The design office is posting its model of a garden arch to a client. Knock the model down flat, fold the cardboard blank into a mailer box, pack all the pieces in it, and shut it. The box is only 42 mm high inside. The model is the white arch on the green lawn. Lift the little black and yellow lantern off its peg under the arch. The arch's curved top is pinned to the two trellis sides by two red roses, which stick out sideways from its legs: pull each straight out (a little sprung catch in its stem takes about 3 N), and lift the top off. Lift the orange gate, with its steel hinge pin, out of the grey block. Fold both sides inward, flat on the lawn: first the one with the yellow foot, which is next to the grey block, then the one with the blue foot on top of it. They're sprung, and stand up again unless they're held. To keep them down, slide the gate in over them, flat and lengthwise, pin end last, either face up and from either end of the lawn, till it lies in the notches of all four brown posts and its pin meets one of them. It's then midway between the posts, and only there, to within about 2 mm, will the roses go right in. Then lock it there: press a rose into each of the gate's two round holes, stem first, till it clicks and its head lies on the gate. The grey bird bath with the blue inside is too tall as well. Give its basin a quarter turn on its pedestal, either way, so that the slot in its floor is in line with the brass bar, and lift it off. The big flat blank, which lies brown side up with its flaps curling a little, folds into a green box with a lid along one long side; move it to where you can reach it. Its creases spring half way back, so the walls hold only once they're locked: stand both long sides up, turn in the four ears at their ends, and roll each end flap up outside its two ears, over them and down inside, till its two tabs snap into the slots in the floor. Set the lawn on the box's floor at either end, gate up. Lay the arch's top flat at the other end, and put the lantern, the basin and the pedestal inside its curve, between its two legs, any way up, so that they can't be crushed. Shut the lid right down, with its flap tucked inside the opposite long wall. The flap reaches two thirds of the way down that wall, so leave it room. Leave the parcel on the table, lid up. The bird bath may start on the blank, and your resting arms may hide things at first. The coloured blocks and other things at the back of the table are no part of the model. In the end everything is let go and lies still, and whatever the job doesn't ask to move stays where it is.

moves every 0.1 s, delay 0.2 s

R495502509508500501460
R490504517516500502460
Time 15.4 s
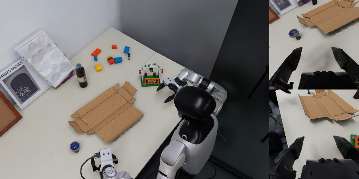C553 R536790451428559463459507591082e606763438 L463793369469555578595517526083e521769314

R487506524523501503460
R487507525524501503474
R486507523524499503486
R485506521524498503495
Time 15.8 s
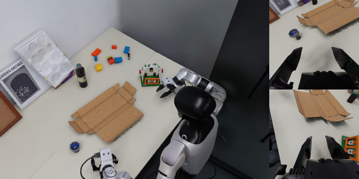C553 R532791456426562474459490591033e605763438 L463793369469555578595517526083e521769314

R485507518524497503500
R485507516524496503500
R483506513523494503500
R483505510523493503500
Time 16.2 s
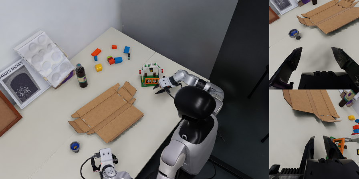C553 R528793463424564490459464584024e602764439 L463793369469555578595517526083e521769314

R483505506523491503500
R482505502522490503500
R481505498522488504500
R481505495521487504500
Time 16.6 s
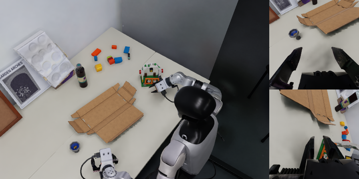C553 R522795466422562501455442567024e599766439 L463793369469555578595517526083e521769314

R482505491520486503500
R482505488519485503500
R484506485517485502500
R486506484514486502500
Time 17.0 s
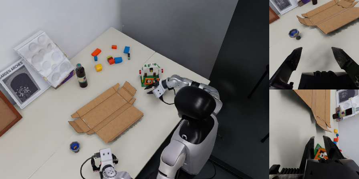C553 R516797465419558504449426544024e596766440 L463793369469555578595517526083e521769314

R488504485511488502500
R492502490507492501500
R494501492506493501500
R494501492505494501500
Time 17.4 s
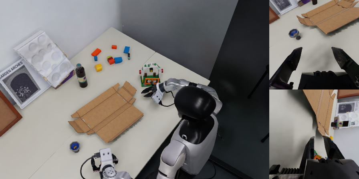C553 R512799460417556501446419524024e594767440 L463793369469555578595517526083e521769314

R493501492505493501500
R493501492505493501500
R493501492506493501500
R493501491505494501500
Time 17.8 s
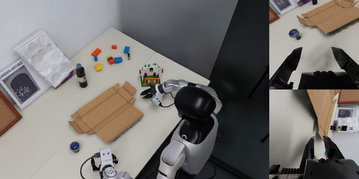C553 R510799458417556498445418515024e593767441 L463793369469555578595517526083e521769314

R494500494504496501500
R496499496502498501500
R497498498
R497498498
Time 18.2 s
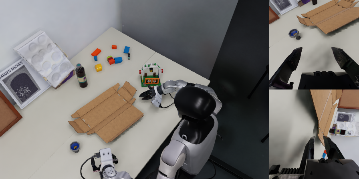C553 R509800456417556496444417508024e592767441 L463793369469555578595517526083e521769314

R497498498
R497498498
R498498499
R498498499
R499498499
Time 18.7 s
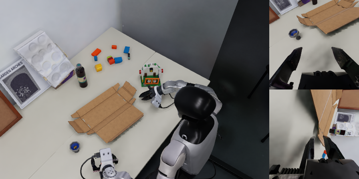C553 R509800456417555496445417508024e592767441 L463793369469555578595517526083e521769314

hold
hold
hold
hold
R496503498502500502500
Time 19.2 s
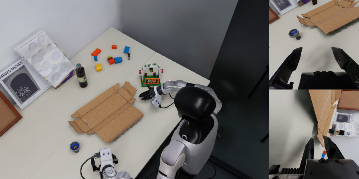C553 R508800455416555496445417507024e591767441 L463793369469555578595517526083e521769314

R492505495504501503500
R493506495505501503500
R494506498503501501500
R494506499
R493507500
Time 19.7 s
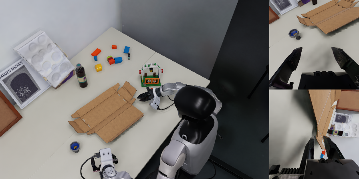C553 R506801454415552499448415504024e590768440 L463793369469555578595517526083e521769314

R494507501
R494507501
R494506500
R497504500
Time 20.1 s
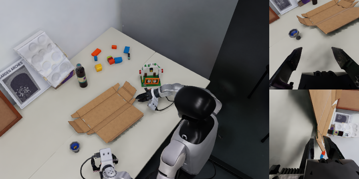C553 R504802454414552500448415504024e588769440 L463793369469555578595517526083e521769314

R499503500
hold
hold
hold
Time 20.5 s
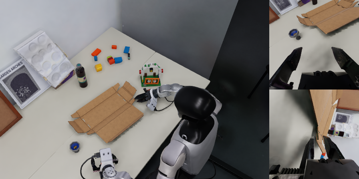C553 R503803454415552500448415504024e587769439 L463793369469555578595517526083e521769314

hold
R512493499499499499500
R525485499
R513490498
R493496498498499501500
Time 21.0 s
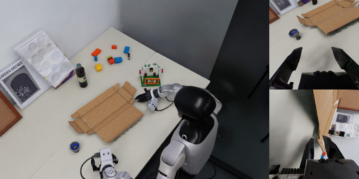C553 R505803455416553499447416504024e587769440 L463793369469555578595517526083e521769314

R482506499
R490510502
R493511501
R494508501
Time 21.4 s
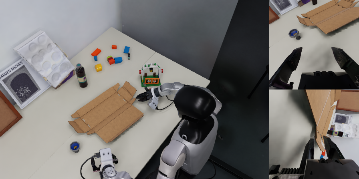C553 R504801454415552497448415505024e588768440 L463793369469555578595517526083e521769314

R493507500
R494507500
R494506500
R494506501
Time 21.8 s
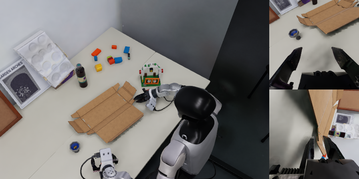C553 R501804454415553497447415505024e585769440 L463793369469555578595517526083e521769314

R494505501
R497504500
R499502500
hold
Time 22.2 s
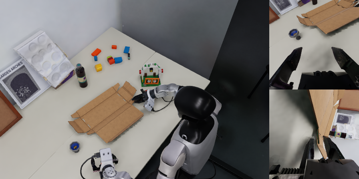C553 R499805454415553498447416505024e582769440 L463793369469555578595517526083e521769314

hold
R500500500500500500475 L500500500500500500460
R500500500500500500475 L500500500500500500460
R500500499500500500488 L500500500500500500470
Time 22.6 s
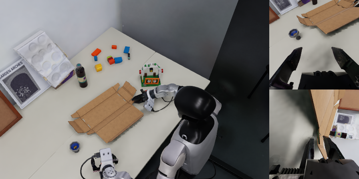C553 R499806454416553498446416505018e582769440 L463793369469555578595517526077e521769314

L500500500500500500489
hold
hold
hold
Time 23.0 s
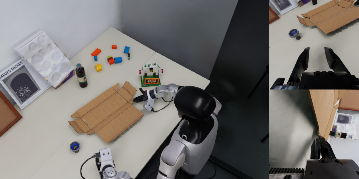C553 R499806454415553498447416505002e582769440 L463793369469555578595517526041e521769314

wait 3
R514500494501497497498
R527499487503494494498
R537498482504492491498
R526498485502494493498
R526498485502494493498 L502497503
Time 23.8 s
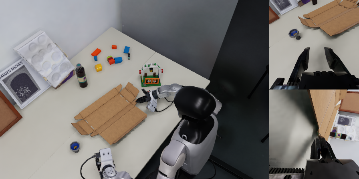C553 R505805452418556496443418501002e587769440 L463793369469555578595517526041e521769314

R531498484502493493498 L505494506
R539498482504492491498 L507491508
R527498486503494494498 L505492506
R526498485503494494498 L512489512501501498500
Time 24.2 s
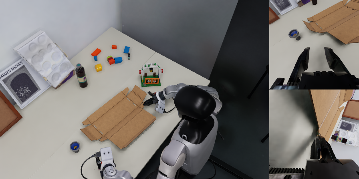C553 R515805447423564492437423493002e596766440 L463792370468555577595518526041e521769314

R530498484503493494498 L518485519501503497500
R538498482505492492498 L524480525501504496500
R526498486503494494498 L517485518501503496500
R525498484504493494498 L518494516501505493500
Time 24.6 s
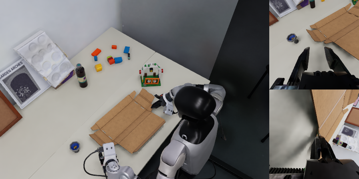C553 R526804441429570489432429484002e604761439 L467788375471555578596516525041e520769315

R529498482505492494498 L519500516502507490500
R535498479507490492498 L524501520503510489500
R524497472509488491498 L529504523504512486500
R514497465510485490498 L531504525504513484500
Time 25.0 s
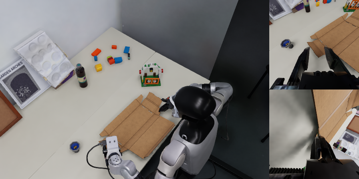C553 R536804435436576486428435474002e611756438 L473785381479554581598509520041e517769316

R507498473507489493498 L524504518503510487500
R503501471507489492498 L523506517502509486500
R499502467509488491498 L526506520503511485500
R498502470507490492498 L522505518503509487500
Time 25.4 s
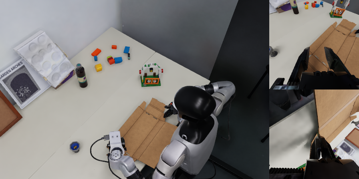C553 R541802425446583485428445457002e612754438 L481785388497552585600494507041e514770319

R505505483504495494498 L525506518503510486500
R507506496501499495498 L529505521504512485500
R505504499 L534504526505515482500
R504504500 L536505526504516481500
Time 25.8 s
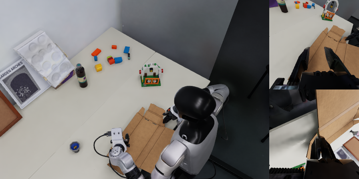C553 R539802417452587486430453446002e607760439 L489786395514548587598480495041e512771323

R504504500 L537506523502516481500
R504504500e502505496 L537506520501517481500
R503503500e502505496 L538506517500517481500
L538506515499518481500
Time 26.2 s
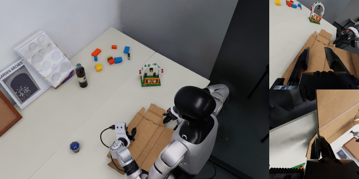C553 R540802417453587486430454445002e607760439 L500786403538538585590462477041e510774330

L539506513498518482500
L539505512497518483500
L539505511497518483500
L539505510497518483500
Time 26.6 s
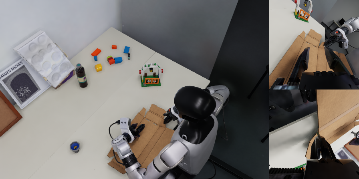C553 R540802417454588486430454446002e608761438 L510788408557529576576447463041e508775337

L529506507493518486500
L519508504490519491500
L504511500485518497500
L496514498483517500500
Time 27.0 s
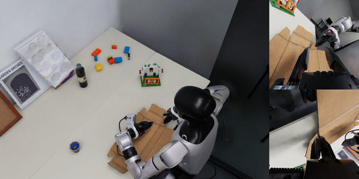C553 R540802417454588486430454446002e608761438 L522789412578520560555432452041e506775346

Re501506496 L481514500486512508500
Re501506496 L469513502491508514500e482470522
L473509502496505513500e486475514
L472508502498503513500
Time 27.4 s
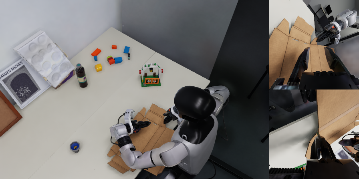C553 R540803417454588486429454446002e608761438 L518792413585531542550426454041e500767355

L474506504499503512500
L471505505499502514500
L481504503499502509500
L484502502500502508500
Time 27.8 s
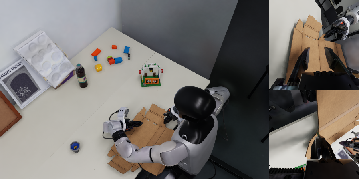C553 R540803417454588486429454446002e608762437 L507795414580546538560434454041e496760360

L485501503500502508500e498486511
L484500504500502508500e498485512
L488500504500501506500
Re501505496 L489501503500501505500
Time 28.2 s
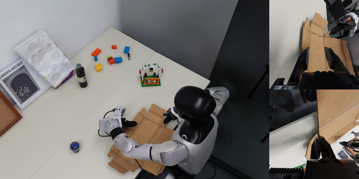C553 R540802417454588486430454446002e608762437 L501796414576554537565440453041e496757364

Re501506496 L491499503500502505500
L491498503500502505500
L491499503500501505500
L492499503500501504500
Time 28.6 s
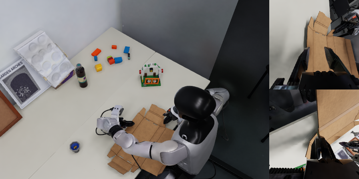C553 R540802417454587486430454446002e608763436 L497797415573558536568444453041e496754367

L494498503
L496497502
L498497502
L499497502
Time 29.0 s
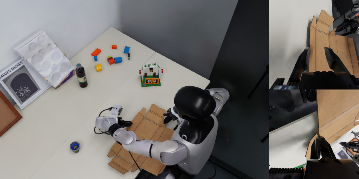C553 R540802417454588486430454446002e608763436 L495798415571561536570446453041e496753369

L499496503
L499496503
L499497502
L499498501
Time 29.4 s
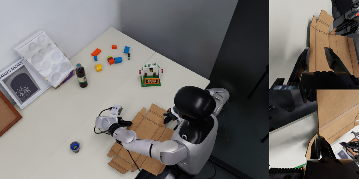C553 R540802417454588486430454446002e608763436 L495798415571561535570446453041e496752370

hold
hold
hold
hold
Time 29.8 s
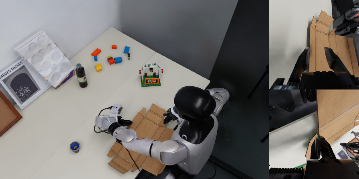C553 R540802417454588486430454446002e608763436 L495797416571561535570447452041e496751370

hold
L504509502
L507516503500499500500
L509520503
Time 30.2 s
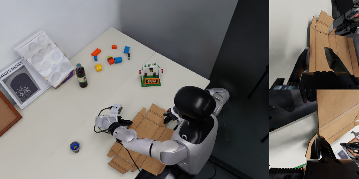C553 R540802417454588486430454446002e608764436 L495797416571561535570447452041e497752370

L506518502
L507513504
L506510502501499501500
L504507498502498503500
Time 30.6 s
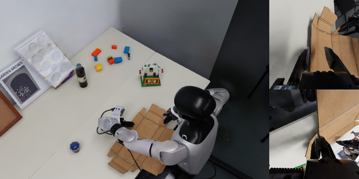C553 R540802417454588486430454446002e608764436 L498803417571561535570447452041e498754371

L508505498502499503500
L512503501503501502500
L512503501503501502500
L508502500502500502500
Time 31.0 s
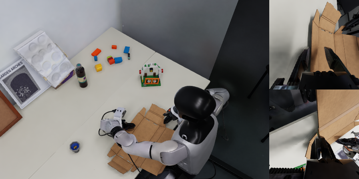C553 R540802417454588486430454446002e608764436 L499805416568563537573450452041e496755366

L506500500
L505500501
L504500501
L504500500
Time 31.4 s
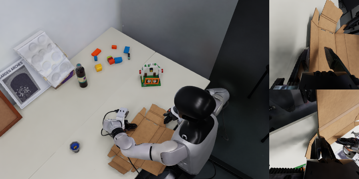C553 R540803417454588486430455445002e608764436 L501806416565565538574454451041e495756363

L504499500
L503499500
L503499500
L502500500
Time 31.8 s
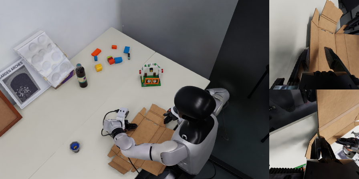C553 R540803417454588486430455445002e608764436 L501806416566565539574454451041e495756363

hold
hold
L501500500500500500460
L500500500500500500460
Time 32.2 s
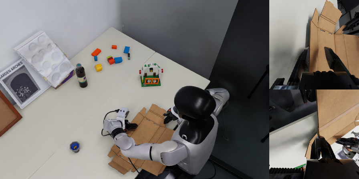C553 R540803417454588486430454446002e608764436 L502806417566564538574453451041e495756363

L501500499500500500473
L501501499500500500492
L498502500
L498502500
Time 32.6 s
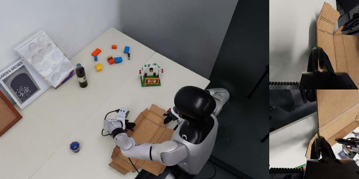C553 R540803417454588486429454446002e608764436 L502806416567563538573452451003e495756363

L498502500
L498502500
hold
L500501499504500506498
L501501498508500512498
L503500497511500517498
L504501497511500519498
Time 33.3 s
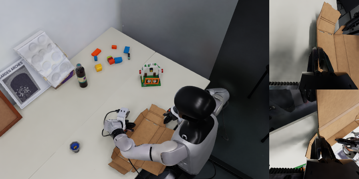C553 R540802417454588486430454446002e608764436 L502806416566564539574454451003e495756362

L504501497512500519498
L505502497512500520498
L505503497512501520498
L504504497511500520498
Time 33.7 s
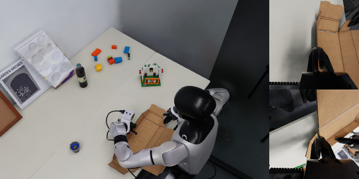C553 R540802417454587486430454446002e608764436 L503805416551569551581481445003e493755350

L502504498507500513498
L500505497502500507498
L499505498
L498505497
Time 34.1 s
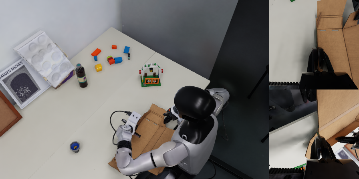C553 R540803417454588486429455446002e608764436 L505805416538570560582504444003e493755344

L498505496
L498505497
L498505497
L498505496
R500500499500500500528 L498505496
R500500499500500500528 L498505497
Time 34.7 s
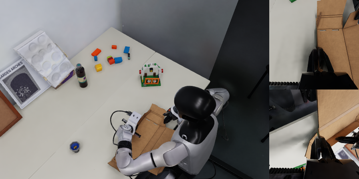C553 R540803417454588486429455446002e608764436 L505805416538570561582505443003e493755344

R501500500500500500521 L498505496
L498505496
L498505496
L498505497
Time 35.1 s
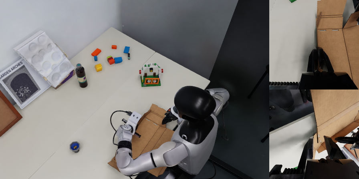C553 R540802417454587486430454446029e608763436 L505805416538570561582505443003e493755344

L498505497
R506482503500501499500 L498505496
R511463506500502499500 L498505496
R505466512495509498500 L498505496
R494480517491515498500 L498505496
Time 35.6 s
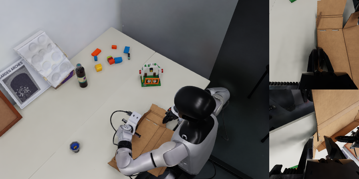C553 R541799418454588487429455446029e608762437 L505805416538570561582505443003e493755344

R487493522489520497500 L498505497
R486499526489522495500 L498505496
R487501524488521494500 L498505496
R489503523487521494500 L498505497
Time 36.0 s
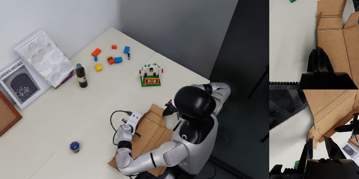C553 R540792424455588487420454461029e608758439 L505805416538570561582505443003e493755344

R491503521487520493500 L498505497
R491502520487520493500 L498505496
R490501519486519493500 L498505496
R491502518485519493500 L498505496
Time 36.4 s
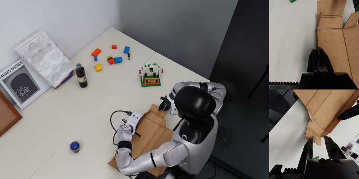C553 R536793431458589485411456487029e603760441 L505805416538570561582505443003e493755344

R491501515485518493500e487494508 L498505496
R491501513485518493500e487492509 L498505496
R491501511484517492500 L498505496
R491501509483517493500 L498505496
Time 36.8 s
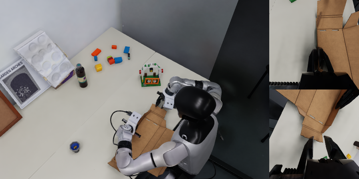C553 R532793436462590479408464512029e598761443 L505805416538570561582505443003e493755344

R491501507483516493500 L498505496
R491500507483515493500e486493506 L498505496
R493499505488510495500e491490507 L498505496
R494499504488510495500 L498505496
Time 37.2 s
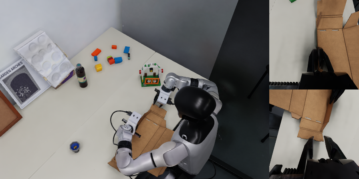C553 R530794438465589470409475532029e594760444 L505805416538570561582505443003e493755344

R493499501486511494500 L498505496
R492497502489509496500 L498505496
R492497502488509495500 L498505497
R491497502487510495500e489492504 L498505496
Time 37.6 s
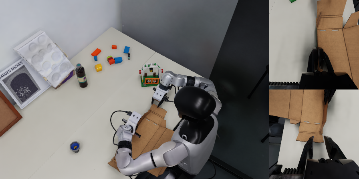C553 R528794439468585459412489547029e590758446 L505805416538570561582505443003e493755344

R492497502489509496500e491490505 L498505496
R496498502494505498500 L498505496
R497498502498503500500 L498505496
R496496503 L498505497
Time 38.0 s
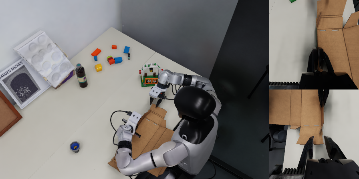C553 R526794438470582451417502555029e586757447 L505805416538570561582505443003e493755344

R496495504 L498505496
R496494503 L498505496
R497495503 L498505497
R498497502 L498505496
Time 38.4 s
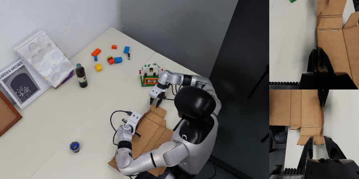C553 R526794438469581451417503556029e586756447 L505805416538570561582505443003e493755344

R498498502 L498505496
L498505496
L498505496
L498505496
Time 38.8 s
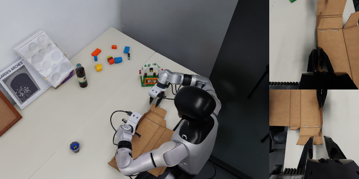C553 R525793439468581451418502557029e586756447 L505805416538570561582505443003e493755344

L498505496
R495514496 L498505496
R490528494 L498505496
R490530494 L498505496
R500522487 L498505496
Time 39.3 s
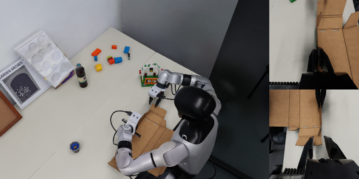C553 R524795438467581451418501557029e586757447 L505805416538570561582505443003e493755344

R507514479 L498505496
R513506471 L498505496
R513500472 L498505497
R511498480 L498505496
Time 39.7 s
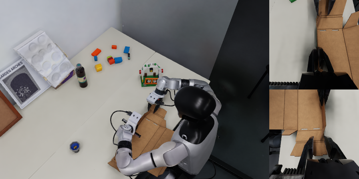C553 R523802433467581451418502558029e585761445 L505805416538570561582505443003e493755344

R512482492 L498505496
R517468502 L498505496
R514473502 L498505496
R506487497 L498505497
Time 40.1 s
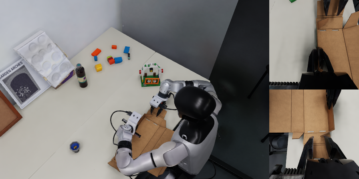C553 R527799429467582453418501558029e589760445 L505805416538570561582505443003e493755344

R501498496 L498505496
R502501497 L498505496
R501501498 L498505496
R501501498 L498505496
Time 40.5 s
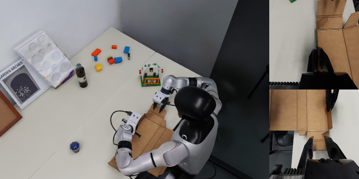C553 R530794430467581452418501557029e592757446 L505805416538570561582505443003e493755344

R501501498 L498505497
R501501498 L498505496
L498505496
L498505496
L498505496
R508501500497506504540 L498505496
R516501500495512507540 L498505496
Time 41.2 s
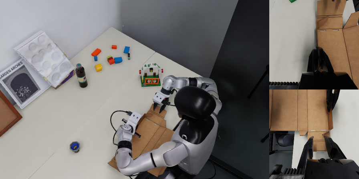C553 R530794429468581452418501557029e593757446 L505805416538570561582505443003e493755344

R519498501495516511540 L498505496
R515493502496517513520 L498505496
R515492502496518514508 L498505496
R515492503496518514500 L498505496
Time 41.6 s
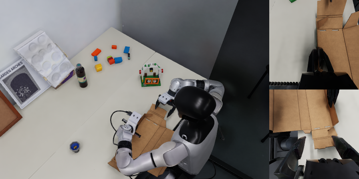C553 R537796429457576452428503569077e604758441 L505805416538570561582505443003e493755344

R515492503497517514500 L498505496
R514492504497517514500 L498505496
R515493503497517513500 L498505496
R517494503497518513500 L498505496
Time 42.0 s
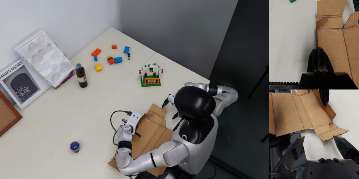C553 R545796429437566459446500584081e618758430 L505805416538570561582505443003e493755344

R518496502496517512500 L498505496
R519498502496517511500 L498505496
R514510499496516510500 L498505496
R511522495496516509500 L498505496
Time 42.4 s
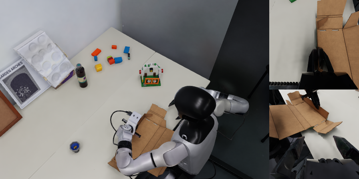C553 R551795429420553472466500594081e626759416 L505805416538570561582505443003e493755344

R498531490497509505500 L498505496
R489535485498503501500 L498505496
R486532484 L498505496
R485523482 L498505496
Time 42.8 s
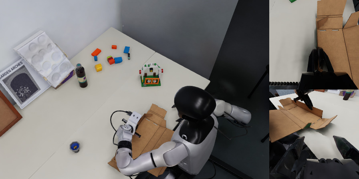C553 R552801430411544485483500599081e627763405 L505805416538570561582505443003e493755344

R485515482 L498505496
R485509482 L498505497
R491505485 L498505496
R494503485 L498505496
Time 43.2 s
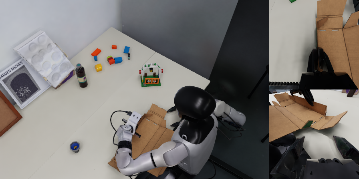C553 R547807427411544485483499599081e623768405 L505805416538570561582505443003e493755344

R494502485 L498505496
R493501485 L498505496
R494501485 L498505497
R494500486 L498505496
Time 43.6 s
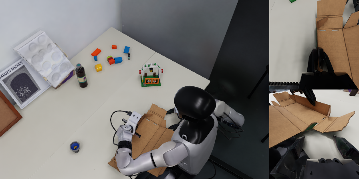C553 R543809424412545485483500599081e622770405 L505805416538570561582505443003e493755344

R494500486 L498505496
R494500486 L498505496
R496500487 L498505496
R497498487498498501500 L498505496
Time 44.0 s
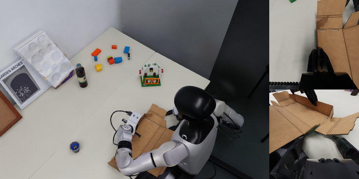C553 R542809422412546486484500599081e621771404 L505805416538570561582505443003e493755344

R497497489498498502500 L498505496
R497497489498498502500 L498505496
R497497489498498502500 L498505496
R498497489498498502500 L498505496
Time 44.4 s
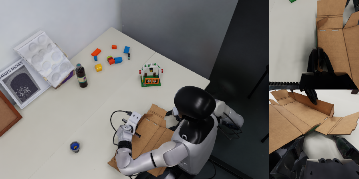C553 R541810422413547487484499599081e621771404 L505805416538570561582505443003e493755344

R498496491498498502500 L498505497
R498497494 L498505497
R499498495 L498505497
L498505497
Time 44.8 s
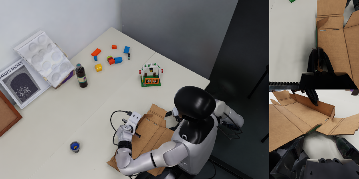C553 R541809420412545485484500599081e621771403 L505805416538570560582505443003e493755344

R501501503 L498505497
R501501503 L498505497
R501502503 L498505497
R501502502 L498505497
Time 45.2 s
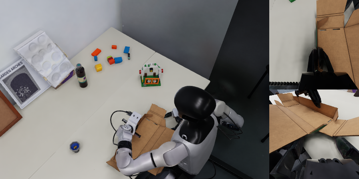C553 R540808418412544483482501598081e621771403 L505805416538570560582505443003e493755344

R501502502 L498505497
R501502502 L498505497
R501501501 L498505497
L498505497
L498505497
L498505497
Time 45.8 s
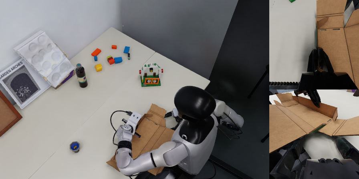C553 R540809419412544484482501598081e621771403 L505805416538570560582505443003e493755343

L499505496502498507498
L500505495507498513498
R499498500497500500500 L501505495510499518498
R498496501494501499500 L501505495511499519498
R495492503487503498500 L501506495508499516498
R493488504482504498500 L500505495505499513498
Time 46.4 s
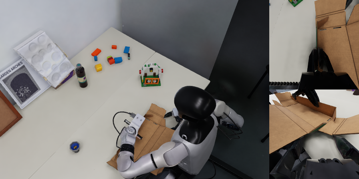C553 R541809419412545484483502599081e621771403 L506805416529569567581519445003e494756340

R491486505479504498500 L499505496501500507498
R490485505478502498500 L499505496499500504498
R485483507477501498500 L498505496
R481482509477500499500 L499505495
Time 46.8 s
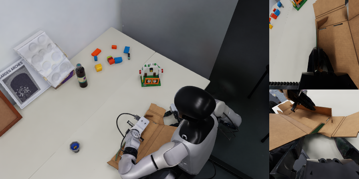C553 R539806421413545478488523597081e618773407 L506805415518565574577537448003e495757337

R480487509484500500500 L500505495495500497498
R481490509491499502500 L503504496493501493498
R483492509496499502500 L504504497493501491498
R485493508498500502500 L505504497493501491498
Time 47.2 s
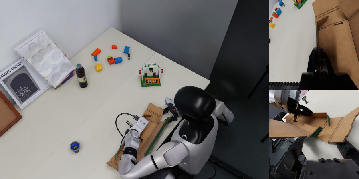C553 R534803424415543469490544589081e612776414 L504805415516566574577538449003e495756337

R490495506 L506504496495502493498
R493499505507500503500 L506504496493502490498
R495502505513500504500 L506504496490502486498
R495503506515500504500 L506504496490501485498
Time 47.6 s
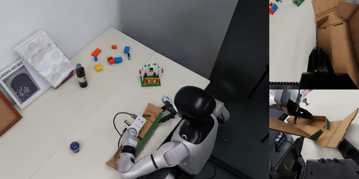C553 R530802425415541467489547588082e609778417 L503805415520568570580530448003e494756339

R497504505516500504500 L507504496489501484498
R497504505518500504500 L507504496488501483498
R498503504517500504500 L507504496489501484498
R497501504511500502500 L506504495492501489498
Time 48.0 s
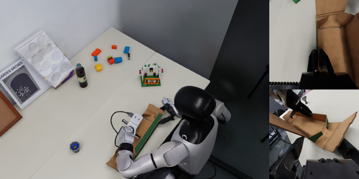C553 R530804425414543472486534593082e610777416 L503805416530571564583515446003e493755341

R497500504506501502500 L507504495495501494498
R497499504503501501500 L507505495496501496498
R497498505503501501500 L507505495497501497498
R497498505 L507505495497501497498
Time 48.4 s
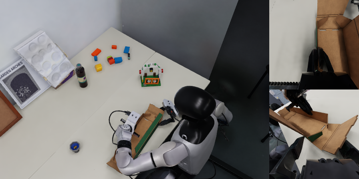C553 R530805425414544475485523596082e612777414 L503805416536571560583504445003e493755344

R497499505 L507504495497501497498
R498499504 L507504495497501497498
R498499504 L507505495497501497498
R499499503 L507505495497501497498
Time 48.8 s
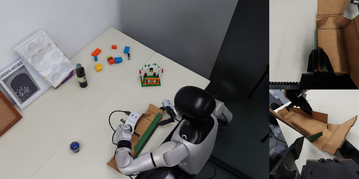C553 R530805425414544476485522596082e611777414 L503805416536572560584504445003e493755344

R499499503 L507504495497501497498
R500499502 L507504495497501497498
L507504495497501497498
L506504495497502497498
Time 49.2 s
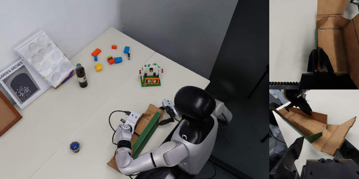C553 R529805426413544477485522596082e611777414 L503805416536572560584504445003e493755344

L506505495497502497498
L506505495497502497498
L506504495497501497498
L506505495497501497498
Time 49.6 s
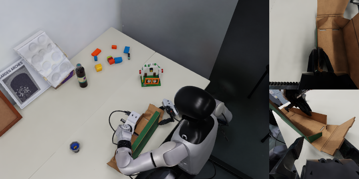C553 R529805426413544477485521597082e611777414 L503805416536572560584504445003e493755344

L506505495497501497498
L507505495497501497498
L507505495497501497498
L506504495497501497498
R501500496502494504500 L505504496497501497498
R502499493504488509500 L503505497497501497498
R500499493507482510500 L503505497497501497498
R497499492507479508500 L503505497498501498498
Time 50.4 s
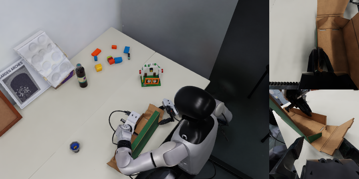C553 R529804426412542476482519597082e611777415 L503805416536571560584503445003e493755344

R496497491510479506500 L503505497
R497496491512481506500 L503504497
R498494491515483508500 L504504497
R498493491516484508500 L504505497
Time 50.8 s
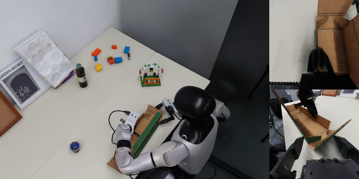C553 R528803426414537464464507593082e609777419 L503805416537571559583502445003e493755345

R498492491516486510500 L503505497
R498491491516486510500 L503504497
R497492490515485511500 L504504497
R495492489514484510500 L504504497
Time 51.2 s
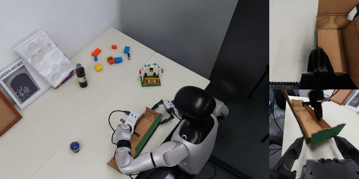C553 R527800425417536457449482584082e608776422 L503805416538571559583502445003e493755345

R490498484506483504500 L503505497
R484503481498483499500 L503505497
R488512486491485492500 L504504497
R494518493487488488500 L504504497498501498498
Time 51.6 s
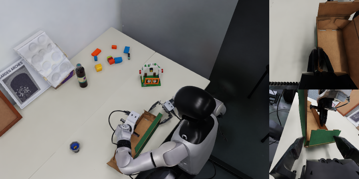C553 R524798421423535447437465569082e604776425 L503805416537571559583502445003e493755345

R504516501491486490500 L505505496498501498498
R509512506495482493500 L504505496498501498498
R512509509502480497500 L505504497498501498498
R512508508506480499500 L505505496497501498498
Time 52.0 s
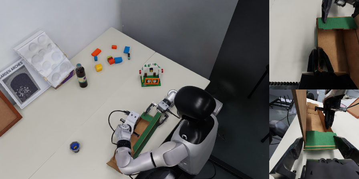C553 R522800419437535431423476559083e594777430 L503805416537571560583503445003e493755345

R509507506505487499500 L504505496497501498498
R507506506506488499500 L505505495497501498498
R507505507508487500500e486486515 L506505494497501498498
R506505507508489500500e488485515 L506505494497500499498
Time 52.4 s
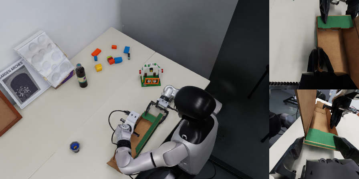C553 R524802421452538421413472540083e586775434 L503805416537571560583503445003e493755345

R507505508509489500500 L507505494497501498498
R506505507509487500500 L506505494497501498498
R506505507508489499500 L506504494497501498498
R505505504504494499500 L505504494497501498498
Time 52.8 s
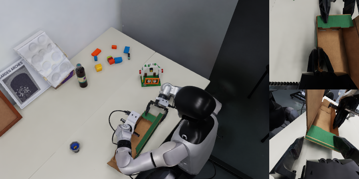C553 R525803423462546420409466524083e582771438 L503805416537571560583504445003e493755344

R506505501502497497500e497495504 L503504495497500498498
R505504501501498496500e498495504 L502505495497500498498
R505504501500498496500 L502504496
R504503501500499497500 L501504496
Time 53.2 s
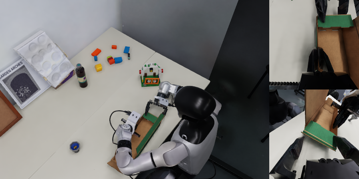C553 R525803424466549420409463516083e578770439 L504805416538571559583502444003e493755344

R504503501 L501504496
R503503501 L501504496
R503502501 L501504496
R502502501 L501504496
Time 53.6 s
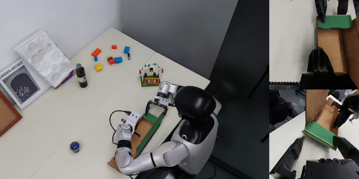C553 R526803425467549420408464516083e578769439 L504805416539571559583502444003e493755344

R502502500 L501504496
R502502501 L501504497
L501504496
R499500501505494503460 L501504496
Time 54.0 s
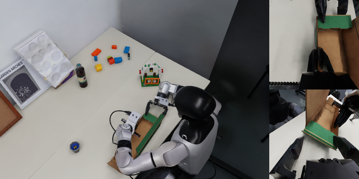C553 R526803425467549420408464516083e578769440 L504805416539571559582502443003e493755344

R496500502510489506460 L501504497
R496501502514485508469 L500504497
R498503502515484508488 L500504497
R497503501515484509495e483487504 L500504498
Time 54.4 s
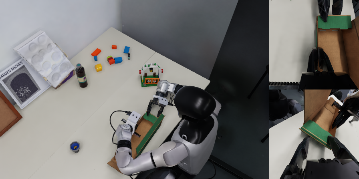C553 R524802426470553421409458507049e575768440 L505805416539571558582501443003e493755344

R497503501516484509500e483485504 L500503498
R496502500515485510500 L500504497
R496502500514486511500 L500504497
R495502500514487513500 L500503498
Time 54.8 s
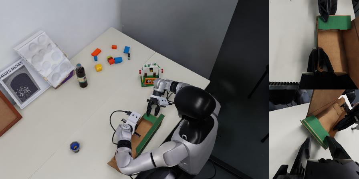C553 R523802427477565427416450481041e569764441 L505805416539571558582501443003e493755344

R494501500514487515500 L500504498
R494501501515488516500 L500504497
R495500501514489516500 L500503498
R495500501514489517500 L500504497
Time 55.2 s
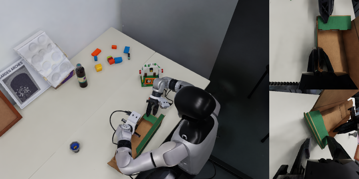C553 R522803427476573436428442461041e568762442 L505805416539571558582501443003e493755344

R494500502515489517500 L500504497
R495499501511492512500e506501501 L500503498
R497499500506496506500e504497503 L500504498
R498499499502498502500 L500504497
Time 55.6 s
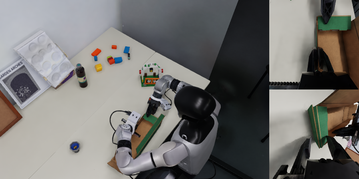C553 R521804428469577444445438445041e571764441 L505805416539571558582501443003e493755344

R498499498 L500503498
R498499498 L500503498
R498499498 L500504497
R498499498 L500503498
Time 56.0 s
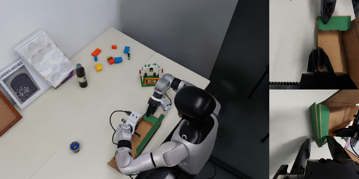C553 R521804428468578446448438442041e572764442 L505805416539571558582501443003e493755344

R498499498 L500503498
R497499496506496499487 L500504497
R496499493513494497487 L500503498
R496501492517492494491 L500503498
R496503492518493492500 L500504497
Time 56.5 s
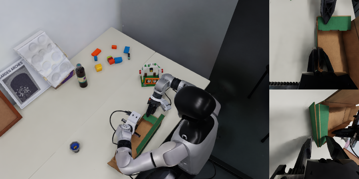C553 R520803428469580448449440439034e572763442 L505805416539571558582501443003e493755344

R499506494515493488500 L500503498
R501508495513495485500 L500503498
R502509496511495483500 L500504497
R503509497509496483500 L500503498
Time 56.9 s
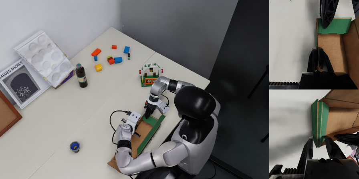C553 R519804427482592464448460424029e568762442 L505805416539571558582501443003e493755344

R502508497509497483500e474484495 L500503498
R502507497508497483500e473482493 L500504497
R501505497505498489500 L500503498
R501503497501499495500 L500503498
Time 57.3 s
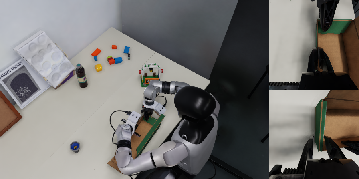C553 R520807426503597477446482418029e561758440 L505805416539571558582501443003e493755344

R499499497 L500504498
R497497496 L500503498
R496496496 L500503498
R496496496 L500503498
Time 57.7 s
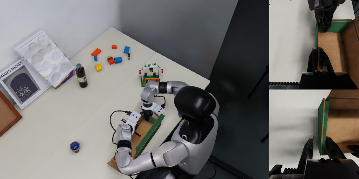C553 R521809427511598481445490417029e557756439 L505805416540571558582501443003e493755344

R496496496 L500503498
R496497497 L500503498
R496497498 L500503498
R497498498 L500503498
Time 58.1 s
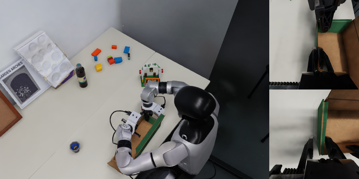C553 R521809426511597481445490417029e557756439 L505805416540571558582501443003e493755344

R498499499 L500503498
L500503498
L500503498
R502502502504500495471 L500503498
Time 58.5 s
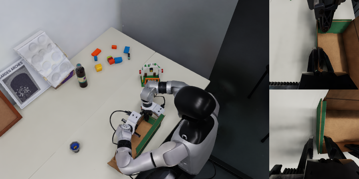C553 R520808426511597480446489417029e556755439 L505805416540571558582501443003e493755344

R504504504508500490471 L500503498
R505505505508500490484 L500503498
R503504502504501494491 L500503498
R503503501502501497491e497493500 L500503497
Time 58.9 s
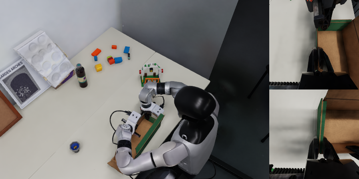C553 R520809427516598486447496416010e554755438 L505805416539571558582501443003e493755344

R503503501501501498491e498493501 L500503498
R503504501 L500503497
R503504501 L500504497
R503503501 L500503497
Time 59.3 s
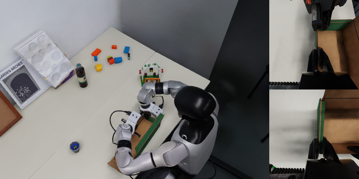C553 R520809427519597487445500416009e552753437 L505805416539571559582501443003e493755344

R503503500 L500504497
R503503501 L500504497
R503503501 L500504497
R503503501 L500504497
R503503501 L500504497
R503503501 L500504497499499500540
R503503501 L500504497499499500540
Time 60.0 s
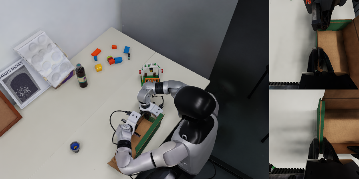C553 R520809427519597487445499416009e552752437 L505805416539571559582501443003e493756344

R503503501 L498499501501499501540
R503503501 L496492506503500502540
R503503501 L497493505503500502538
R503503501 L497495503502500501523
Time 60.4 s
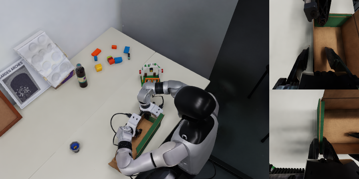C553 R520809427519597487445499416009e552752437 L506808413540573556583497444052e493756344

R503503501 L499498502501500501508
R503503501
R503503501
R502503501
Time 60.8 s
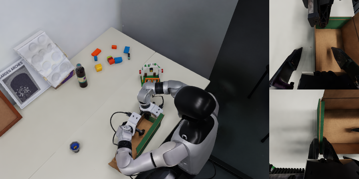C553 R520809427519597487445499416009e552752437 L505806414540572557583499444081e493756344

R502503500 L500485500
R503503500 L500470499
R502503500 L501466499
R505503502 L504473486495502501500
R508503504e505494506 L504478473491503504500
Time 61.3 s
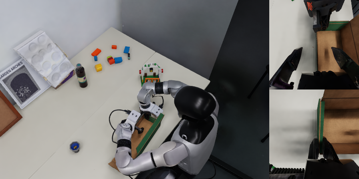C553 R520809427519597487446499416009e552752437 L504800415538573558583501444082e492752343

R508502504e505493507 L503484471491503505500
R520503514501501498492 L505492467489504506500
R529503520500503499492 L505497463488504507500
R529502519 L503500465488503507500
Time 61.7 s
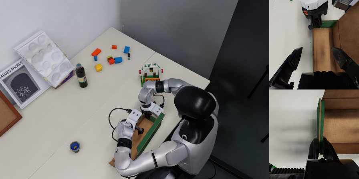C553 R522809428518597487445499416009e554751439 L504792407535579550581501442082e491745339

R529502519501502499492 L504502464488504507500
R530501520500502499492 L503502461487505507500
R528501520 L501502464488504507500
R528501520500501500492 L502503479492502504500
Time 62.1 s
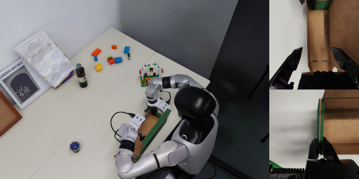C553 R531809435518597485441499419009e563750445 L505791395529588538578501438082e493740334

R527501519500501500492 L502503491496501501500
R528500520501502500492 L500503496
R517500511 L499503498
R514500510 L499503498
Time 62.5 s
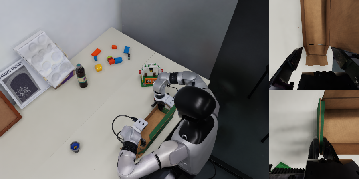C553 R541809442517597485439498421009e571748449 L505790388526592531576500435082e494737331

R513500509500501500492 L499503498
R514500511 L499502498
R513500510 L499502499
R510500508
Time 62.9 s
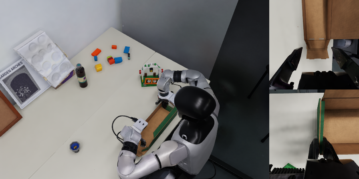C553 R545809445517597485438499421009e575748450 L505791388526592530576500435082e494737331

R510500508
R509500508500502500492
R509500508
R509500507
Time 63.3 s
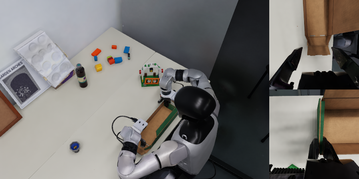C553 R548809447517597485438499421009e577747450 L505791388526592530576499435082e494737331

R506500505
R504500504
R502500502
R502500502
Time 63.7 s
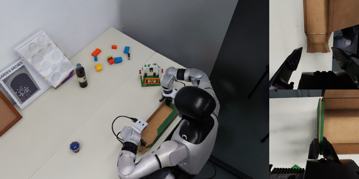C553 R550809449517597485437499422009e579747450 L505791388526592530576499435082e494737331

R502500502
R502500502
R502500502
hold
hold
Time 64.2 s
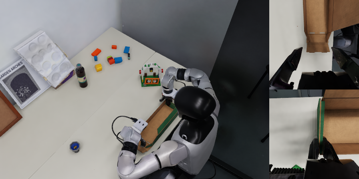C553 R551809449517597485437499422009e579747450 L505791388526592530576499435082e494737331

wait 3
L503513500
L505524501
L505528501
L503524502
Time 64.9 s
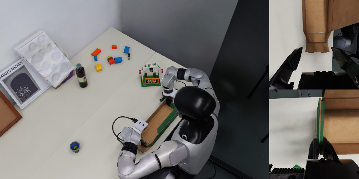C553 R551809450517597485437499422009e579747450 L506794388527592529576498435082e494738331

L502518501
L504511504
L505505507
L506503507
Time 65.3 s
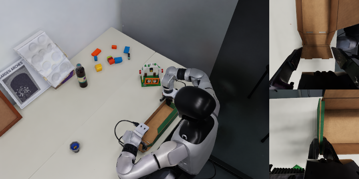C553 R551809450517597485437499422009e579747450 L508802388527592529576498435082e493742333

L505502506
L505501505
L506501506
L505500506
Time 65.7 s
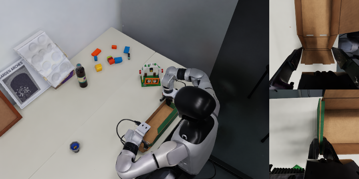C553 R551809450517597485437499422009e579747450 L509803391526592530576499435082e492745336

L504499505
L502498502
L501498501
L501498501
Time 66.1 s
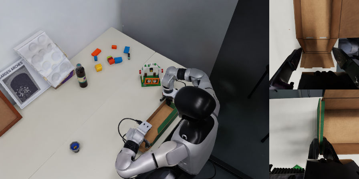C553 R551809450517597485437499422009e579747450 L511804392526592529576499435082e492746338

L500498501
L501498501
L501498501
hold
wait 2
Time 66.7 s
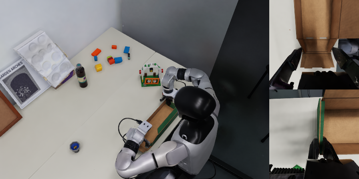C553 R551809450517597485437499422009e579747450 L511804392526592529576499435082e492746338

hold
L500500500500500500460
L500500500500500500460
L500500500500500500461
L500500500500500500480
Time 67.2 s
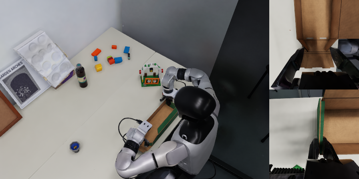C553 R551809450517597485437499422009e579747450 L511803392526592530576499435060e492746338

L500500500500500500492
hold
hold
hold
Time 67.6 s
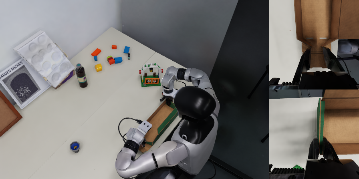C553 R551809450517597485437499422009e579747450 L511803392526592530576499435031e492745338

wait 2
L498491498
L496481496
L493477493504506502500
L493480491507512504500
L493488492511517506500
L495496493512520507500
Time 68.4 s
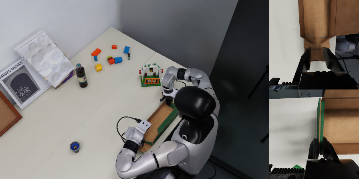C553 R551809450517597485437499422009e579747450 L509797391525592531575502434031e493742335

L496501493513521507500
L495502494513521508500
L494502494513520508500
L493503494512520508500
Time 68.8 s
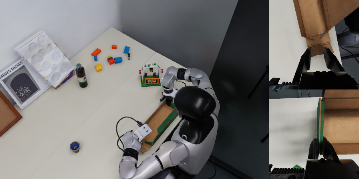C553 R551809450517597485437499422009e579747450 L507795388526589538561515422031e496738327

L494503493512520507500
L494504493512520507500
L494504491512519507500
L493504491512519507500
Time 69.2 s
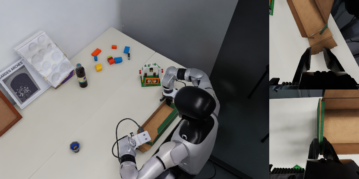C553 R551809450517597485437499422009e579747450 L504796387528584546537535414031e499736322

L493504490511519507500
L494504490511519507500
L495504489511519506500
L493504489512518506500
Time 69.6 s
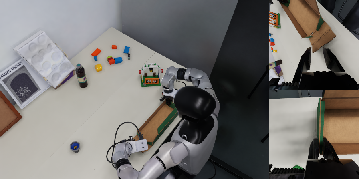C553 R551809450517597485437499422009e579747450 L501797385531580552512551415031e499736322

L493504490512518506500
L493504489511518507500
L493504489511518507500
L492504488511518507500
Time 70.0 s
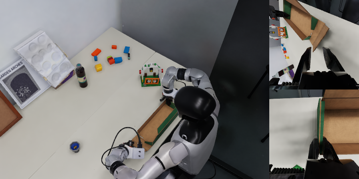C553 R551809450517597485437499422009e579747450 L499797383538574556489564424031e498739323

L492506488511518506500
L491508488512517506500
L492516489514513502500
L492524489515510498500
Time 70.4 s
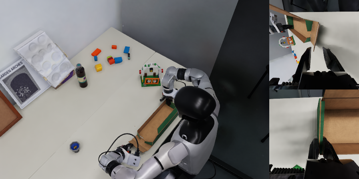C553 R551809450517597485437499422009e579747450 L498798381546567558468573440031e497743325

L500524501512505496500e500529509
L508521509508502496500e502526507
L517511521504499497500
L520505528
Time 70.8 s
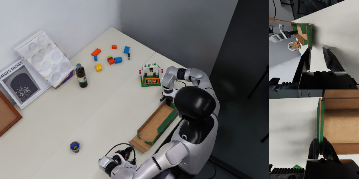C553 R551809450517597485437499422009e579747450 L498805380555555563464583458031e496750328

L524496531497499502500
L525491531494500504500
L520483524488503505500
L515478519485506505500
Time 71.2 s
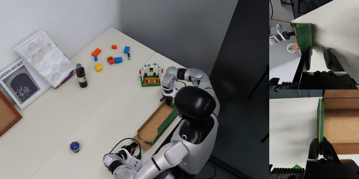C553 R551809450517597485437499422009e579747450 L504807389553557562462582457031e497755330

L513475513482507504500
L514480508480506504500
L516486508478505503500
L517492510477504502500
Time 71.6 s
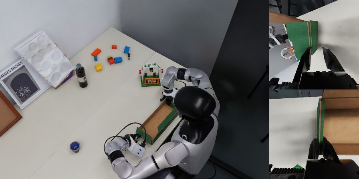C553 R551809450517597485436499423009e579747450 L507801395549572549451569447031e494752334

L516500511477503502500
L513505510477502504500
L507512506477500507500
L504515502478499510500
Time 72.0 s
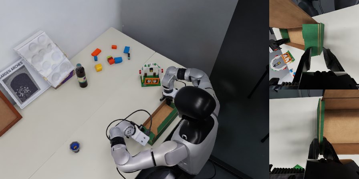C553 R551809450517597485436499423009e579747450 L511797400545586523441548435031e491747346

L500518498479498512500
L498520496480497514500
L497514495486497509500
L497511496491498506500
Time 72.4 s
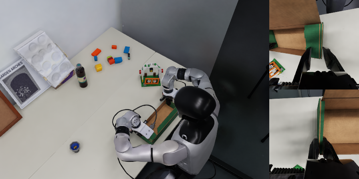C553 R551809450517597485436499423009e579747450 L513800402536593504436527428031e491747356

L497510496493498505500
L497511497493499505500
L496511497494499505500
L496510497494499505500
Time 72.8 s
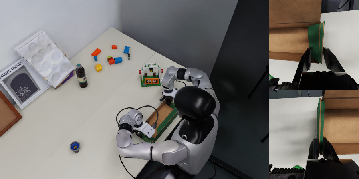C553 R551809450517597485436499423009e579747450 L513805401526596491435511424031e492748361

L496510497494499505500
L496510497495499505500
L496507498496499503500
L497504498498499502500e500495504
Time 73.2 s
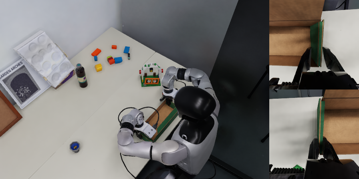C553 R551809450517597485436499423009e579747450 L513808400522597486435503424031e493749363

L498502498e500495503
L498501497
L498501498
L499501498
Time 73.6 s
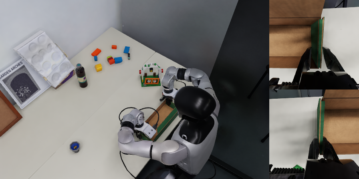C553 R551809450517597485436499423009e579747450 L512809400520597484435501424031e493748364

L499501498
L499500499
hold
hold
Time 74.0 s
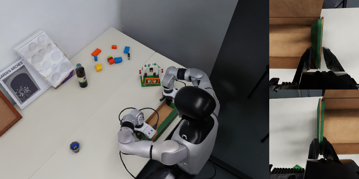C553 R551809450517597485436499423009e579747450 L512809400520597484436500423031e493748364

L500500500500501500469
L500500500500501500469
L500500500500500500482
L500500502500500500492
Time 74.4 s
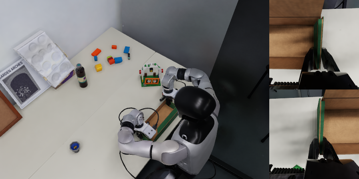C553 R551809450517597484437498423009e579747450 L512809399520597483435500424013e493748364

L500500502500500500492
L500500501500500500492
L501499501
hold
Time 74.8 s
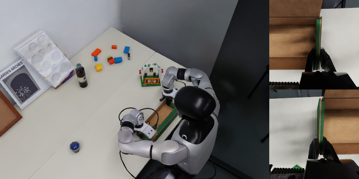C553 R551809450517597484436498423009e579747450 L512810399519597482435499424009e493748364

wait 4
R500500500500500500540 L501500500501500500526
R500500500500500500540 L500500500501500500526
R500500500500500500540 L500500500500500500520
R499500499500500500525
R499500499500500500512
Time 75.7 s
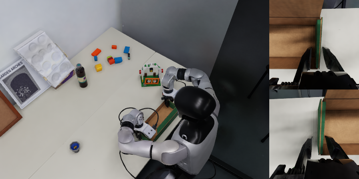C553 R551809450517597485437499423043e579747450 L511809399519597483436499423031e493748364

hold
R498499499
R498499499
hold
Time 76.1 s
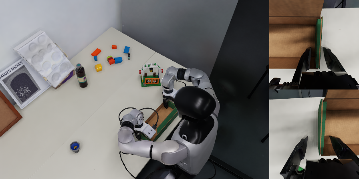C553 R551809450518597485437500423061e579747450 L511809399519597483436499423033e493748364

R497489501 L498490502
R496478503 L496479503
R492463503499504500500 L491464505501497498500
R489455501497507500500 L487456506502493497500
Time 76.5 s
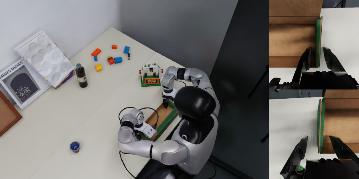C553 R550807450517597485437499423061e579746450 L511808400519597483436499424033e493747364

R485467492495514500500 L485468503505487495500
R483485485493519500500 L484484500506482493500e495486481
R482497483493523500500 L483497497507479492500e495492478
R479497484493524501500 L484501496506479492500
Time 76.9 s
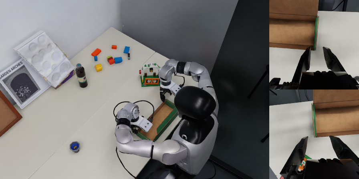C553 R545794450514597482430497429061e577738451 L506796401523597489443503418033e491741361

R477497485493524502500 L483503496507478493500
R477497485494524502500 L482503496507478493500
R476497485494524502500e499494500 L482502497507478493500
R476497485494524502500e499494500 L482501499508478493500
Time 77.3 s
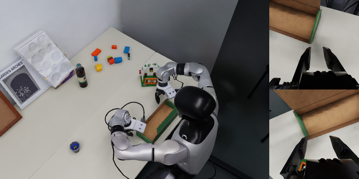C553 R539794444508595471413493451061e577737451 L499796399532595503466514407033e490739353

R477498485493524501500 L481501499508477494500
R478498485493524501500 L480501498508477494500
R476497486494524502500 L480501498508478494500
R475496485494524502500 L480501498508478493500
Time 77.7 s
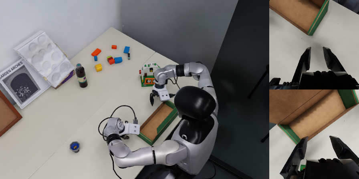C553 R532793440499593464404489474061e577736451 L494797398535592517489522403033e490740347

R476497486494524502500 L479501497508477494500
R476496485494523502500 L479501497508477494500
R475496485494523502500 L479500497508477494500
R474495485494523502500 L479500497508477494500
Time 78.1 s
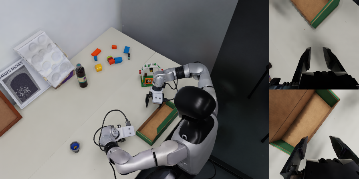C553 R524793434486590459401488506061e577736451 L487798396535586536519531407033e491741340

R475496486494523502500 L478500496508477494500
R475496486494523503500 L478501495508477494500
R476495486494524503500 L477501495508477494500
R476495486495524502500 L476501495508476494500
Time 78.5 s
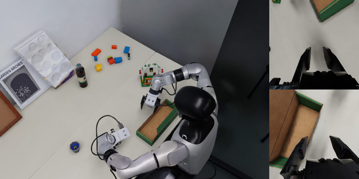C553 R517793429474587458407489534061e574736450 L481799395530580552544537418033e492742335

R477496486495523501500 L476500495508476494500
R477496486495523502500e487512497 L476500494508476494500e506507487
R476494487495523502500e487514496 L476500493508476495500e506507488
R476493487495524503500 L475498494508476495500
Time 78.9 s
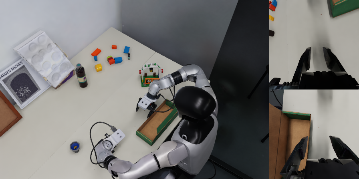C553 R509793423463584461420491559061e570738450 L475800393520573565566539436033e493743332

R476492488495524502500 L474496494508477496500
R478493489495524502500 L476500493508477495500
R478493488495524502500 L476501491508477495500
R478494490495524502500 L476501490507476494500
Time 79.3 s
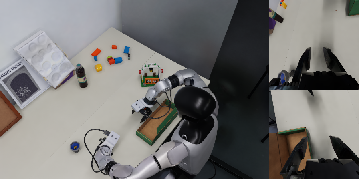C553 R502792418452582468439495579061e565743448 L468801392506566575583539459033e495745329

R479493489495524502500 L475501489507476494500
R478493489494524502500 L475501489507476494500
R485493494496516501500 L476502489507477495500
R492494499498508501500 L478502490507477494500
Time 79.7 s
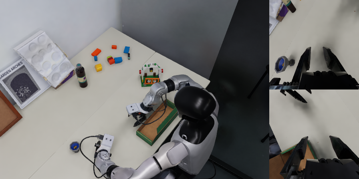C553 R495792413444580478463499593061e559748444 L461802390490559580593535486033e496747327

R496495503500503501500 L478502490507477494500
R496495500 L478502489507477494500
R496496500 L479503489507477494500
R496495500e499506497 L479503488507477494500
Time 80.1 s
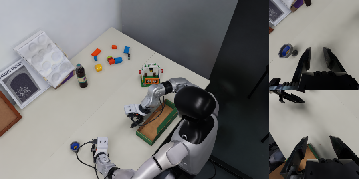C553 R493791412443580482473502596061e557751442 L454802387472553580595529514033e497748326

R497496500e500507497 L479503488507477494500
R498497502 L479503488507477494500
R499499503 L479503488507477494500
L480504487507477494500
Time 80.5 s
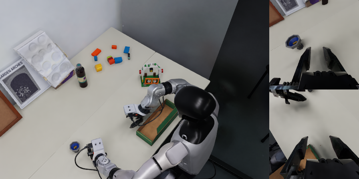C553 R493790412442579482472502596061e557752441 L448803385455549575589520541033e497750326

L486503489504485496500
L487503489503486496500
L487502488503486496500
L487503489503486496500e503508499
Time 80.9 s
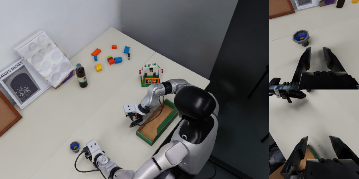C553 R492790412442579483473501596061e557752441 L443803384442546567579511560033e497752327

L491502491502490498500e503506498
L491501492501492499500
L490499492501492499500
L490501492502490498500
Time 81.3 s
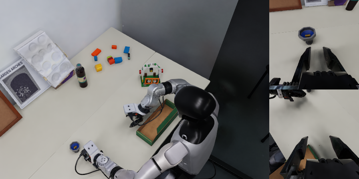C553 R492790412442579483473501596061e557752441 L440805382436547561571504570033e498754327

L490501492502489498500
Re501506498 L491501492502491498500
Re501505498 L494500493501495499500
L496500495
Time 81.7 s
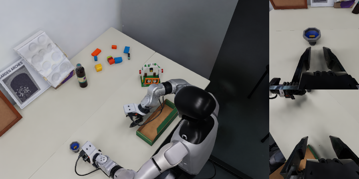C553 R493790412442579482473501596061e557752441 L437805381431546556563501578033e498755328

L498500496
L498500496
L499500496
L499500496
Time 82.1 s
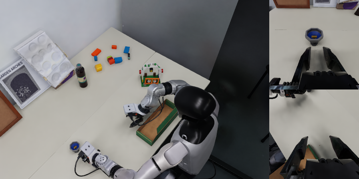C553 R493790412442579482473502596061e557753440 L436805380430546554561499579033e498756329

L499500496
L499500496
L499501497
hold
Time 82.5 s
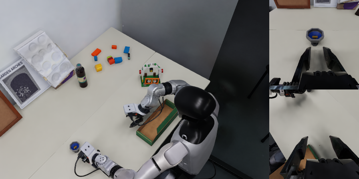C553 R493790412442579482473502596061e557753440 L436804380429546554560500580033e498755328

hold
hold
hold
L494505504500500500513
L488508507500501500513
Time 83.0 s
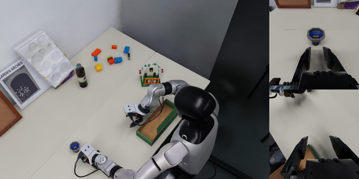C553 R493790412442579482473502596061e557753440 L436805379429546553560500580033e498756329

L485510507499501500508
L487509504
L492507501
L494506502
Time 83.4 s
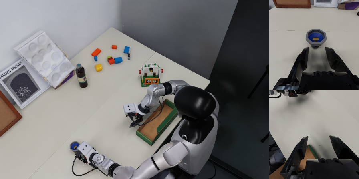C553 R492790412442579482473502596061e556753440 L432807382429546554560499580045e497758333

L494504504
L494505506
L494504505
L494505504
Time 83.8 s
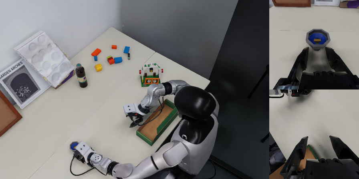C553 R492790412442579482473502596061e556753440 L429808383429546554560499580045e496760337

L495504504
L497503503
L499501501
hold
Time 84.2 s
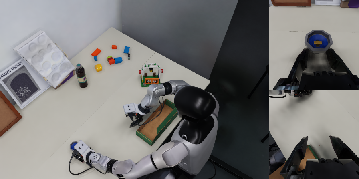C553 R492790412442579482473502596061e556753440 L427810384429546553560499580045e496762341

L501500503
L501500502
L500500502
hold
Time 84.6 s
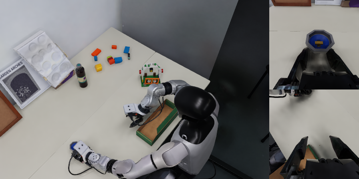C553 R492790412442579482473502596061e556753440 L427810384429546553560500580045e496762341

hold
hold
hold
L501500501500501500460
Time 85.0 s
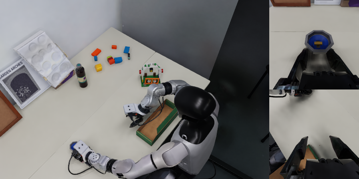C553 R492790412442579482473502596061e556753440 L427810384429546553561501580045e496762342

L500500501500501500460
L500500500500500500468
L500500499500500500474
L500500500500500500474
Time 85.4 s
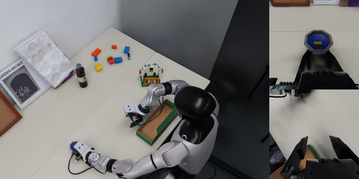C553 R492790412442579482473502596061e556753440 L427810385430546554561500579027e496762342

L500500499500500500474
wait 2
L503491501
L506482502500502500490
L520485511499507500490
L532494520499511499490
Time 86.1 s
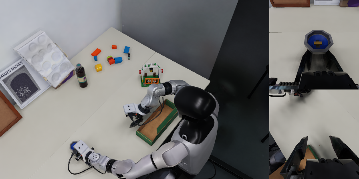C553 R492790412442579482473502596061e556753440 L427808384430546554561502579027e496761340

L541500525499514499490
L528499518499510500490
L528498518500510500490
L531498518500510500490
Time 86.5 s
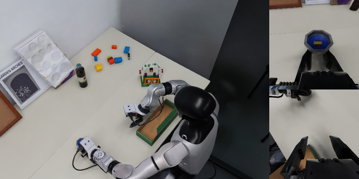C553 R492790412442579482473502596061e556753440 L437807388437549560570503571027e496757333

L538498520500513501490
L527497517500510501490
L527497517501510501490
L531498517501510500490
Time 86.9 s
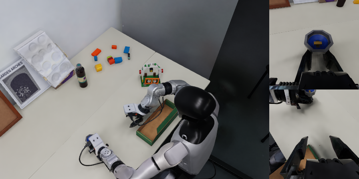C553 R492790412442579482473502596061e556753440 L448807393445550567578503562027e497755331

L538497521501512500490
L528497516501509500490
L528498516501509500490e503505497
L531499516502510500490e504507497
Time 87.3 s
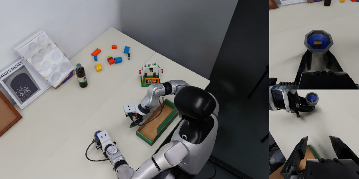C553 R492790412442579482473502596061e556753440 L458807399453550573585503552027e497755330

L538496522503512500490
L527493519503509501490
L527496517503509500490
L528498515503509500490
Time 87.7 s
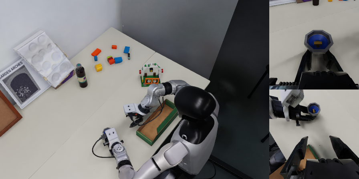C553 R492790412442579482473502596061e556753440 L469807403462550578590502543027e498757329

L530498517503509499490
L527497515503508499490
L522498512503507499490
L515497509503505500490
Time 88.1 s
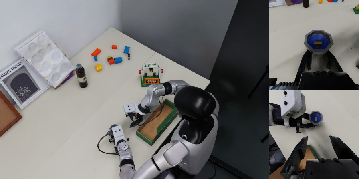C553 R492790412442579482473502596061e556753440 L477807407470549582594502534027e498758330

L511499508502503500490
L511502507502503500490
L511504507502503499490
L509504506502503500490
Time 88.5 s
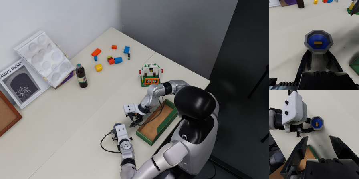C553 R492790412442579482473502596061e556753440 L481808410474548584596501529027e498759331

L508503505502502500490
L508503505502502500490
L508502505
L505501504
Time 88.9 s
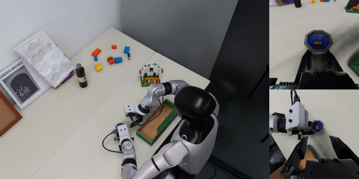C553 R492790412442579482473502596061e556753440 L484810411475547585596501527027e499761331

L504500503
L504500502
L504500502
L504500502
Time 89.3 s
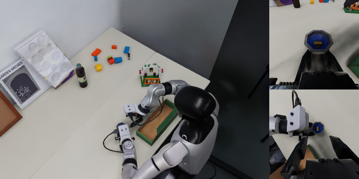C553 R492790412442579482473502596061e556753440 L484810411476546585596501527027e499761332

L504500502
L503500501
L502500501
L502500501
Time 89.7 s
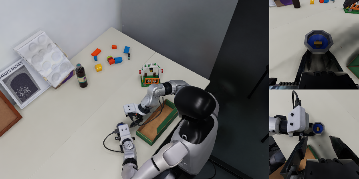C553 R492790412442579482473502596061e556753440 L485810412476546585596501527027e499762332

hold
hold
hold
hold
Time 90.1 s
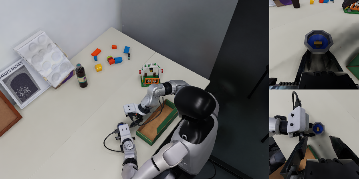C553 R492790412442579482473502596061e556753440 L485810412476546585596501527027e499762332

R493509499500501502500
R488516498
R484520499500502503500
R486517501
R491512501
R492509501
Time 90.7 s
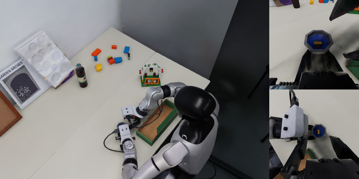C553 R489795411440578482474502596061e555755438 L485810412476546585596501527027e499762332

R493508499500500501500
R493508499
R494507500
R495508500
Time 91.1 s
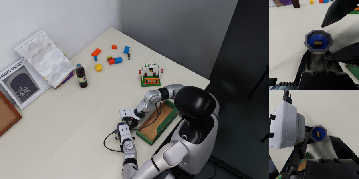C553 R486798411439577483474501597061e554757437 L485810412476546585596501527027e499762332

R494507499
R495507499
R497504500
R498501501
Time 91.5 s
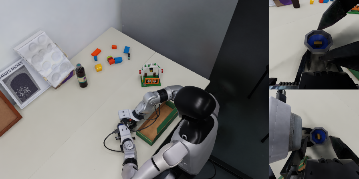C553 R484801410439577482474502597061e553757435 L485810412476546585596501527027e499762332

hold
hold
R499500499500500501460
R499499499500500501460
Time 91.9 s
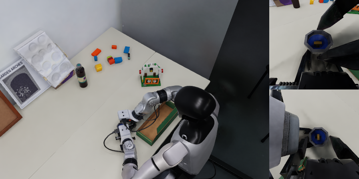C553 R484801411439577483475502597061e553757435 L485810412476546585596501527027e499762332

R499499499500500500460
R500500498500500500460
R500500499500497500460 L500500500500503500490
R500499499500495500490 L500500500500506500490
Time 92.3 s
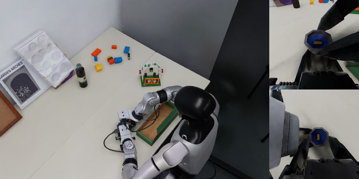C553 R484801411439577483475501597050e553757435 L485810412476546585596501527027e499762332

R500500499500488500490 L500500500500512500490
R500500499500484500490 L500500500500517500490
R500500499500481500490 L500500499500519500490
R500500499500480500490 L500500499500520500490
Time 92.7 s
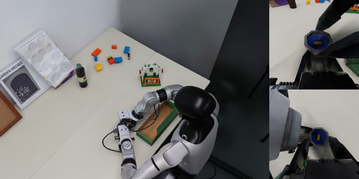C553 R484801410440577478467501594050e552756436 L485810412484546587598500518027e499761332

R500501500500480500490 L500500499500520500490
R500501500500480500490 L499500499500520500490
R501501500500479500490 L499500499500520501490
R501501500500479500490 L498500499500520501490
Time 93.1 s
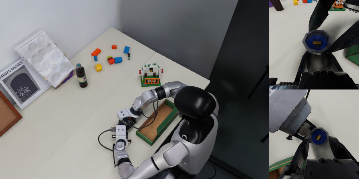C553 R484801410446577464446502584050e551752437 L486810412506546589600499494027e497760335

R501501500500479500490 L498500499500520501490
R500501500500480500490 L497500499500520501490
R500501501500480500490 L498500499500520501490
R500501500501480500490 L498500498500520501490
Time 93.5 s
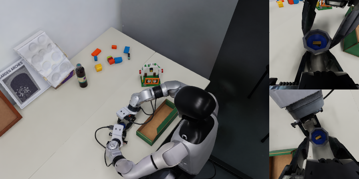C553 R484801411456576452428502569050e549750435 L486810412528545585595498469027e496762341

R501500500501486500490 L497499498500513501490
R501500500501493500490 L496499498500505501490
R502501497500497500490 L499499499
L497499500
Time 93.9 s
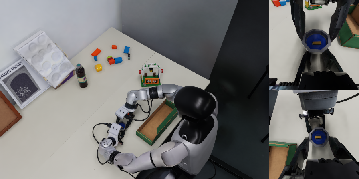C553 R483801411466576445416501554050e545750430 L486810412545545577587498451027e497764349

L497499500
L497499501
L498499501
L498499501
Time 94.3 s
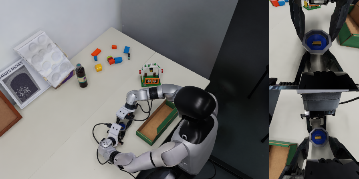C553 R484801410467576444415501552050e545750430 L486810412545545577586498450027e497764350

hold
hold
hold
R501500500500503500490
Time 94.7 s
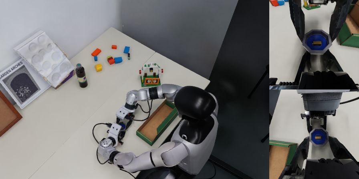C553 R484801410467576444415501552050e545750430 L486810411546546576586498449027e497764350

R502500500500504500490
R503500499500504499490
R501498500499504499490
R501496499499503499490
R501491500
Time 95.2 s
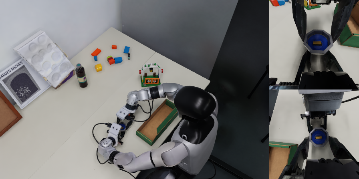C553 R484801410465577446417500555050e546749432 L486810412545546576586499450027e497764350

R501486500
R500487500
R499490498 L498501499
R499494498 L498501499
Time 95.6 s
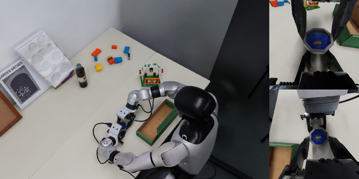C553 R485800410464577447418501557050e547748433 L487810412546545576586498449027e497764350

R499494499
R499495499
R499495499
R499496499
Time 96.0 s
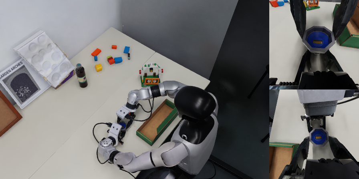C553 R484799410464577448418501557050e547748434 L487810412546545576586498449027e497764350

R497497502 L504499499
R498498502 L504500500
R499499502 L503500500
L502501500
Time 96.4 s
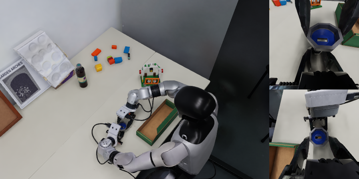C553 R485798409465576446417503556050e547747434 L485810412544546577587499451027e497764350

hold
hold
hold
hold
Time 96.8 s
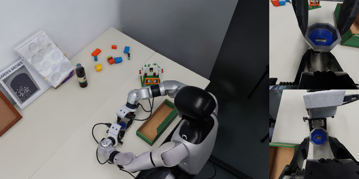C553 R485797409465576446418502557050e547747434 L486810412545546577587499450027e497764350

hold
R506489497500494501490 L500500500500500500516
R512477495500489502490 L500500500500500500516
R521481491499482502490 L500500500500500500514
R526491486499478502490
R531500486499475502490 L500499499
R534503489500475501490 L499498497
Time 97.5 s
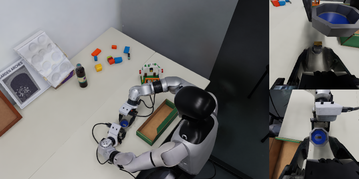C553 R489791409470575442411500546050e550744438 L486810412545545577587499450041e497764350

R536504491500474500490 L498496496
R538504492500474500490 L497496496
R540505495501475500490 L497496496
R541505496501475499490 L497496496
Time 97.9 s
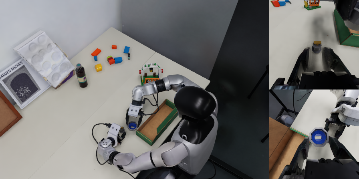C553 R500791405487575435402499518050e553744441 L485809411545546577587499450041e496763349

R542505497501475499490 L496492493496500502500
R541505498501476498490 L495489492493500504500
R530505500501483498490 L497491493493501504500
R526504499500485498490 L502495499492502504500
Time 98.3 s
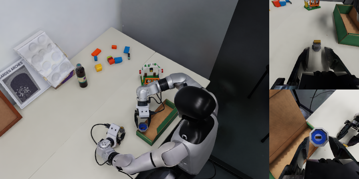C553 R513792405506575435401499490050e557744443 L484807409544548576587499450041e495761347

R524504501500487498490 L501496500490501505500
R524504502500488499490 L500496499489500506500
R520504501500489499490 L502498499491500505500
R514504500500493499490 L501500499494500503500
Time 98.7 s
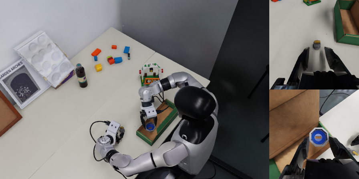C553 R522792405518576437404500473050e559744445 L483804408542557570586499449041e493755344

R508503499500496499490 L500498500490501506500
R505503499 L499495501485501509500
R503503499 L500496500488501508500
R503502500e498495499 L500499498486500508500
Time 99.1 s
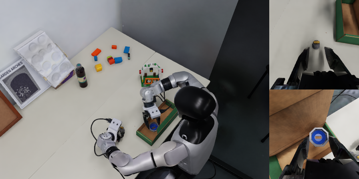C553 R525793405522576439406500466050e560744445 L484803408539567564586499448041e492751343

R502502500e497494499 L499498499484500509500
R502502499 L498497500487500508500
R501502499 L499499498486500508500
L500497499485500509500
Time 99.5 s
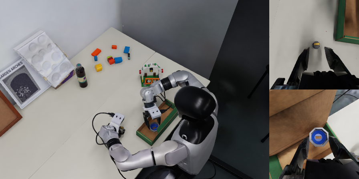C553 R526793405524576440407501464050e560742445 L484801408533579551585499447041e490745346

L499495501488500508500
L498499498493499505500
L497501498
L497498501
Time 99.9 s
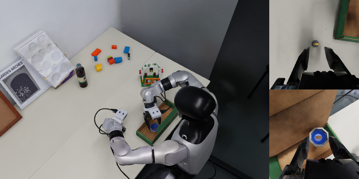C553 R527793405524575439407501465050e560743445 L484800408526588539585498447041e490742350

L497498502
L497497502
L498498502
L499498502
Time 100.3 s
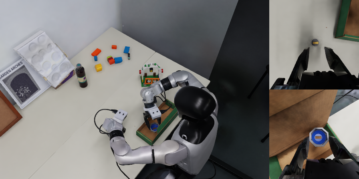C553 R526793405524575439407501464050e559742445 L484801407525589537585498448041e490742350

L499498501
hold
hold
hold
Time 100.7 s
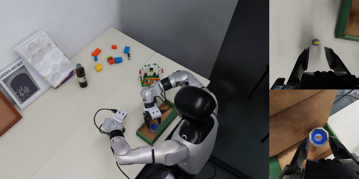C553 R526793405524576439407501464050e559743445 L484800408524589538585499448041e490742350

hold
R500511501500502500490 L502506504
R499519502 L504512507
R500519502500502500490 L503512506500499500500
R500518503 L502513505
R501517503 L502513505500498499500
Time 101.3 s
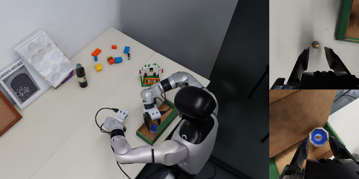C553 R526796405523575438406501466050e559744445 L485802410525589538585499447041e490743352

R501517502 L504514505
R501511502 L501509502
R501510501 L501505501
R502510501 L500503500
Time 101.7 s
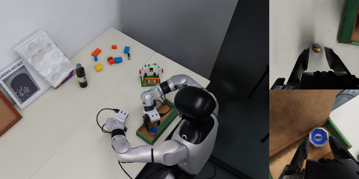C553 R526801405522575438406500467050e559748444 L486806412524589539585499448041e490745354

R502511501 L501503499
R502511502 L501503499
R502511501 L501503499
R503509501 L501502499
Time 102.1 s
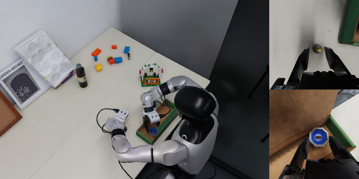C553 R526804405522575438406500467050e558749443 L486806412524589539586499448041e490745354

R503506501
R502504501
R502503500
R503503500
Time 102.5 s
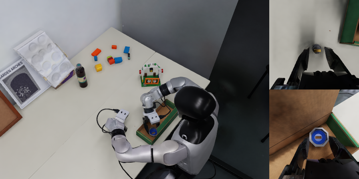C553 R526806405522575438406500467050e558751442 L486806412524589539586499448041e490746354

R503503500
R502502501
R501501501
hold
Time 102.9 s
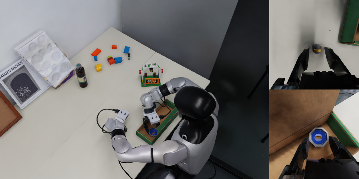C553 R526807405522575438406500467050e558751442 L486807412524589539586499448041e490746354

hold
R500501501501500499514 L499500500500500500460
R500500501501500499509 L499500500500500500460
R500500500500500500507 L500500500500500500472
L500500500500500500480
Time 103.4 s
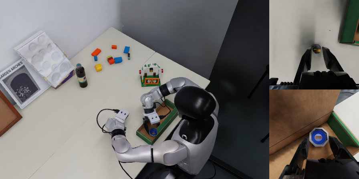C553 R526807405522575438406501467054e558751442 L486807412524589539586499448025e490746354

L501500500500500500480
L500500500500500500480
R500490500
R500481500
R500469504499504500500
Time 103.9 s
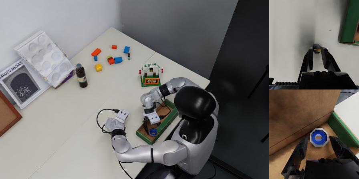C553 R526807406522576439406501467059e558750442 L486807412524589539586499448020e490746354

R500463507499507500500
R501466509499508499500
R501475515498512499500
R502482524497517500500
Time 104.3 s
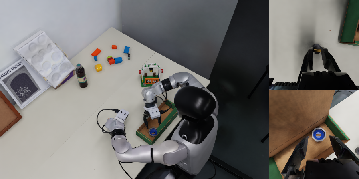C553 R526797409518577438404501473058e562744446 L486807412524589539586499448020e490746354

R501485532497521500500 L500485500
R501487531497521501500 L500470500
R500491519498514500500 L500472500
R500491519498513501500 L513474505501503499490
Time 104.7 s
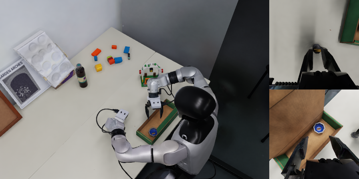C553 R527792417508576435401502490058e569740449 L485806412523589538586499449020e490745354

R500491520498514501500 L523474508501506499490
R500491522499515501500 L525473509501506499490
R499491521499515501500 L531484509500508498490
R500491522499515500500 L536494509500510498490
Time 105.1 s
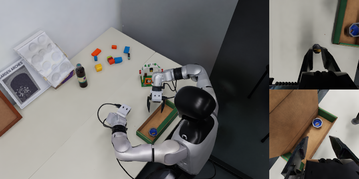C553 R528789426495575434400502509058e575738451 L489795413524589538584500446020e490740354

R500491524498516501500 L541497511501512498490
R500491524498516501500 L542497508502512499490
R501491524499516501500 L543496506502512500490
R501491525499516501500 L543496504501512500490
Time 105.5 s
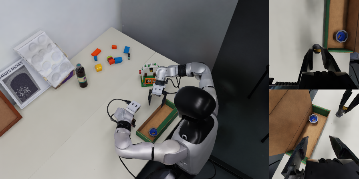C553 R528786434484575435404502527058e580736451 L501793415531589534577498436020e490738357

R501491525499516501500 L543497502501513500490e503506513
R501491525499516501500 L542497498501514500490e503507512
R501491525499516501500 L541497497501514500490
R501491525499517501500 L540497494501515502490
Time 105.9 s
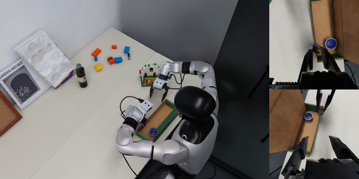C553 R529783442472574439410502543058e584734451 L516793416537589529566497425020e491739361

R502491526499517501500 L541498490501515502490
R502491526499517501500 L540498488501515502490
R503490530499519501500 L525498492501510501490
R503489534499522501500 L511498497501504500490
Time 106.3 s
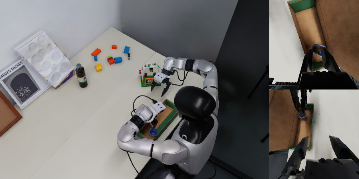C553 R530781451461574445419502559058e587733451 L530793414539589522552499415020e492741365

R504488537499524501500 L502498500
R504487538499524502500 L501498501
R505486538499524502500 L501498500
R505486539500525502500 L501498501
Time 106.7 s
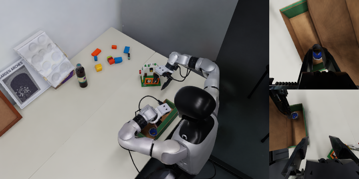C553 R531778461449574455436502577058e590732450 L534793412540589521547499412020e493741367

R505487539500525502500 L501499501
R505488538500525502500
R505489538499524502500
R506489538499524502500
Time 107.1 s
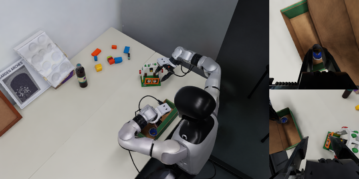C553 R532774474438573471459502591058e591730450 L534792412540589521547500412020e493741367

R504492527500517502500
R503493523500515501500
R502494522500514501500
R503493524500516501500
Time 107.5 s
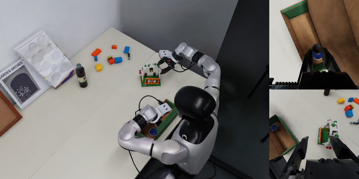C553 R534772484432572486482501598058e590730450 L534792412540589521547500412020e493741367

R503496516500511501500
R502496513500509501500
R501497513500508501500
R501496513500508501500
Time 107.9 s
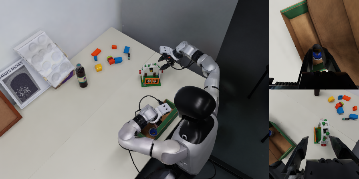C553 R534770491431572496496501600058e589730450 L534792412540589521547500412020e493741367

R502497512500508501500
R502497511500507501500
R501497511500507501500
R501497511500507501500
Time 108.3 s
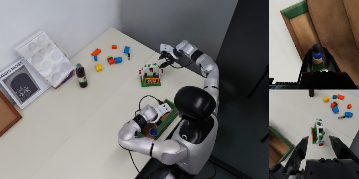C553 R535770494431572501503501600058e588730450 L534792412540589521547500412020e493741367

R501497508500505501500
R501498505500503501500
R501498502
R501499502
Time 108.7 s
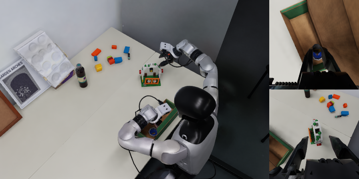C553 R535769497430572506509501600058e587730450 L534792412540589521547500412020e493741367

R500499501
hold
hold
hold
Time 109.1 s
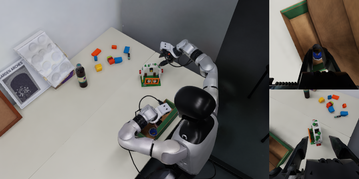C553 R535769497430571506510501599058e586730450 L534792412540589521547500412020e493741367

R494511501500500500487 L503511503
R489520501500500500487 L505519506500501500490
R487523500500499500492 L504523507
R491516502 L499521506
R492511502 L496521501
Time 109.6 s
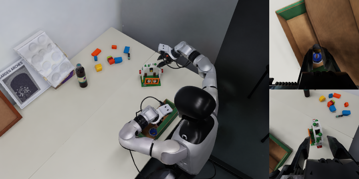C553 R532773497430571506510502599046e584732451 L537796413543588520545498411020e494744369

R494508503 L495519498
R495507502 L499513500
R497506502 L499511500
R498505501 L499508501
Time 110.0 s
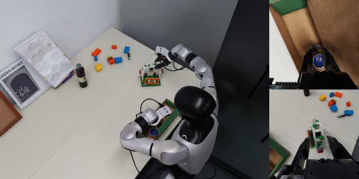C553 R529777497430571506510502600046e581735451 L536802414541589520547498412020e495747369

R500503501 L498506498
R501502501 L496505496
R502502500 L495505494
R502502500 L497503495
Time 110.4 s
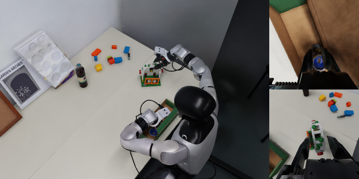C553 R528778498430571506510501599046e579736451 L536805414541589520547499412020e495748369

R502502500 L499502497
R502502500
R502502500
hold
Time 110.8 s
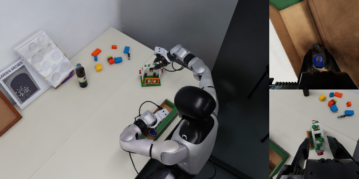C553 R528778498430571506510501599046e579736451 L535806413541589521547499412020e494749368

hold
hold
hold
hold
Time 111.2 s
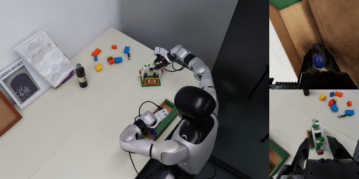C553 R528779497430571506510501600046e580736451 L534806413541589521547499411020e494749367

hold
R500500500500500500460 L500499500500500500514
R500500500500500500460 L500500500500500500511
R500500501500500500467 L500500500500500500509
R500500500500500500468
R500500501500500500468
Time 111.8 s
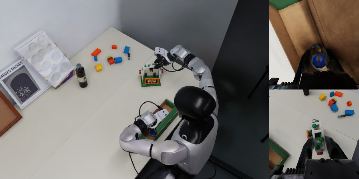C553 R528779497430571506510501600032e580736451 L535806413541589521546499411030e494749367

R500499500500500500468
L500490500
L500480500
L498467500
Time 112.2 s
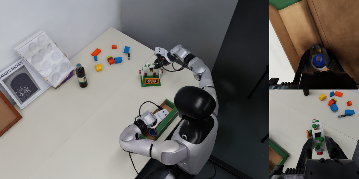C553 R528779498430571506510502599032e579736451 L535806413541589521546499411030e494749367

L498460500501499498500
L496458499501498498500
R496493494 L486464499505493495500
R493487488 L475471500508489492500
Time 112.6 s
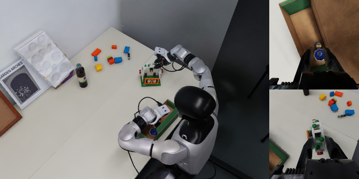C553 R528779498430571506510502599032e580736451 L533795413540589522547501412030e493743366

R493487488500499500490 L478481501508490493500
R485491477499496502470 L485486502509492494500
R479494470500495503470 L486488502510492495500
R477494464500495503470 L482489501510490495500
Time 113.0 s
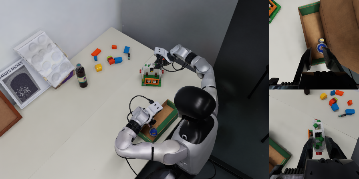C553 R528777495432573506511501599030e583733451 L525787413542584533557504418030e490739356

R473494460499495503490 L485489502511490495500
R471494457499494503490 L486491503511489494500
R474494460499495503490 L486492503511489495500
R474493461500495504490 L486492504511489495500
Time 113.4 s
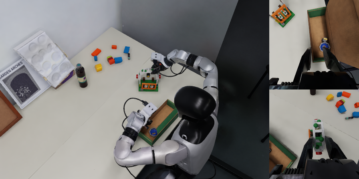C553 R523777484432573504507501600030e587731450 L519784412542578547567508427030e490741347

R474492461500495504490 L486493505511489495500
R475491461500495504490 L487494505510489495500e504510484
R474491460499495503490 L488494507510489495500e505511486
R473492458499494503490 L486494508510488496500
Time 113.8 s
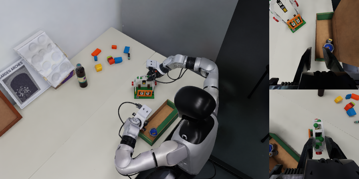C553 R517778472432573502503500600030e587730450 L514784413539569561577511438030e491743339

R474492460499495504490 L486493508510488496500
R475492460499495504490e488508502 L486495508510487495500
R474492459499495504490e485509502 L487496508510487495500
R474490460500495504490 L487497508510487495500
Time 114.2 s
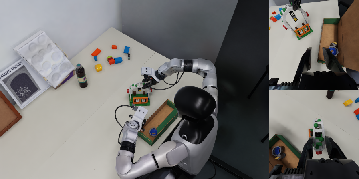C553 R510778460432574499499501600030e584730451 L511783414533561572586513450030e493746335

R475490459499495504490 L487497508510487495500
R477491461499495503490 L487497508509487495500
R478491463499495504490 L489497508508489496500
R483491473499497503490 L493497506506492497500
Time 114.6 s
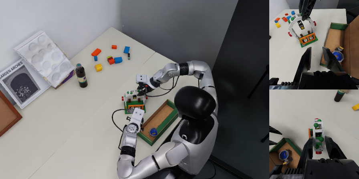C553 R503778448432574496495500600030e579733451 L507784417525551582593512465030e494749333

R487497481499498504490e490512499 L491498507508490496500
R489502485499498504490e492516499 L489499507510487495500
R490501488499498504490 L490499507509488495500
R494500490499497502490 L489497507509488496500
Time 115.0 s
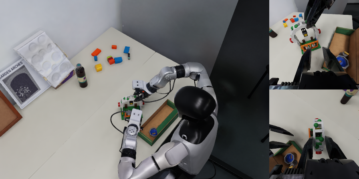C553 R500778440433574494492500600030e574734450 L505784419518545588596511475030e495752332

R497500491 L489498507508488496500
R498500492 L490499506508488496500
R498501492 L492498504506492498500
R498501492 L493498504506493498500
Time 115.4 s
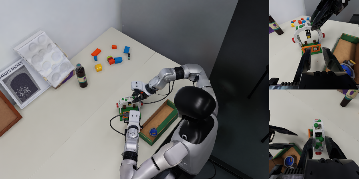C553 R497778439430571495492500600030e573737450 L501785421506534594600505492030e497757331

R498500492 L492499504506492497500
R499500493e498510499 L492500505507490496500
R500500494e498510499 L492499504506491497500
R500499497 L495498503504495499500
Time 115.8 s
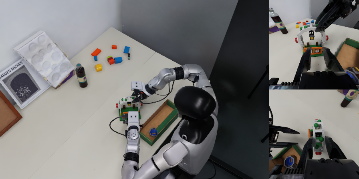C553 R497778439430571494491500600030e573738450 L499785423497528596600502502030e498760332

R500500496 L497498501502498500500
R500500496
R500500497
R500500497
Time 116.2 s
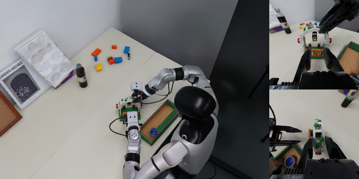C553 R497778438430571493491501600030e573740450 L497785424492524597600500508030e499762332

R500500498
hold
hold
hold
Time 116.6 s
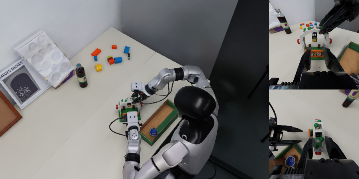C553 R497779437430571492490501599030e573740450 L497785424492524597600500508030e499762332

hold
R500500500501501500517 L501500500500500500510
R500500500501500500517 L501500500500500500510
R500500500500500500515 L501500500500500500506
R499497505
R499498505
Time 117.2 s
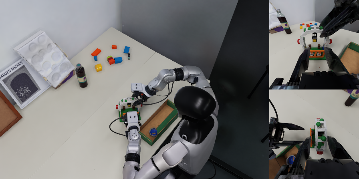C553 R497779436431572490489502599044e572740450 L497784424492523597600500509039e499762332

R499498504
R499498504
R506493503
R512487503
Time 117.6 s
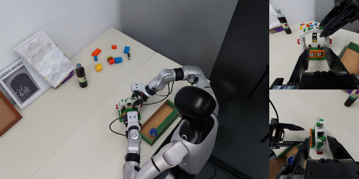C553 R497779436430571491489502599045e573740450 L497784424492523597600500509039e499763332

R522486504499496504500
R527489503496491508500
R526500506495487513500 L497501509
R520505505495483516500 L494502518
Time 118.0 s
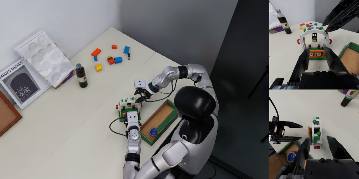C553 R503776440429570491489503599045e579738451 L497784424492523597600500509039e499763333

R515510505496482518500 L491506529
R513509507497483518500 L490510531
R507505506499488513500 L492509522
R508508506499489512500 L492509517
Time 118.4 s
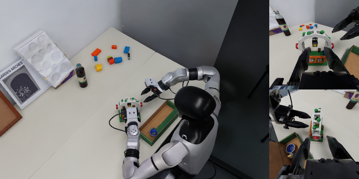C553 R511780442422556473472508596045e593741450 L497784431492522597600499508039e499765338

R509511504498490511500 L494507517
R511515505497490511500 L496506519
R507507504499494507500 L496505511
R506506503499495505500 L497503504
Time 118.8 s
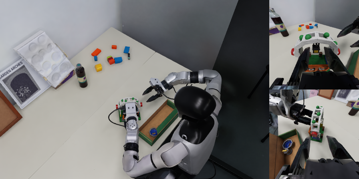C553 R514784444419544462460506592045e596746449 L495787439492523597600499508039e499767346

R506507501499495504500 L498500501
R507510501498496505500e500516496 L499498501
R506509501499496505500e500515496 L499498501
R505506502499496505500
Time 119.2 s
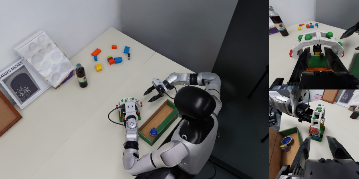C553 R516786445418538457455504589045e595750448 L495788440491524597600500509039e499768348

R504504503500496505500
R506507502499496504500
R505505501499498502500
R503502500
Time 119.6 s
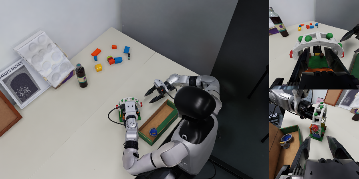C553 R518789446418532452450502586045e594755447 L494787441491523597600500509039e499767348

R502501499
R502501499
R502501499
R502501499
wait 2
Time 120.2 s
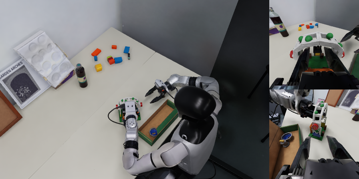C553 R518790446419531451449501586045e594756446 L494787441491523597600500509039e499767348

hold
hold
L500500500500500500461
L500500500500500500461
L500500500500500500474
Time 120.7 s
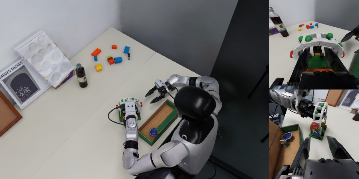C553 R519790446419531451449502586045e594756446 L494787441491523597600500509033e499767348

L500500500500500500482
L500500500500500500482
L500500500500500500482
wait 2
L500499500
L500498500
L500496500
L500494500
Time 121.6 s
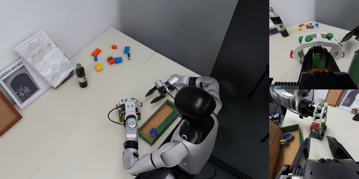C553 R519790446419531451449502586045e594756446 L494787440491524597600501509019e499767348

L501494501
L500496501
L501497495
L501497489
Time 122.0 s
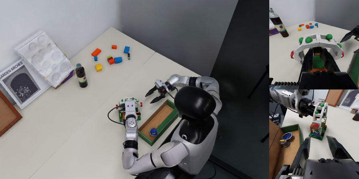C553 R519790446419531451449502586045e594756446 L494787440492524597600501508019e498767348

L502497484
L503496485
L503496487
L503495489
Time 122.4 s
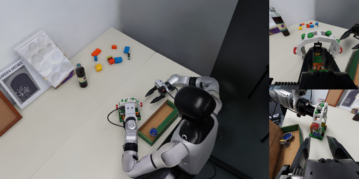C553 R519790446419531451449502586045e594756446 L494787436492525596600501508019e498766345

L502496491
L502496492
L501497492
L501497492
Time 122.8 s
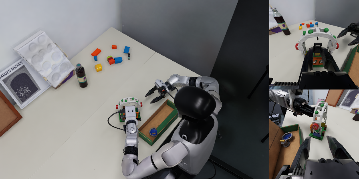C553 R519790446419531451449502586045e594756446 L495787432492525597600501508019e498765340

L501497494
L501497497
L501498498
hold
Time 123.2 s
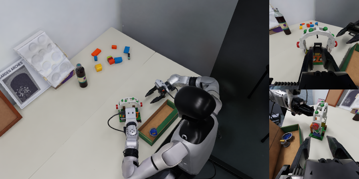C553 R519790446419531451449502586045e594756446 L495786430492524597600501508019e499765338

hold
hold
hold
hold
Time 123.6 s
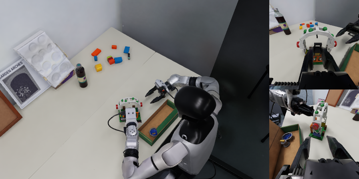C553 R519790446419531451449502586045e594756446 L495786430492524597600501508019e499765338

hold
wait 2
L504502497495505501490
L508504494490510503490
L512506491485514504490
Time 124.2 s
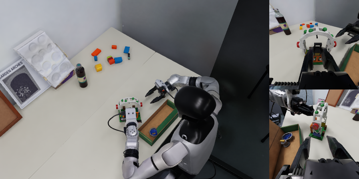C553 R519790446419531451449502586045e594756446 L495786429492524597600501508019e498764337

L516509490483516504490
L516510488482516503490
L515511488482515503490
L514511487483514503490
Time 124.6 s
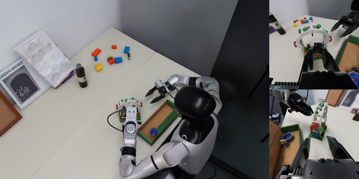C553 R519790446419531451449502586045e594756446 L498786427505538592599506492019e495758337

L514511487483514504490
L513511486482514504490
L512510485482515504490
L511511484482514504490
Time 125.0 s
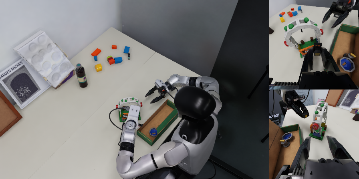C553 R519790446419531451449502586045e594756446 L503788423519555582596508473019e493752339

L511510484482514504490
L511510484482513505490
L511509484482514505490
L510509484482513505490
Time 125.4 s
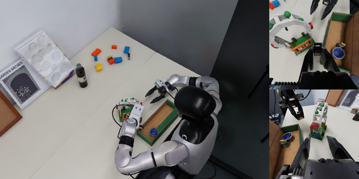C553 R519790446419531451449502586045e594756446 L508789418529570565589505454019e491747344

L509508484482513505490
L508508484482512505490
L508507484482512506490
L508507484482512506490
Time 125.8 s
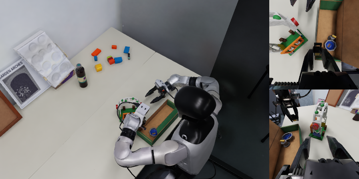C553 R519790446419531451449502586045e594756446 L513791413536582544579499438019e490743350

L507506484482512506490
L505505485483511506490
L504504487486509505490
L502504489488507505490
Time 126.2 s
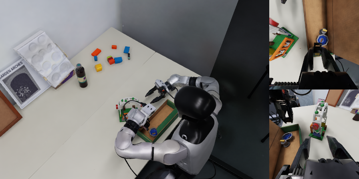C553 R519790446419531451449502586045e594756446 L518792408536591521567490426019e490739357

L499503493493503504490
L498502495494503503490
L499501496494503503490
L501501496493505504490
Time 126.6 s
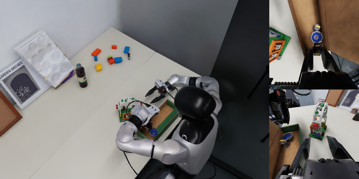C553 R519790446419531451449502586045e594756446 L520792404534594506560483421019e492736363

L501501495492505504490
L499501496493503504490
L496501498496500503490
L495501500
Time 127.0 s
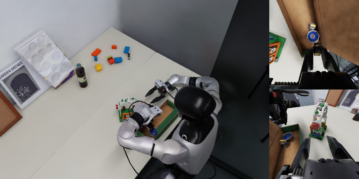C553 R519790446419531451449502586045e594756446 L522792402532595496554478418019e493735366

L495500502
L495500502
L495500502
L496500502
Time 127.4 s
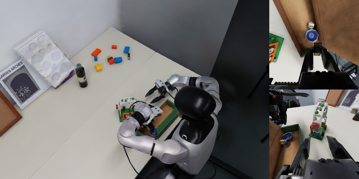C553 R519790446419531451449502586045e594756446 L522792401531595494554477419019e493734367

L498500501
hold
hold
hold
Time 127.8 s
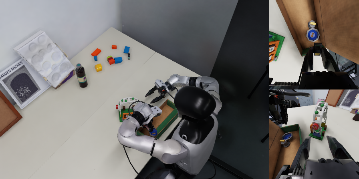C553 R519790446419531451449502586045e594756446 L521793401530595494555477419019e493734367

hold
L508509505500502500490
L514516509
L516520510500502500490
L507513506
L503512503
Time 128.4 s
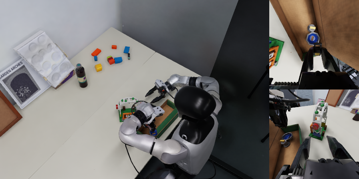C553 R519790446419531451449502586045e594756446 L524796404530595493552478418019e494736370

L502513501
L503515501
L502511501
L501509500
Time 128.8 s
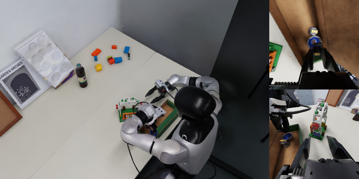C553 R519790446419531451449502586045e594756446 L526800405529595493553478418019e496740373

L501508499
L501509499
L501509500
L501509500
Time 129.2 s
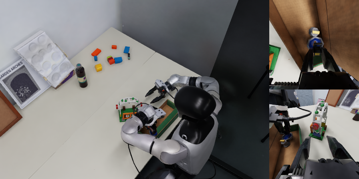C553 R519790446419531451449502586045e594756446 L526803405529595494553478418019e496742373

L501506499
L501504499
L501502499
L501501499
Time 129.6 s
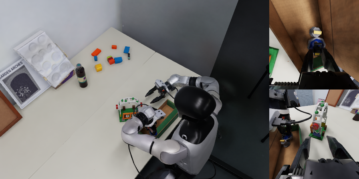C553 R519790446419531451449502586045e594756446 L526806405529595494553478418019e496743373

L501501499
L501501498
L501501499
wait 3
L500500500500501500514
L500500500500500500509
L500500500500500500507
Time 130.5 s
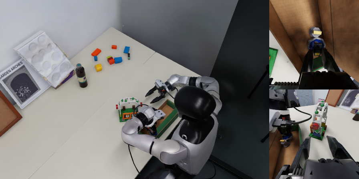C553 R519790446419531451449502586045e594756446 L526806405530595494553478418019e496744373

hold
hold
hold
hold
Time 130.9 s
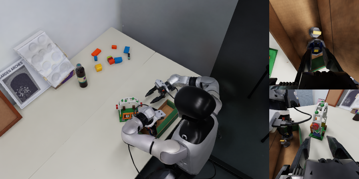C553 R519790446419531451449502586045e594756446 L526806405530595493552478418027e496743373

hold
L500479500
L500458500
L496458503507504500500
L493473506513508501500
L489487509518511502500
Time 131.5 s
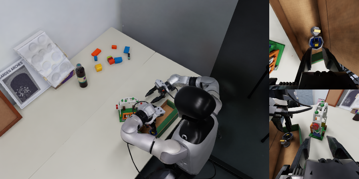C553 R519790446419531451449502586045e594756446 L525798406528596495553481418027e495739372

L488492513520513504500
L487494514521513505500
L487496513521512505500
L487496512521512505500
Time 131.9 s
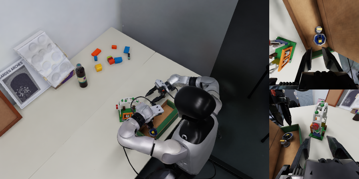C553 R519790446419531451449502586045e594756446 L520793409526596511545498411027e492735365

L487496512521512505500
L487495512521512505500
L488494512521512505500
L488493511521513506500
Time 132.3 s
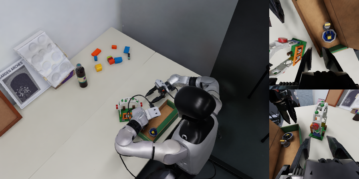C553 R519790446419531451449502586045e594756446 L515792413523592531534522409027e490736357

L489493510521513506500
L488492509521512506500
L488492509521512506500
L489491509521512506500
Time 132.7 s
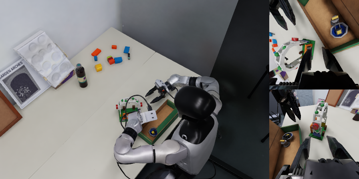C553 R519790446419531451449502586045e594756446 L510790416523583550521546414027e490737349

L489491508521512506500
L489490506521511505500e502510488
L488490506521511505500e502511490
L488487506521511506500
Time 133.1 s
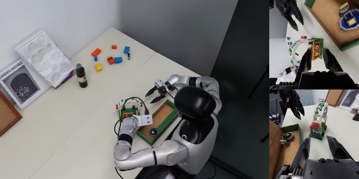C553 R519790446419531451449502586045e594756446 L505788419525571566507567426027e490739343

L487485506521511507500
L488486504521511506500
L488487503521511505500
L488487503520512505500
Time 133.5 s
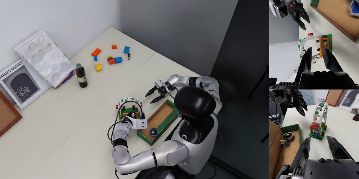C553 R519790446419531451449502586045e594756446 L501784422530554579494583445027e491742341

L487487502520511505500
L487487501520511505500
L486487500520510505500
L486487500519510505500
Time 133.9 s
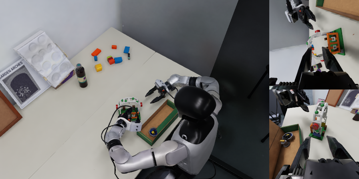C553 R519790446419531451449502586045e594756446 L496780424538536585482593469027e491745344

L485487500519510505500
L490490499512507503500
L493496498505503502500
L497498497
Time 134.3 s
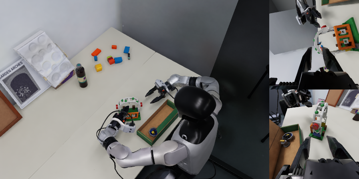C553 R519790446419531451449502586045e594756446 L493776425547518586475597494027e490747349

L499498500
L500497500
L500497500
L500498500
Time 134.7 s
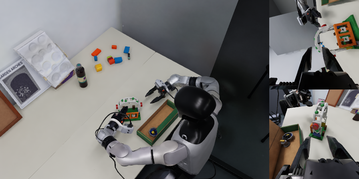C553 R519790446419531451449502586045e594756446 L492776424549516586474596497027e491747351

hold
hold
hold
hold
hold
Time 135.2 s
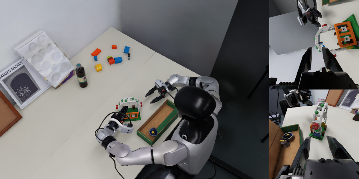C553 R519790446419531451449502586045e594756446 L491775424549516586474596497027e491747351

hold
L506502511
L510504520
L511504523
L509503520
L506502516
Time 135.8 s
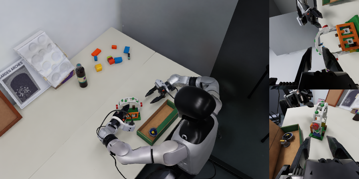C553 R519790446419531451449502586045e594756446 L494776428550516585474597497027e491748353

L506501514
L504500510
L503500508
L503500508
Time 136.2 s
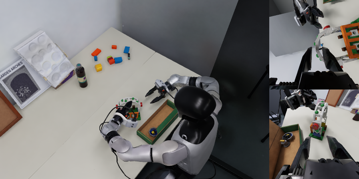C553 R519790446419531451449502586045e594756446 L497777433550516585474597497027e492750357

L504500509
L504500509
L504500509
L503500507
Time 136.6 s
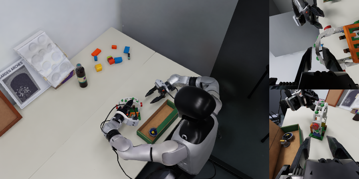C553 R519790446419531451449502586045e594756446 L498777435549516585474597497027e492750359

L502500505
L501499503
L501499502
hold
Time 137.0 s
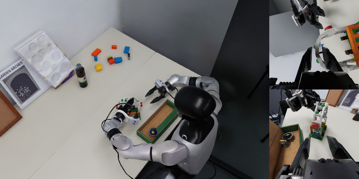C553 R519790446419531451449502586045e594756446 L499778437549516586474597497027e492751360

hold
hold
hold
hold
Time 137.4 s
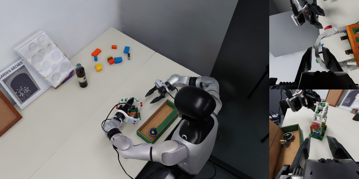C553 R519790446419531451449502586045e594756446 L499778437549516586474596497027e492751360

hold
L500499500500500500473
L500500500500500500473
L500500500500500500486
L500501500500500500491
L500501500500500500492
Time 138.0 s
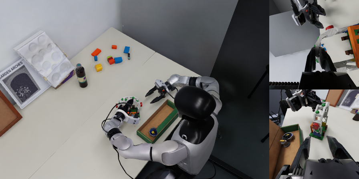C553 R519790446419531451449502586045e594756446 L499777438549516586474597497009e492751360

L500501500500500500492
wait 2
L501491498500496500492
L501482497500492500492
L504482494501485499492
L508484495503481499492
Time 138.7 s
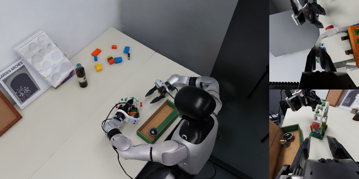C553 R519790446419531451449502586045e594756446 L498777437546518587473596495009e492751358

L509485495504478499492
L509485496504477499492
L507486495505476500492
L505487493505476500492
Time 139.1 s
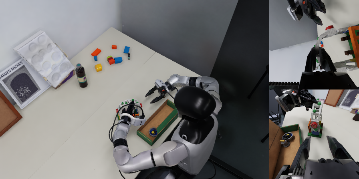C553 R519790446419531451449502586045e594756446 L499777434528520594474596487009e492752345

L505488492504476502492
L504489491504477503492
L504489494505485502492
L502494496504492502492e507514500
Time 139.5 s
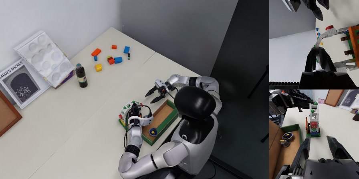C553 R519790446419531451449502586045e594756446 L501777431499520598481596480009e495757339

L502497498503496502492
L504499500503498502492
L503500499503498503492
L503502499503498502492
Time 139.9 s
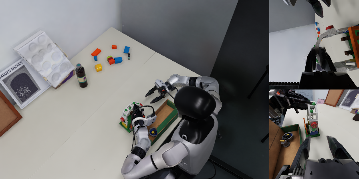C553 R519790446419531451449502586045e594756446 L501777429484519597484596479009e497763340

L504502498
L504501499
L504501499
L504501499
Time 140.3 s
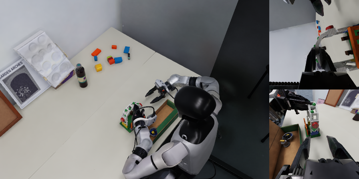C553 R519790446419531451449502586045e594756446 L501777429481516597483597481009e498765340

L504501499
L504501499
L503501499
L503500499
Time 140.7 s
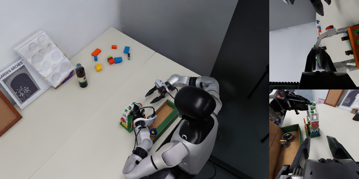C553 R519790446419531451449502586045e594756446 L501777429481515597482597481009e498765340

L503500499
L502500499
hold
hold
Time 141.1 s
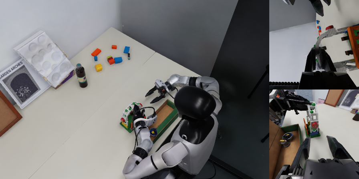C553 R519790446419531451449502586045e594756446 L502777429481515597482597481009e498765340

hold
R492500494500493500500
R485500488500487500500
R487501490500489500500
R491504492500492499500
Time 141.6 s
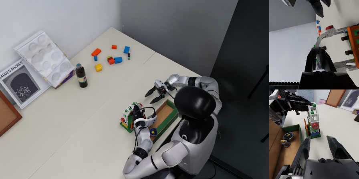C553 R517789445421529447444501583045e592757446 L502777429481515597482597481009e498765340

R491503491500492499500
R488501489500491499500
R491502493501493499500
R494502494501495499500
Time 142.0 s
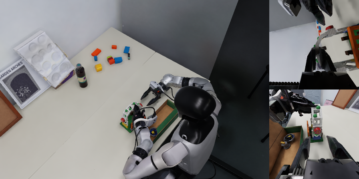C553 R512789441427529438435502576045e585759446 L502777429481515597482597481009e498765340

R494502494501497499500
R493500493
R492500493500498500500
R492500492
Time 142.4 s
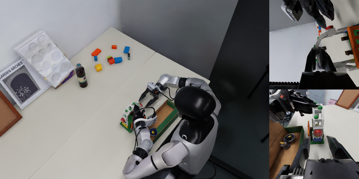C553 R510790439431530434431502573045e581759446 L502777429481515597482597481009e498765340

R494499494
R497500498
R498499498
R498499498
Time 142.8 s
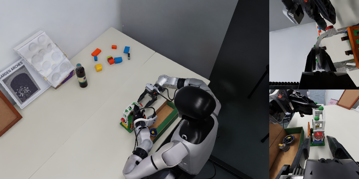C553 R509790437432530433430502572045e580760446 L502777429481515597482597481009e498765340

R498499498
R498499498
R498499498
hold
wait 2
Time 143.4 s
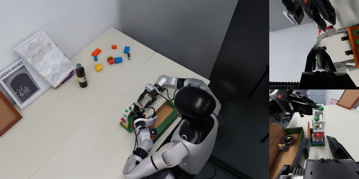C553 R508790437432530433430502572045e580759446 L502777429481515597482597481009e498765340

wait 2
R500499500500499500460
R501499500500498500460
R501499500500498500467
R501500501500499500479
R501500501500500500480
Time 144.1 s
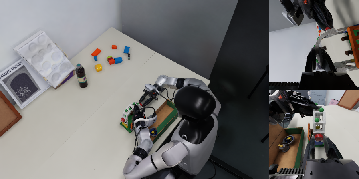C553 R508790437433530432429502571021e579759446 L502777429481515597482597481009e498765340

R501500501500500500480
hold
R505500505
R509500510
R514500515500506500490
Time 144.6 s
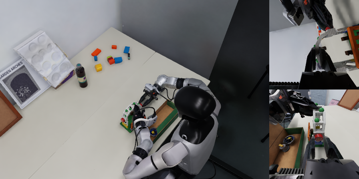C553 R508790437433530432429501570021e580759446 L502777429481515597482597481009e498765340

R516500518500512500490
R510500518499517498490
R499498515498518498490
R486501516497519494490
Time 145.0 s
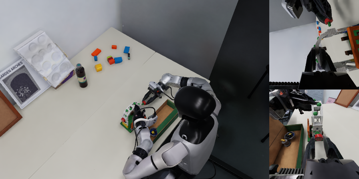C553 R513791442429532438435502576021e584758447 L502777429482515597482597481009e498765340

R478505516497519490490
R475509515498519487490
R478513512499518485490
R483515511500517484490
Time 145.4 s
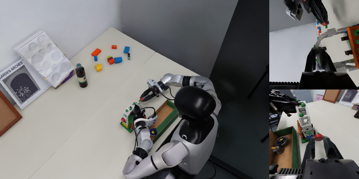C553 R509791448419537454453507588021e586756447 L502777429482515597482597481009e498765340

R486516511501516484490
R491516510503515483490
R495515510505514482490
R500514509507512482490
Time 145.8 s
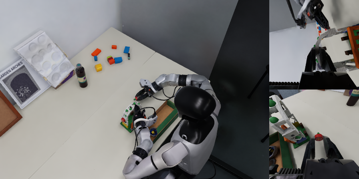C553 R502796452420552471473512596021e581754448 L502777429482515597482597481009e498765340

R502514509508511482490
R505516508508509484490
R505517507507507486490
R505515505506505490490
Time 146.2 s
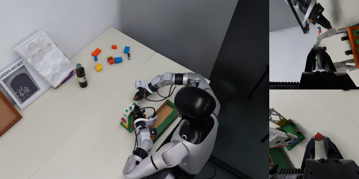C553 R502800455430570487489507599021e577752449 L502777429482515597482597481009e498765340

R502511504504504494490
R502509504502502498490
R499508502
R499508502
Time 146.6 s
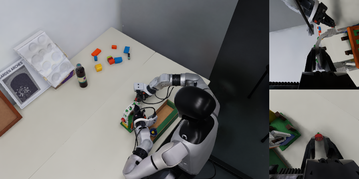C553 R503805457437578495495502600021e574752448 L502777429482515597482597481009e498765340

R499508501
R500507502
R500504501
hold
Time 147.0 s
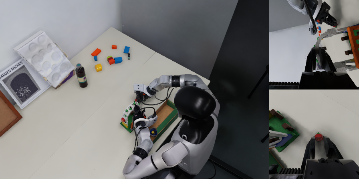C553 R503808457437578495495503600021e573753448 L502777429482515597482597481009e498765340

hold
hold
hold
R499500501501500500540
R499500500501500500540
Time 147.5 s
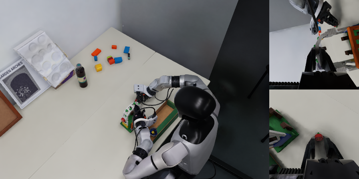C553 R503809457437578495495502600021e573754448 L502777429482515597482597481009e498765340

R499500500500500500536
R500500501500500500517
hold
hold
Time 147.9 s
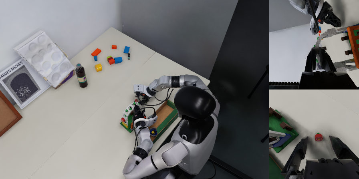C553 R503809457437578496495502600061e573754447 L502777429482515597482597481009e498765340

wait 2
R504490500
R508480499
R511477491498493504500
R510480482496486509500
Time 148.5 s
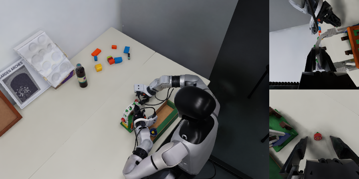C553 R504808458438578496495501600063e575753448 L502777429482515597482597481009e498765340

R508487478495481513500
R506492477496480514500
R505494478496480515500
R506495478496480514500
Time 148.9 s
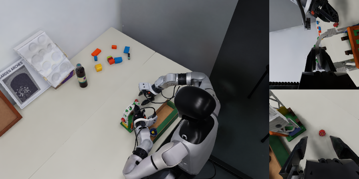C553 R508802453432572483481505598063e582751449 L502777429482515597482597481009e498765340

R506496481496482513500
R506496486497485511500
R506497488498487509500
R503498492499492506500
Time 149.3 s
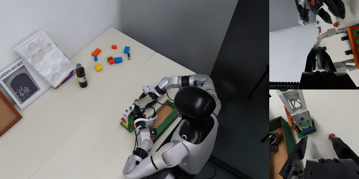C553 R510801446427559464459505591063e586753448 L502777429482515597482597481009e498765340

R503499493499494505500
R503500493498494504500
R504499492497492505500
R504499492497492505500
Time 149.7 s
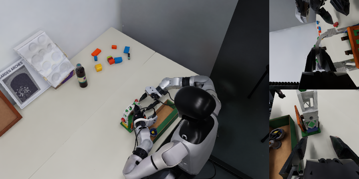C553 R512800443428553455449503586063e587755448 L502777429482515597482597481009e498765340

R504499493498493505500
R503499496499496503500
R502500498
hold
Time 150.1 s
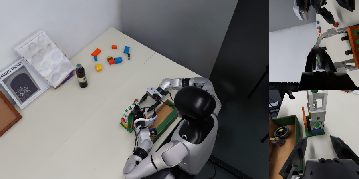C553 R513800440429547447441502581063e586757447 L502777429482515597482597481009e498765340

hold
hold
hold
hold
hold
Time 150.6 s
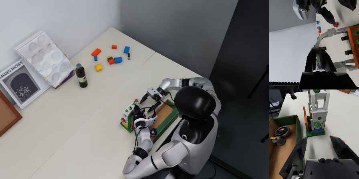C553 R513800440430547447440501580063e586757447 L502777429482515597482597481009e498765340

hold
R494506497499497501500
R490511493499495501500
R488515493501494500500
R492514495502494499500
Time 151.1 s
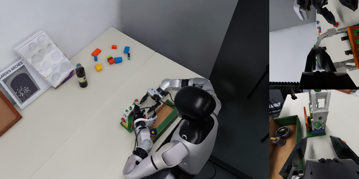C553 R512801438430545445439502579063e585759446 L502777429482515597482597481009e498765340

R494511496502495499500
R496509497501496499500
R496507496501496499500
R495506495501496499500
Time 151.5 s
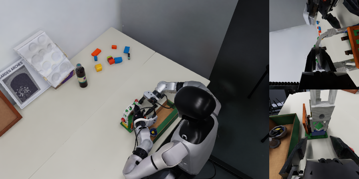C553 R509805436433545441435502576063e578762444 L502777429482515597482597481009e498765340

R495505495501496499500
R495505495501496499500
R496505495501496499500
R498504497501497499500
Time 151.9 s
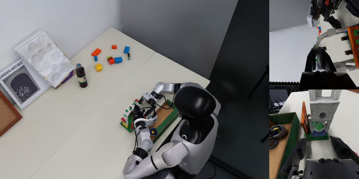C553 R507806435435545439432502573063e575763443 L502777429482515597482597481009e498765340

R500503499
hold
hold
R499500498
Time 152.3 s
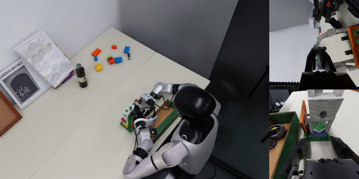C553 R506807435437545437431502572063e573764442 L502777429482515597482597481009e498765340

R499500497
R500501498
hold
hold
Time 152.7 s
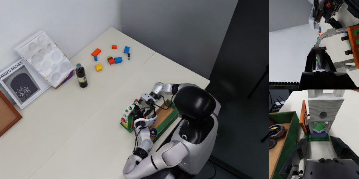C553 R506807434437546437430502571063e573764442 L502777429482515597482597481009e498765340

hold
R500500500500500500460 L500500501500500500519
R499500500500500500460 L500500501500500500519
R500500500500500500460 L501500501500500500515
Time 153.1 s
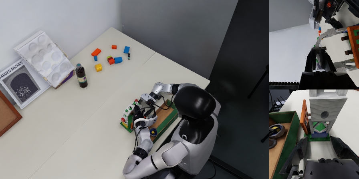C553 R506807434438546437430502571057e572764442 L502777429482516597482597481011e498765340

R500500500500500500460 L502499500
R500500500500500500460
hold
hold
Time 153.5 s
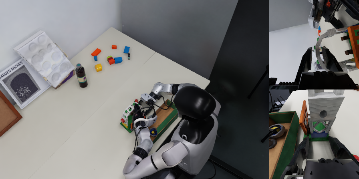C553 R506807434438546437430502571052e572764442 L502778429481516597482597481027e499765340

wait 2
L501498485499501497500
L503497470498501494500
L503496473499501494500
L503496484499502488500
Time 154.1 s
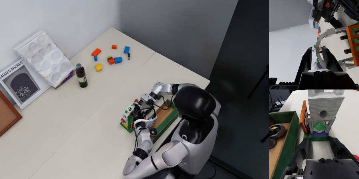C553 R506807434438546437430502571052e572764442 L502778428481516597482596480027e498765339

L498499490497502482500
L493503488495502478500
L495503490495502476500
L494503490495502475500
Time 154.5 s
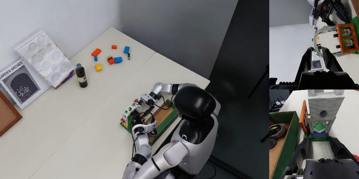C553 R506807434438546437430502571052e572764442 L501777419485523596496597476027e499758329

L492504490495502475500
L491504490495501475500
L491503491495501475500
L490503491495501476500
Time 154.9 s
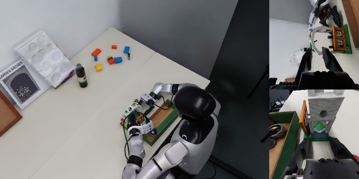C553 R506807434438546437430502571052e572764442 L499779415494533594521593469027e499752325

L489503491495501476500
L488504492495501476500
L487504492495501476500
L485503494495500476500
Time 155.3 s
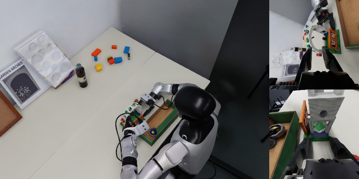C553 R506807434438546437430502571052e572764442 L497781412505539592541583463027e499749323

L485502495496500476500e499510505
L483503496496500476500e499513507
L481503496496499476500
L480504496495499476500
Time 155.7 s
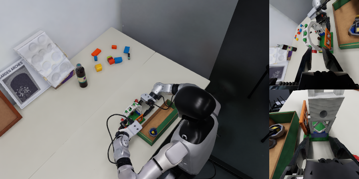C553 R506807434438546437430502571052e572764442 L494784410520543588563563454027e498750325

L480503497496499476500
L480504497496499476500
L480506497495499477500
L484503497497498484500
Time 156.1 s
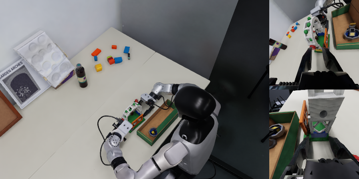C553 R506807434438546437430502571052e572764442 L490786409532543585575543450027e497754329

L485502497497498486500
L486502497497499486500
L486502499498499485500
L488501498499498490500
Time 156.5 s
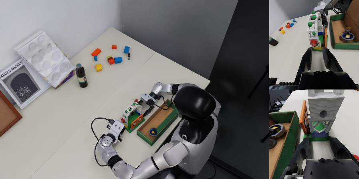C553 R506807434438546437430502571052e572764442 L486789408543540581581522446027e496758335

L489500497499497491500
L489499498499498490500
L488500499499498488500
L487500499498498488500
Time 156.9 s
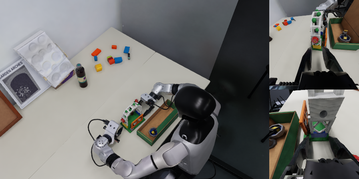C553 R506807434438546437430502571052e572764442 L484790407548537579583511445027e495759339

L489499498499498492500
L492498498500497495500
L494497499501497498500
L496495500502498499500
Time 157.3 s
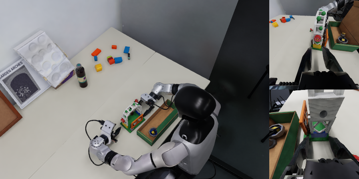C553 R506807434438546437430502571052e572764442 L481791407552534578583499445027e495760345

L496496500
L496496500
L496497500
L498497501
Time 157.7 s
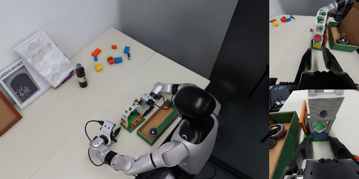C553 R506807434438546437430502571052e572764442 L481791407552533579584498445027e495761345

L498498500
hold
hold
hold
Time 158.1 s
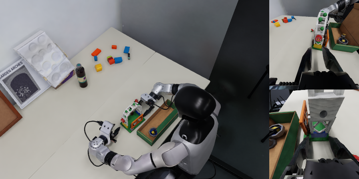C553 R506807434438546437430502571052e572764442 L480791407551532580584498446027e495760345

hold
L506500507500506500515
L511501512500510500515
L513504513499512500509
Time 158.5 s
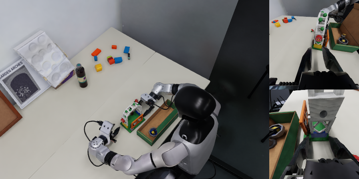C553 R506807434438546437430502571052e572764442 L480790408552532579584499446030e495760347

L509507505497509500500
L507506504497506500500
L506506503498503501500
L509505505498503501500
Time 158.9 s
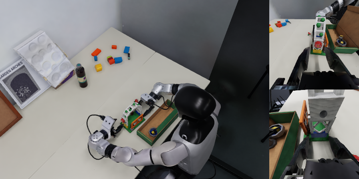C553 R506807434438546437430502571052e572764442 L484789412561530573577499436041e495760355

L509504505499504501500
L509504505498504500500
L508504505498503500500
L507503503498502501500
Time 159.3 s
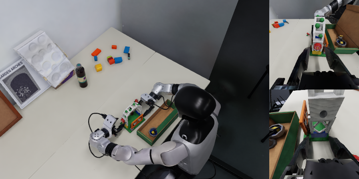C553 R506807434438546437430502571052e572764442 L485790414563531572575500434041e495760356

L506503502
L503504500
L503504500
L502504500
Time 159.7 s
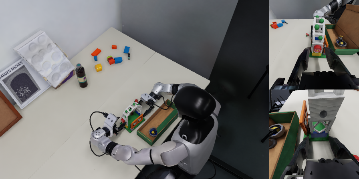C553 R506807434438546437430502571052e572764442 L487790415564531571574500433041e495760356

L503503500
L502503500
L501501500
hold
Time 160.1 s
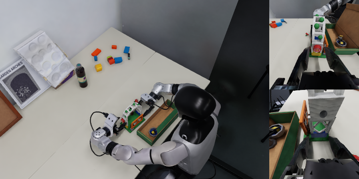C553 R506807434438546437430502571052e572764442 L487790415564532570574499433041e495760357

hold
hold
hold
L499500499500501500500
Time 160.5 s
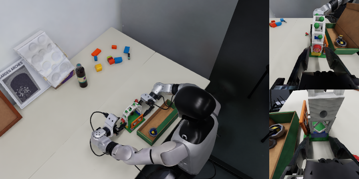C553 R506807434438546437430502571052e572764442 L487791415564532570574499433041e495760357

L498499499
L498499499
L498499499e501499506
hold
hold
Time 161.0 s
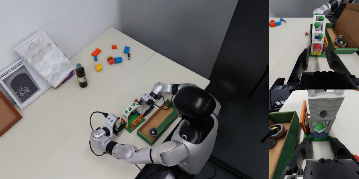C553 R506807434438546437430502571052e572764442 L487791415564533569574498432041e496760358

hold
hold
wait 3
L500500500500501500460
L501500500500501500460
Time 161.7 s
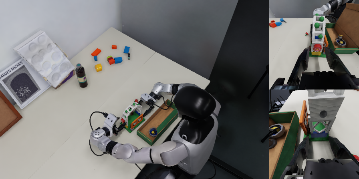C553 R506807434438546437430502571052e572764442 L487790415564532569573499432041e496760358

L500500500500500500472
L500500499500500500479
L500501499500500499479
L500501499500500499479
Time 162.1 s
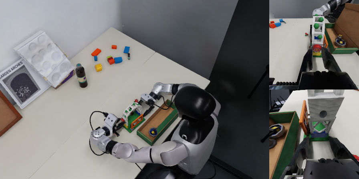C553 R506807434438546437430502571052e572764442 L487790415565532569573499431022e496760359

hold
hold
hold
L495500496
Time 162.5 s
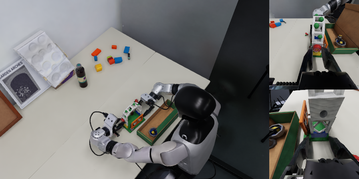C553 R506807434438546437430502571052e572764442 L487790415565532569573499432022e496760359

L492499491499498501490
L492499491
L496499495
L502500500
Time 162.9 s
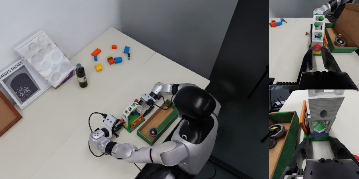C553 R506807434438546437430502571052e572764442 L485790413564533570574499433022e495760358

hold
hold
L497501497501498499490
L493502494501496499490
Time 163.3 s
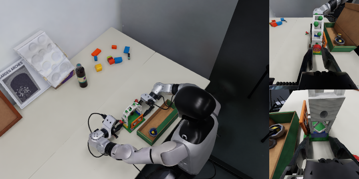C553 R506807434438546437430502571052e572764442 L485790412564533569574499432022e495759357

L490501492501494499490
L490500492501494499490
L487499496500488499490
L484498501499483498490
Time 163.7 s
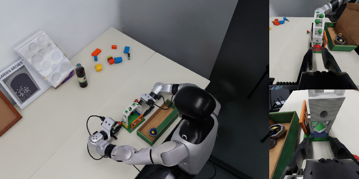C553 R506807434438546437430502571052e572764442 L483791410561532572577498436022e495760355

L484496512496481496490
L487495526495481494490
L488500528492481494490
L487503524491481495490
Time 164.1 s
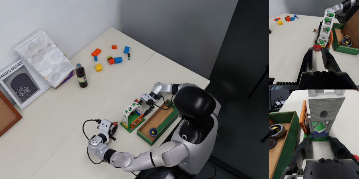C553 R506807434438546437430502571052e572764442 L477791411546534582588494453022e494759348

L489506519489482497490
L490508515487482498490
L491510509485484500490
L492512506485485501490
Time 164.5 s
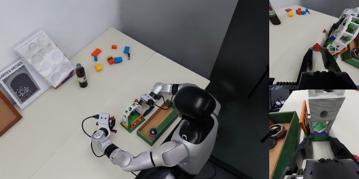C553 R506807434438546437430502571052e572764442 L473793419528542586596486475022e493757348

L493513501484486503490
L494513498483487505490
L494512492483488507490
L495511489483489508490
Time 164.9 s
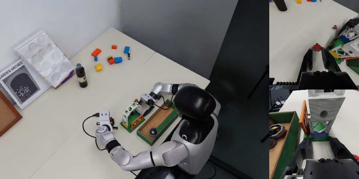C553 R506807434438546437430502571052e572764442 L470798420512559580599485496022e493755348

L495512488485491508490
L496512491487494507490
L496511493490495505490
L498506496494497504490
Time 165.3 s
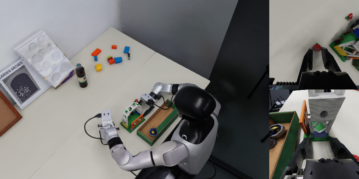C553 R506807434438546437430502571052e572764442 L469803416498575567599494510022e492753348

L498504499498498503490
L498503502
L498506502
L498506502
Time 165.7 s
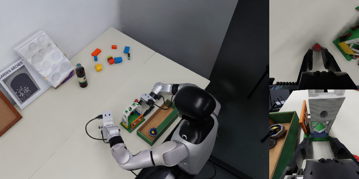C553 R506807434438546437430502571052e572764442 L469806414493579560599499513022e492754349

L497506502
L496504502
L497501502
L498500500
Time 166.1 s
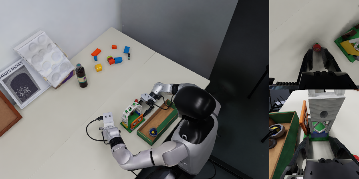C553 R506807434438546437430502571052e572764442 L469809414493579561599498514022e493755349

hold
hold
hold
L499500500499500500514
L498500500499500500508
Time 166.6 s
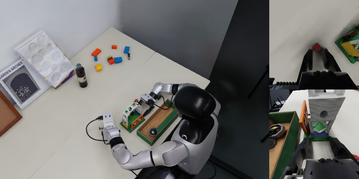C553 R506807434438546437430502571052e572764442 L469809415493579561599499513022e493755349

L499500499499500500506
L499497502
L499497503
L499497502
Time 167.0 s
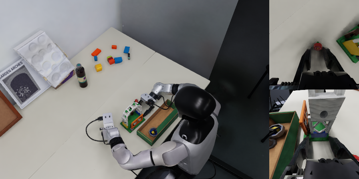C553 R506807434438546437430502571052e572764442 L469810414492580560599499514030e493755350

L499487499
L501478495
L507467491500503505500
L514463491500507511500
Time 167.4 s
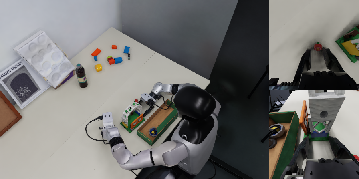C553 R506807434438546437430502571052e572764442 L468809414492579560599500513030e492755349

L520469493499511516500
L522479497499513518500
L522485498499514519500
L520489496499513519500
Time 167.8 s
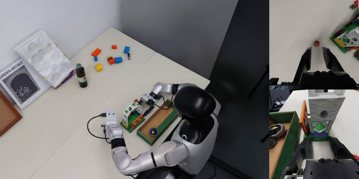C553 R506807434438546437430502571052e572764442 L471797410485578561599514505030e492749342

L519491495498513520500
L519491495498513520500
L518491494498512520500
L518490494498512520500
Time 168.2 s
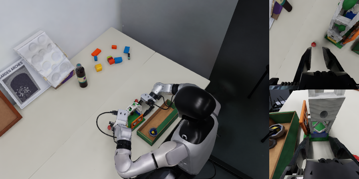C553 R506807434438546437430502571052e572764442 L478792410478575563593536489030e492746338

L518490495498512521500
L517490495498513521500
L517490494498513521500
L516490494498512521500
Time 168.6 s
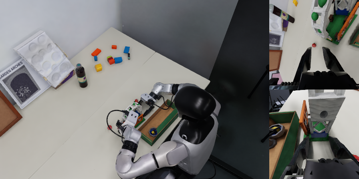C553 R506807434438546437430502571052e572764442 L484788408471569566579556475030e492744336

L517492496498512521500
L516493497497512521500
L516494500497512521500
L515496501497512521500
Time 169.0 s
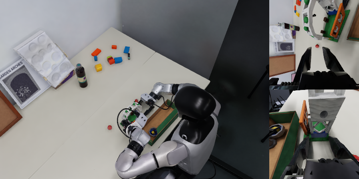C553 R506807434438546437430502571052e572764442 L490784407465562570558573464030e492743337

L514498504498511520500
L513501504497511520500
L514506504495511519500
L513506505494511519500
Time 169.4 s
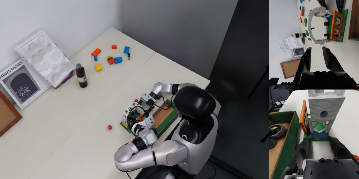C553 R506807434438546437430502571052e572764442 L495779410462552576530585457030e490741345

L512505507495511520500
L511501509496511521500
L509501509497510522500
L509503508496509521500
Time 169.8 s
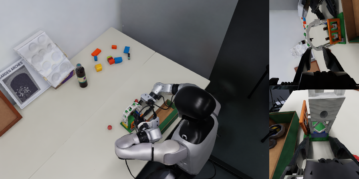C553 R506807434438546437430502571052e572764442 L501779414464546581503588452030e491741358

L508508504494508518500
L505505503495507516500
L504504503496506513500
L502505501497503509500
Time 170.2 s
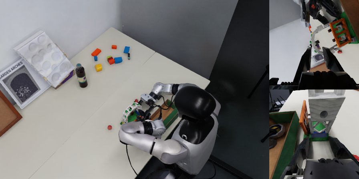C553 R506807434438546437430502571052e572764442 L505777419465537586476585453030e495737371

L501504501497502508500
L502504502497503508500e511490515
L504503504497505509500e514487517
L503503503498504509500
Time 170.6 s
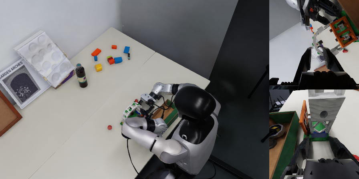C553 R506807434438546437430502571052e572764442 L507777420466535588463581454030e498734376

L501505501498503508500
L499505499498501505500
L497505497498499502500e507495506
L497505497
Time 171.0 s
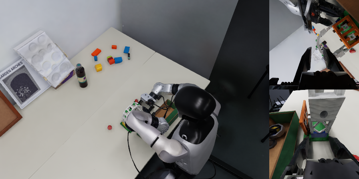C553 R506807434438546437430502571052e572764442 L510776423469532590453577457030e503730381

L497504497
L497504498
L498503499
L499502499
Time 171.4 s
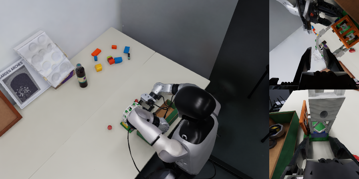C553 R506807434438546437430502571052e572764442 L509777422469532589452576456030e505728383

hold
hold
hold
Le497503498
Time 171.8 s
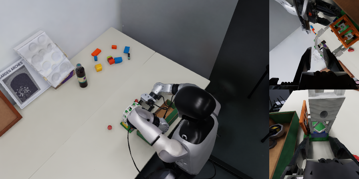C553 R506807434438546437430502571052e572764442 L509777422468533589452575455030e505728383

Le497503498
L497503509
L494506515
L493506520
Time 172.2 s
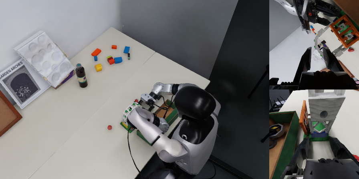C553 R506807434438546437430502571052e572764442 L509778422467534588453575454030e505728383

L494506517e508496506
L497504512e508495506
L497503509
L496503508
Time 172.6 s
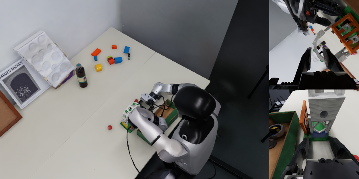C553 R506807434438546437430502571052e572764442 L507780427468534588452575454030e506728384

L497502509
L497501509
L496501509
L496501510
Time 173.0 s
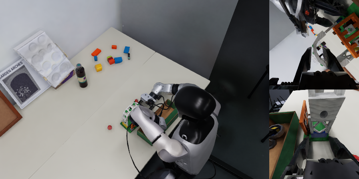C553 R506807434438546437430502571052e572764442 L506781430467534588453575454030e508727385

L498500507
L499500504
L499499502
L499499502
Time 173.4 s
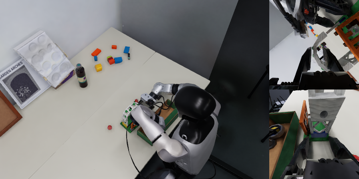C553 R506807434438546437430502571052e572764442 L505782432467534588453575454030e508727386

hold
hold
hold
hold
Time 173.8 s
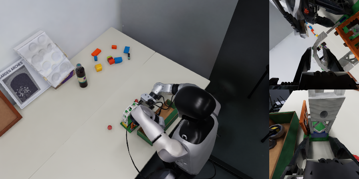C553 R506807434438546437430502571052e572764442 L505782432468534588453575454030e508727386

hold
L500500500500500500470
L500500500500500500470
L499502498499499500484
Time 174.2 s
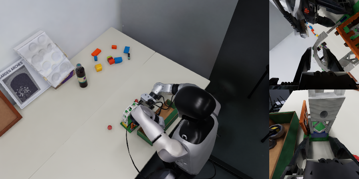C553 R506807434438546437430502571052e572764442 L505782432468533589452575455023e508727386

L499503498498499500488
L499503498499499500488
L499502498499499500488
L499502498
L499502498
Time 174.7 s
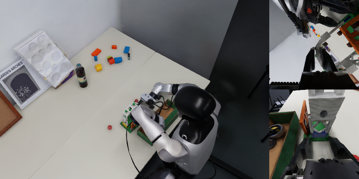C553 R506807434438546437430502571052e572764442 L505781433469531590451576457013e509727386

L499494499
L499485499
L499477499499500499490
R501500502 L501472501500501499490
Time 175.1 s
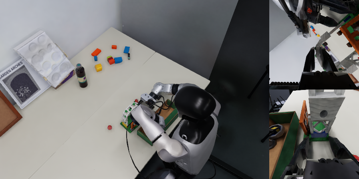C553 R506807434438546436429502571052e572764442 L505781433468533589452576455013e509725386

R501501503 L506482499495501494490
R501501503 L512492498490501488490
L519499499488503484490
L520502499487503483490
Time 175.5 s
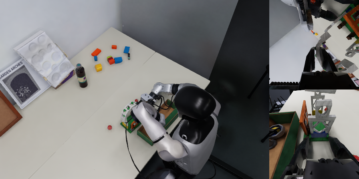C553 R506807434438546437429502571052e572764442 L504775431466541585458573447013e510716382

L519503499486503483490
L518502499486503483490e495487480
L518502500487503483490e492492482
L518501502488502483490
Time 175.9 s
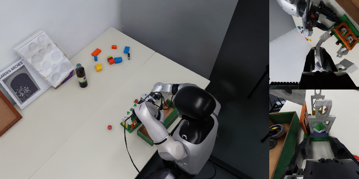C553 R506807434438546437429502571052e572764442 L508776429474560576471570435013e511708377

L519501502488503484490
L516499503489502484490
L516500503489502484490
L515501503489502484490
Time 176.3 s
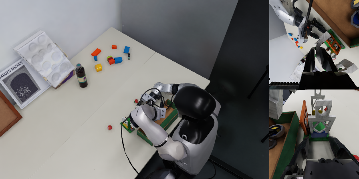C553 R506807434438546437429502571052e572764442 L513780425490580559488558419013e508706371

L516503503488502484490
L515503504489501484490
L515505504489500484490
L515506503489500484490e490518506
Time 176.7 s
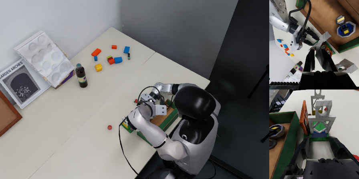C553 R506807434438546437429502571052e572764442 L518784423506590542498543410013e506708371

L514507504489500484490e490521507
L514505505490500484490
L509499508496500490490
L509498508496500490490
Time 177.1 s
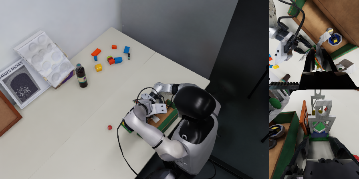C553 R506807434438546437429502571052e572764442 L523790420525594524507523403013e502715373

L508500507496500491490
L509501507495500490490
L506497509499500494490
L505496509500500495490
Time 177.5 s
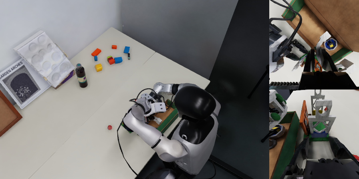C553 R506807434438546437429502571052e572764442 L526793419536592513509510401013e501720376

L505497508500499494490
L507499507498499493490
L507499508498499493490
L506498508499500494490
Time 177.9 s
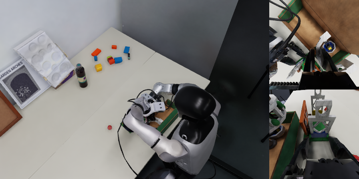C553 R506807434438546437429502571052e572764442 L527795419543590507510503401013e501724377

L503495509501499496490
L502493510503500498490
L502493510504500500490
L502494510505500500490
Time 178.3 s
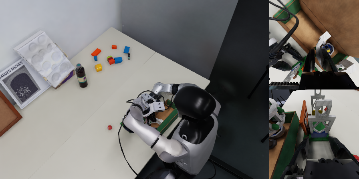C553 R506807434438546437429502571052e572764442 L529796418548587502511496401013e501727378

L501494509505499500490
L501494509505499500490
L501495507504500500490
L501496505
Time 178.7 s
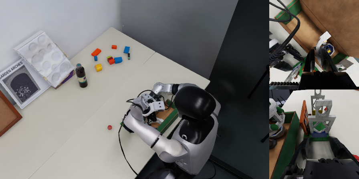C553 R506807434438546437429502571052e572764442 L529795419549587502511497401013e501727379

L500498503
L499499502
hold
hold
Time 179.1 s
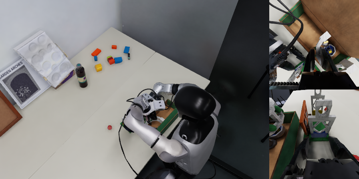C553 R506807434438546437429502571052e572764442 L529794420549587505511499401013e501726379

hold
R502500502
R504500505
R503500504
R503500505 L501501502501498501490
R504500504 L502503505502497502490
R504500505 L503504506502496503490
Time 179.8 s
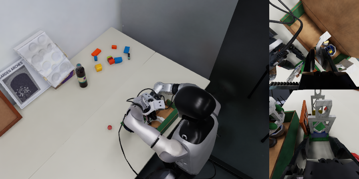C553 R507807435438546437429502571052e572764442 L529794421549587505511500401013e501726379

R504500504 L503504503501497502490
R503500504 L503502501
R502500502 L502501499
R502500502 L502501499
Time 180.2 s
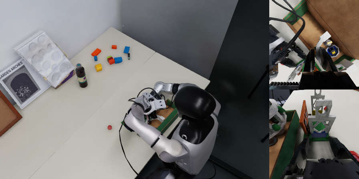C553 R507807436438546437429502571052e572764442 L529795423546588510514503401013e502726379

R501500501 L502500499
R502500502 L502501499
L502501499
L501500499
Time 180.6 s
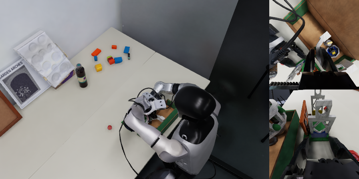C553 R508807436438546437429502571052e572764442 L530795423546588510515503401013e502726379

hold
hold
hold
hold
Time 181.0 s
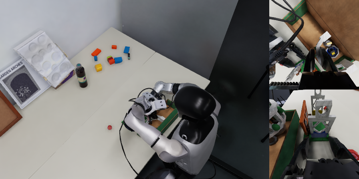C553 R508807436438546437429502571052e573764442 L530795422546588509515503401013e502726379

L499501500
L500501499
L500504499
L500507499
L499510499
L499511499
L499510499
L499510499
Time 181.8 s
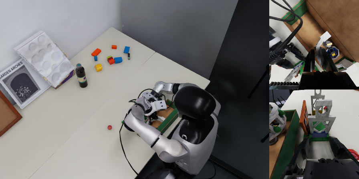C553 R508807436438546437429502571052e573764442 L531797422547588510516502401013e502727380

L499511499
L499511499
L499511499
L499510499
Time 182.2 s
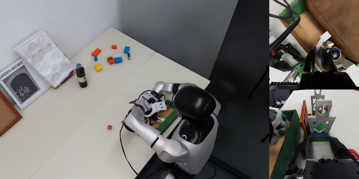C553 R508807436438546437429502571052e573764442 L531800422547588510516503401013e502729380

L499511499
L499510499
L499508499
L499508498
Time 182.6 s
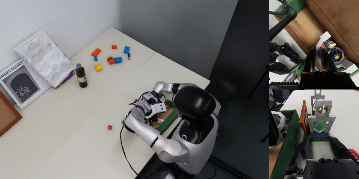C553 R508807436438546437429502571052e573764442 L531803422547588510516503401013e502731381

L500509498
L501511497
L501511497
L500508498
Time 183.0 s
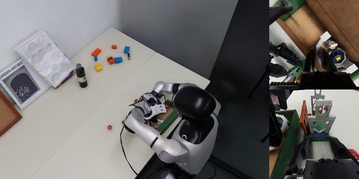C553 R508807436438546437429502571052e573764442 L531805422547588510516503401013e502733381

L499505498
L499503499
L499503498
L500503498
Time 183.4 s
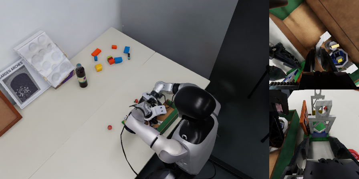C553 R508807436438546437429502571052e573764442 L531807422546588510516503401013e502734381

L500503498
L500502498
L499502498
L500500500
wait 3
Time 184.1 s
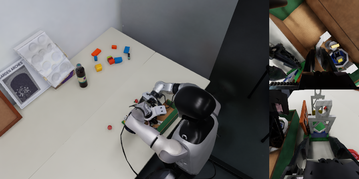C553 R508807436438546437429502571052e573764442 L531807422546588510515503401013e502734381

hold
L500500500500500500514
L500500500500500500512
L500500500500500500510
hold
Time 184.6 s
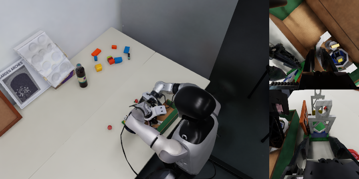C553 R508807436438546437429502571052e573764442 L531807422546588510515503401018e502734381

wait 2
L500487501
L500476501
L497458500500498499500
L495448499500495498500
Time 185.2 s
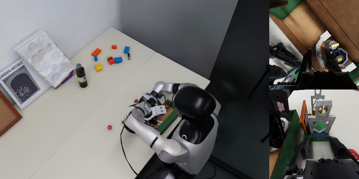C553 R508807436438546437429502571052e573764442 L530805422545589510515504401023e502732381

L483460498500487497500
L474480497499482496500
L465495496498478496500
L462498495499477497500e485505477
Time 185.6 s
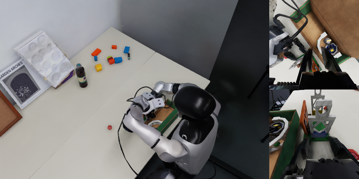C553 R508807436438546437429502571052e573764442 L525791422544588515524505403023e500723375

L462500493499477497500e486506476
L468498493500480497500
L477498495500486498500
L487499497500491498500
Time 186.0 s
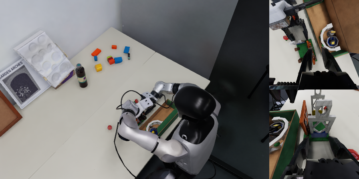C553 R508807436438546437429502571052e573764442 L512790419542587526549502413023e495723367

L489501497499492499500
L488500496500492499500
L487500496500492499500
L490500496500493498500
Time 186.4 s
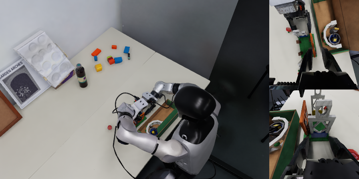C553 R508807436438546437429502571052e573764442 L507790418540587530559501419023e494724364

L492501497500494498500
L491500497500494499500
L491500497500494499500
L491500497500494499500
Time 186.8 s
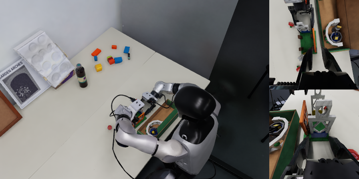C553 R508807436438546437429502571052e573764442 L504790417539586533565500424023e493724361

L494500499500496499500
L497500500
hold
hold
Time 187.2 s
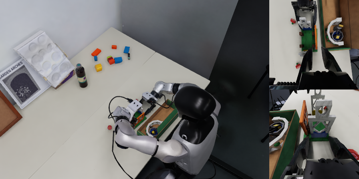C553 R508807436438546437429502571052e573764442 L502790416537586535568500427023e493724360

hold
L505506504500498500500
L508511507
L511513509500497500500
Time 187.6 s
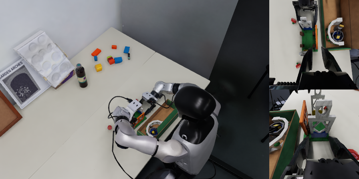C553 R508807436438546437429502571052e573764442 L501790416537586535569500428023e493724360

L509510508
L506505507
L505505505
L504505505
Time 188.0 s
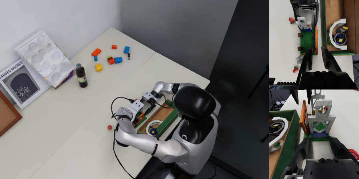C553 R508807436438546437429502571052e573764442 L504794418536586536571499430023e493726363

L503506505
L503505505
L503505505
L503503504
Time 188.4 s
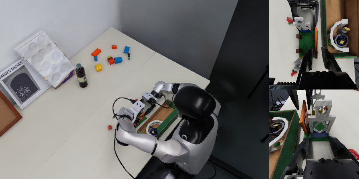C553 R508807436438546437429502571052e573764442 L505797419536586535571499430023e493727365

L502501504
L501499503
L501498502
L501498502
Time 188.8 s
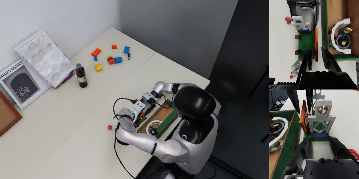C553 R508807436438546437429502571052e573764442 L506798420536586536571499430023e493729366

L501498502
L501498501
hold
hold
hold
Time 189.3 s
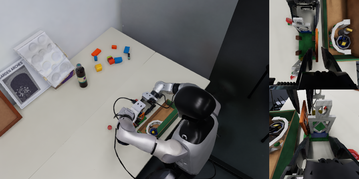C553 R508807436438546437429502571052e573764442 L506798420536586536571500430023e493729366

L500500500500499500477
L500500500500500500477
L500500500500500500488
L500500500500500500495
L499500500500500500495
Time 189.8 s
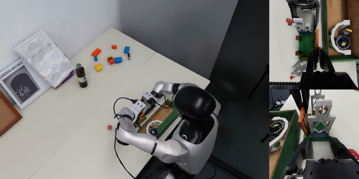C553 R508807436438546437429502571052e573764442 L506798420536586536572500430006e493728366

L499500500500500500495
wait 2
L499494501
L500488500
L500482500
L501481499
L502488499
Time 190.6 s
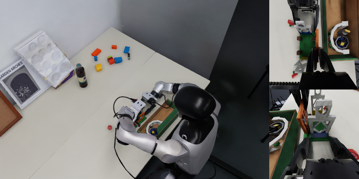C553 R508807436438546437430502571052e573764442 L506795421536586537571500430006e494727365

L502495499
L502500499
hold
hold
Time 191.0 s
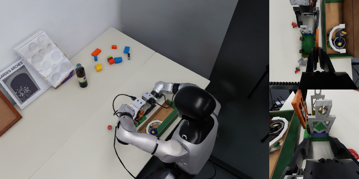C553 R508807436437546437430502571052e573764442 L506791421535586537572501430006e494724364

L491500489
L480499478
L473500470
L474502468499501499495
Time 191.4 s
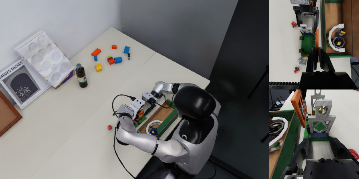C553 R508807436437546437430502571052e573764442 L504791419536585538573500431006e494724363

L474503468498500498495
L474503470
L478504476498494494495
L482505480498489490495e497512485
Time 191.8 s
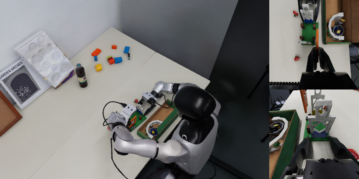C553 R508807436437546437430502571052e573764442 L494790409537585538574498432006e492725353

L486506486498484486495e497514488
L489503491498483485495
L491502495499483485495
L492503495499483485495
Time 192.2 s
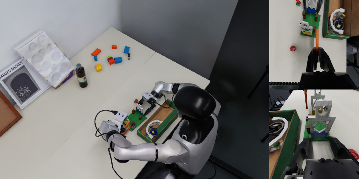C553 R508807436438546437430502571052e573764442 L488792402541581541581488443006e491728348

L492503495498482485495
L493503495498482485495
L493504495498482485495
L493505495498482484495
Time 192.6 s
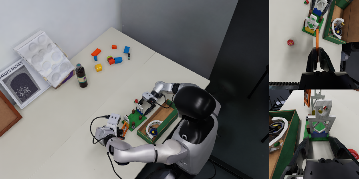C553 R508807436438546437430502571052e573764442 L486793400546575548587472460006e490731347

L493504496498482484495
L493504496498482485495
L494504496498483485495
L494504496498483484495
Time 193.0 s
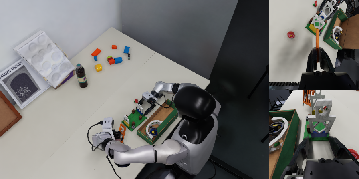C553 R508807436438546437430502571052e573764442 L484794398547568556587456480006e490734346

L493504495498483484495
L493504495498482484495e500514494
L493505495498482485495e501515492
L493503496498482485495
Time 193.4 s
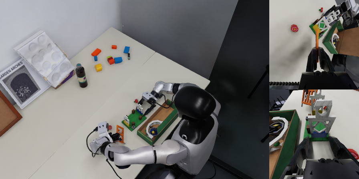C553 R508807436438546437430502571052e573764442 L482796397546561564580440499006e490737346

L491502497498483486495
L492503496498482485495
L493505495498482484495
L494505494498483484495e502515494
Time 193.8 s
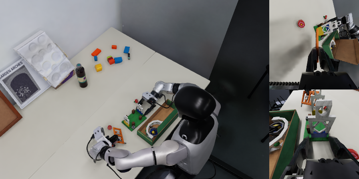C553 R508807436438546437430502571052e573764442 L480797396542555572567428516006e490742344

L493508494498483484495e503517495
L493508495498484486495
L494505498499489491495
L497505498499493495495
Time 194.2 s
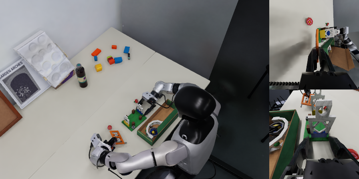C553 R508807436438546437430502571052e573764442 L478800394536550579548418530006e491746343

L499508498499497497495
L500511498499498498495
L500512497e503514501
L500512495499499499495e504514499
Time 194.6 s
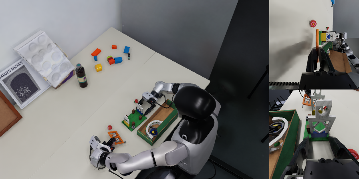C553 R508807436438546437430502571052e573764442 L476801395533548582541415533006e491749343

L500507497
L499502499
L501502498
L502504497
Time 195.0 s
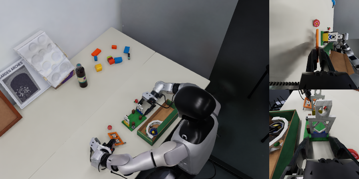C553 R508807436438546437430502571052e573764442 L476803395532547582540415533006e492752344

L502504497
L502504496
L502503497
L502503498
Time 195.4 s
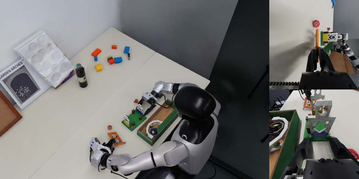C553 R508807436438546437430502571052e573764442 L476804395532547582540415533006e492752344

L501501498
hold
hold
hold
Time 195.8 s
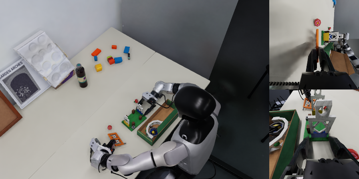C553 R508807436438546437430502571052e573764442 L476804394532548582539415534006e492753344

hold
L500500500500500500514
L500500501500500500511
L500500500500500500508
hold
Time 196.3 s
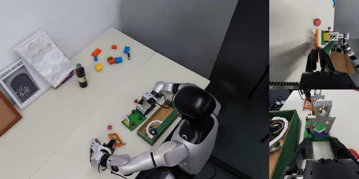C553 R508807436438546437430502571052e573764442 L476804394532548582539415534011e492753344

hold
hold
L496495492
L493490483
L495480486499503504500
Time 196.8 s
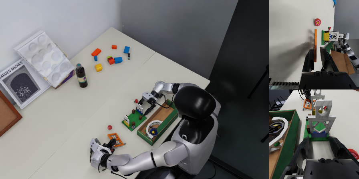C553 R508807436438546437430502571052e573764442 L476804394532548582539415534015e492752343

L498473494500506508500
L505481507501511513500
L509493515501514516500
L509500517502516518500e501502498
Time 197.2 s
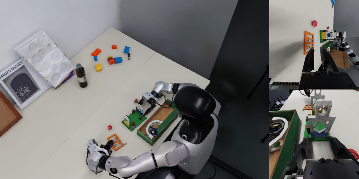C553 R508807436438546437430502571052e573764442 L474798389531550581544417534015e492748340

L506499517503516519500e501503499
L505499517504516520500
L505498518504516519500
L506499518505517518500
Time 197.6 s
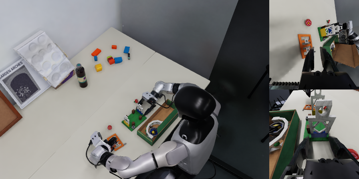C553 R508807436438546437430502571052e573764442 L477798393536556575565428523015e492747338

L506499518505517518500
L507500517505518518500
L507500516505518517500
L506499517506519517500
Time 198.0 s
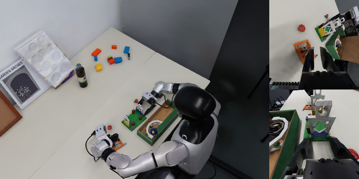C553 R508807436438546437430502571052e573764442 L479798399538560570581442505015e491747340

L506499516506519516500
L507499516506520515500
L506499516506519515500
L506499516506520515500
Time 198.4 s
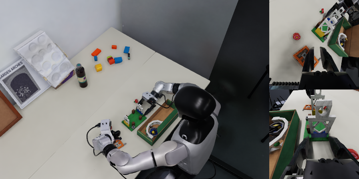C553 R508807436438546437430502571052e573764442 L482799403542563565589458484015e491747343

L505499515506519515500
L505499515507520514500
L505499515507520514500
L503498511505514509500
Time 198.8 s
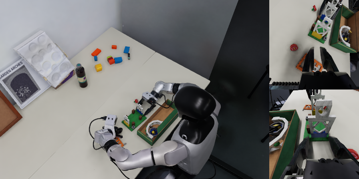C553 R508807436438546437430502571052e573764442 L484800408546567559588473461015e491748347

L502498510504512508500
L502498509504512508500
L503497511505513508500
L503497510505513508500
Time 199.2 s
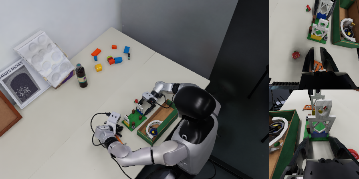C553 R508807436438546437430502571052e573764442 L485801411548569554582485445015e491749351

L503497510505512508500
L503497510505513508500
L502497509504510506500
L501497507503506504500
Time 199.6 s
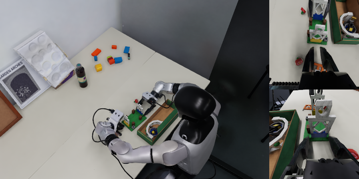C553 R508807436438546437430502571052e573764442 L487801414550571550574494433015e491750355

L499497503502502502500
L500497503
L500497503
L500497503
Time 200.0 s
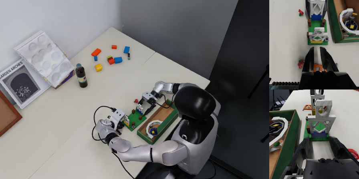C553 R508807436438546437430502571052e573764442 L487801415551572548570498429015e492751357

L500497503
L500497503
L500498502
hold
hold
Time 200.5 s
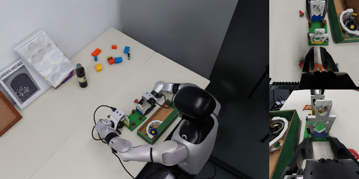C553 R508807436438546437430502571052e573764442 L487800415551571548570499428015e492751357

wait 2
L504503503500500500484
L507507505500501500484
L512509509499500500495
L514510510
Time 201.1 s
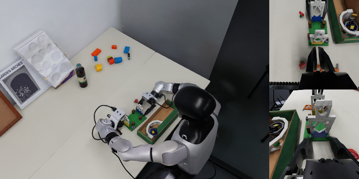C553 R508807436438546437430502571052e573764442 L487800416551571548569500428003e492751358

L513509508
L510506506
L507508503
L505510502
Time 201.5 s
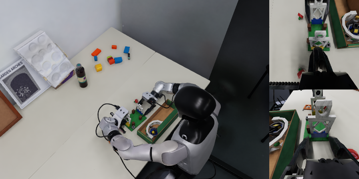C553 R508807436438546437430502571052e573764442 L491802420551571549569500428000e493752360

L504511501
L503511500
L502511500
L503511500
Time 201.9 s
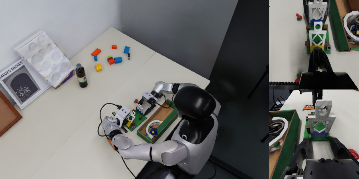C553 R508807436438546437430502571052e573764442 L493804421551571548569500427000e493753361

L502510499
L501507498
L500506498
L500505498
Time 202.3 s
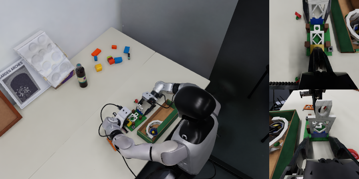C553 R508807436438546437430502571052e573764442 L494807422551571548569500427000e494754362

L500504497
L501504497
L501504497
L500504497
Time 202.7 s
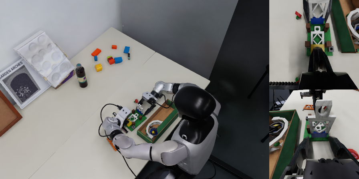C553 R508807436438546437430502571052e573764442 L494807422551571549569500428000e494754362

L500502498
L500502498
L500502498
L500502498
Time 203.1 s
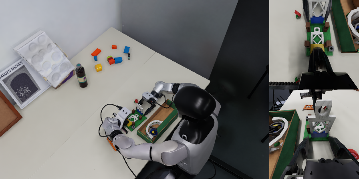C553 R508807436438546437430502571052e573764442 L494807422551571548569500428000e494755362

L500501498
hold
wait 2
R500500500500500500514
R500500499500500500509
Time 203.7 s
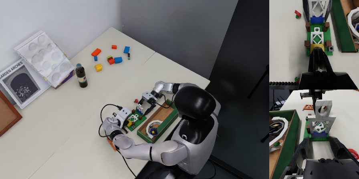C553 R508807436438546437430502571052e573764442 L494807422550571549569500428000e494755362

R500500499500500500507
R499500500
hold
hold
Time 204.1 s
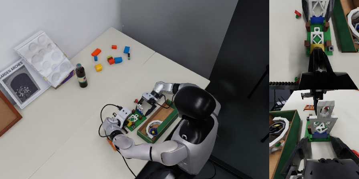C553 R508807436438546436429502570061e573764442 L494807422550571549569500428000e494755362

R504497506503501498500
R509494510505500495500
R508494507505499495500
R506487504506499493500
R507479506509499491500
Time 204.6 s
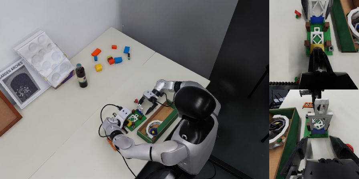C553 R510807439439551439430502571061e576761444 L494807422550571549569500428000e494755362

R507482504507499493500
R502492496503499497500
R499499496
hold
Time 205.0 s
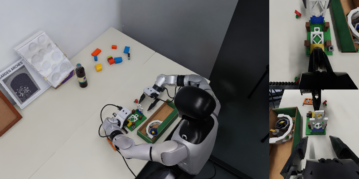C553 R513801441444561443430502571061e579754448 L494808422550571549569500428000e494755362

hold
hold
R499499500500500500460
R499499500500500500460
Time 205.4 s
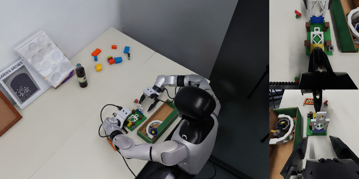C553 R513802440445561444430502571061e580754448 L494808422550571549569500428000e494755362

R499499500500500500460
R499498500500500501472
R499499500500500500485
hold
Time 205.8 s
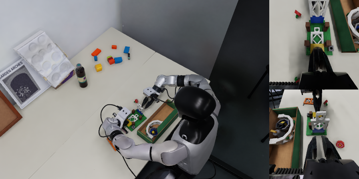C553 R513802441444561444430502571008e580754448 L494808422550571549569500428000e494755362

hold
hold
hold
hold
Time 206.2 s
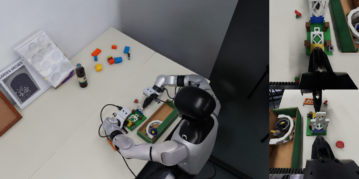C553 R513801441444561444430502571000e579754448 L494808422550571549569500428000e494755362

R497500498
R495500496
R490501491
R488502488499501500500
R488502487
R492502492
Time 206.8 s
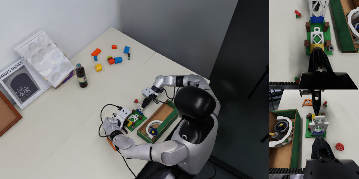C553 R510801439444561444430502572000e578754448 L494808422550571549569500428000e494755362

R495504494
R498507496
R499509498
R500511499
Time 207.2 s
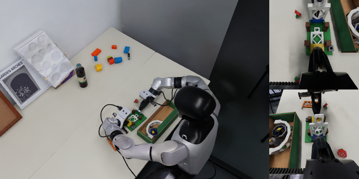C553 R507802436444561444431502572000e576755447 L494808422550571549569500428000e494755362

R501511499
R501512499
R502510499
R503508499
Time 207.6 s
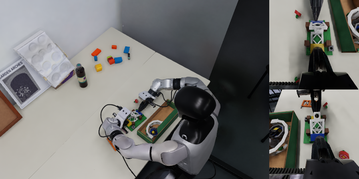C553 R506804436443560444431501572000e575757446 L494808422550571549569500428000e494755362

R504505500
R504505500
R504505500
R504505500
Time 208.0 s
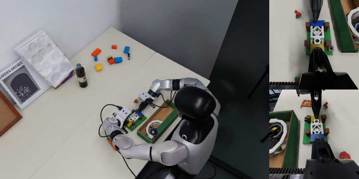C553 R506805436443560444430501572000e574758446 L494808422550571549569500428000e494755362

R504505500
R503505500
R503505500
R503504500 L489490493502497499524
R503504500 L478479485504494499524
R503504500 L477476492508488498517
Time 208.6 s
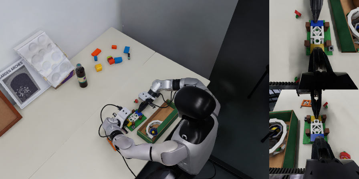C553 R506805436443559444430501572000e574758446 L493807421550572548569500428003e494754361

R503504500 L487475508513484496500
R503504500 L494479517515482496500
R503504500 L492479517515480496500
R503504500 L491479515514480497500
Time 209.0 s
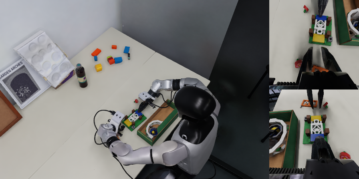C553 R506805436442559444430501572000e574758446 L486805415544569558580499440023e492753353

R503504500 L490479514513480497500
R503504500 L488480509511479497500
R503504500 L488480507510478497500
R503504500 L488481503508478497500
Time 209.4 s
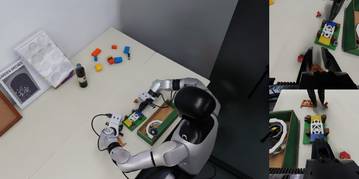C553 R506805436442559444430501572000e574758446 L482803416529561573593501462023e492752346

R503504500 L489482502507478497500
R503504500 L491484497505478497500e505499480
R503504500 L492486493504478497500e506499480
R503504500 L493487489501478498500
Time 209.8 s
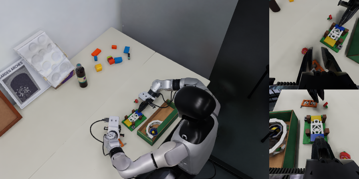C553 R506805436442559444430501572000e575758446 L479802414512558580599499486023e493752339

R503504500 L493487488500478499500
R503504500 L498491483497479498500
R503504500 L501493479496480498500
R503504500 L504494477494483499500
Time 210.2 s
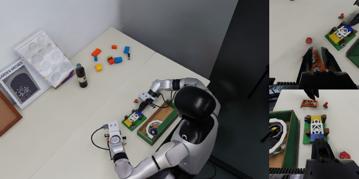C553 R506805436442559444430501572000e575758446 L477802407492562578599495513023e495750332

R503504500 L506494480494486499500
R503504500 L506494484495489500500
R503504500 L504493494498493500500
R503504500 L503493496499495501500
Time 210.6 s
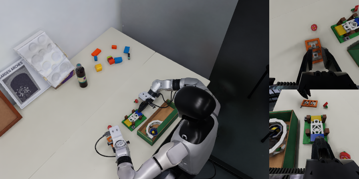C553 R506805436442559444430501572000e575758446 L478804396478571567594496535023e497746326

R502504500 L502493496499495501500
R503504500 L501493495499495501500
R503504500 L501494496500495501500
R503504500 L501494498500496501500
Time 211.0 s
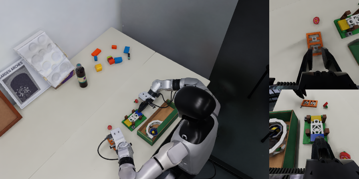C553 R506805436442559444430501572000e575758446 L480804391473576559590498543023e498744324

R503504500 L500493499501496501500
R502504500 L499493500501497501500
R503504500 L499494498500497502500
R503504500 L499494501501497502500
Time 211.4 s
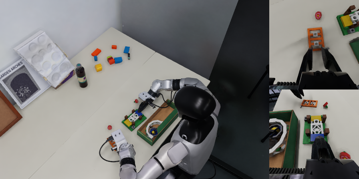C553 R506805436442559444430500572000e575758446 L481805387471579555588499547023e498743323

R503504500 L499494503
R503504500 L498493505503499501500
R503504500 L498493506503500501500
R503504500 L498493506503500502500
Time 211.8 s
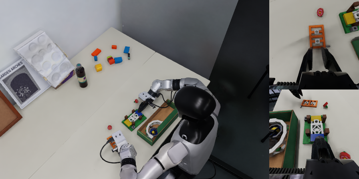C553 R506805436442559444430500572000e575758446 L481805386470580552587501549023e499742322

R503504500 L497493507503500502500
R503504500 L498494506503500501500
R503504500 L498496504
R503504500 L499497503
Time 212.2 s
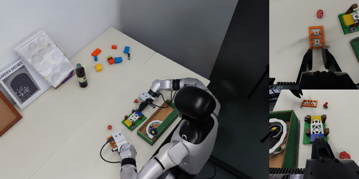C553 R506805436442559444430500572000e575758446 L481804386469579553587500549023e499742322

R503504500 L499499501
R503504500
R503504500
R503504500 L499502501500499500540
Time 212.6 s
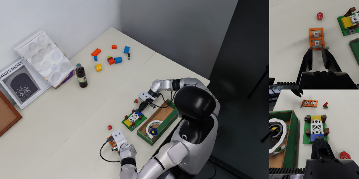C553 R506805436442559444430500572000e575758446 L481804387469578554587500550023e499742322

R503504500 L500504503500498500540
R503504500 L499506503500497500536
R503504500 L499506503500497501517
R503504500 L499507502499497500507
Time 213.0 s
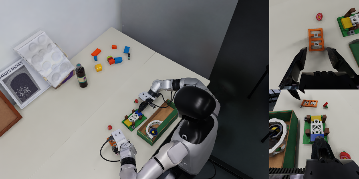C553 R506805436442559444430500572000e575758446 L481804388469578555586500550060e498743323

R503504500 L500508501
R503504500 L499510500499498500500
R503504500 L499510499
R503504500 L500511500
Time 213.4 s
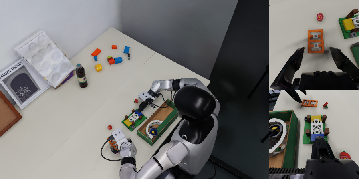C553 R506805436442559444430500572000e575758446 L481806390467578554585500553072e498746324

R503504500 L499510499499499501500
R503504500 L500510500
R503504500 L499510499499499500500
R503504500 L500508499
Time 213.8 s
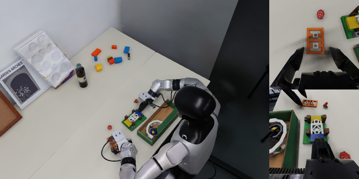C553 R506805436442559444430500572000e575758446 L481809390466578553584499554072e498748325

R503504500 L500505498
R502504500 L501503498
R503504500 L501502499
R503504500 L501502499
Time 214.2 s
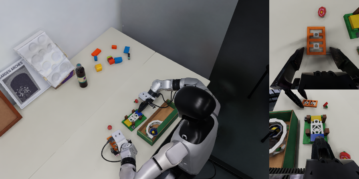C553 R506805436442559444430500572000e575758446 L480811390466578553583500555072e498750326

R503504500
R503504500
R502504500
R503504500
R503504500 L501500499500500500460
R503504500 L501500499500500500460
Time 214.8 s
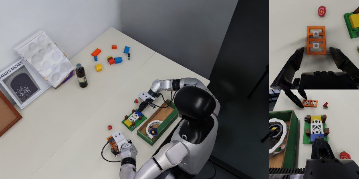C553 R506805436442559444430500572000e575758446 L480811390466578553584500555072e498750326

R503504500 L500500499499500500460
R502504500 L500501499499500500460
R503504500 L500501499499500500460
R503504500 L500500499500499500460
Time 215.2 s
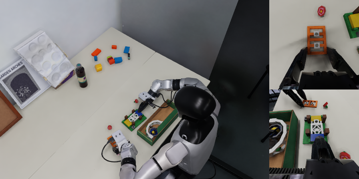C553 R506805436442559444430500572000e575758446 L481811390466578553584500555053e498750326

R503504500
R503504500
R503504500 L499486501500504500490
R503504500 L499471503500508500490
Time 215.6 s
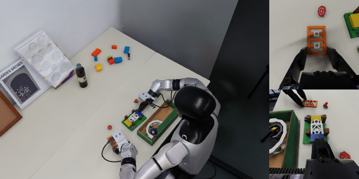C553 R506805436442559444430500572000e575758446 L481811390465578553584500555053e498749326

R503504500 L499472508501515500490
R503504500 L501482512502520499490
R503504500 L500493511501522499490
R503504500 L494495509500522501490
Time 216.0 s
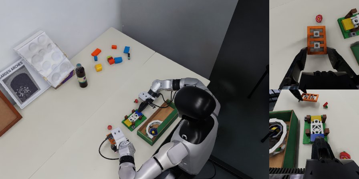C553 R506805436442559444430500572000e575758446 L480804391472578556589500545053e497744325

R503504500 L494498509500523501490
R503504500 L495499509500523501490
R503504500 L494499509500523502490
R503504500 L494498510501523502490
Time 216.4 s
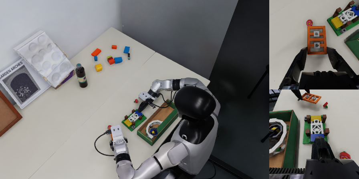C553 R506805436442559444430500572000e575758446 L480803394489578561598498519053e496744327

R503504500 L494498510501523502490
R503504500 L494498510501523502490
R503504500 L494497510501524502490
R503504500 L494497509501524502490
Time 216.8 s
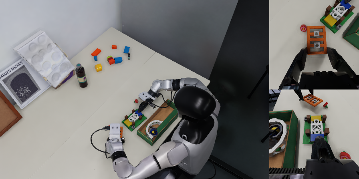C553 R506805436442559444430500572000e575758446 L479804397507578562600498492053e494745331

R503504500 L493497509501523502490
R503504500 L493497509501523502490
R503504500 L493497509501523501490
R503504500 L493496508501523501490
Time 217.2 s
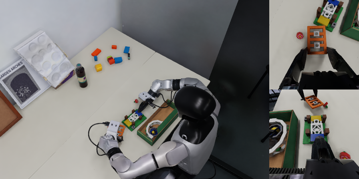C553 R506805436442559444430500572000e575758446 L479804400524578558593498464053e492748338

R503504500 L494497509501523502490
R503504500 L495497510501523502490
R503504500 L498498510501516502490
R503504500 L499497507501509502490
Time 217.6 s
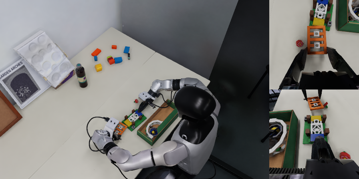C553 R506805436442559444430500572000e575758446 L478804404540577549579497439053e491751348

R503504500 L501497505501504502490
R503504500 L504496509501504501490
R502504500 L504496510501504501490
R503504500 L504496511501504501490
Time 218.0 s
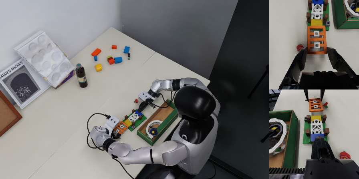C553 R506805436442559444430500572000e575758446 L479805406545577545572498431053e492753355

R503504500 L503497509501503502490
R503504500 L502496507
R503504500 L500496505
R503504500 L499495504
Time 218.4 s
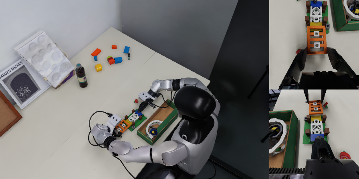C553 R506805436442559444430500572000e575758446 L481805408547577543570498428053e493753357

R503504500 L498495503
R503504500 L498495503
R503504500 L498495503
R503504500 L498496502
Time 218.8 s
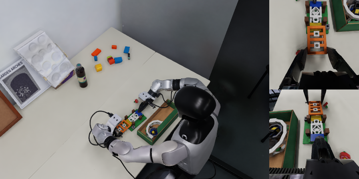C553 R506805436442559444430500572000e575758446 L481805408547578543569498428053e493753357

R503504500 L499497502
R503504500
R503504500
R502504500
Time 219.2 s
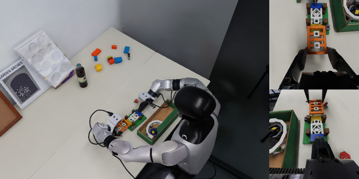C553 R506805436442559444430500572000e575758446 L481804409546578543569499427053e492753357

R503504500 L502500502
R503504500 L504501504
R503504500 L506501506501500499490
R503504500 L507502506
R503504500 L508502507
R503504500 L509502507500501499490
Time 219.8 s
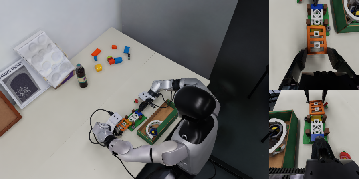C553 R506805436442559444430500572000e575758446 L481804410546577544569500428053e492753357

R502504500 L509503507
R503504500 L511502509
R502504500 L512502511502503499490
R502504499 L514501512502504499490
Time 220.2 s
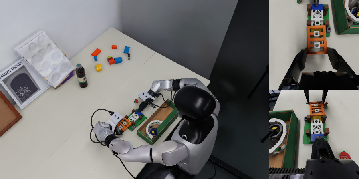C553 R506805436442559444430500572000e575758446 L482805411545578543570499429053e492753357

R502504499 L513500511502504499490
R502504498 L514500511502504499490
R502504499 L516499512502504498490
R502504498 L518498513503505498490
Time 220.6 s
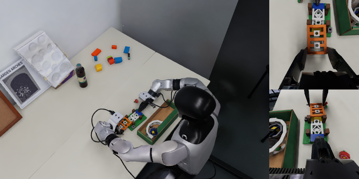C553 R506805436442560444431500572000e575758446 L482806412544578544571499430053e493753358

R502504498 L519498514503505498490
R501504498 L521497515503506498490
R501504497 L522496515503506498490
R501504497 L500500500500500500490
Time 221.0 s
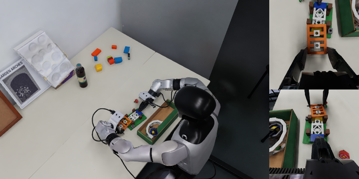C553 R506805436442560444431500572000e575757446 L483807413542579545573500431053e493753358

R501504496 L500500500
R501504496 L502499501
R501504496 L503500502
R501504496 L504500502
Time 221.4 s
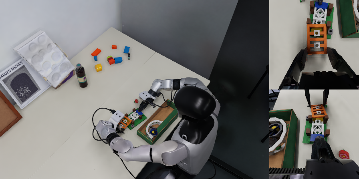C553 R506805437442560444431500572000e575757446 L483807414542579545573500432053e493753358

R501504496 L504500502
R501504496 L507499502501503499490
R501504496 L510498503502504498490
R501504496 L512497503503506497490
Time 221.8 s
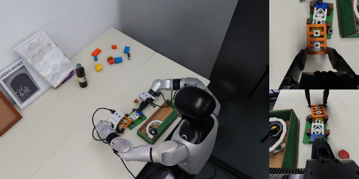C553 R506805437442560444431500572000e575757446 L483807414542579544573500432053e493753359

R501504496 L515496504503508496490
R501504497 L516496504503509496490
R501504496 L518496506503508496490
R501504497 L519496508503506496490
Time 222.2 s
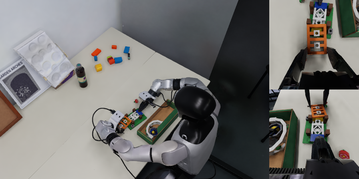C553 R506805437443560444431500572000e575757446 L483807414543579545572500431053e493753358

R501504497 L521496510503506496490
R501504497 L522496512503506496490
R501504497 L500500500500500500490
R501504497 L500500500
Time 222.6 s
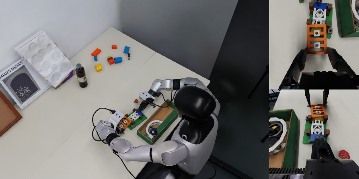C553 R506805436443560444431501572000e575757446 L483807414543579545572500431053e493753358

R500504497 L503500502
R501504497 L504500502
R501504497 L507499503501503499490
R501504496 L509498504501504498490
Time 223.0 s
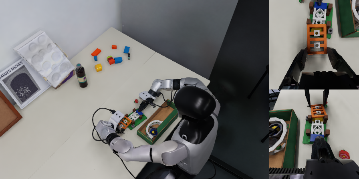C553 R506805436443560444431501572000e575757446 L483807414543579545573500431053e493753358

R501504497 L512497505501506498490
R501504497 L514496505501507498490
R501504497 L517496506502508498490
R500504497 L518496508502508498490
R501504497 L520496510502508498490
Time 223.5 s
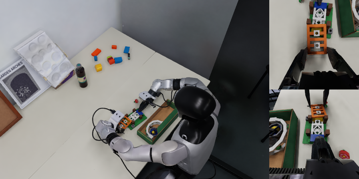C553 R506805436443560444431501572000e575757446 L483807414543579544572499431053e493753358

R501504497 L521496511502507497490
R501504497 L523496513502507497490
R501504497 L500500500500500500490
R500504497 L500500500
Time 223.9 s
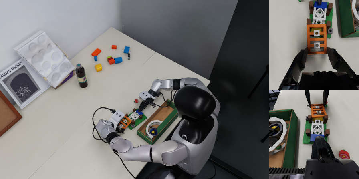C553 R506805437443560444430501572000e575757446 L483806414542580543572499431053e493752358

R500504496 L503500502
R500504497 L503500501
R500504496 L504500502
R500504497 L507499502502503498490
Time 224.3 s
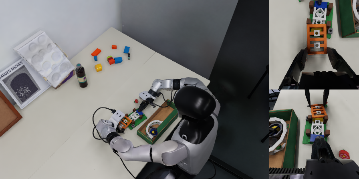C553 R506805437443560444431501572000e575757446 L483806414542580543572500431053e493752358

R500504496 L510498503503505496490
R500504497 L513498504505506494490
R500504496 L515497504505507493490
R501504496 L517496506505507494490
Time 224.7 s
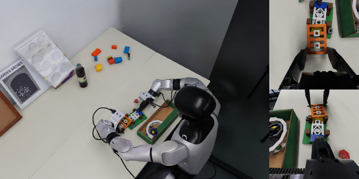C553 R506805437443560444431501572000e575757446 L483807414542579544572500431053e493753359

R500504497 L517496508503507496490
R500504497 L519496510503506497490
R500504497 L521496512503506496490
R500503496 L523495514504506496490
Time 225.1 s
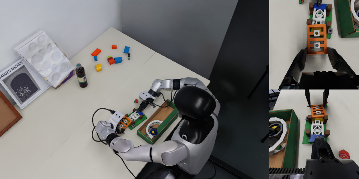C553 R506805436443560444430501572000e575757446 L483807414544577545572499431053e493754359

R500504496 L500500500500500500490
R500504496 L500500500
R500504496 L502500501
R500504496 L502500501
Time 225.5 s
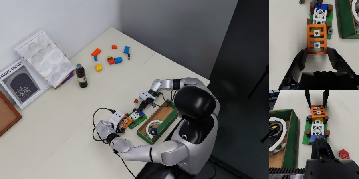C553 R506805437443560444431501572000e575757446 L484807414544578546573499431053e493754359

R500504496 L503499501
R500504496 L504499501
R500504496 L504500501
R500504496 L500499499
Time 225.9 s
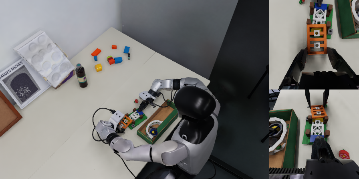C553 R506805437443560444431501572000e575757446 L484807414544577545572499431053e493754359

R501504496 L497499497
R500504496 L496500496
R500504496 L495497496498504502490
R501504497 L494496497496507505490
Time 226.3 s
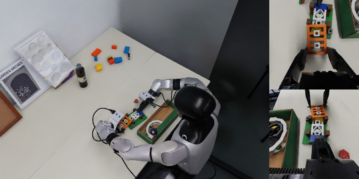C553 R506805437443560444431501572000e575757446 L483807414545577545572499430053e493754360

R501504497 L494494499493512509490
R501504497 L495494500492515511490
R501504497 L497496499494511507490
R501504497 L498499498497505503490
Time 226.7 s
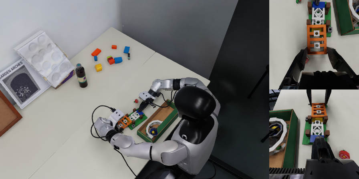C553 R506805436443560444430501572000e575757446 L482805414544582537565500424053e494753364

R501504497 L500501498
R501504497
R501504497
R501504497
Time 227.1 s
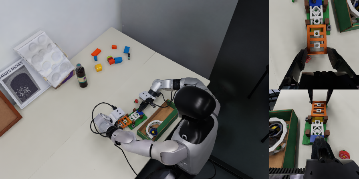C553 R506805436443560444430501572000e575757446 L481804414543585532560500420053e495751368

R501504497
R501504497
R501504497
R501504497
R501504497
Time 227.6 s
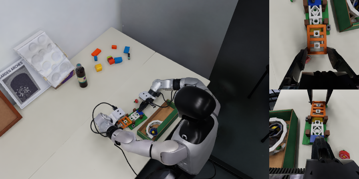C553 R506805436443560444430501572000e575757446 L482804414543585531559499419053e495751367

R501504497 L500500500501498500490
R501504497 L502500500501496499490
R501504497 L504500501501496498490
R501504497 L505500502500497498490
R501504497 L505500504
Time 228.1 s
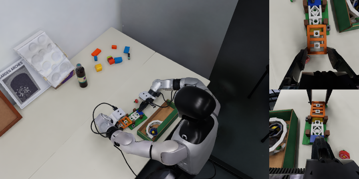C553 R506805436443560444430501572000e575757446 L482804414543585531560499420053e494751366

R501504497 L504499504
R501504497 L505499504
R501504497 L504499504
R501504497 L502499502
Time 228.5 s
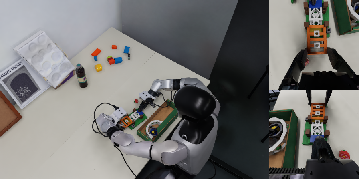C553 R506805436443560444430501572000e575757446 L484805415543584532561499421053e494751365

R501504497
R501504497
R501504498
R501504497
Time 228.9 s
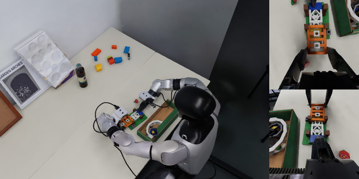C553 R506805436443560444430501572000e575757446 L485805416543584533562499421053e494751364

R501504497
R501504497
R501504497
R501504497 L502499502501499499490
R501504497 L504499504
R501504497 L505499505502499498490
R501504497 L507499507
R501504497 L508499508
R501504497 L508499508
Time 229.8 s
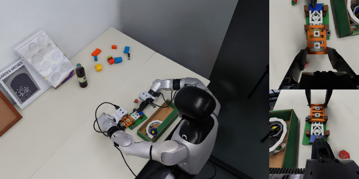C553 R506805436443560444430501572000e575757446 L485805416543584533563498422053e494751364

R501504497 L508499508
R501504497 L508499508
R501504497 L507499507
R501504497 L507499507
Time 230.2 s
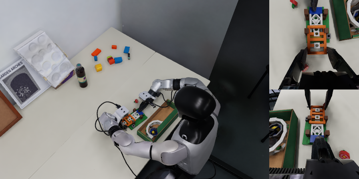C553 R506805436443560444430501572000e575757446 L487805418544583534563498422053e494751364

R501504498 L507499507
R501504498 L507499507
R501504497 L508499507
R501504497 L508499508
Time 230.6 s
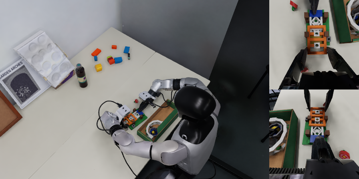C553 R506805436443560444430501572000e575757446 L489805419544583534563498422053e494751365

R501504497 L509499508
R501504497 L508498507
R501504497 L508498506
R501504497 L503498504
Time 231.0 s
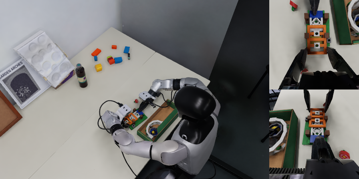C553 R506805436443560444430501572000e575757446 L491805420544584534563498423053e494751365

R501504498 L502498503
R501504498 L502498503
R501504498 L502498503
R501504497 L501498503
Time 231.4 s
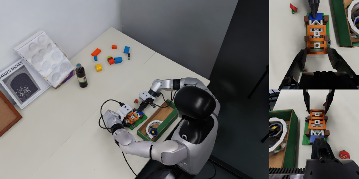C553 R506805436443560444430501572000e575757446 L491805421544583534563498422053e494751365

R501503497 L501498502
R501504497 L501498502
R501504498 L500498502
R501504498
R501504498
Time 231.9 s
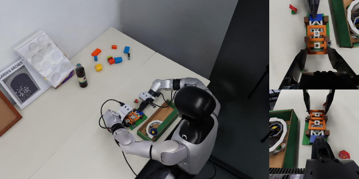C553 R506805436443560444430501572000e575757446 L492805421544583534563498422053e494751366

R501504497
R501504497 L501499502501500499490
R501504497 L501500502502499499490
R501504497 L502501502
R501504497 L503502502502499498490
R501504497 L504502502
R501504497 L505502502
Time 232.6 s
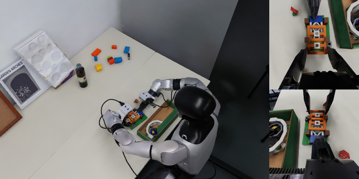C553 R506805436443560444430500572000e575757446 L492805422545582535563499422053e494751366

R501504497 L505502503
R501504497 L506502503
R501504497 L506502503
R501504497 L506501503
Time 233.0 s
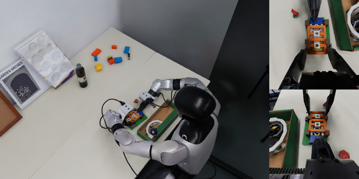C553 R506805436443560444430500572000e575757446 L493805423546581536563499423053e494752366

R501504498 L505501502
R501504497 L503501501
R501504497 L503501501
R501504497 L503501501
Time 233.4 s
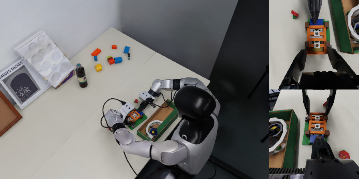C553 R506805436443560444430500572000e575757446 L494805424545581536564499423053e495752366

R501504498 L503501501
R501504498 L503501500
R501504497 L502501500
R501504497 L502501500
R501504497 L502501500
R501504498 L501501500500500500514
R501504497 L501501500500500500514
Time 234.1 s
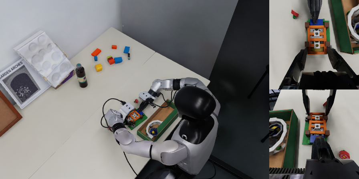C553 R506805436443560444430500572000e575757446 L494805424545581536564499423053e495752366

R501504497 L501500500500500500512
R501504497 L501501499
R501504497 L501502498
R501504498 L500502498
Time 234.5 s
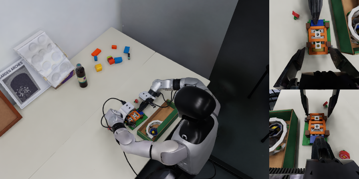C553 R506805436443560444430501572000e575757446 L494805424545581537564500423065e495751366

R501504498 L500502498
R503502499500501499500 L494494494500500498500
R505500500500502499500 L489487490502500497500
R505500500 L488487491502500497500
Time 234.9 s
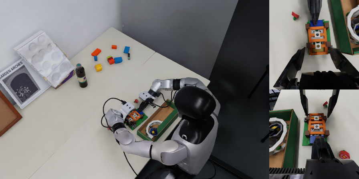C553 R506805436443560444430500572000e575757446 L495805424546581537563500423065e494751366

R506498501499503499500 L483497489503498497500
R505498502499503499500 L485506490503498496500
R505497503499503499500 L484510489504498495500
R503497502 L484509490503498496500
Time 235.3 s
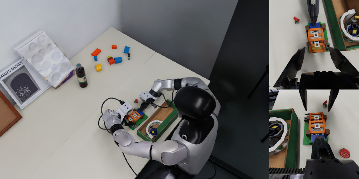C553 R508805437442561446432500573000e577757447 L494801422551576539561499421065e494751365

R503497503 L485508490502497497500
R501496502499502501500 L485507489501497499500
R502499503 L489506490
R502501504 L491505492
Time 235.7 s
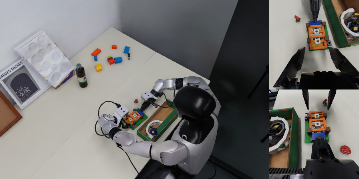C553 R509805437442562447434501575000e579756447 L491803421556571543561500421065e496755367

R502503504 L493504493497498501500
R502503503 L493505493497497501500
R502502503 L494504494497498501500
R501502502 L494504494497498501500
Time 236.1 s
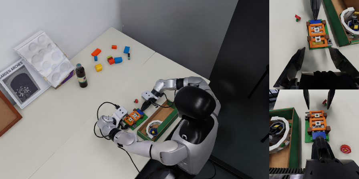C553 R510805437440560446434501575000e579757447 L490804421556570544561501421065e497756368

R501502502 L494504494497498501500
R501502502 L496502496
R501501502 L498501498
R501501502
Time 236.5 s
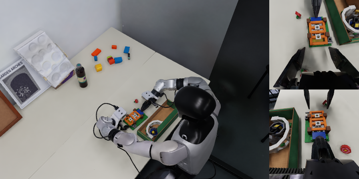C553 R510805437440559446433501575000e579757447 L489804419555571544563500422065e497756368

R501502502
R502502503
R502502502 L500501500500500500460
R501502502 L500500500500500500460
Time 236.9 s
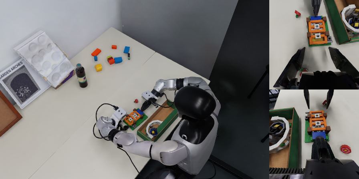C553 R510805437440559446433501575000e579757447 L489805419555571544563499422065e497756368

R501501502 L500500500500500500460
R501502502 L500500500500500500466
R501502502 L500500500500500500479
R501502502 L500500500500500500495
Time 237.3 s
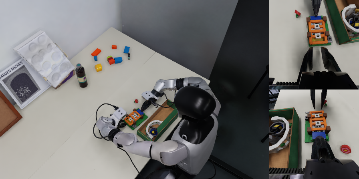C553 R510805437440559446433501575000e579757447 L489805419555571544563499422013e497756368

R501502502
R501501502
R501501502
R501502502
R502502503
R501501502
R501501502
R501502502 L506501501500497500500
R501502503 L510502502500495500500
R501502502 L514503502500495499500
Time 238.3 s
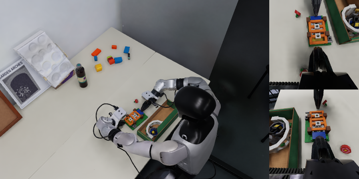C553 R510805437440559446433501575000e579757447 L489805419554571544564499423000e497756367

R501502502 L517502508
R501501502 L512499508
R502501502 L508498507
R502502502 L507498507
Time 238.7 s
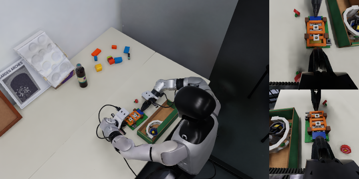C553 R510805437440559446433501575000e579757447 L492806419552572546567499426000e494755361

R502502502 L507498507
R502502503 L508497508
R502502503 L506497507
R502502503 L504496506
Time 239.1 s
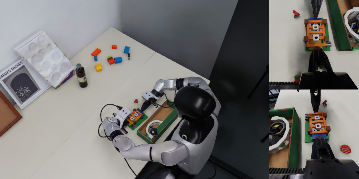C553 R510805437440559446433501575000e579757447 L494807421552572546568498426000e494755361

R501502503 L502496505
R502502503 L501496504
R502502503 L502496504
R501501502 L502496504
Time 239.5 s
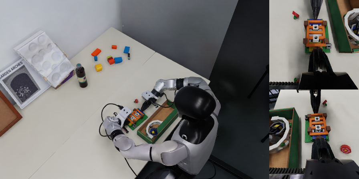C553 R510805437440559446433501575000e579757447 L495807421552572546568498426000e494755362

R501502502 L502496503
R501502502 L502497503
R501502502 L502497503
R501501502 L501497503
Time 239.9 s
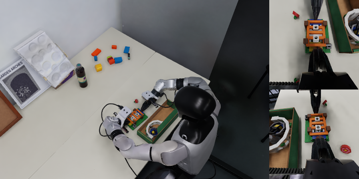C553 R510805437440559446433501575000e579757447 L495807422552572546568498427000e494755362

R501502502 L501498502
R501502501 L501499502
R501502502 L501499501
R501502501
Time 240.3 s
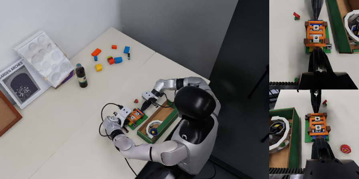C553 R510805437440559446433501575000e579757447 L495806422552572546568498427000e494755362

R501502501
R501502501
R501502502
R507491512500502500520 L491490493502497499520
R512479521499503501520 L480482485504494498520
R508480522498510503515 L477485483505488497515
R494481515497515509500 L477497484505482497500
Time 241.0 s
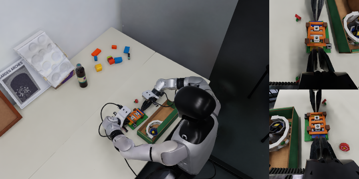C553 R512805440441561448435502576011e580756447 L494803422552570549569500427011e494755360

R489488512497519509500 L481504487505479496500
R488489515498520509500 L481504489505478496500
R488489517498521508500 L480504489504478496500
R488489518499521507500 L480504488503478496500
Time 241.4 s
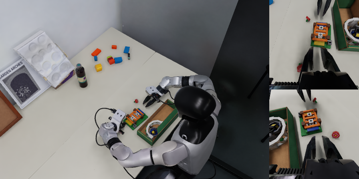C553 R514803446431559458450502586019e586755448 L488800418544562564581503441019e492754351

R488489519499522505500 L479505487502477497500
R489489518499522504500 L478505486502477497500
R490490518499522503500 L478505486501477497500
R490491519499522503500 L478505486500477497500
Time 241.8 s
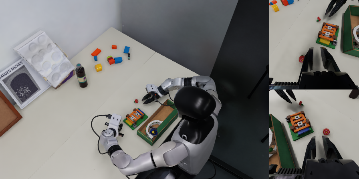C553 R512804452421556477473501596019e589755447 L482800416529556578593503463019e493755343

R492491513500514503500 L479506486498478498500
R493490506500507503500 L481507486496481498500
R494490501500502504500 L484507486496484499500
R494490501500501504500 L488508487496489499500e504503491
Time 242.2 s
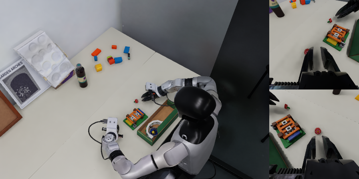C553 R511804457418557494494501600019e590756447 L476800414510552585599500488019e494755337

R494489502500500504500 L490508487496491500500e504504492
R494489501500500504500 L488507488495491500500
R495491501500500503500 L488507488495490501500
R496493501 L487508486495489500500
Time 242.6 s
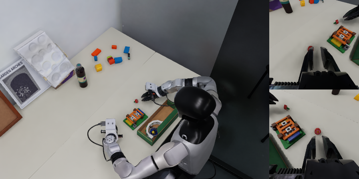C553 R511804457418557495496502600019e590756447 L474800413501552585600498500019e495756335

R498496501 L489508486495490500500
L492508488495494500500
L494508489496496500500
L495508489496498500500
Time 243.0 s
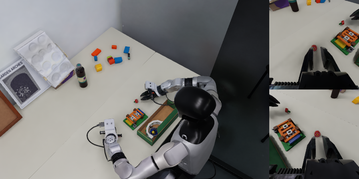C553 R509801458417555495495502600019e590755447 L471800412492553584599499510019e495756334

L496508490496498500500
L496508490496499500500
L496508490496499500500
L496506492497499501500
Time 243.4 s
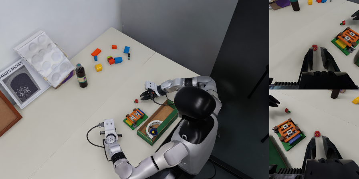C553 R509801458417555495495502600019e590755447 L471800411491554584599498512019e495756334

L497505494
L498503497
hold
hold
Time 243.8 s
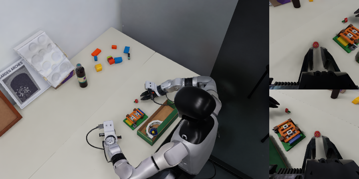C553 R509801458417555495495501600019e590755447 L470802409490556582599499513019e496756333

hold
hold
R495508500500500500523 L500506504500504500523
R492514499500499500523 L499511508500507500523
R491517500500499500514 L499513510500509500513
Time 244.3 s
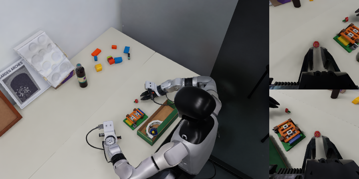C553 R509801458417555495495501600019e590755447 L470802409490556582599499513019e496756333

R494516501 L499512508499508500500
R494512501 L499510506499505500500
R494509500 L500509506
R495508500 L500507507
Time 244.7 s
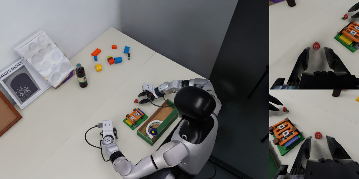C553 R506806457416554494495503600041e586759446 L469806412498556583600498504041e495759339

R495508499 L501506508
R495508499 L501505508
R496507499 L501505507
R498505499 L501503505
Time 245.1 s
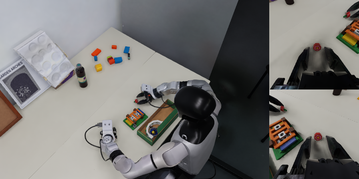C553 R504808457416554495495503600041e584760446 L469809414498556583600498503041e495760342

R499503499 L501501503
R499502498 L502499502
R499502498 L503499502
R500503498 L503499502
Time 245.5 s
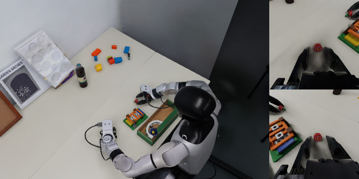C553 R503809458416554495496502600041e583761445 L468810415498556582600499504041e496761343

R500502498 L502499502
L502499502
hold
hold
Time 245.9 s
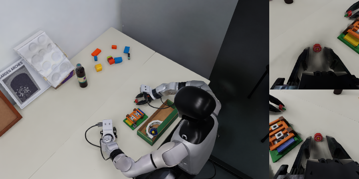C553 R503809457416555495495502600041e582761445 L469810415498556582600499503041e495761343

hold
hold
hold
R500500500500500500460 L500500500500500500460
R500500500500500500460 L500500500500500500460
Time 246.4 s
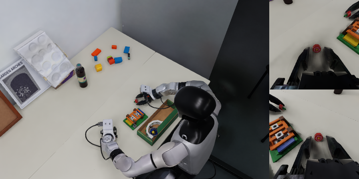C553 R503809457416555494495502600041e582761445 L469810416499556583600499502041e495761343

R500500500500500500472 L500500500500500500473
R500500500500500500479 L500500500500500500480
R500500500500500500479 L500500500500500500480
R500500500500500500479 L500500500500500500480
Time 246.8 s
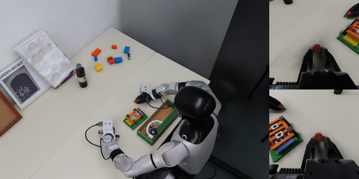C553 R503809457416555494495502600021e582761445 L469810416499556583600499502021e495760343

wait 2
R500498500 L499491500
R500495500 L499481500
R500475500 L508471505496503498490
R501456502 L517465511492506495490
R500463500 L529476516486510493490
R499483496 L534493515482512491490
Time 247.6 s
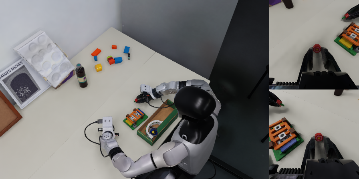C553 R503805457417555495494501600021e583759446 L470802417501558581600499500021e494757343

R499497498 L536505512480512492490
R499497502 L533506509479511493490
R500497502 L529505505478509496490
R500498502 L526504504477509497490
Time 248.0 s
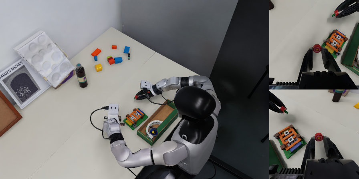C553 R503799456417555494493501600021e585755448 L481796424517571568598491485021e491750352

R500498502 L523504501477508500490
R500499502 L520503500477507502490
L515503497477505505490
L512503496477504507490
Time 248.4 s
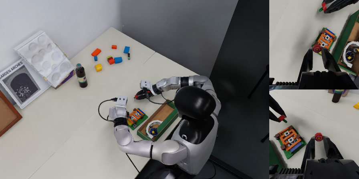C553 R503798456417555494494502600021e585755448 L492796427526585546595484475021e493744365

L508502495477501510490
L504501494478498513490
L502501495480496516490
L499500495482494518490
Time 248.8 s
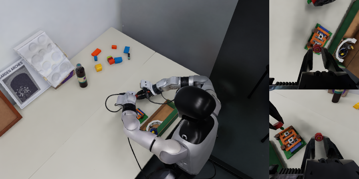C553 R503798457416555494494502600021e585755448 L498795427523594524594485471021e499739377

L496504496488495513490
L491506495493495509490
L489507496496496506490
L494508497497497505490
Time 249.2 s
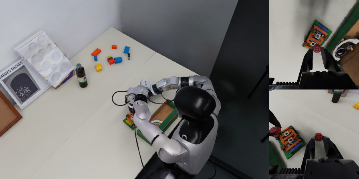C553 R503798457417555494494502600021e585755448 L502796427506600504596495474021e510737388

L494509498497498505490
L494507498498498504490
L493504498498498504490
L493501498499498503490
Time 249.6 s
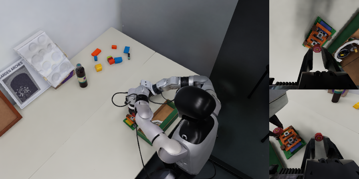C553 R503798457417555494494502600021e585755448 L501798427503600501597497476021e512739390

L494501498
L494500498
L495500498
L495500498
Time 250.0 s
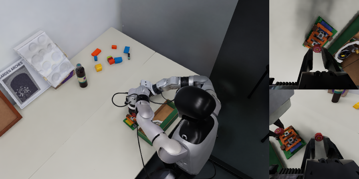C553 R503798457417555494494502600021e585755448 L501799427502600501597498477021e513739390

L496500499
L498500499
hold
hold
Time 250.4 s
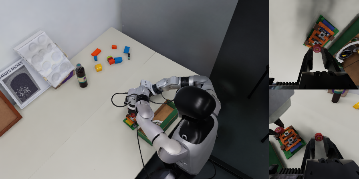C553 R503798457416555494494502600021e585755448 L500799426500600500597500478021e513740390

hold
L500502501
L500505502
L499504502
L499502501
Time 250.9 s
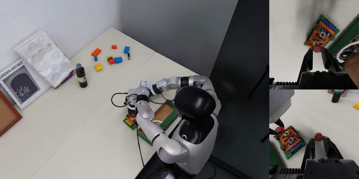C553 R503798457416555494494502600021e585755448 L500799426500600500598500478021e513740390

hold
hold
hold
L500503500
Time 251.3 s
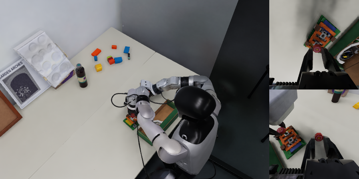C553 R503798457416555494494502600021e585755448 L500800427500600500598500478021e514741391

L500506500
L499506501
L499506501
L499506501
L499505501
L500506501
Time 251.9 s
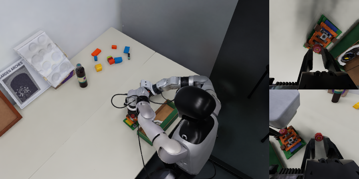C553 R503798457416555494494502600021e585755448 L499802427500600500598500478021e514742391

L500508501
L500506501
L500506501
L500507501
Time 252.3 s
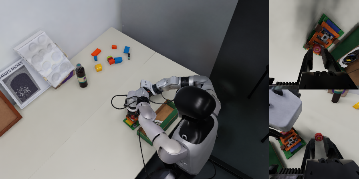C553 R503798457416555494494502600021e585755448 L499804427500600500598500479021e515743391

L501507501
L501506501
L500500500500500500490
hold
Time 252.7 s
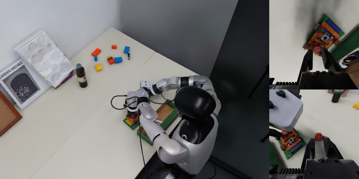C553 R503798457416555494494502600021e585755448 L499804427501600500598499480021e516744392

hold
hold
L500501500500500500514
L500501500500500500509
L500500500500500500507
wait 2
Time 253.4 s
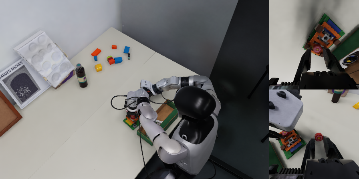C553 R503798457416555494494502600021e585755448 L499805427501600500598499480030e516744392

hold
L500492500
L500485500
L498473495502503496500
L497465490504504491500
L500474491504504492500
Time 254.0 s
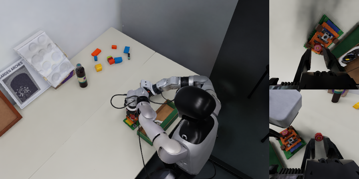C553 R503798457416555494494502600021e585755448 L499802427501600501598499479030e514742390

L508485491505508488500
L505490487507508485500
R497499491499496495490 L500488479510509482500
R494499482498492490490 L505488478512511482500
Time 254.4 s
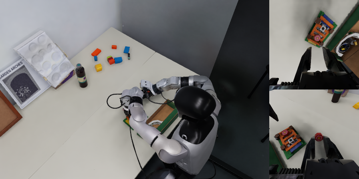C553 R503798457416555494494502600021e585755448 L496794422511599504597491476030e504736383

R491500471497488485490 L511487475514513482500
R491503463496486482490 L513485472516513484500
R496504467497487482490 L518484470516513487500
R500505474498489482490 L522483470516514489500
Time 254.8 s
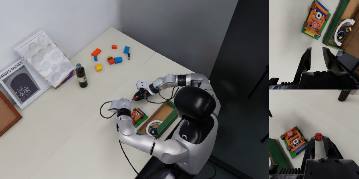C553 R500796453422561488488503599021e581752449 L494792412528595512592477468030e494734368

R502505481499491485490 L521484475515513492500
R502504481500492485490 L522484476513512494500
R503503483501492485490 L524484475512511496500
R502502484502492486490 L524485473511511496500
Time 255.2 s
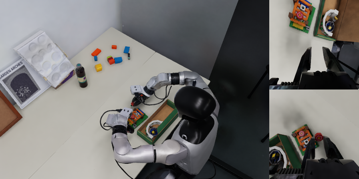C553 R498796442438575476473509596021e571748448 L498788398543588522584471454030e490734347

R504502487503493485490 L526486472510511497500
R505502490504495486490 L526487474509511498500
R506501493504496487490 L524488477508510499500
R505502495503497490490 L519490484506508500500
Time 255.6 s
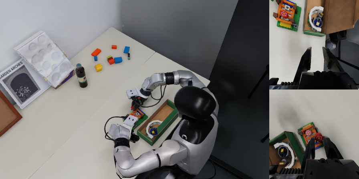C553 R499796436453584472465512593021e563744447 L504785386549583526578472443030e494732333

R506501496506496487490 L511493493504505500500
R507499494508494483490 L506496500503503500500
R509499496512495480490 L502497502
R511500501514498480490 L501497502
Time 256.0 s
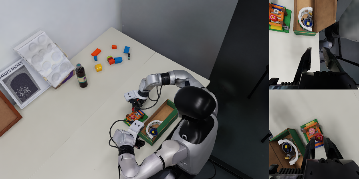C553 R500796433467590473461513591021e557741444 L510783380552581526573474437030e498730326

R513501506516501480490 L500497502
R513500508517502481490 L500498502
R510504509513503487490 L500498502
R507506510509503493490
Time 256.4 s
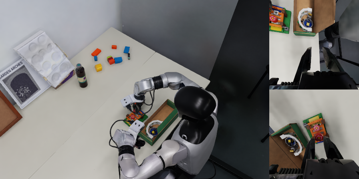C553 R502795430489598486459508591021e548736436 L510782381552581527572474436030e498730326

R504507509506502497490
R502508507505501497490
R501508506505501497490
R501506506504501498490
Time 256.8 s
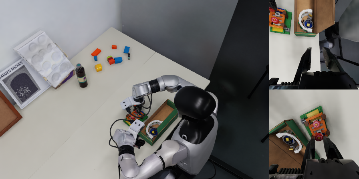C553 R504797432497600494461505592021e544736432 L510782381552581528572475436030e498730326

R501503505503500499490
R501501505503500499490
R501500505503500500490
R501500506503500499490
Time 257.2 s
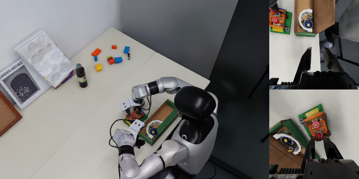C553 R505799432499600495461504592021e543737431 L510782381552581528572475436030e498730326

R501500504
R500500503
R499499503
R499499502
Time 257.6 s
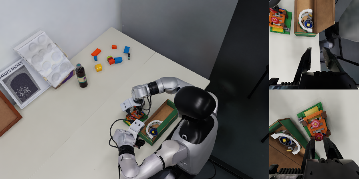C553 R505800432500600497461503592021e543737431 L510782381552581528572475436030e498730326

hold
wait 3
R499501499
R499502498
R499502499
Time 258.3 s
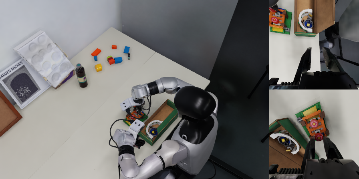C553 R505799433500600498461502592021e543737431 L510782381552581528572475436030e498730326

hold
hold
hold
hold
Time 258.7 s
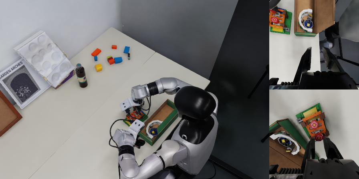C553 R504800433499600498461502592021e543737430 L510782381552581528572475436030e498730326

hold
R501504499
R501507500
R501505500
R500505500
R500506500
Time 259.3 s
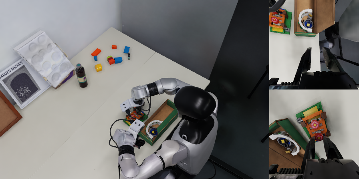C553 R505801433500600498461502592021e543738430 L510782381552581528572475436030e498730326

R500506499
R499506499
R500507499
R500506499
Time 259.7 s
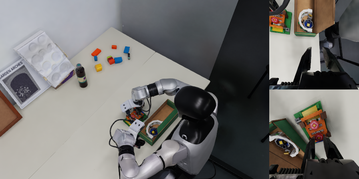C553 R505803433500600498461502592021e543739430 L510782381552581528572475436030e498730326

R500506500
R500507500
R500507500
R500507500
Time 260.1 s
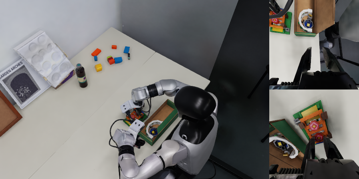C553 R505804433500600498462502592021e543740430 L510782381552581528572475436030e498730326

R500500500500500500490
hold
hold
hold
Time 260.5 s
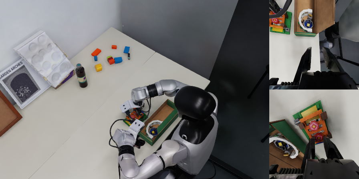C553 R505804433500600497462503593021e543740430 L510782381552581528572475436030e498730326

R500501500500500500514
R500501500500500500509
R500501500500500500507
hold
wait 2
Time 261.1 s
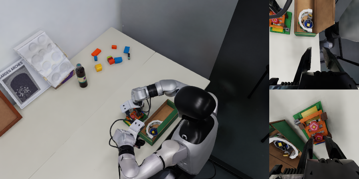C553 R504804433500600497462502592029e543740430 L510782381552581528572475436030e498730326

R501492500
R502483500
R502484499
R500490497
R499495497
R498495498
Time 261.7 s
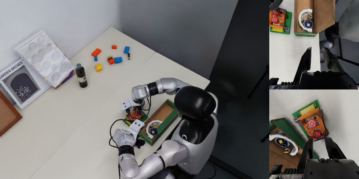C553 R505801434500600499463501593029e543738430 L510782381552581528572475436030e498730326

R498496498
R498496499
R498497499
R499498499
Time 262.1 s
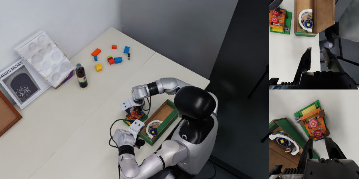C553 R505801434500600498463502593029e543738430 L510782381552581528572475436030e498730326

hold
hold
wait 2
R497500499497495506540
R495500497493491511540
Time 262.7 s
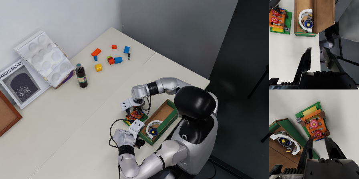C553 R505800433500600497463502593029e544738431 L510782381552581528572475436030e498730326

R494501493490487515528
R492502487489485516509
R491501486489485517500
R490500486489485518500
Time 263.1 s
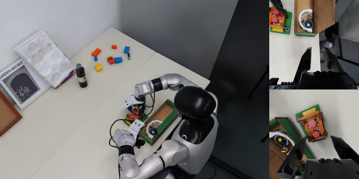C553 R504800434488599491455503589069e549738437 L510782381552581528572475436030e498730326

R490501487489485518500
R489501488489485518500
R491503489492489514500
R493504492495493509500
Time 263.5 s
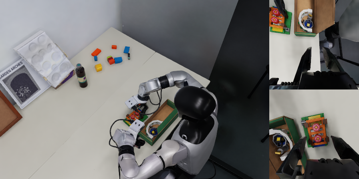C553 R502801432473593475441504581069e557741444 L510782381552581528572475436030e498730326

R495505493497495505500
R496506496498497504500
R497508497498497504500
R498508497498498503500
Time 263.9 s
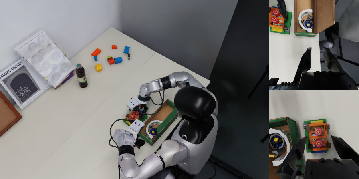C553 R501803429466588468434502575069e560744445 L510782381552581528572475436030e498730326

R498504497498499502500
R499502497
R500501497
R500501497
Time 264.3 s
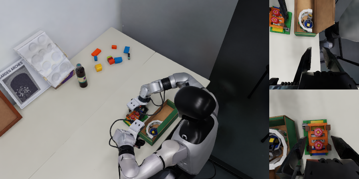C553 R500805429464587466433501574069e560746445 L510782381552581528572475436030e498730326

R500501497
R500501497
R499500497
R499499498
hold
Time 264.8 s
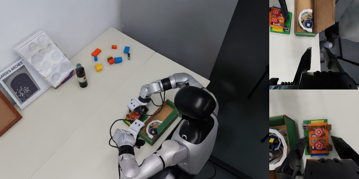C553 R500805429464587465433502574069e560746445 L510782381552581528572475436030e498730326

hold
hold
hold
R500500500500500500460
R500500500500500500460
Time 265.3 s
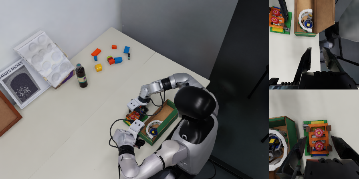C553 R500805429464586465433502574069e560746445 L510782381552581528572475436030e498730326

R500500500500500500460
R500500500500500500460
R500500500500500500460
R500500500500500500460
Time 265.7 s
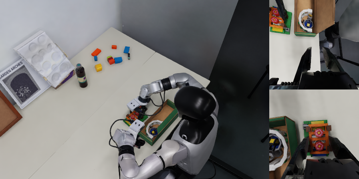C553 R500805429464586465433502574053e560746445 L510782381552581528572475436030e498730326

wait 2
R500493500
R499486500
R502466501
R503447499
R517456499498498503490
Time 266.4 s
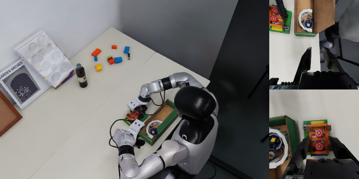C553 R501803430465587466433502574053e561745446 L510782381552581528572475436030e498730326

R531476496495497504490
R538489497494496504490
R536491494494495506490
R535491494495494507490
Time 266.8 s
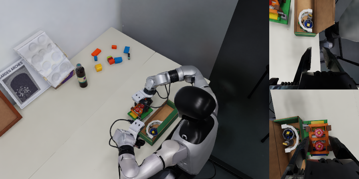C553 R508792432463586464434503575053e570738449 L510782381552581528572475436030e498730326

R536493495495495506490
R536493495495494507490
R536494496495494507490
R534494497496495507490
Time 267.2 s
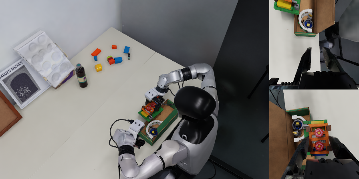C553 R522790432460581458432504573053e585736451 L510782381552581528572475436030e498730326

R521494495497495505490
R517495495497496505490
R517497496497497504490
R520499499497498503490
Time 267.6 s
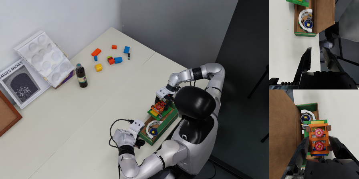C553 R533789433457577453429503570053e597733448 L510782381552581528572475436030e498730326

R515498497497497502490
R512498497498497502490
R511499499
R511500499498499501490
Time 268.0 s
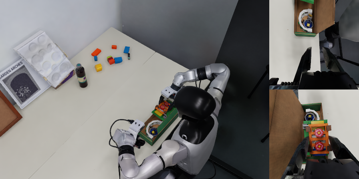C553 R539788432455575450427502569053e602731446 L510782381552581528572475436030e498730326

R510500498
R510500498
R509500500499500501490
R507501499
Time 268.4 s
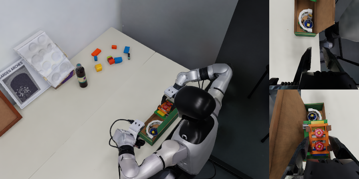C553 R542788432455573449426502568053e604730445 L510782381552581528572475436030e498730326

R504501499
R502501499
R502501500
R502501500
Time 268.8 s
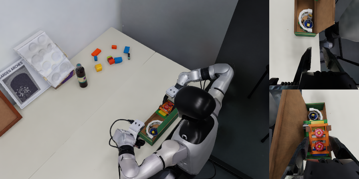C553 R543788432455573449426501567053e605729444 L510782381552581528572475436030e498730326

R502501500
R502500499
hold
hold
hold
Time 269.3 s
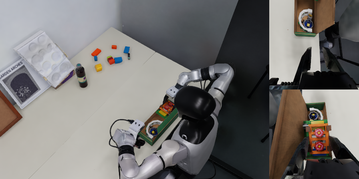C553 R544788432455573448426502567053e605729444 L510782381552581528572475436030e498730326

hold
R499510501
R499520502
R499527502
R501526504
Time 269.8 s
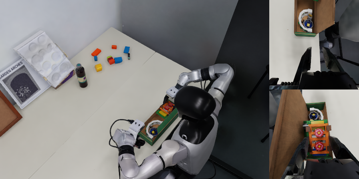C553 R544790432455572448426503568053e605730445 L510782381552581528572475436030e498730326

R500517502
R504511506502499500490
R506508508502499499490
R506507507
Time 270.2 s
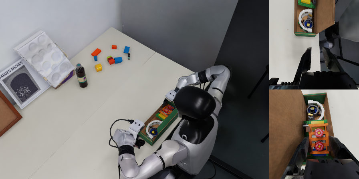C553 R544797433455572448427503568053e603734446 L510782381552581528572475436030e498730326

R503508502505499496490
R502509498507499494490
R502511497509499492490
R502511497509499492490
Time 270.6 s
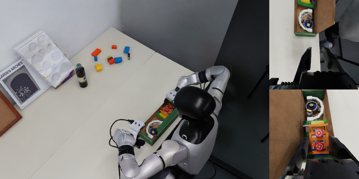C553 R545799435456575450427502568053e602735446 L510782381552581528572475436030e498730326

R501511497508499492490
R500510496508499492490
R500508497507499494490
R501504498504499496490
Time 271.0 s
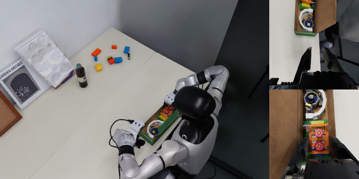C553 R546803434463583458427502568053e601735447 L510782381552581528572475436030e498730326

R501502499
hold
hold
hold
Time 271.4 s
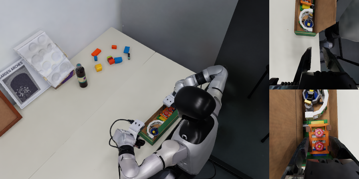C553 R545804434466586461427502568053e600735447 L510782381552581528572475436030e498730326

R500500499501499500514 L501500500500501500540
R500500499501500500507 L503500501500501500540
R500494500501500500506 L504501502500501500534
R500488501 L504500502500500501514
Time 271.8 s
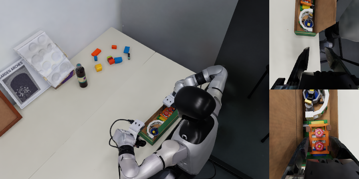C553 R545804433467586461426502568058e600735447 L510782381552581527572475435052e498730326

R503474503499502501500 L503500502500500501505
R506465503498504503500 L503499502
R506466502497504503500 L502499502
R510479505495508506500 L503499502
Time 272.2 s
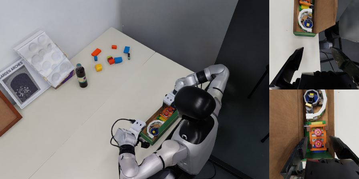C553 R546799435466586463427501569061e602732446 L511782382552581527572476435075e497730326

R515490510493512509500 L504499502
R521496516492516511500 L510500507500502499500
R521497518493517513500 L517500512
R519498517494516512500 L525500520500502500500
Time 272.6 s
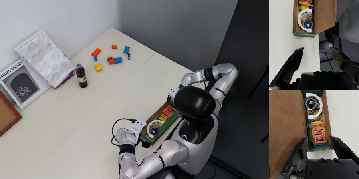C553 R551792437457582462435500576061e608726441 L513782382552581526572476435075e497730328

R518498516495515510500 L528499524
R515499515495513508500 L527499524
R512500512497509505500 L516499515
R514500513497510505500 L507499506
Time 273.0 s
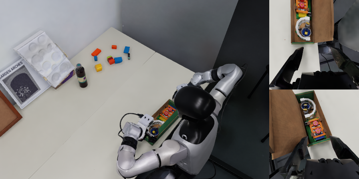C553 R557791442440572465448499586061e611723438 L521783390552581525569476432075e493731335

R516501513496512506500
R518501514495513506500
R512501511497509504500
R511501510498508503500
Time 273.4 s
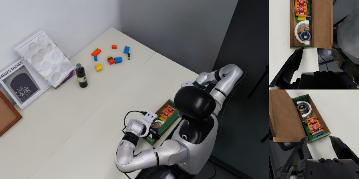C553 R561791446432566469458499591061e611723438 L524783392552582525570475433075e492732339

R511502508498507502500
R513502508497507502500
R512501508498507502500
R512502508498507502500
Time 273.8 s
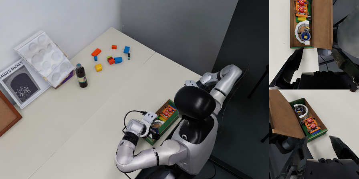C553 R563791448426561473465500594061e611725439 L524782392552582525570476433075e492732339

R512502508498507502500
R512502507498506501500
R510502506499505500500
R508502504500504499500
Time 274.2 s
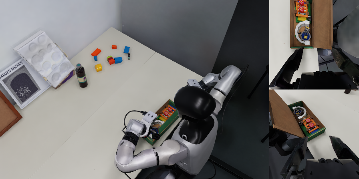C553 R565790450422557475471501596061e611726439 L524782392552582525570476433075e492732339

R507503503500503498500
R507503502500502497500
R507503502500502497500
R507503502499502497500
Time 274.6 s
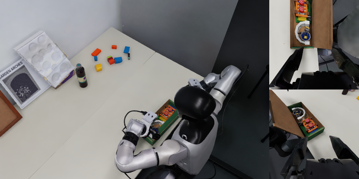C553 R566790451421556477472501596061e611726439 L524782392552582525570476433075e492732339

R505503502
R503502502
R502501501
hold
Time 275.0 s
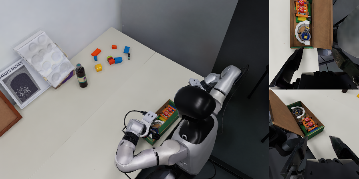C553 R567791451421557477474502596061e611726439 L524782392552582525570476433075e492732339

hold
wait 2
R500500500500500500460 L503499515
R500500500500500501460 L506498529501500502500
R500500500500500501460 L506498532
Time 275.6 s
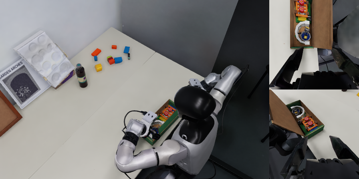C553 R568791451422558478474502597054e611726439 L524782392552582525570476433075e491732341

R503503493501500501471 L497499533501497504500
R506507485500499500484 L491499537501498506500
R505507484 L490499530501498505500
R505510476 L490505526501498507500
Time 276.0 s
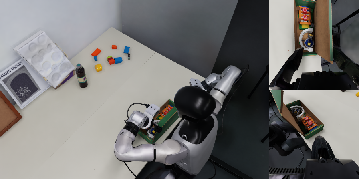C553 R569791451421558479476501597000e611726439 L527782403551583524569478431075e490733352

R506514469 L492510525502498508500
R509518460 L495512529502499509500
R496513459 L495515528503498509500
R485509460 L496517527504498510500
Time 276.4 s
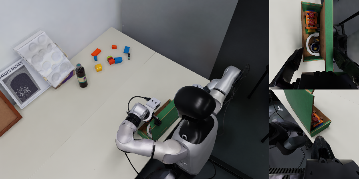C553 R571796444422559480476501597000e611727439 L527784412546586524570482430075e492733362

R478507461 L498518525504499510500
R475506464 L502518520503499510500
R472505464 L504518515503498509500
R469504463 L507518511503498509500
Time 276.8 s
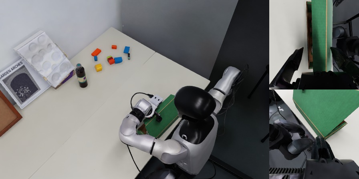C553 R567799432422559480476501597000e611729440 L528790421538589526571491430076e494736370

R471503465 L503511507502498506500
R474502469 L500505503501499503500
R479501474 L496501501e499505499
R482500478 L497501501
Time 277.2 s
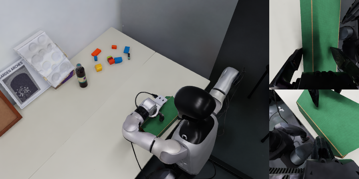C553 R557801422422559479475501597000e610732441 L531795424530591529571499430076e497739375

R485499481 L497500501
R488498484 L497500501
R489497488 L497500501
R489497491 L497500501
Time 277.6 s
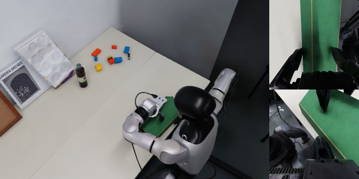C553 R552802416423560479475501597000e609736443 L531795424530591529572498430076e497740375

R488496492 L498500501
R488496493
R488496493
R490496493
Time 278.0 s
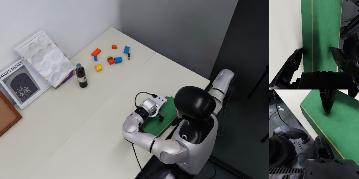C553 R549803415423560479474500597000e608738444 L530795424529591530572500431076e497740375

R493496493
R495495494
R495495493
R496495494
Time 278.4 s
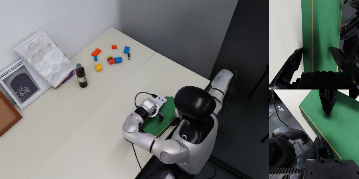C553 R548803415423560479475501597000e607739444 L530795424529591530572500431076e497740375

R496495494499499503500
R497496495
R498497496
R499498497
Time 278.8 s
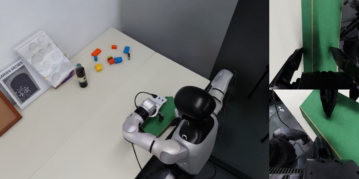C553 R547803414423560479474501597000e607739444 L530795424529591530572500431076e497740375

hold
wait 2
L504502496
L507504493
L510503491497500496500
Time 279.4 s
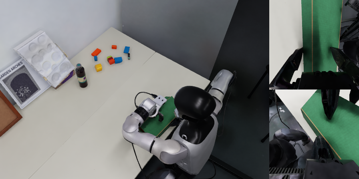C553 R547802413422558478474501597000e607739444 L530795424529591530572500431076e497740375

L512501488493501492500
L514501486490501490500
L516500485489502489500
R499500502 L518500484492502491500
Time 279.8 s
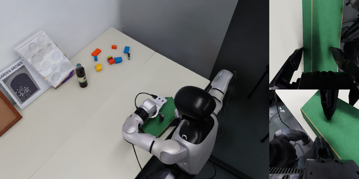C553 R547802413422559478474501596000e607739444 L530795424529591531573500432077e497741375

R498499503 L518501484494502494500
R498499503 L520501483496503495500
R498499503 L519502483495503496500
R498499503 L520502483496504496500
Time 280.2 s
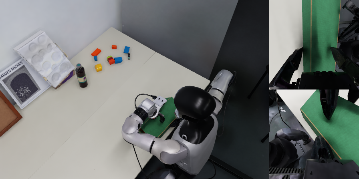C553 R547802412422559477473502596000e607739444 L531795422532591528575494434077e497741374

R498499503 L518502484496503496500
R498499503 L517502485496504495500
R498499503 L515501487496503495500
R498499503 L513501490496503495500
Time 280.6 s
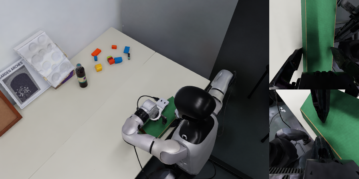C553 R547802412423559477473502596000e607739444 L534796420531591528574495433077e497743374

R498499503 L513501490496503495500
R498499502 L512501490496503495500
R499499502 L512501490496503495500
R499499502 L510500492496503496500
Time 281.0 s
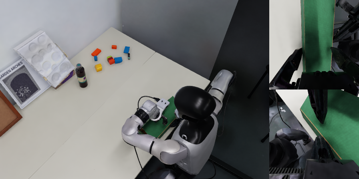C553 R547802412423559477473502596000e607739444 L535796419532591528574494433077e497743374

R499499502 L508500493497502497500
R499499502 L508500494497502497500
R499499502 L507500494497502497500
R499499502 L506502495503501492500
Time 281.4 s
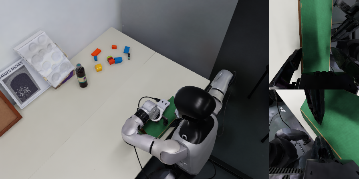C553 R547802412422559477473502596000e607739444 L535796418533591526574493433077e497743374

R499499502 L505503497508501487500
R499499502 L504503499513500485500
L503502501514501487500
L502501502513501488500
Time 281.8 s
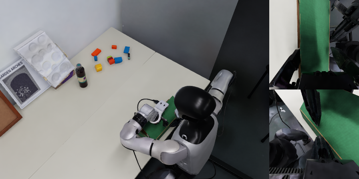C553 R547802412422559478474502596000e607739444 L536797417541585532574489434077e495747369

L502501503512501489500
L502501502512501490500
L502501502512501491500
L501501501512501492500
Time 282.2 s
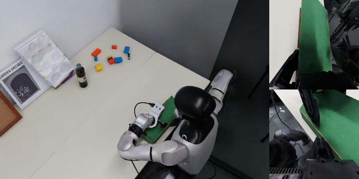C553 R546802413422558478474501597000e607739444 L536798418552573544574488433077e493752359

L501502501511501492500
L502502500510501492500
L502503500510501493500
L502502500509501494500
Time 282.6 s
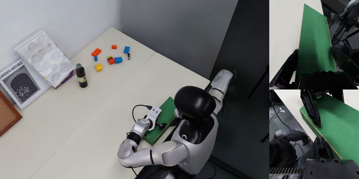C553 R546802413422558478474501597000e607739444 L535799420558561554573490433077e493756353

L502502499508501494500
L502501498507501493500
L503501498507501493500
L503502497504502495500
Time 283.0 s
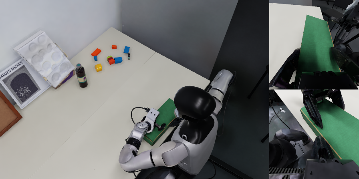C553 R547802413422558478474501596000e607739444 L535799421561550561574492433078e495760349

L504502496501502498500
L504502496
L505502496
L505502496
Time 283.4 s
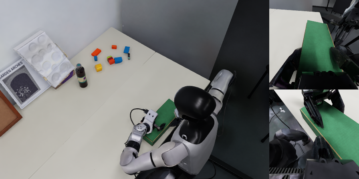C553 R547802413422558478474501596000e607739444 L534799421563543564574492433078e496762347

L505502496
L504502496
L504502496
L504502496
L499501501499502498500
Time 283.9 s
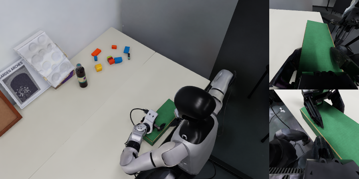C553 R547802413422558478474501596000e607739444 L534799421563544564574493433078e496762347

L494501506500502497500
L490504509499501499500
L485506512498499502500
R511497501 L482508514496498507500
R522494503 L479510515496497511500
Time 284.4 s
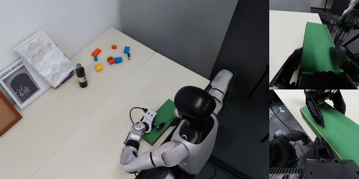C553 R547802413422558479474501597000e607739444 L534799423567541562570491429077e496762350

R529492512 L480507514498497513500
R528491518498497500500 L479506513500496515500
R528490525498498500500 L478505512501496516500
R520494516 L481505509501495513500
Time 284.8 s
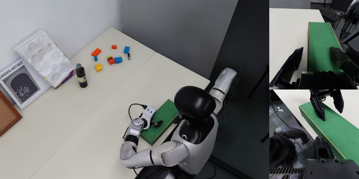C553 R552800416422559481476500597000e610734442 L532800426566547559569493428077e495761354

R520495517 L484506505499495509500
R523495521 L486507503499495506500
R528494528 L486507502498495505500
R522495521 L486507503499495505500
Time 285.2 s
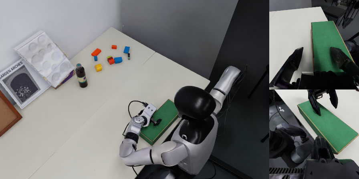C553 R560797425421558479474500597000e611727439 L530799428561551560569503427077e495759356

R519496518 L486507502498495504500
R518497516 L486507502498495504500
R518497516 L487507502498495504500
R516498514 L487507502499495504500
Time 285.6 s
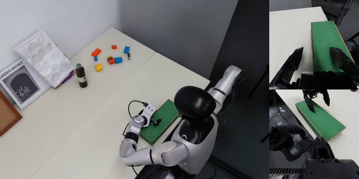C553 R566795432421557478474501597000e612725438 L530799428561552560569503427077e495759356

R514499511 L487507502499495504500
R513500509 L487507502498495504500
R512500507 L487507502498495504500
R511501507 L487507502498495504500
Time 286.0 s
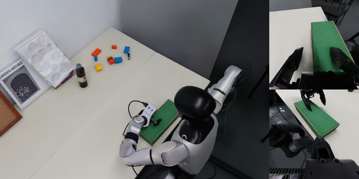C553 R570793437421557478474501597000e612725438 L530799428561551560569503427077e495759356

R510501506 L487507502498495504500
R510501506 L487507502498495504500
R509501504 L487507502498495504500
R507502502 L487507502498495504500
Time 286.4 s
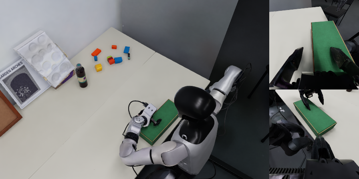C553 R572793439421557479474501597000e612726438 L530799428561551560569503427077e495759356

R506502501 L487507502498495504500
R505503500 L487507502498495504500
R505503500 L487507502498495504500
R505503499 L487507502498495504500
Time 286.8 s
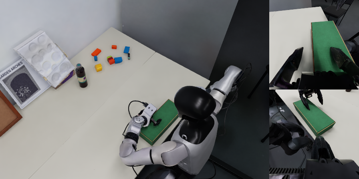C553 R573792440420557479474501597000e612726438 L530799428561551560569503427077e495759356

R504502500 L487507502498495504500
R503501500 L487507502498495504500
L487507502498495504500
L487507502498495504500
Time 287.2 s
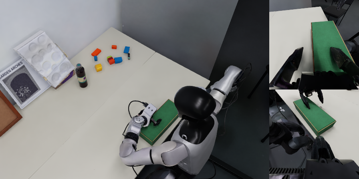C553 R574793440421558478474502597000e612726438 L530799428561551560569503427077e495759356

L487507502498495504500
L487507502498495504500
L482491498497494505500
L478475494497493505500
L470475484495491505500
L473477481497492502500
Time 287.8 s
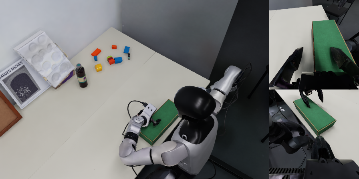C553 R574793440422558478474502597000e612726438 L529799428560553560569503428077e494759355

L475484483498492502500
L473486483498492502500
L471485481498492502500
L472487483499492503500
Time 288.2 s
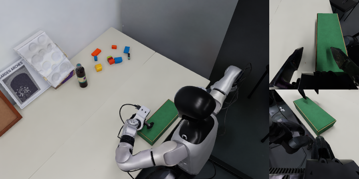C553 R574793440422558478474502597000e612726438 L518795419549563560577501436077e491750346

L472487482499492503500
L473488483498493503500
L471488483498492503500
L481490492500495502500e503496489
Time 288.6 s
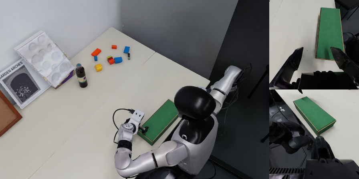C553 R574793440422558478474502597000e612726438 L509792410543567560582499442077e492746338

L483490494501495502500e503497490
L483490495501496503500
L480490494501495504500
L482492496501496503500
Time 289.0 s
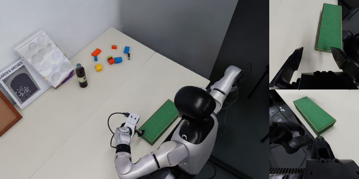C553 R574793440422558478474502597000e612726438 L504791405541569560584496447077e493743333

L484492497501496503500
L485492498501496503500
L485492498502496504500
L485493499502496503500
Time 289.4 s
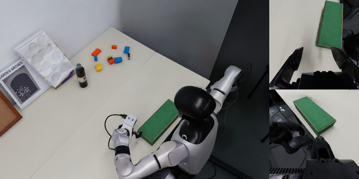C553 R574793440422558478474502597000e612726438 L501790402539571559586496449077e494741331

L486492499502496503500
L488493501502497503500
L489494502502497503500
L490494504502497503500
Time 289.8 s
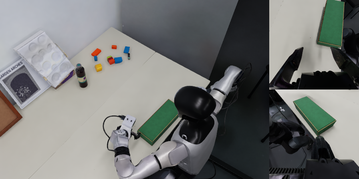C553 R574793440422558478474502597000e612726438 L499789400537572559587496450077e494740330

L490494504502497503500
L490494504502498503500
L491494504503498503500
L493495503503498502500
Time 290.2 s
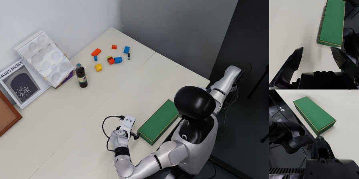C553 R574793440422558478474502597000e612726438 L499789400536573558587496451077e494740330

L496496503
L498499501
hold
hold
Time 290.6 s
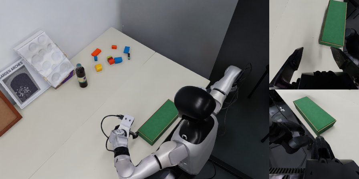C553 R574793440422558478474502597000e612726438 L497788401534572561588499452077e494740329

R500500500500500500540
R500500500500500500540
R500500500500500500540
R500500500500500500540
R500500500500500500539
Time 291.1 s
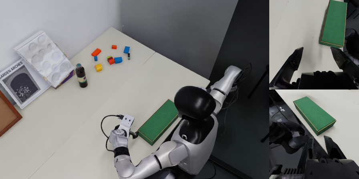C553 R574793440422558478474502597036e612726438 L497788401534572561588499452077e495740329

R500500500500500500525
R500500500500500500509
hold
hold
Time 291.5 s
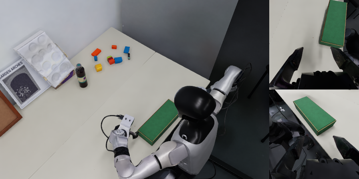C553 R574793440422558478474502597081e612726438 L497788401534572561588499452077e495740329

hold
hold
hold
hold
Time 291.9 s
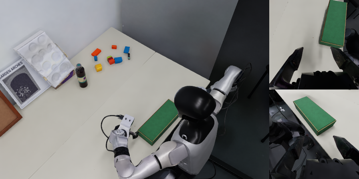C553 R574793440422558478474502597081e612726438 L497788401534572561588499452077e495740329

hold
hold
hold
hold
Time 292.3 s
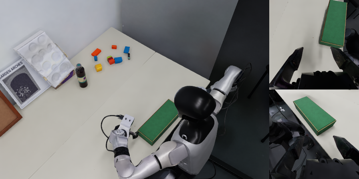C553 R574793440422558478474502597081e612726438 L497788401534572561588499452077e495740329

hold
hold
hold
hold
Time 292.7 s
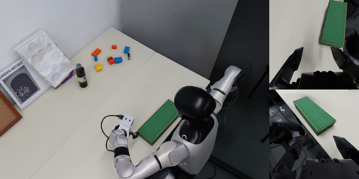C553 R574793440422558478474502597081e612726438 L497788401534572561588499452077e495740329

done
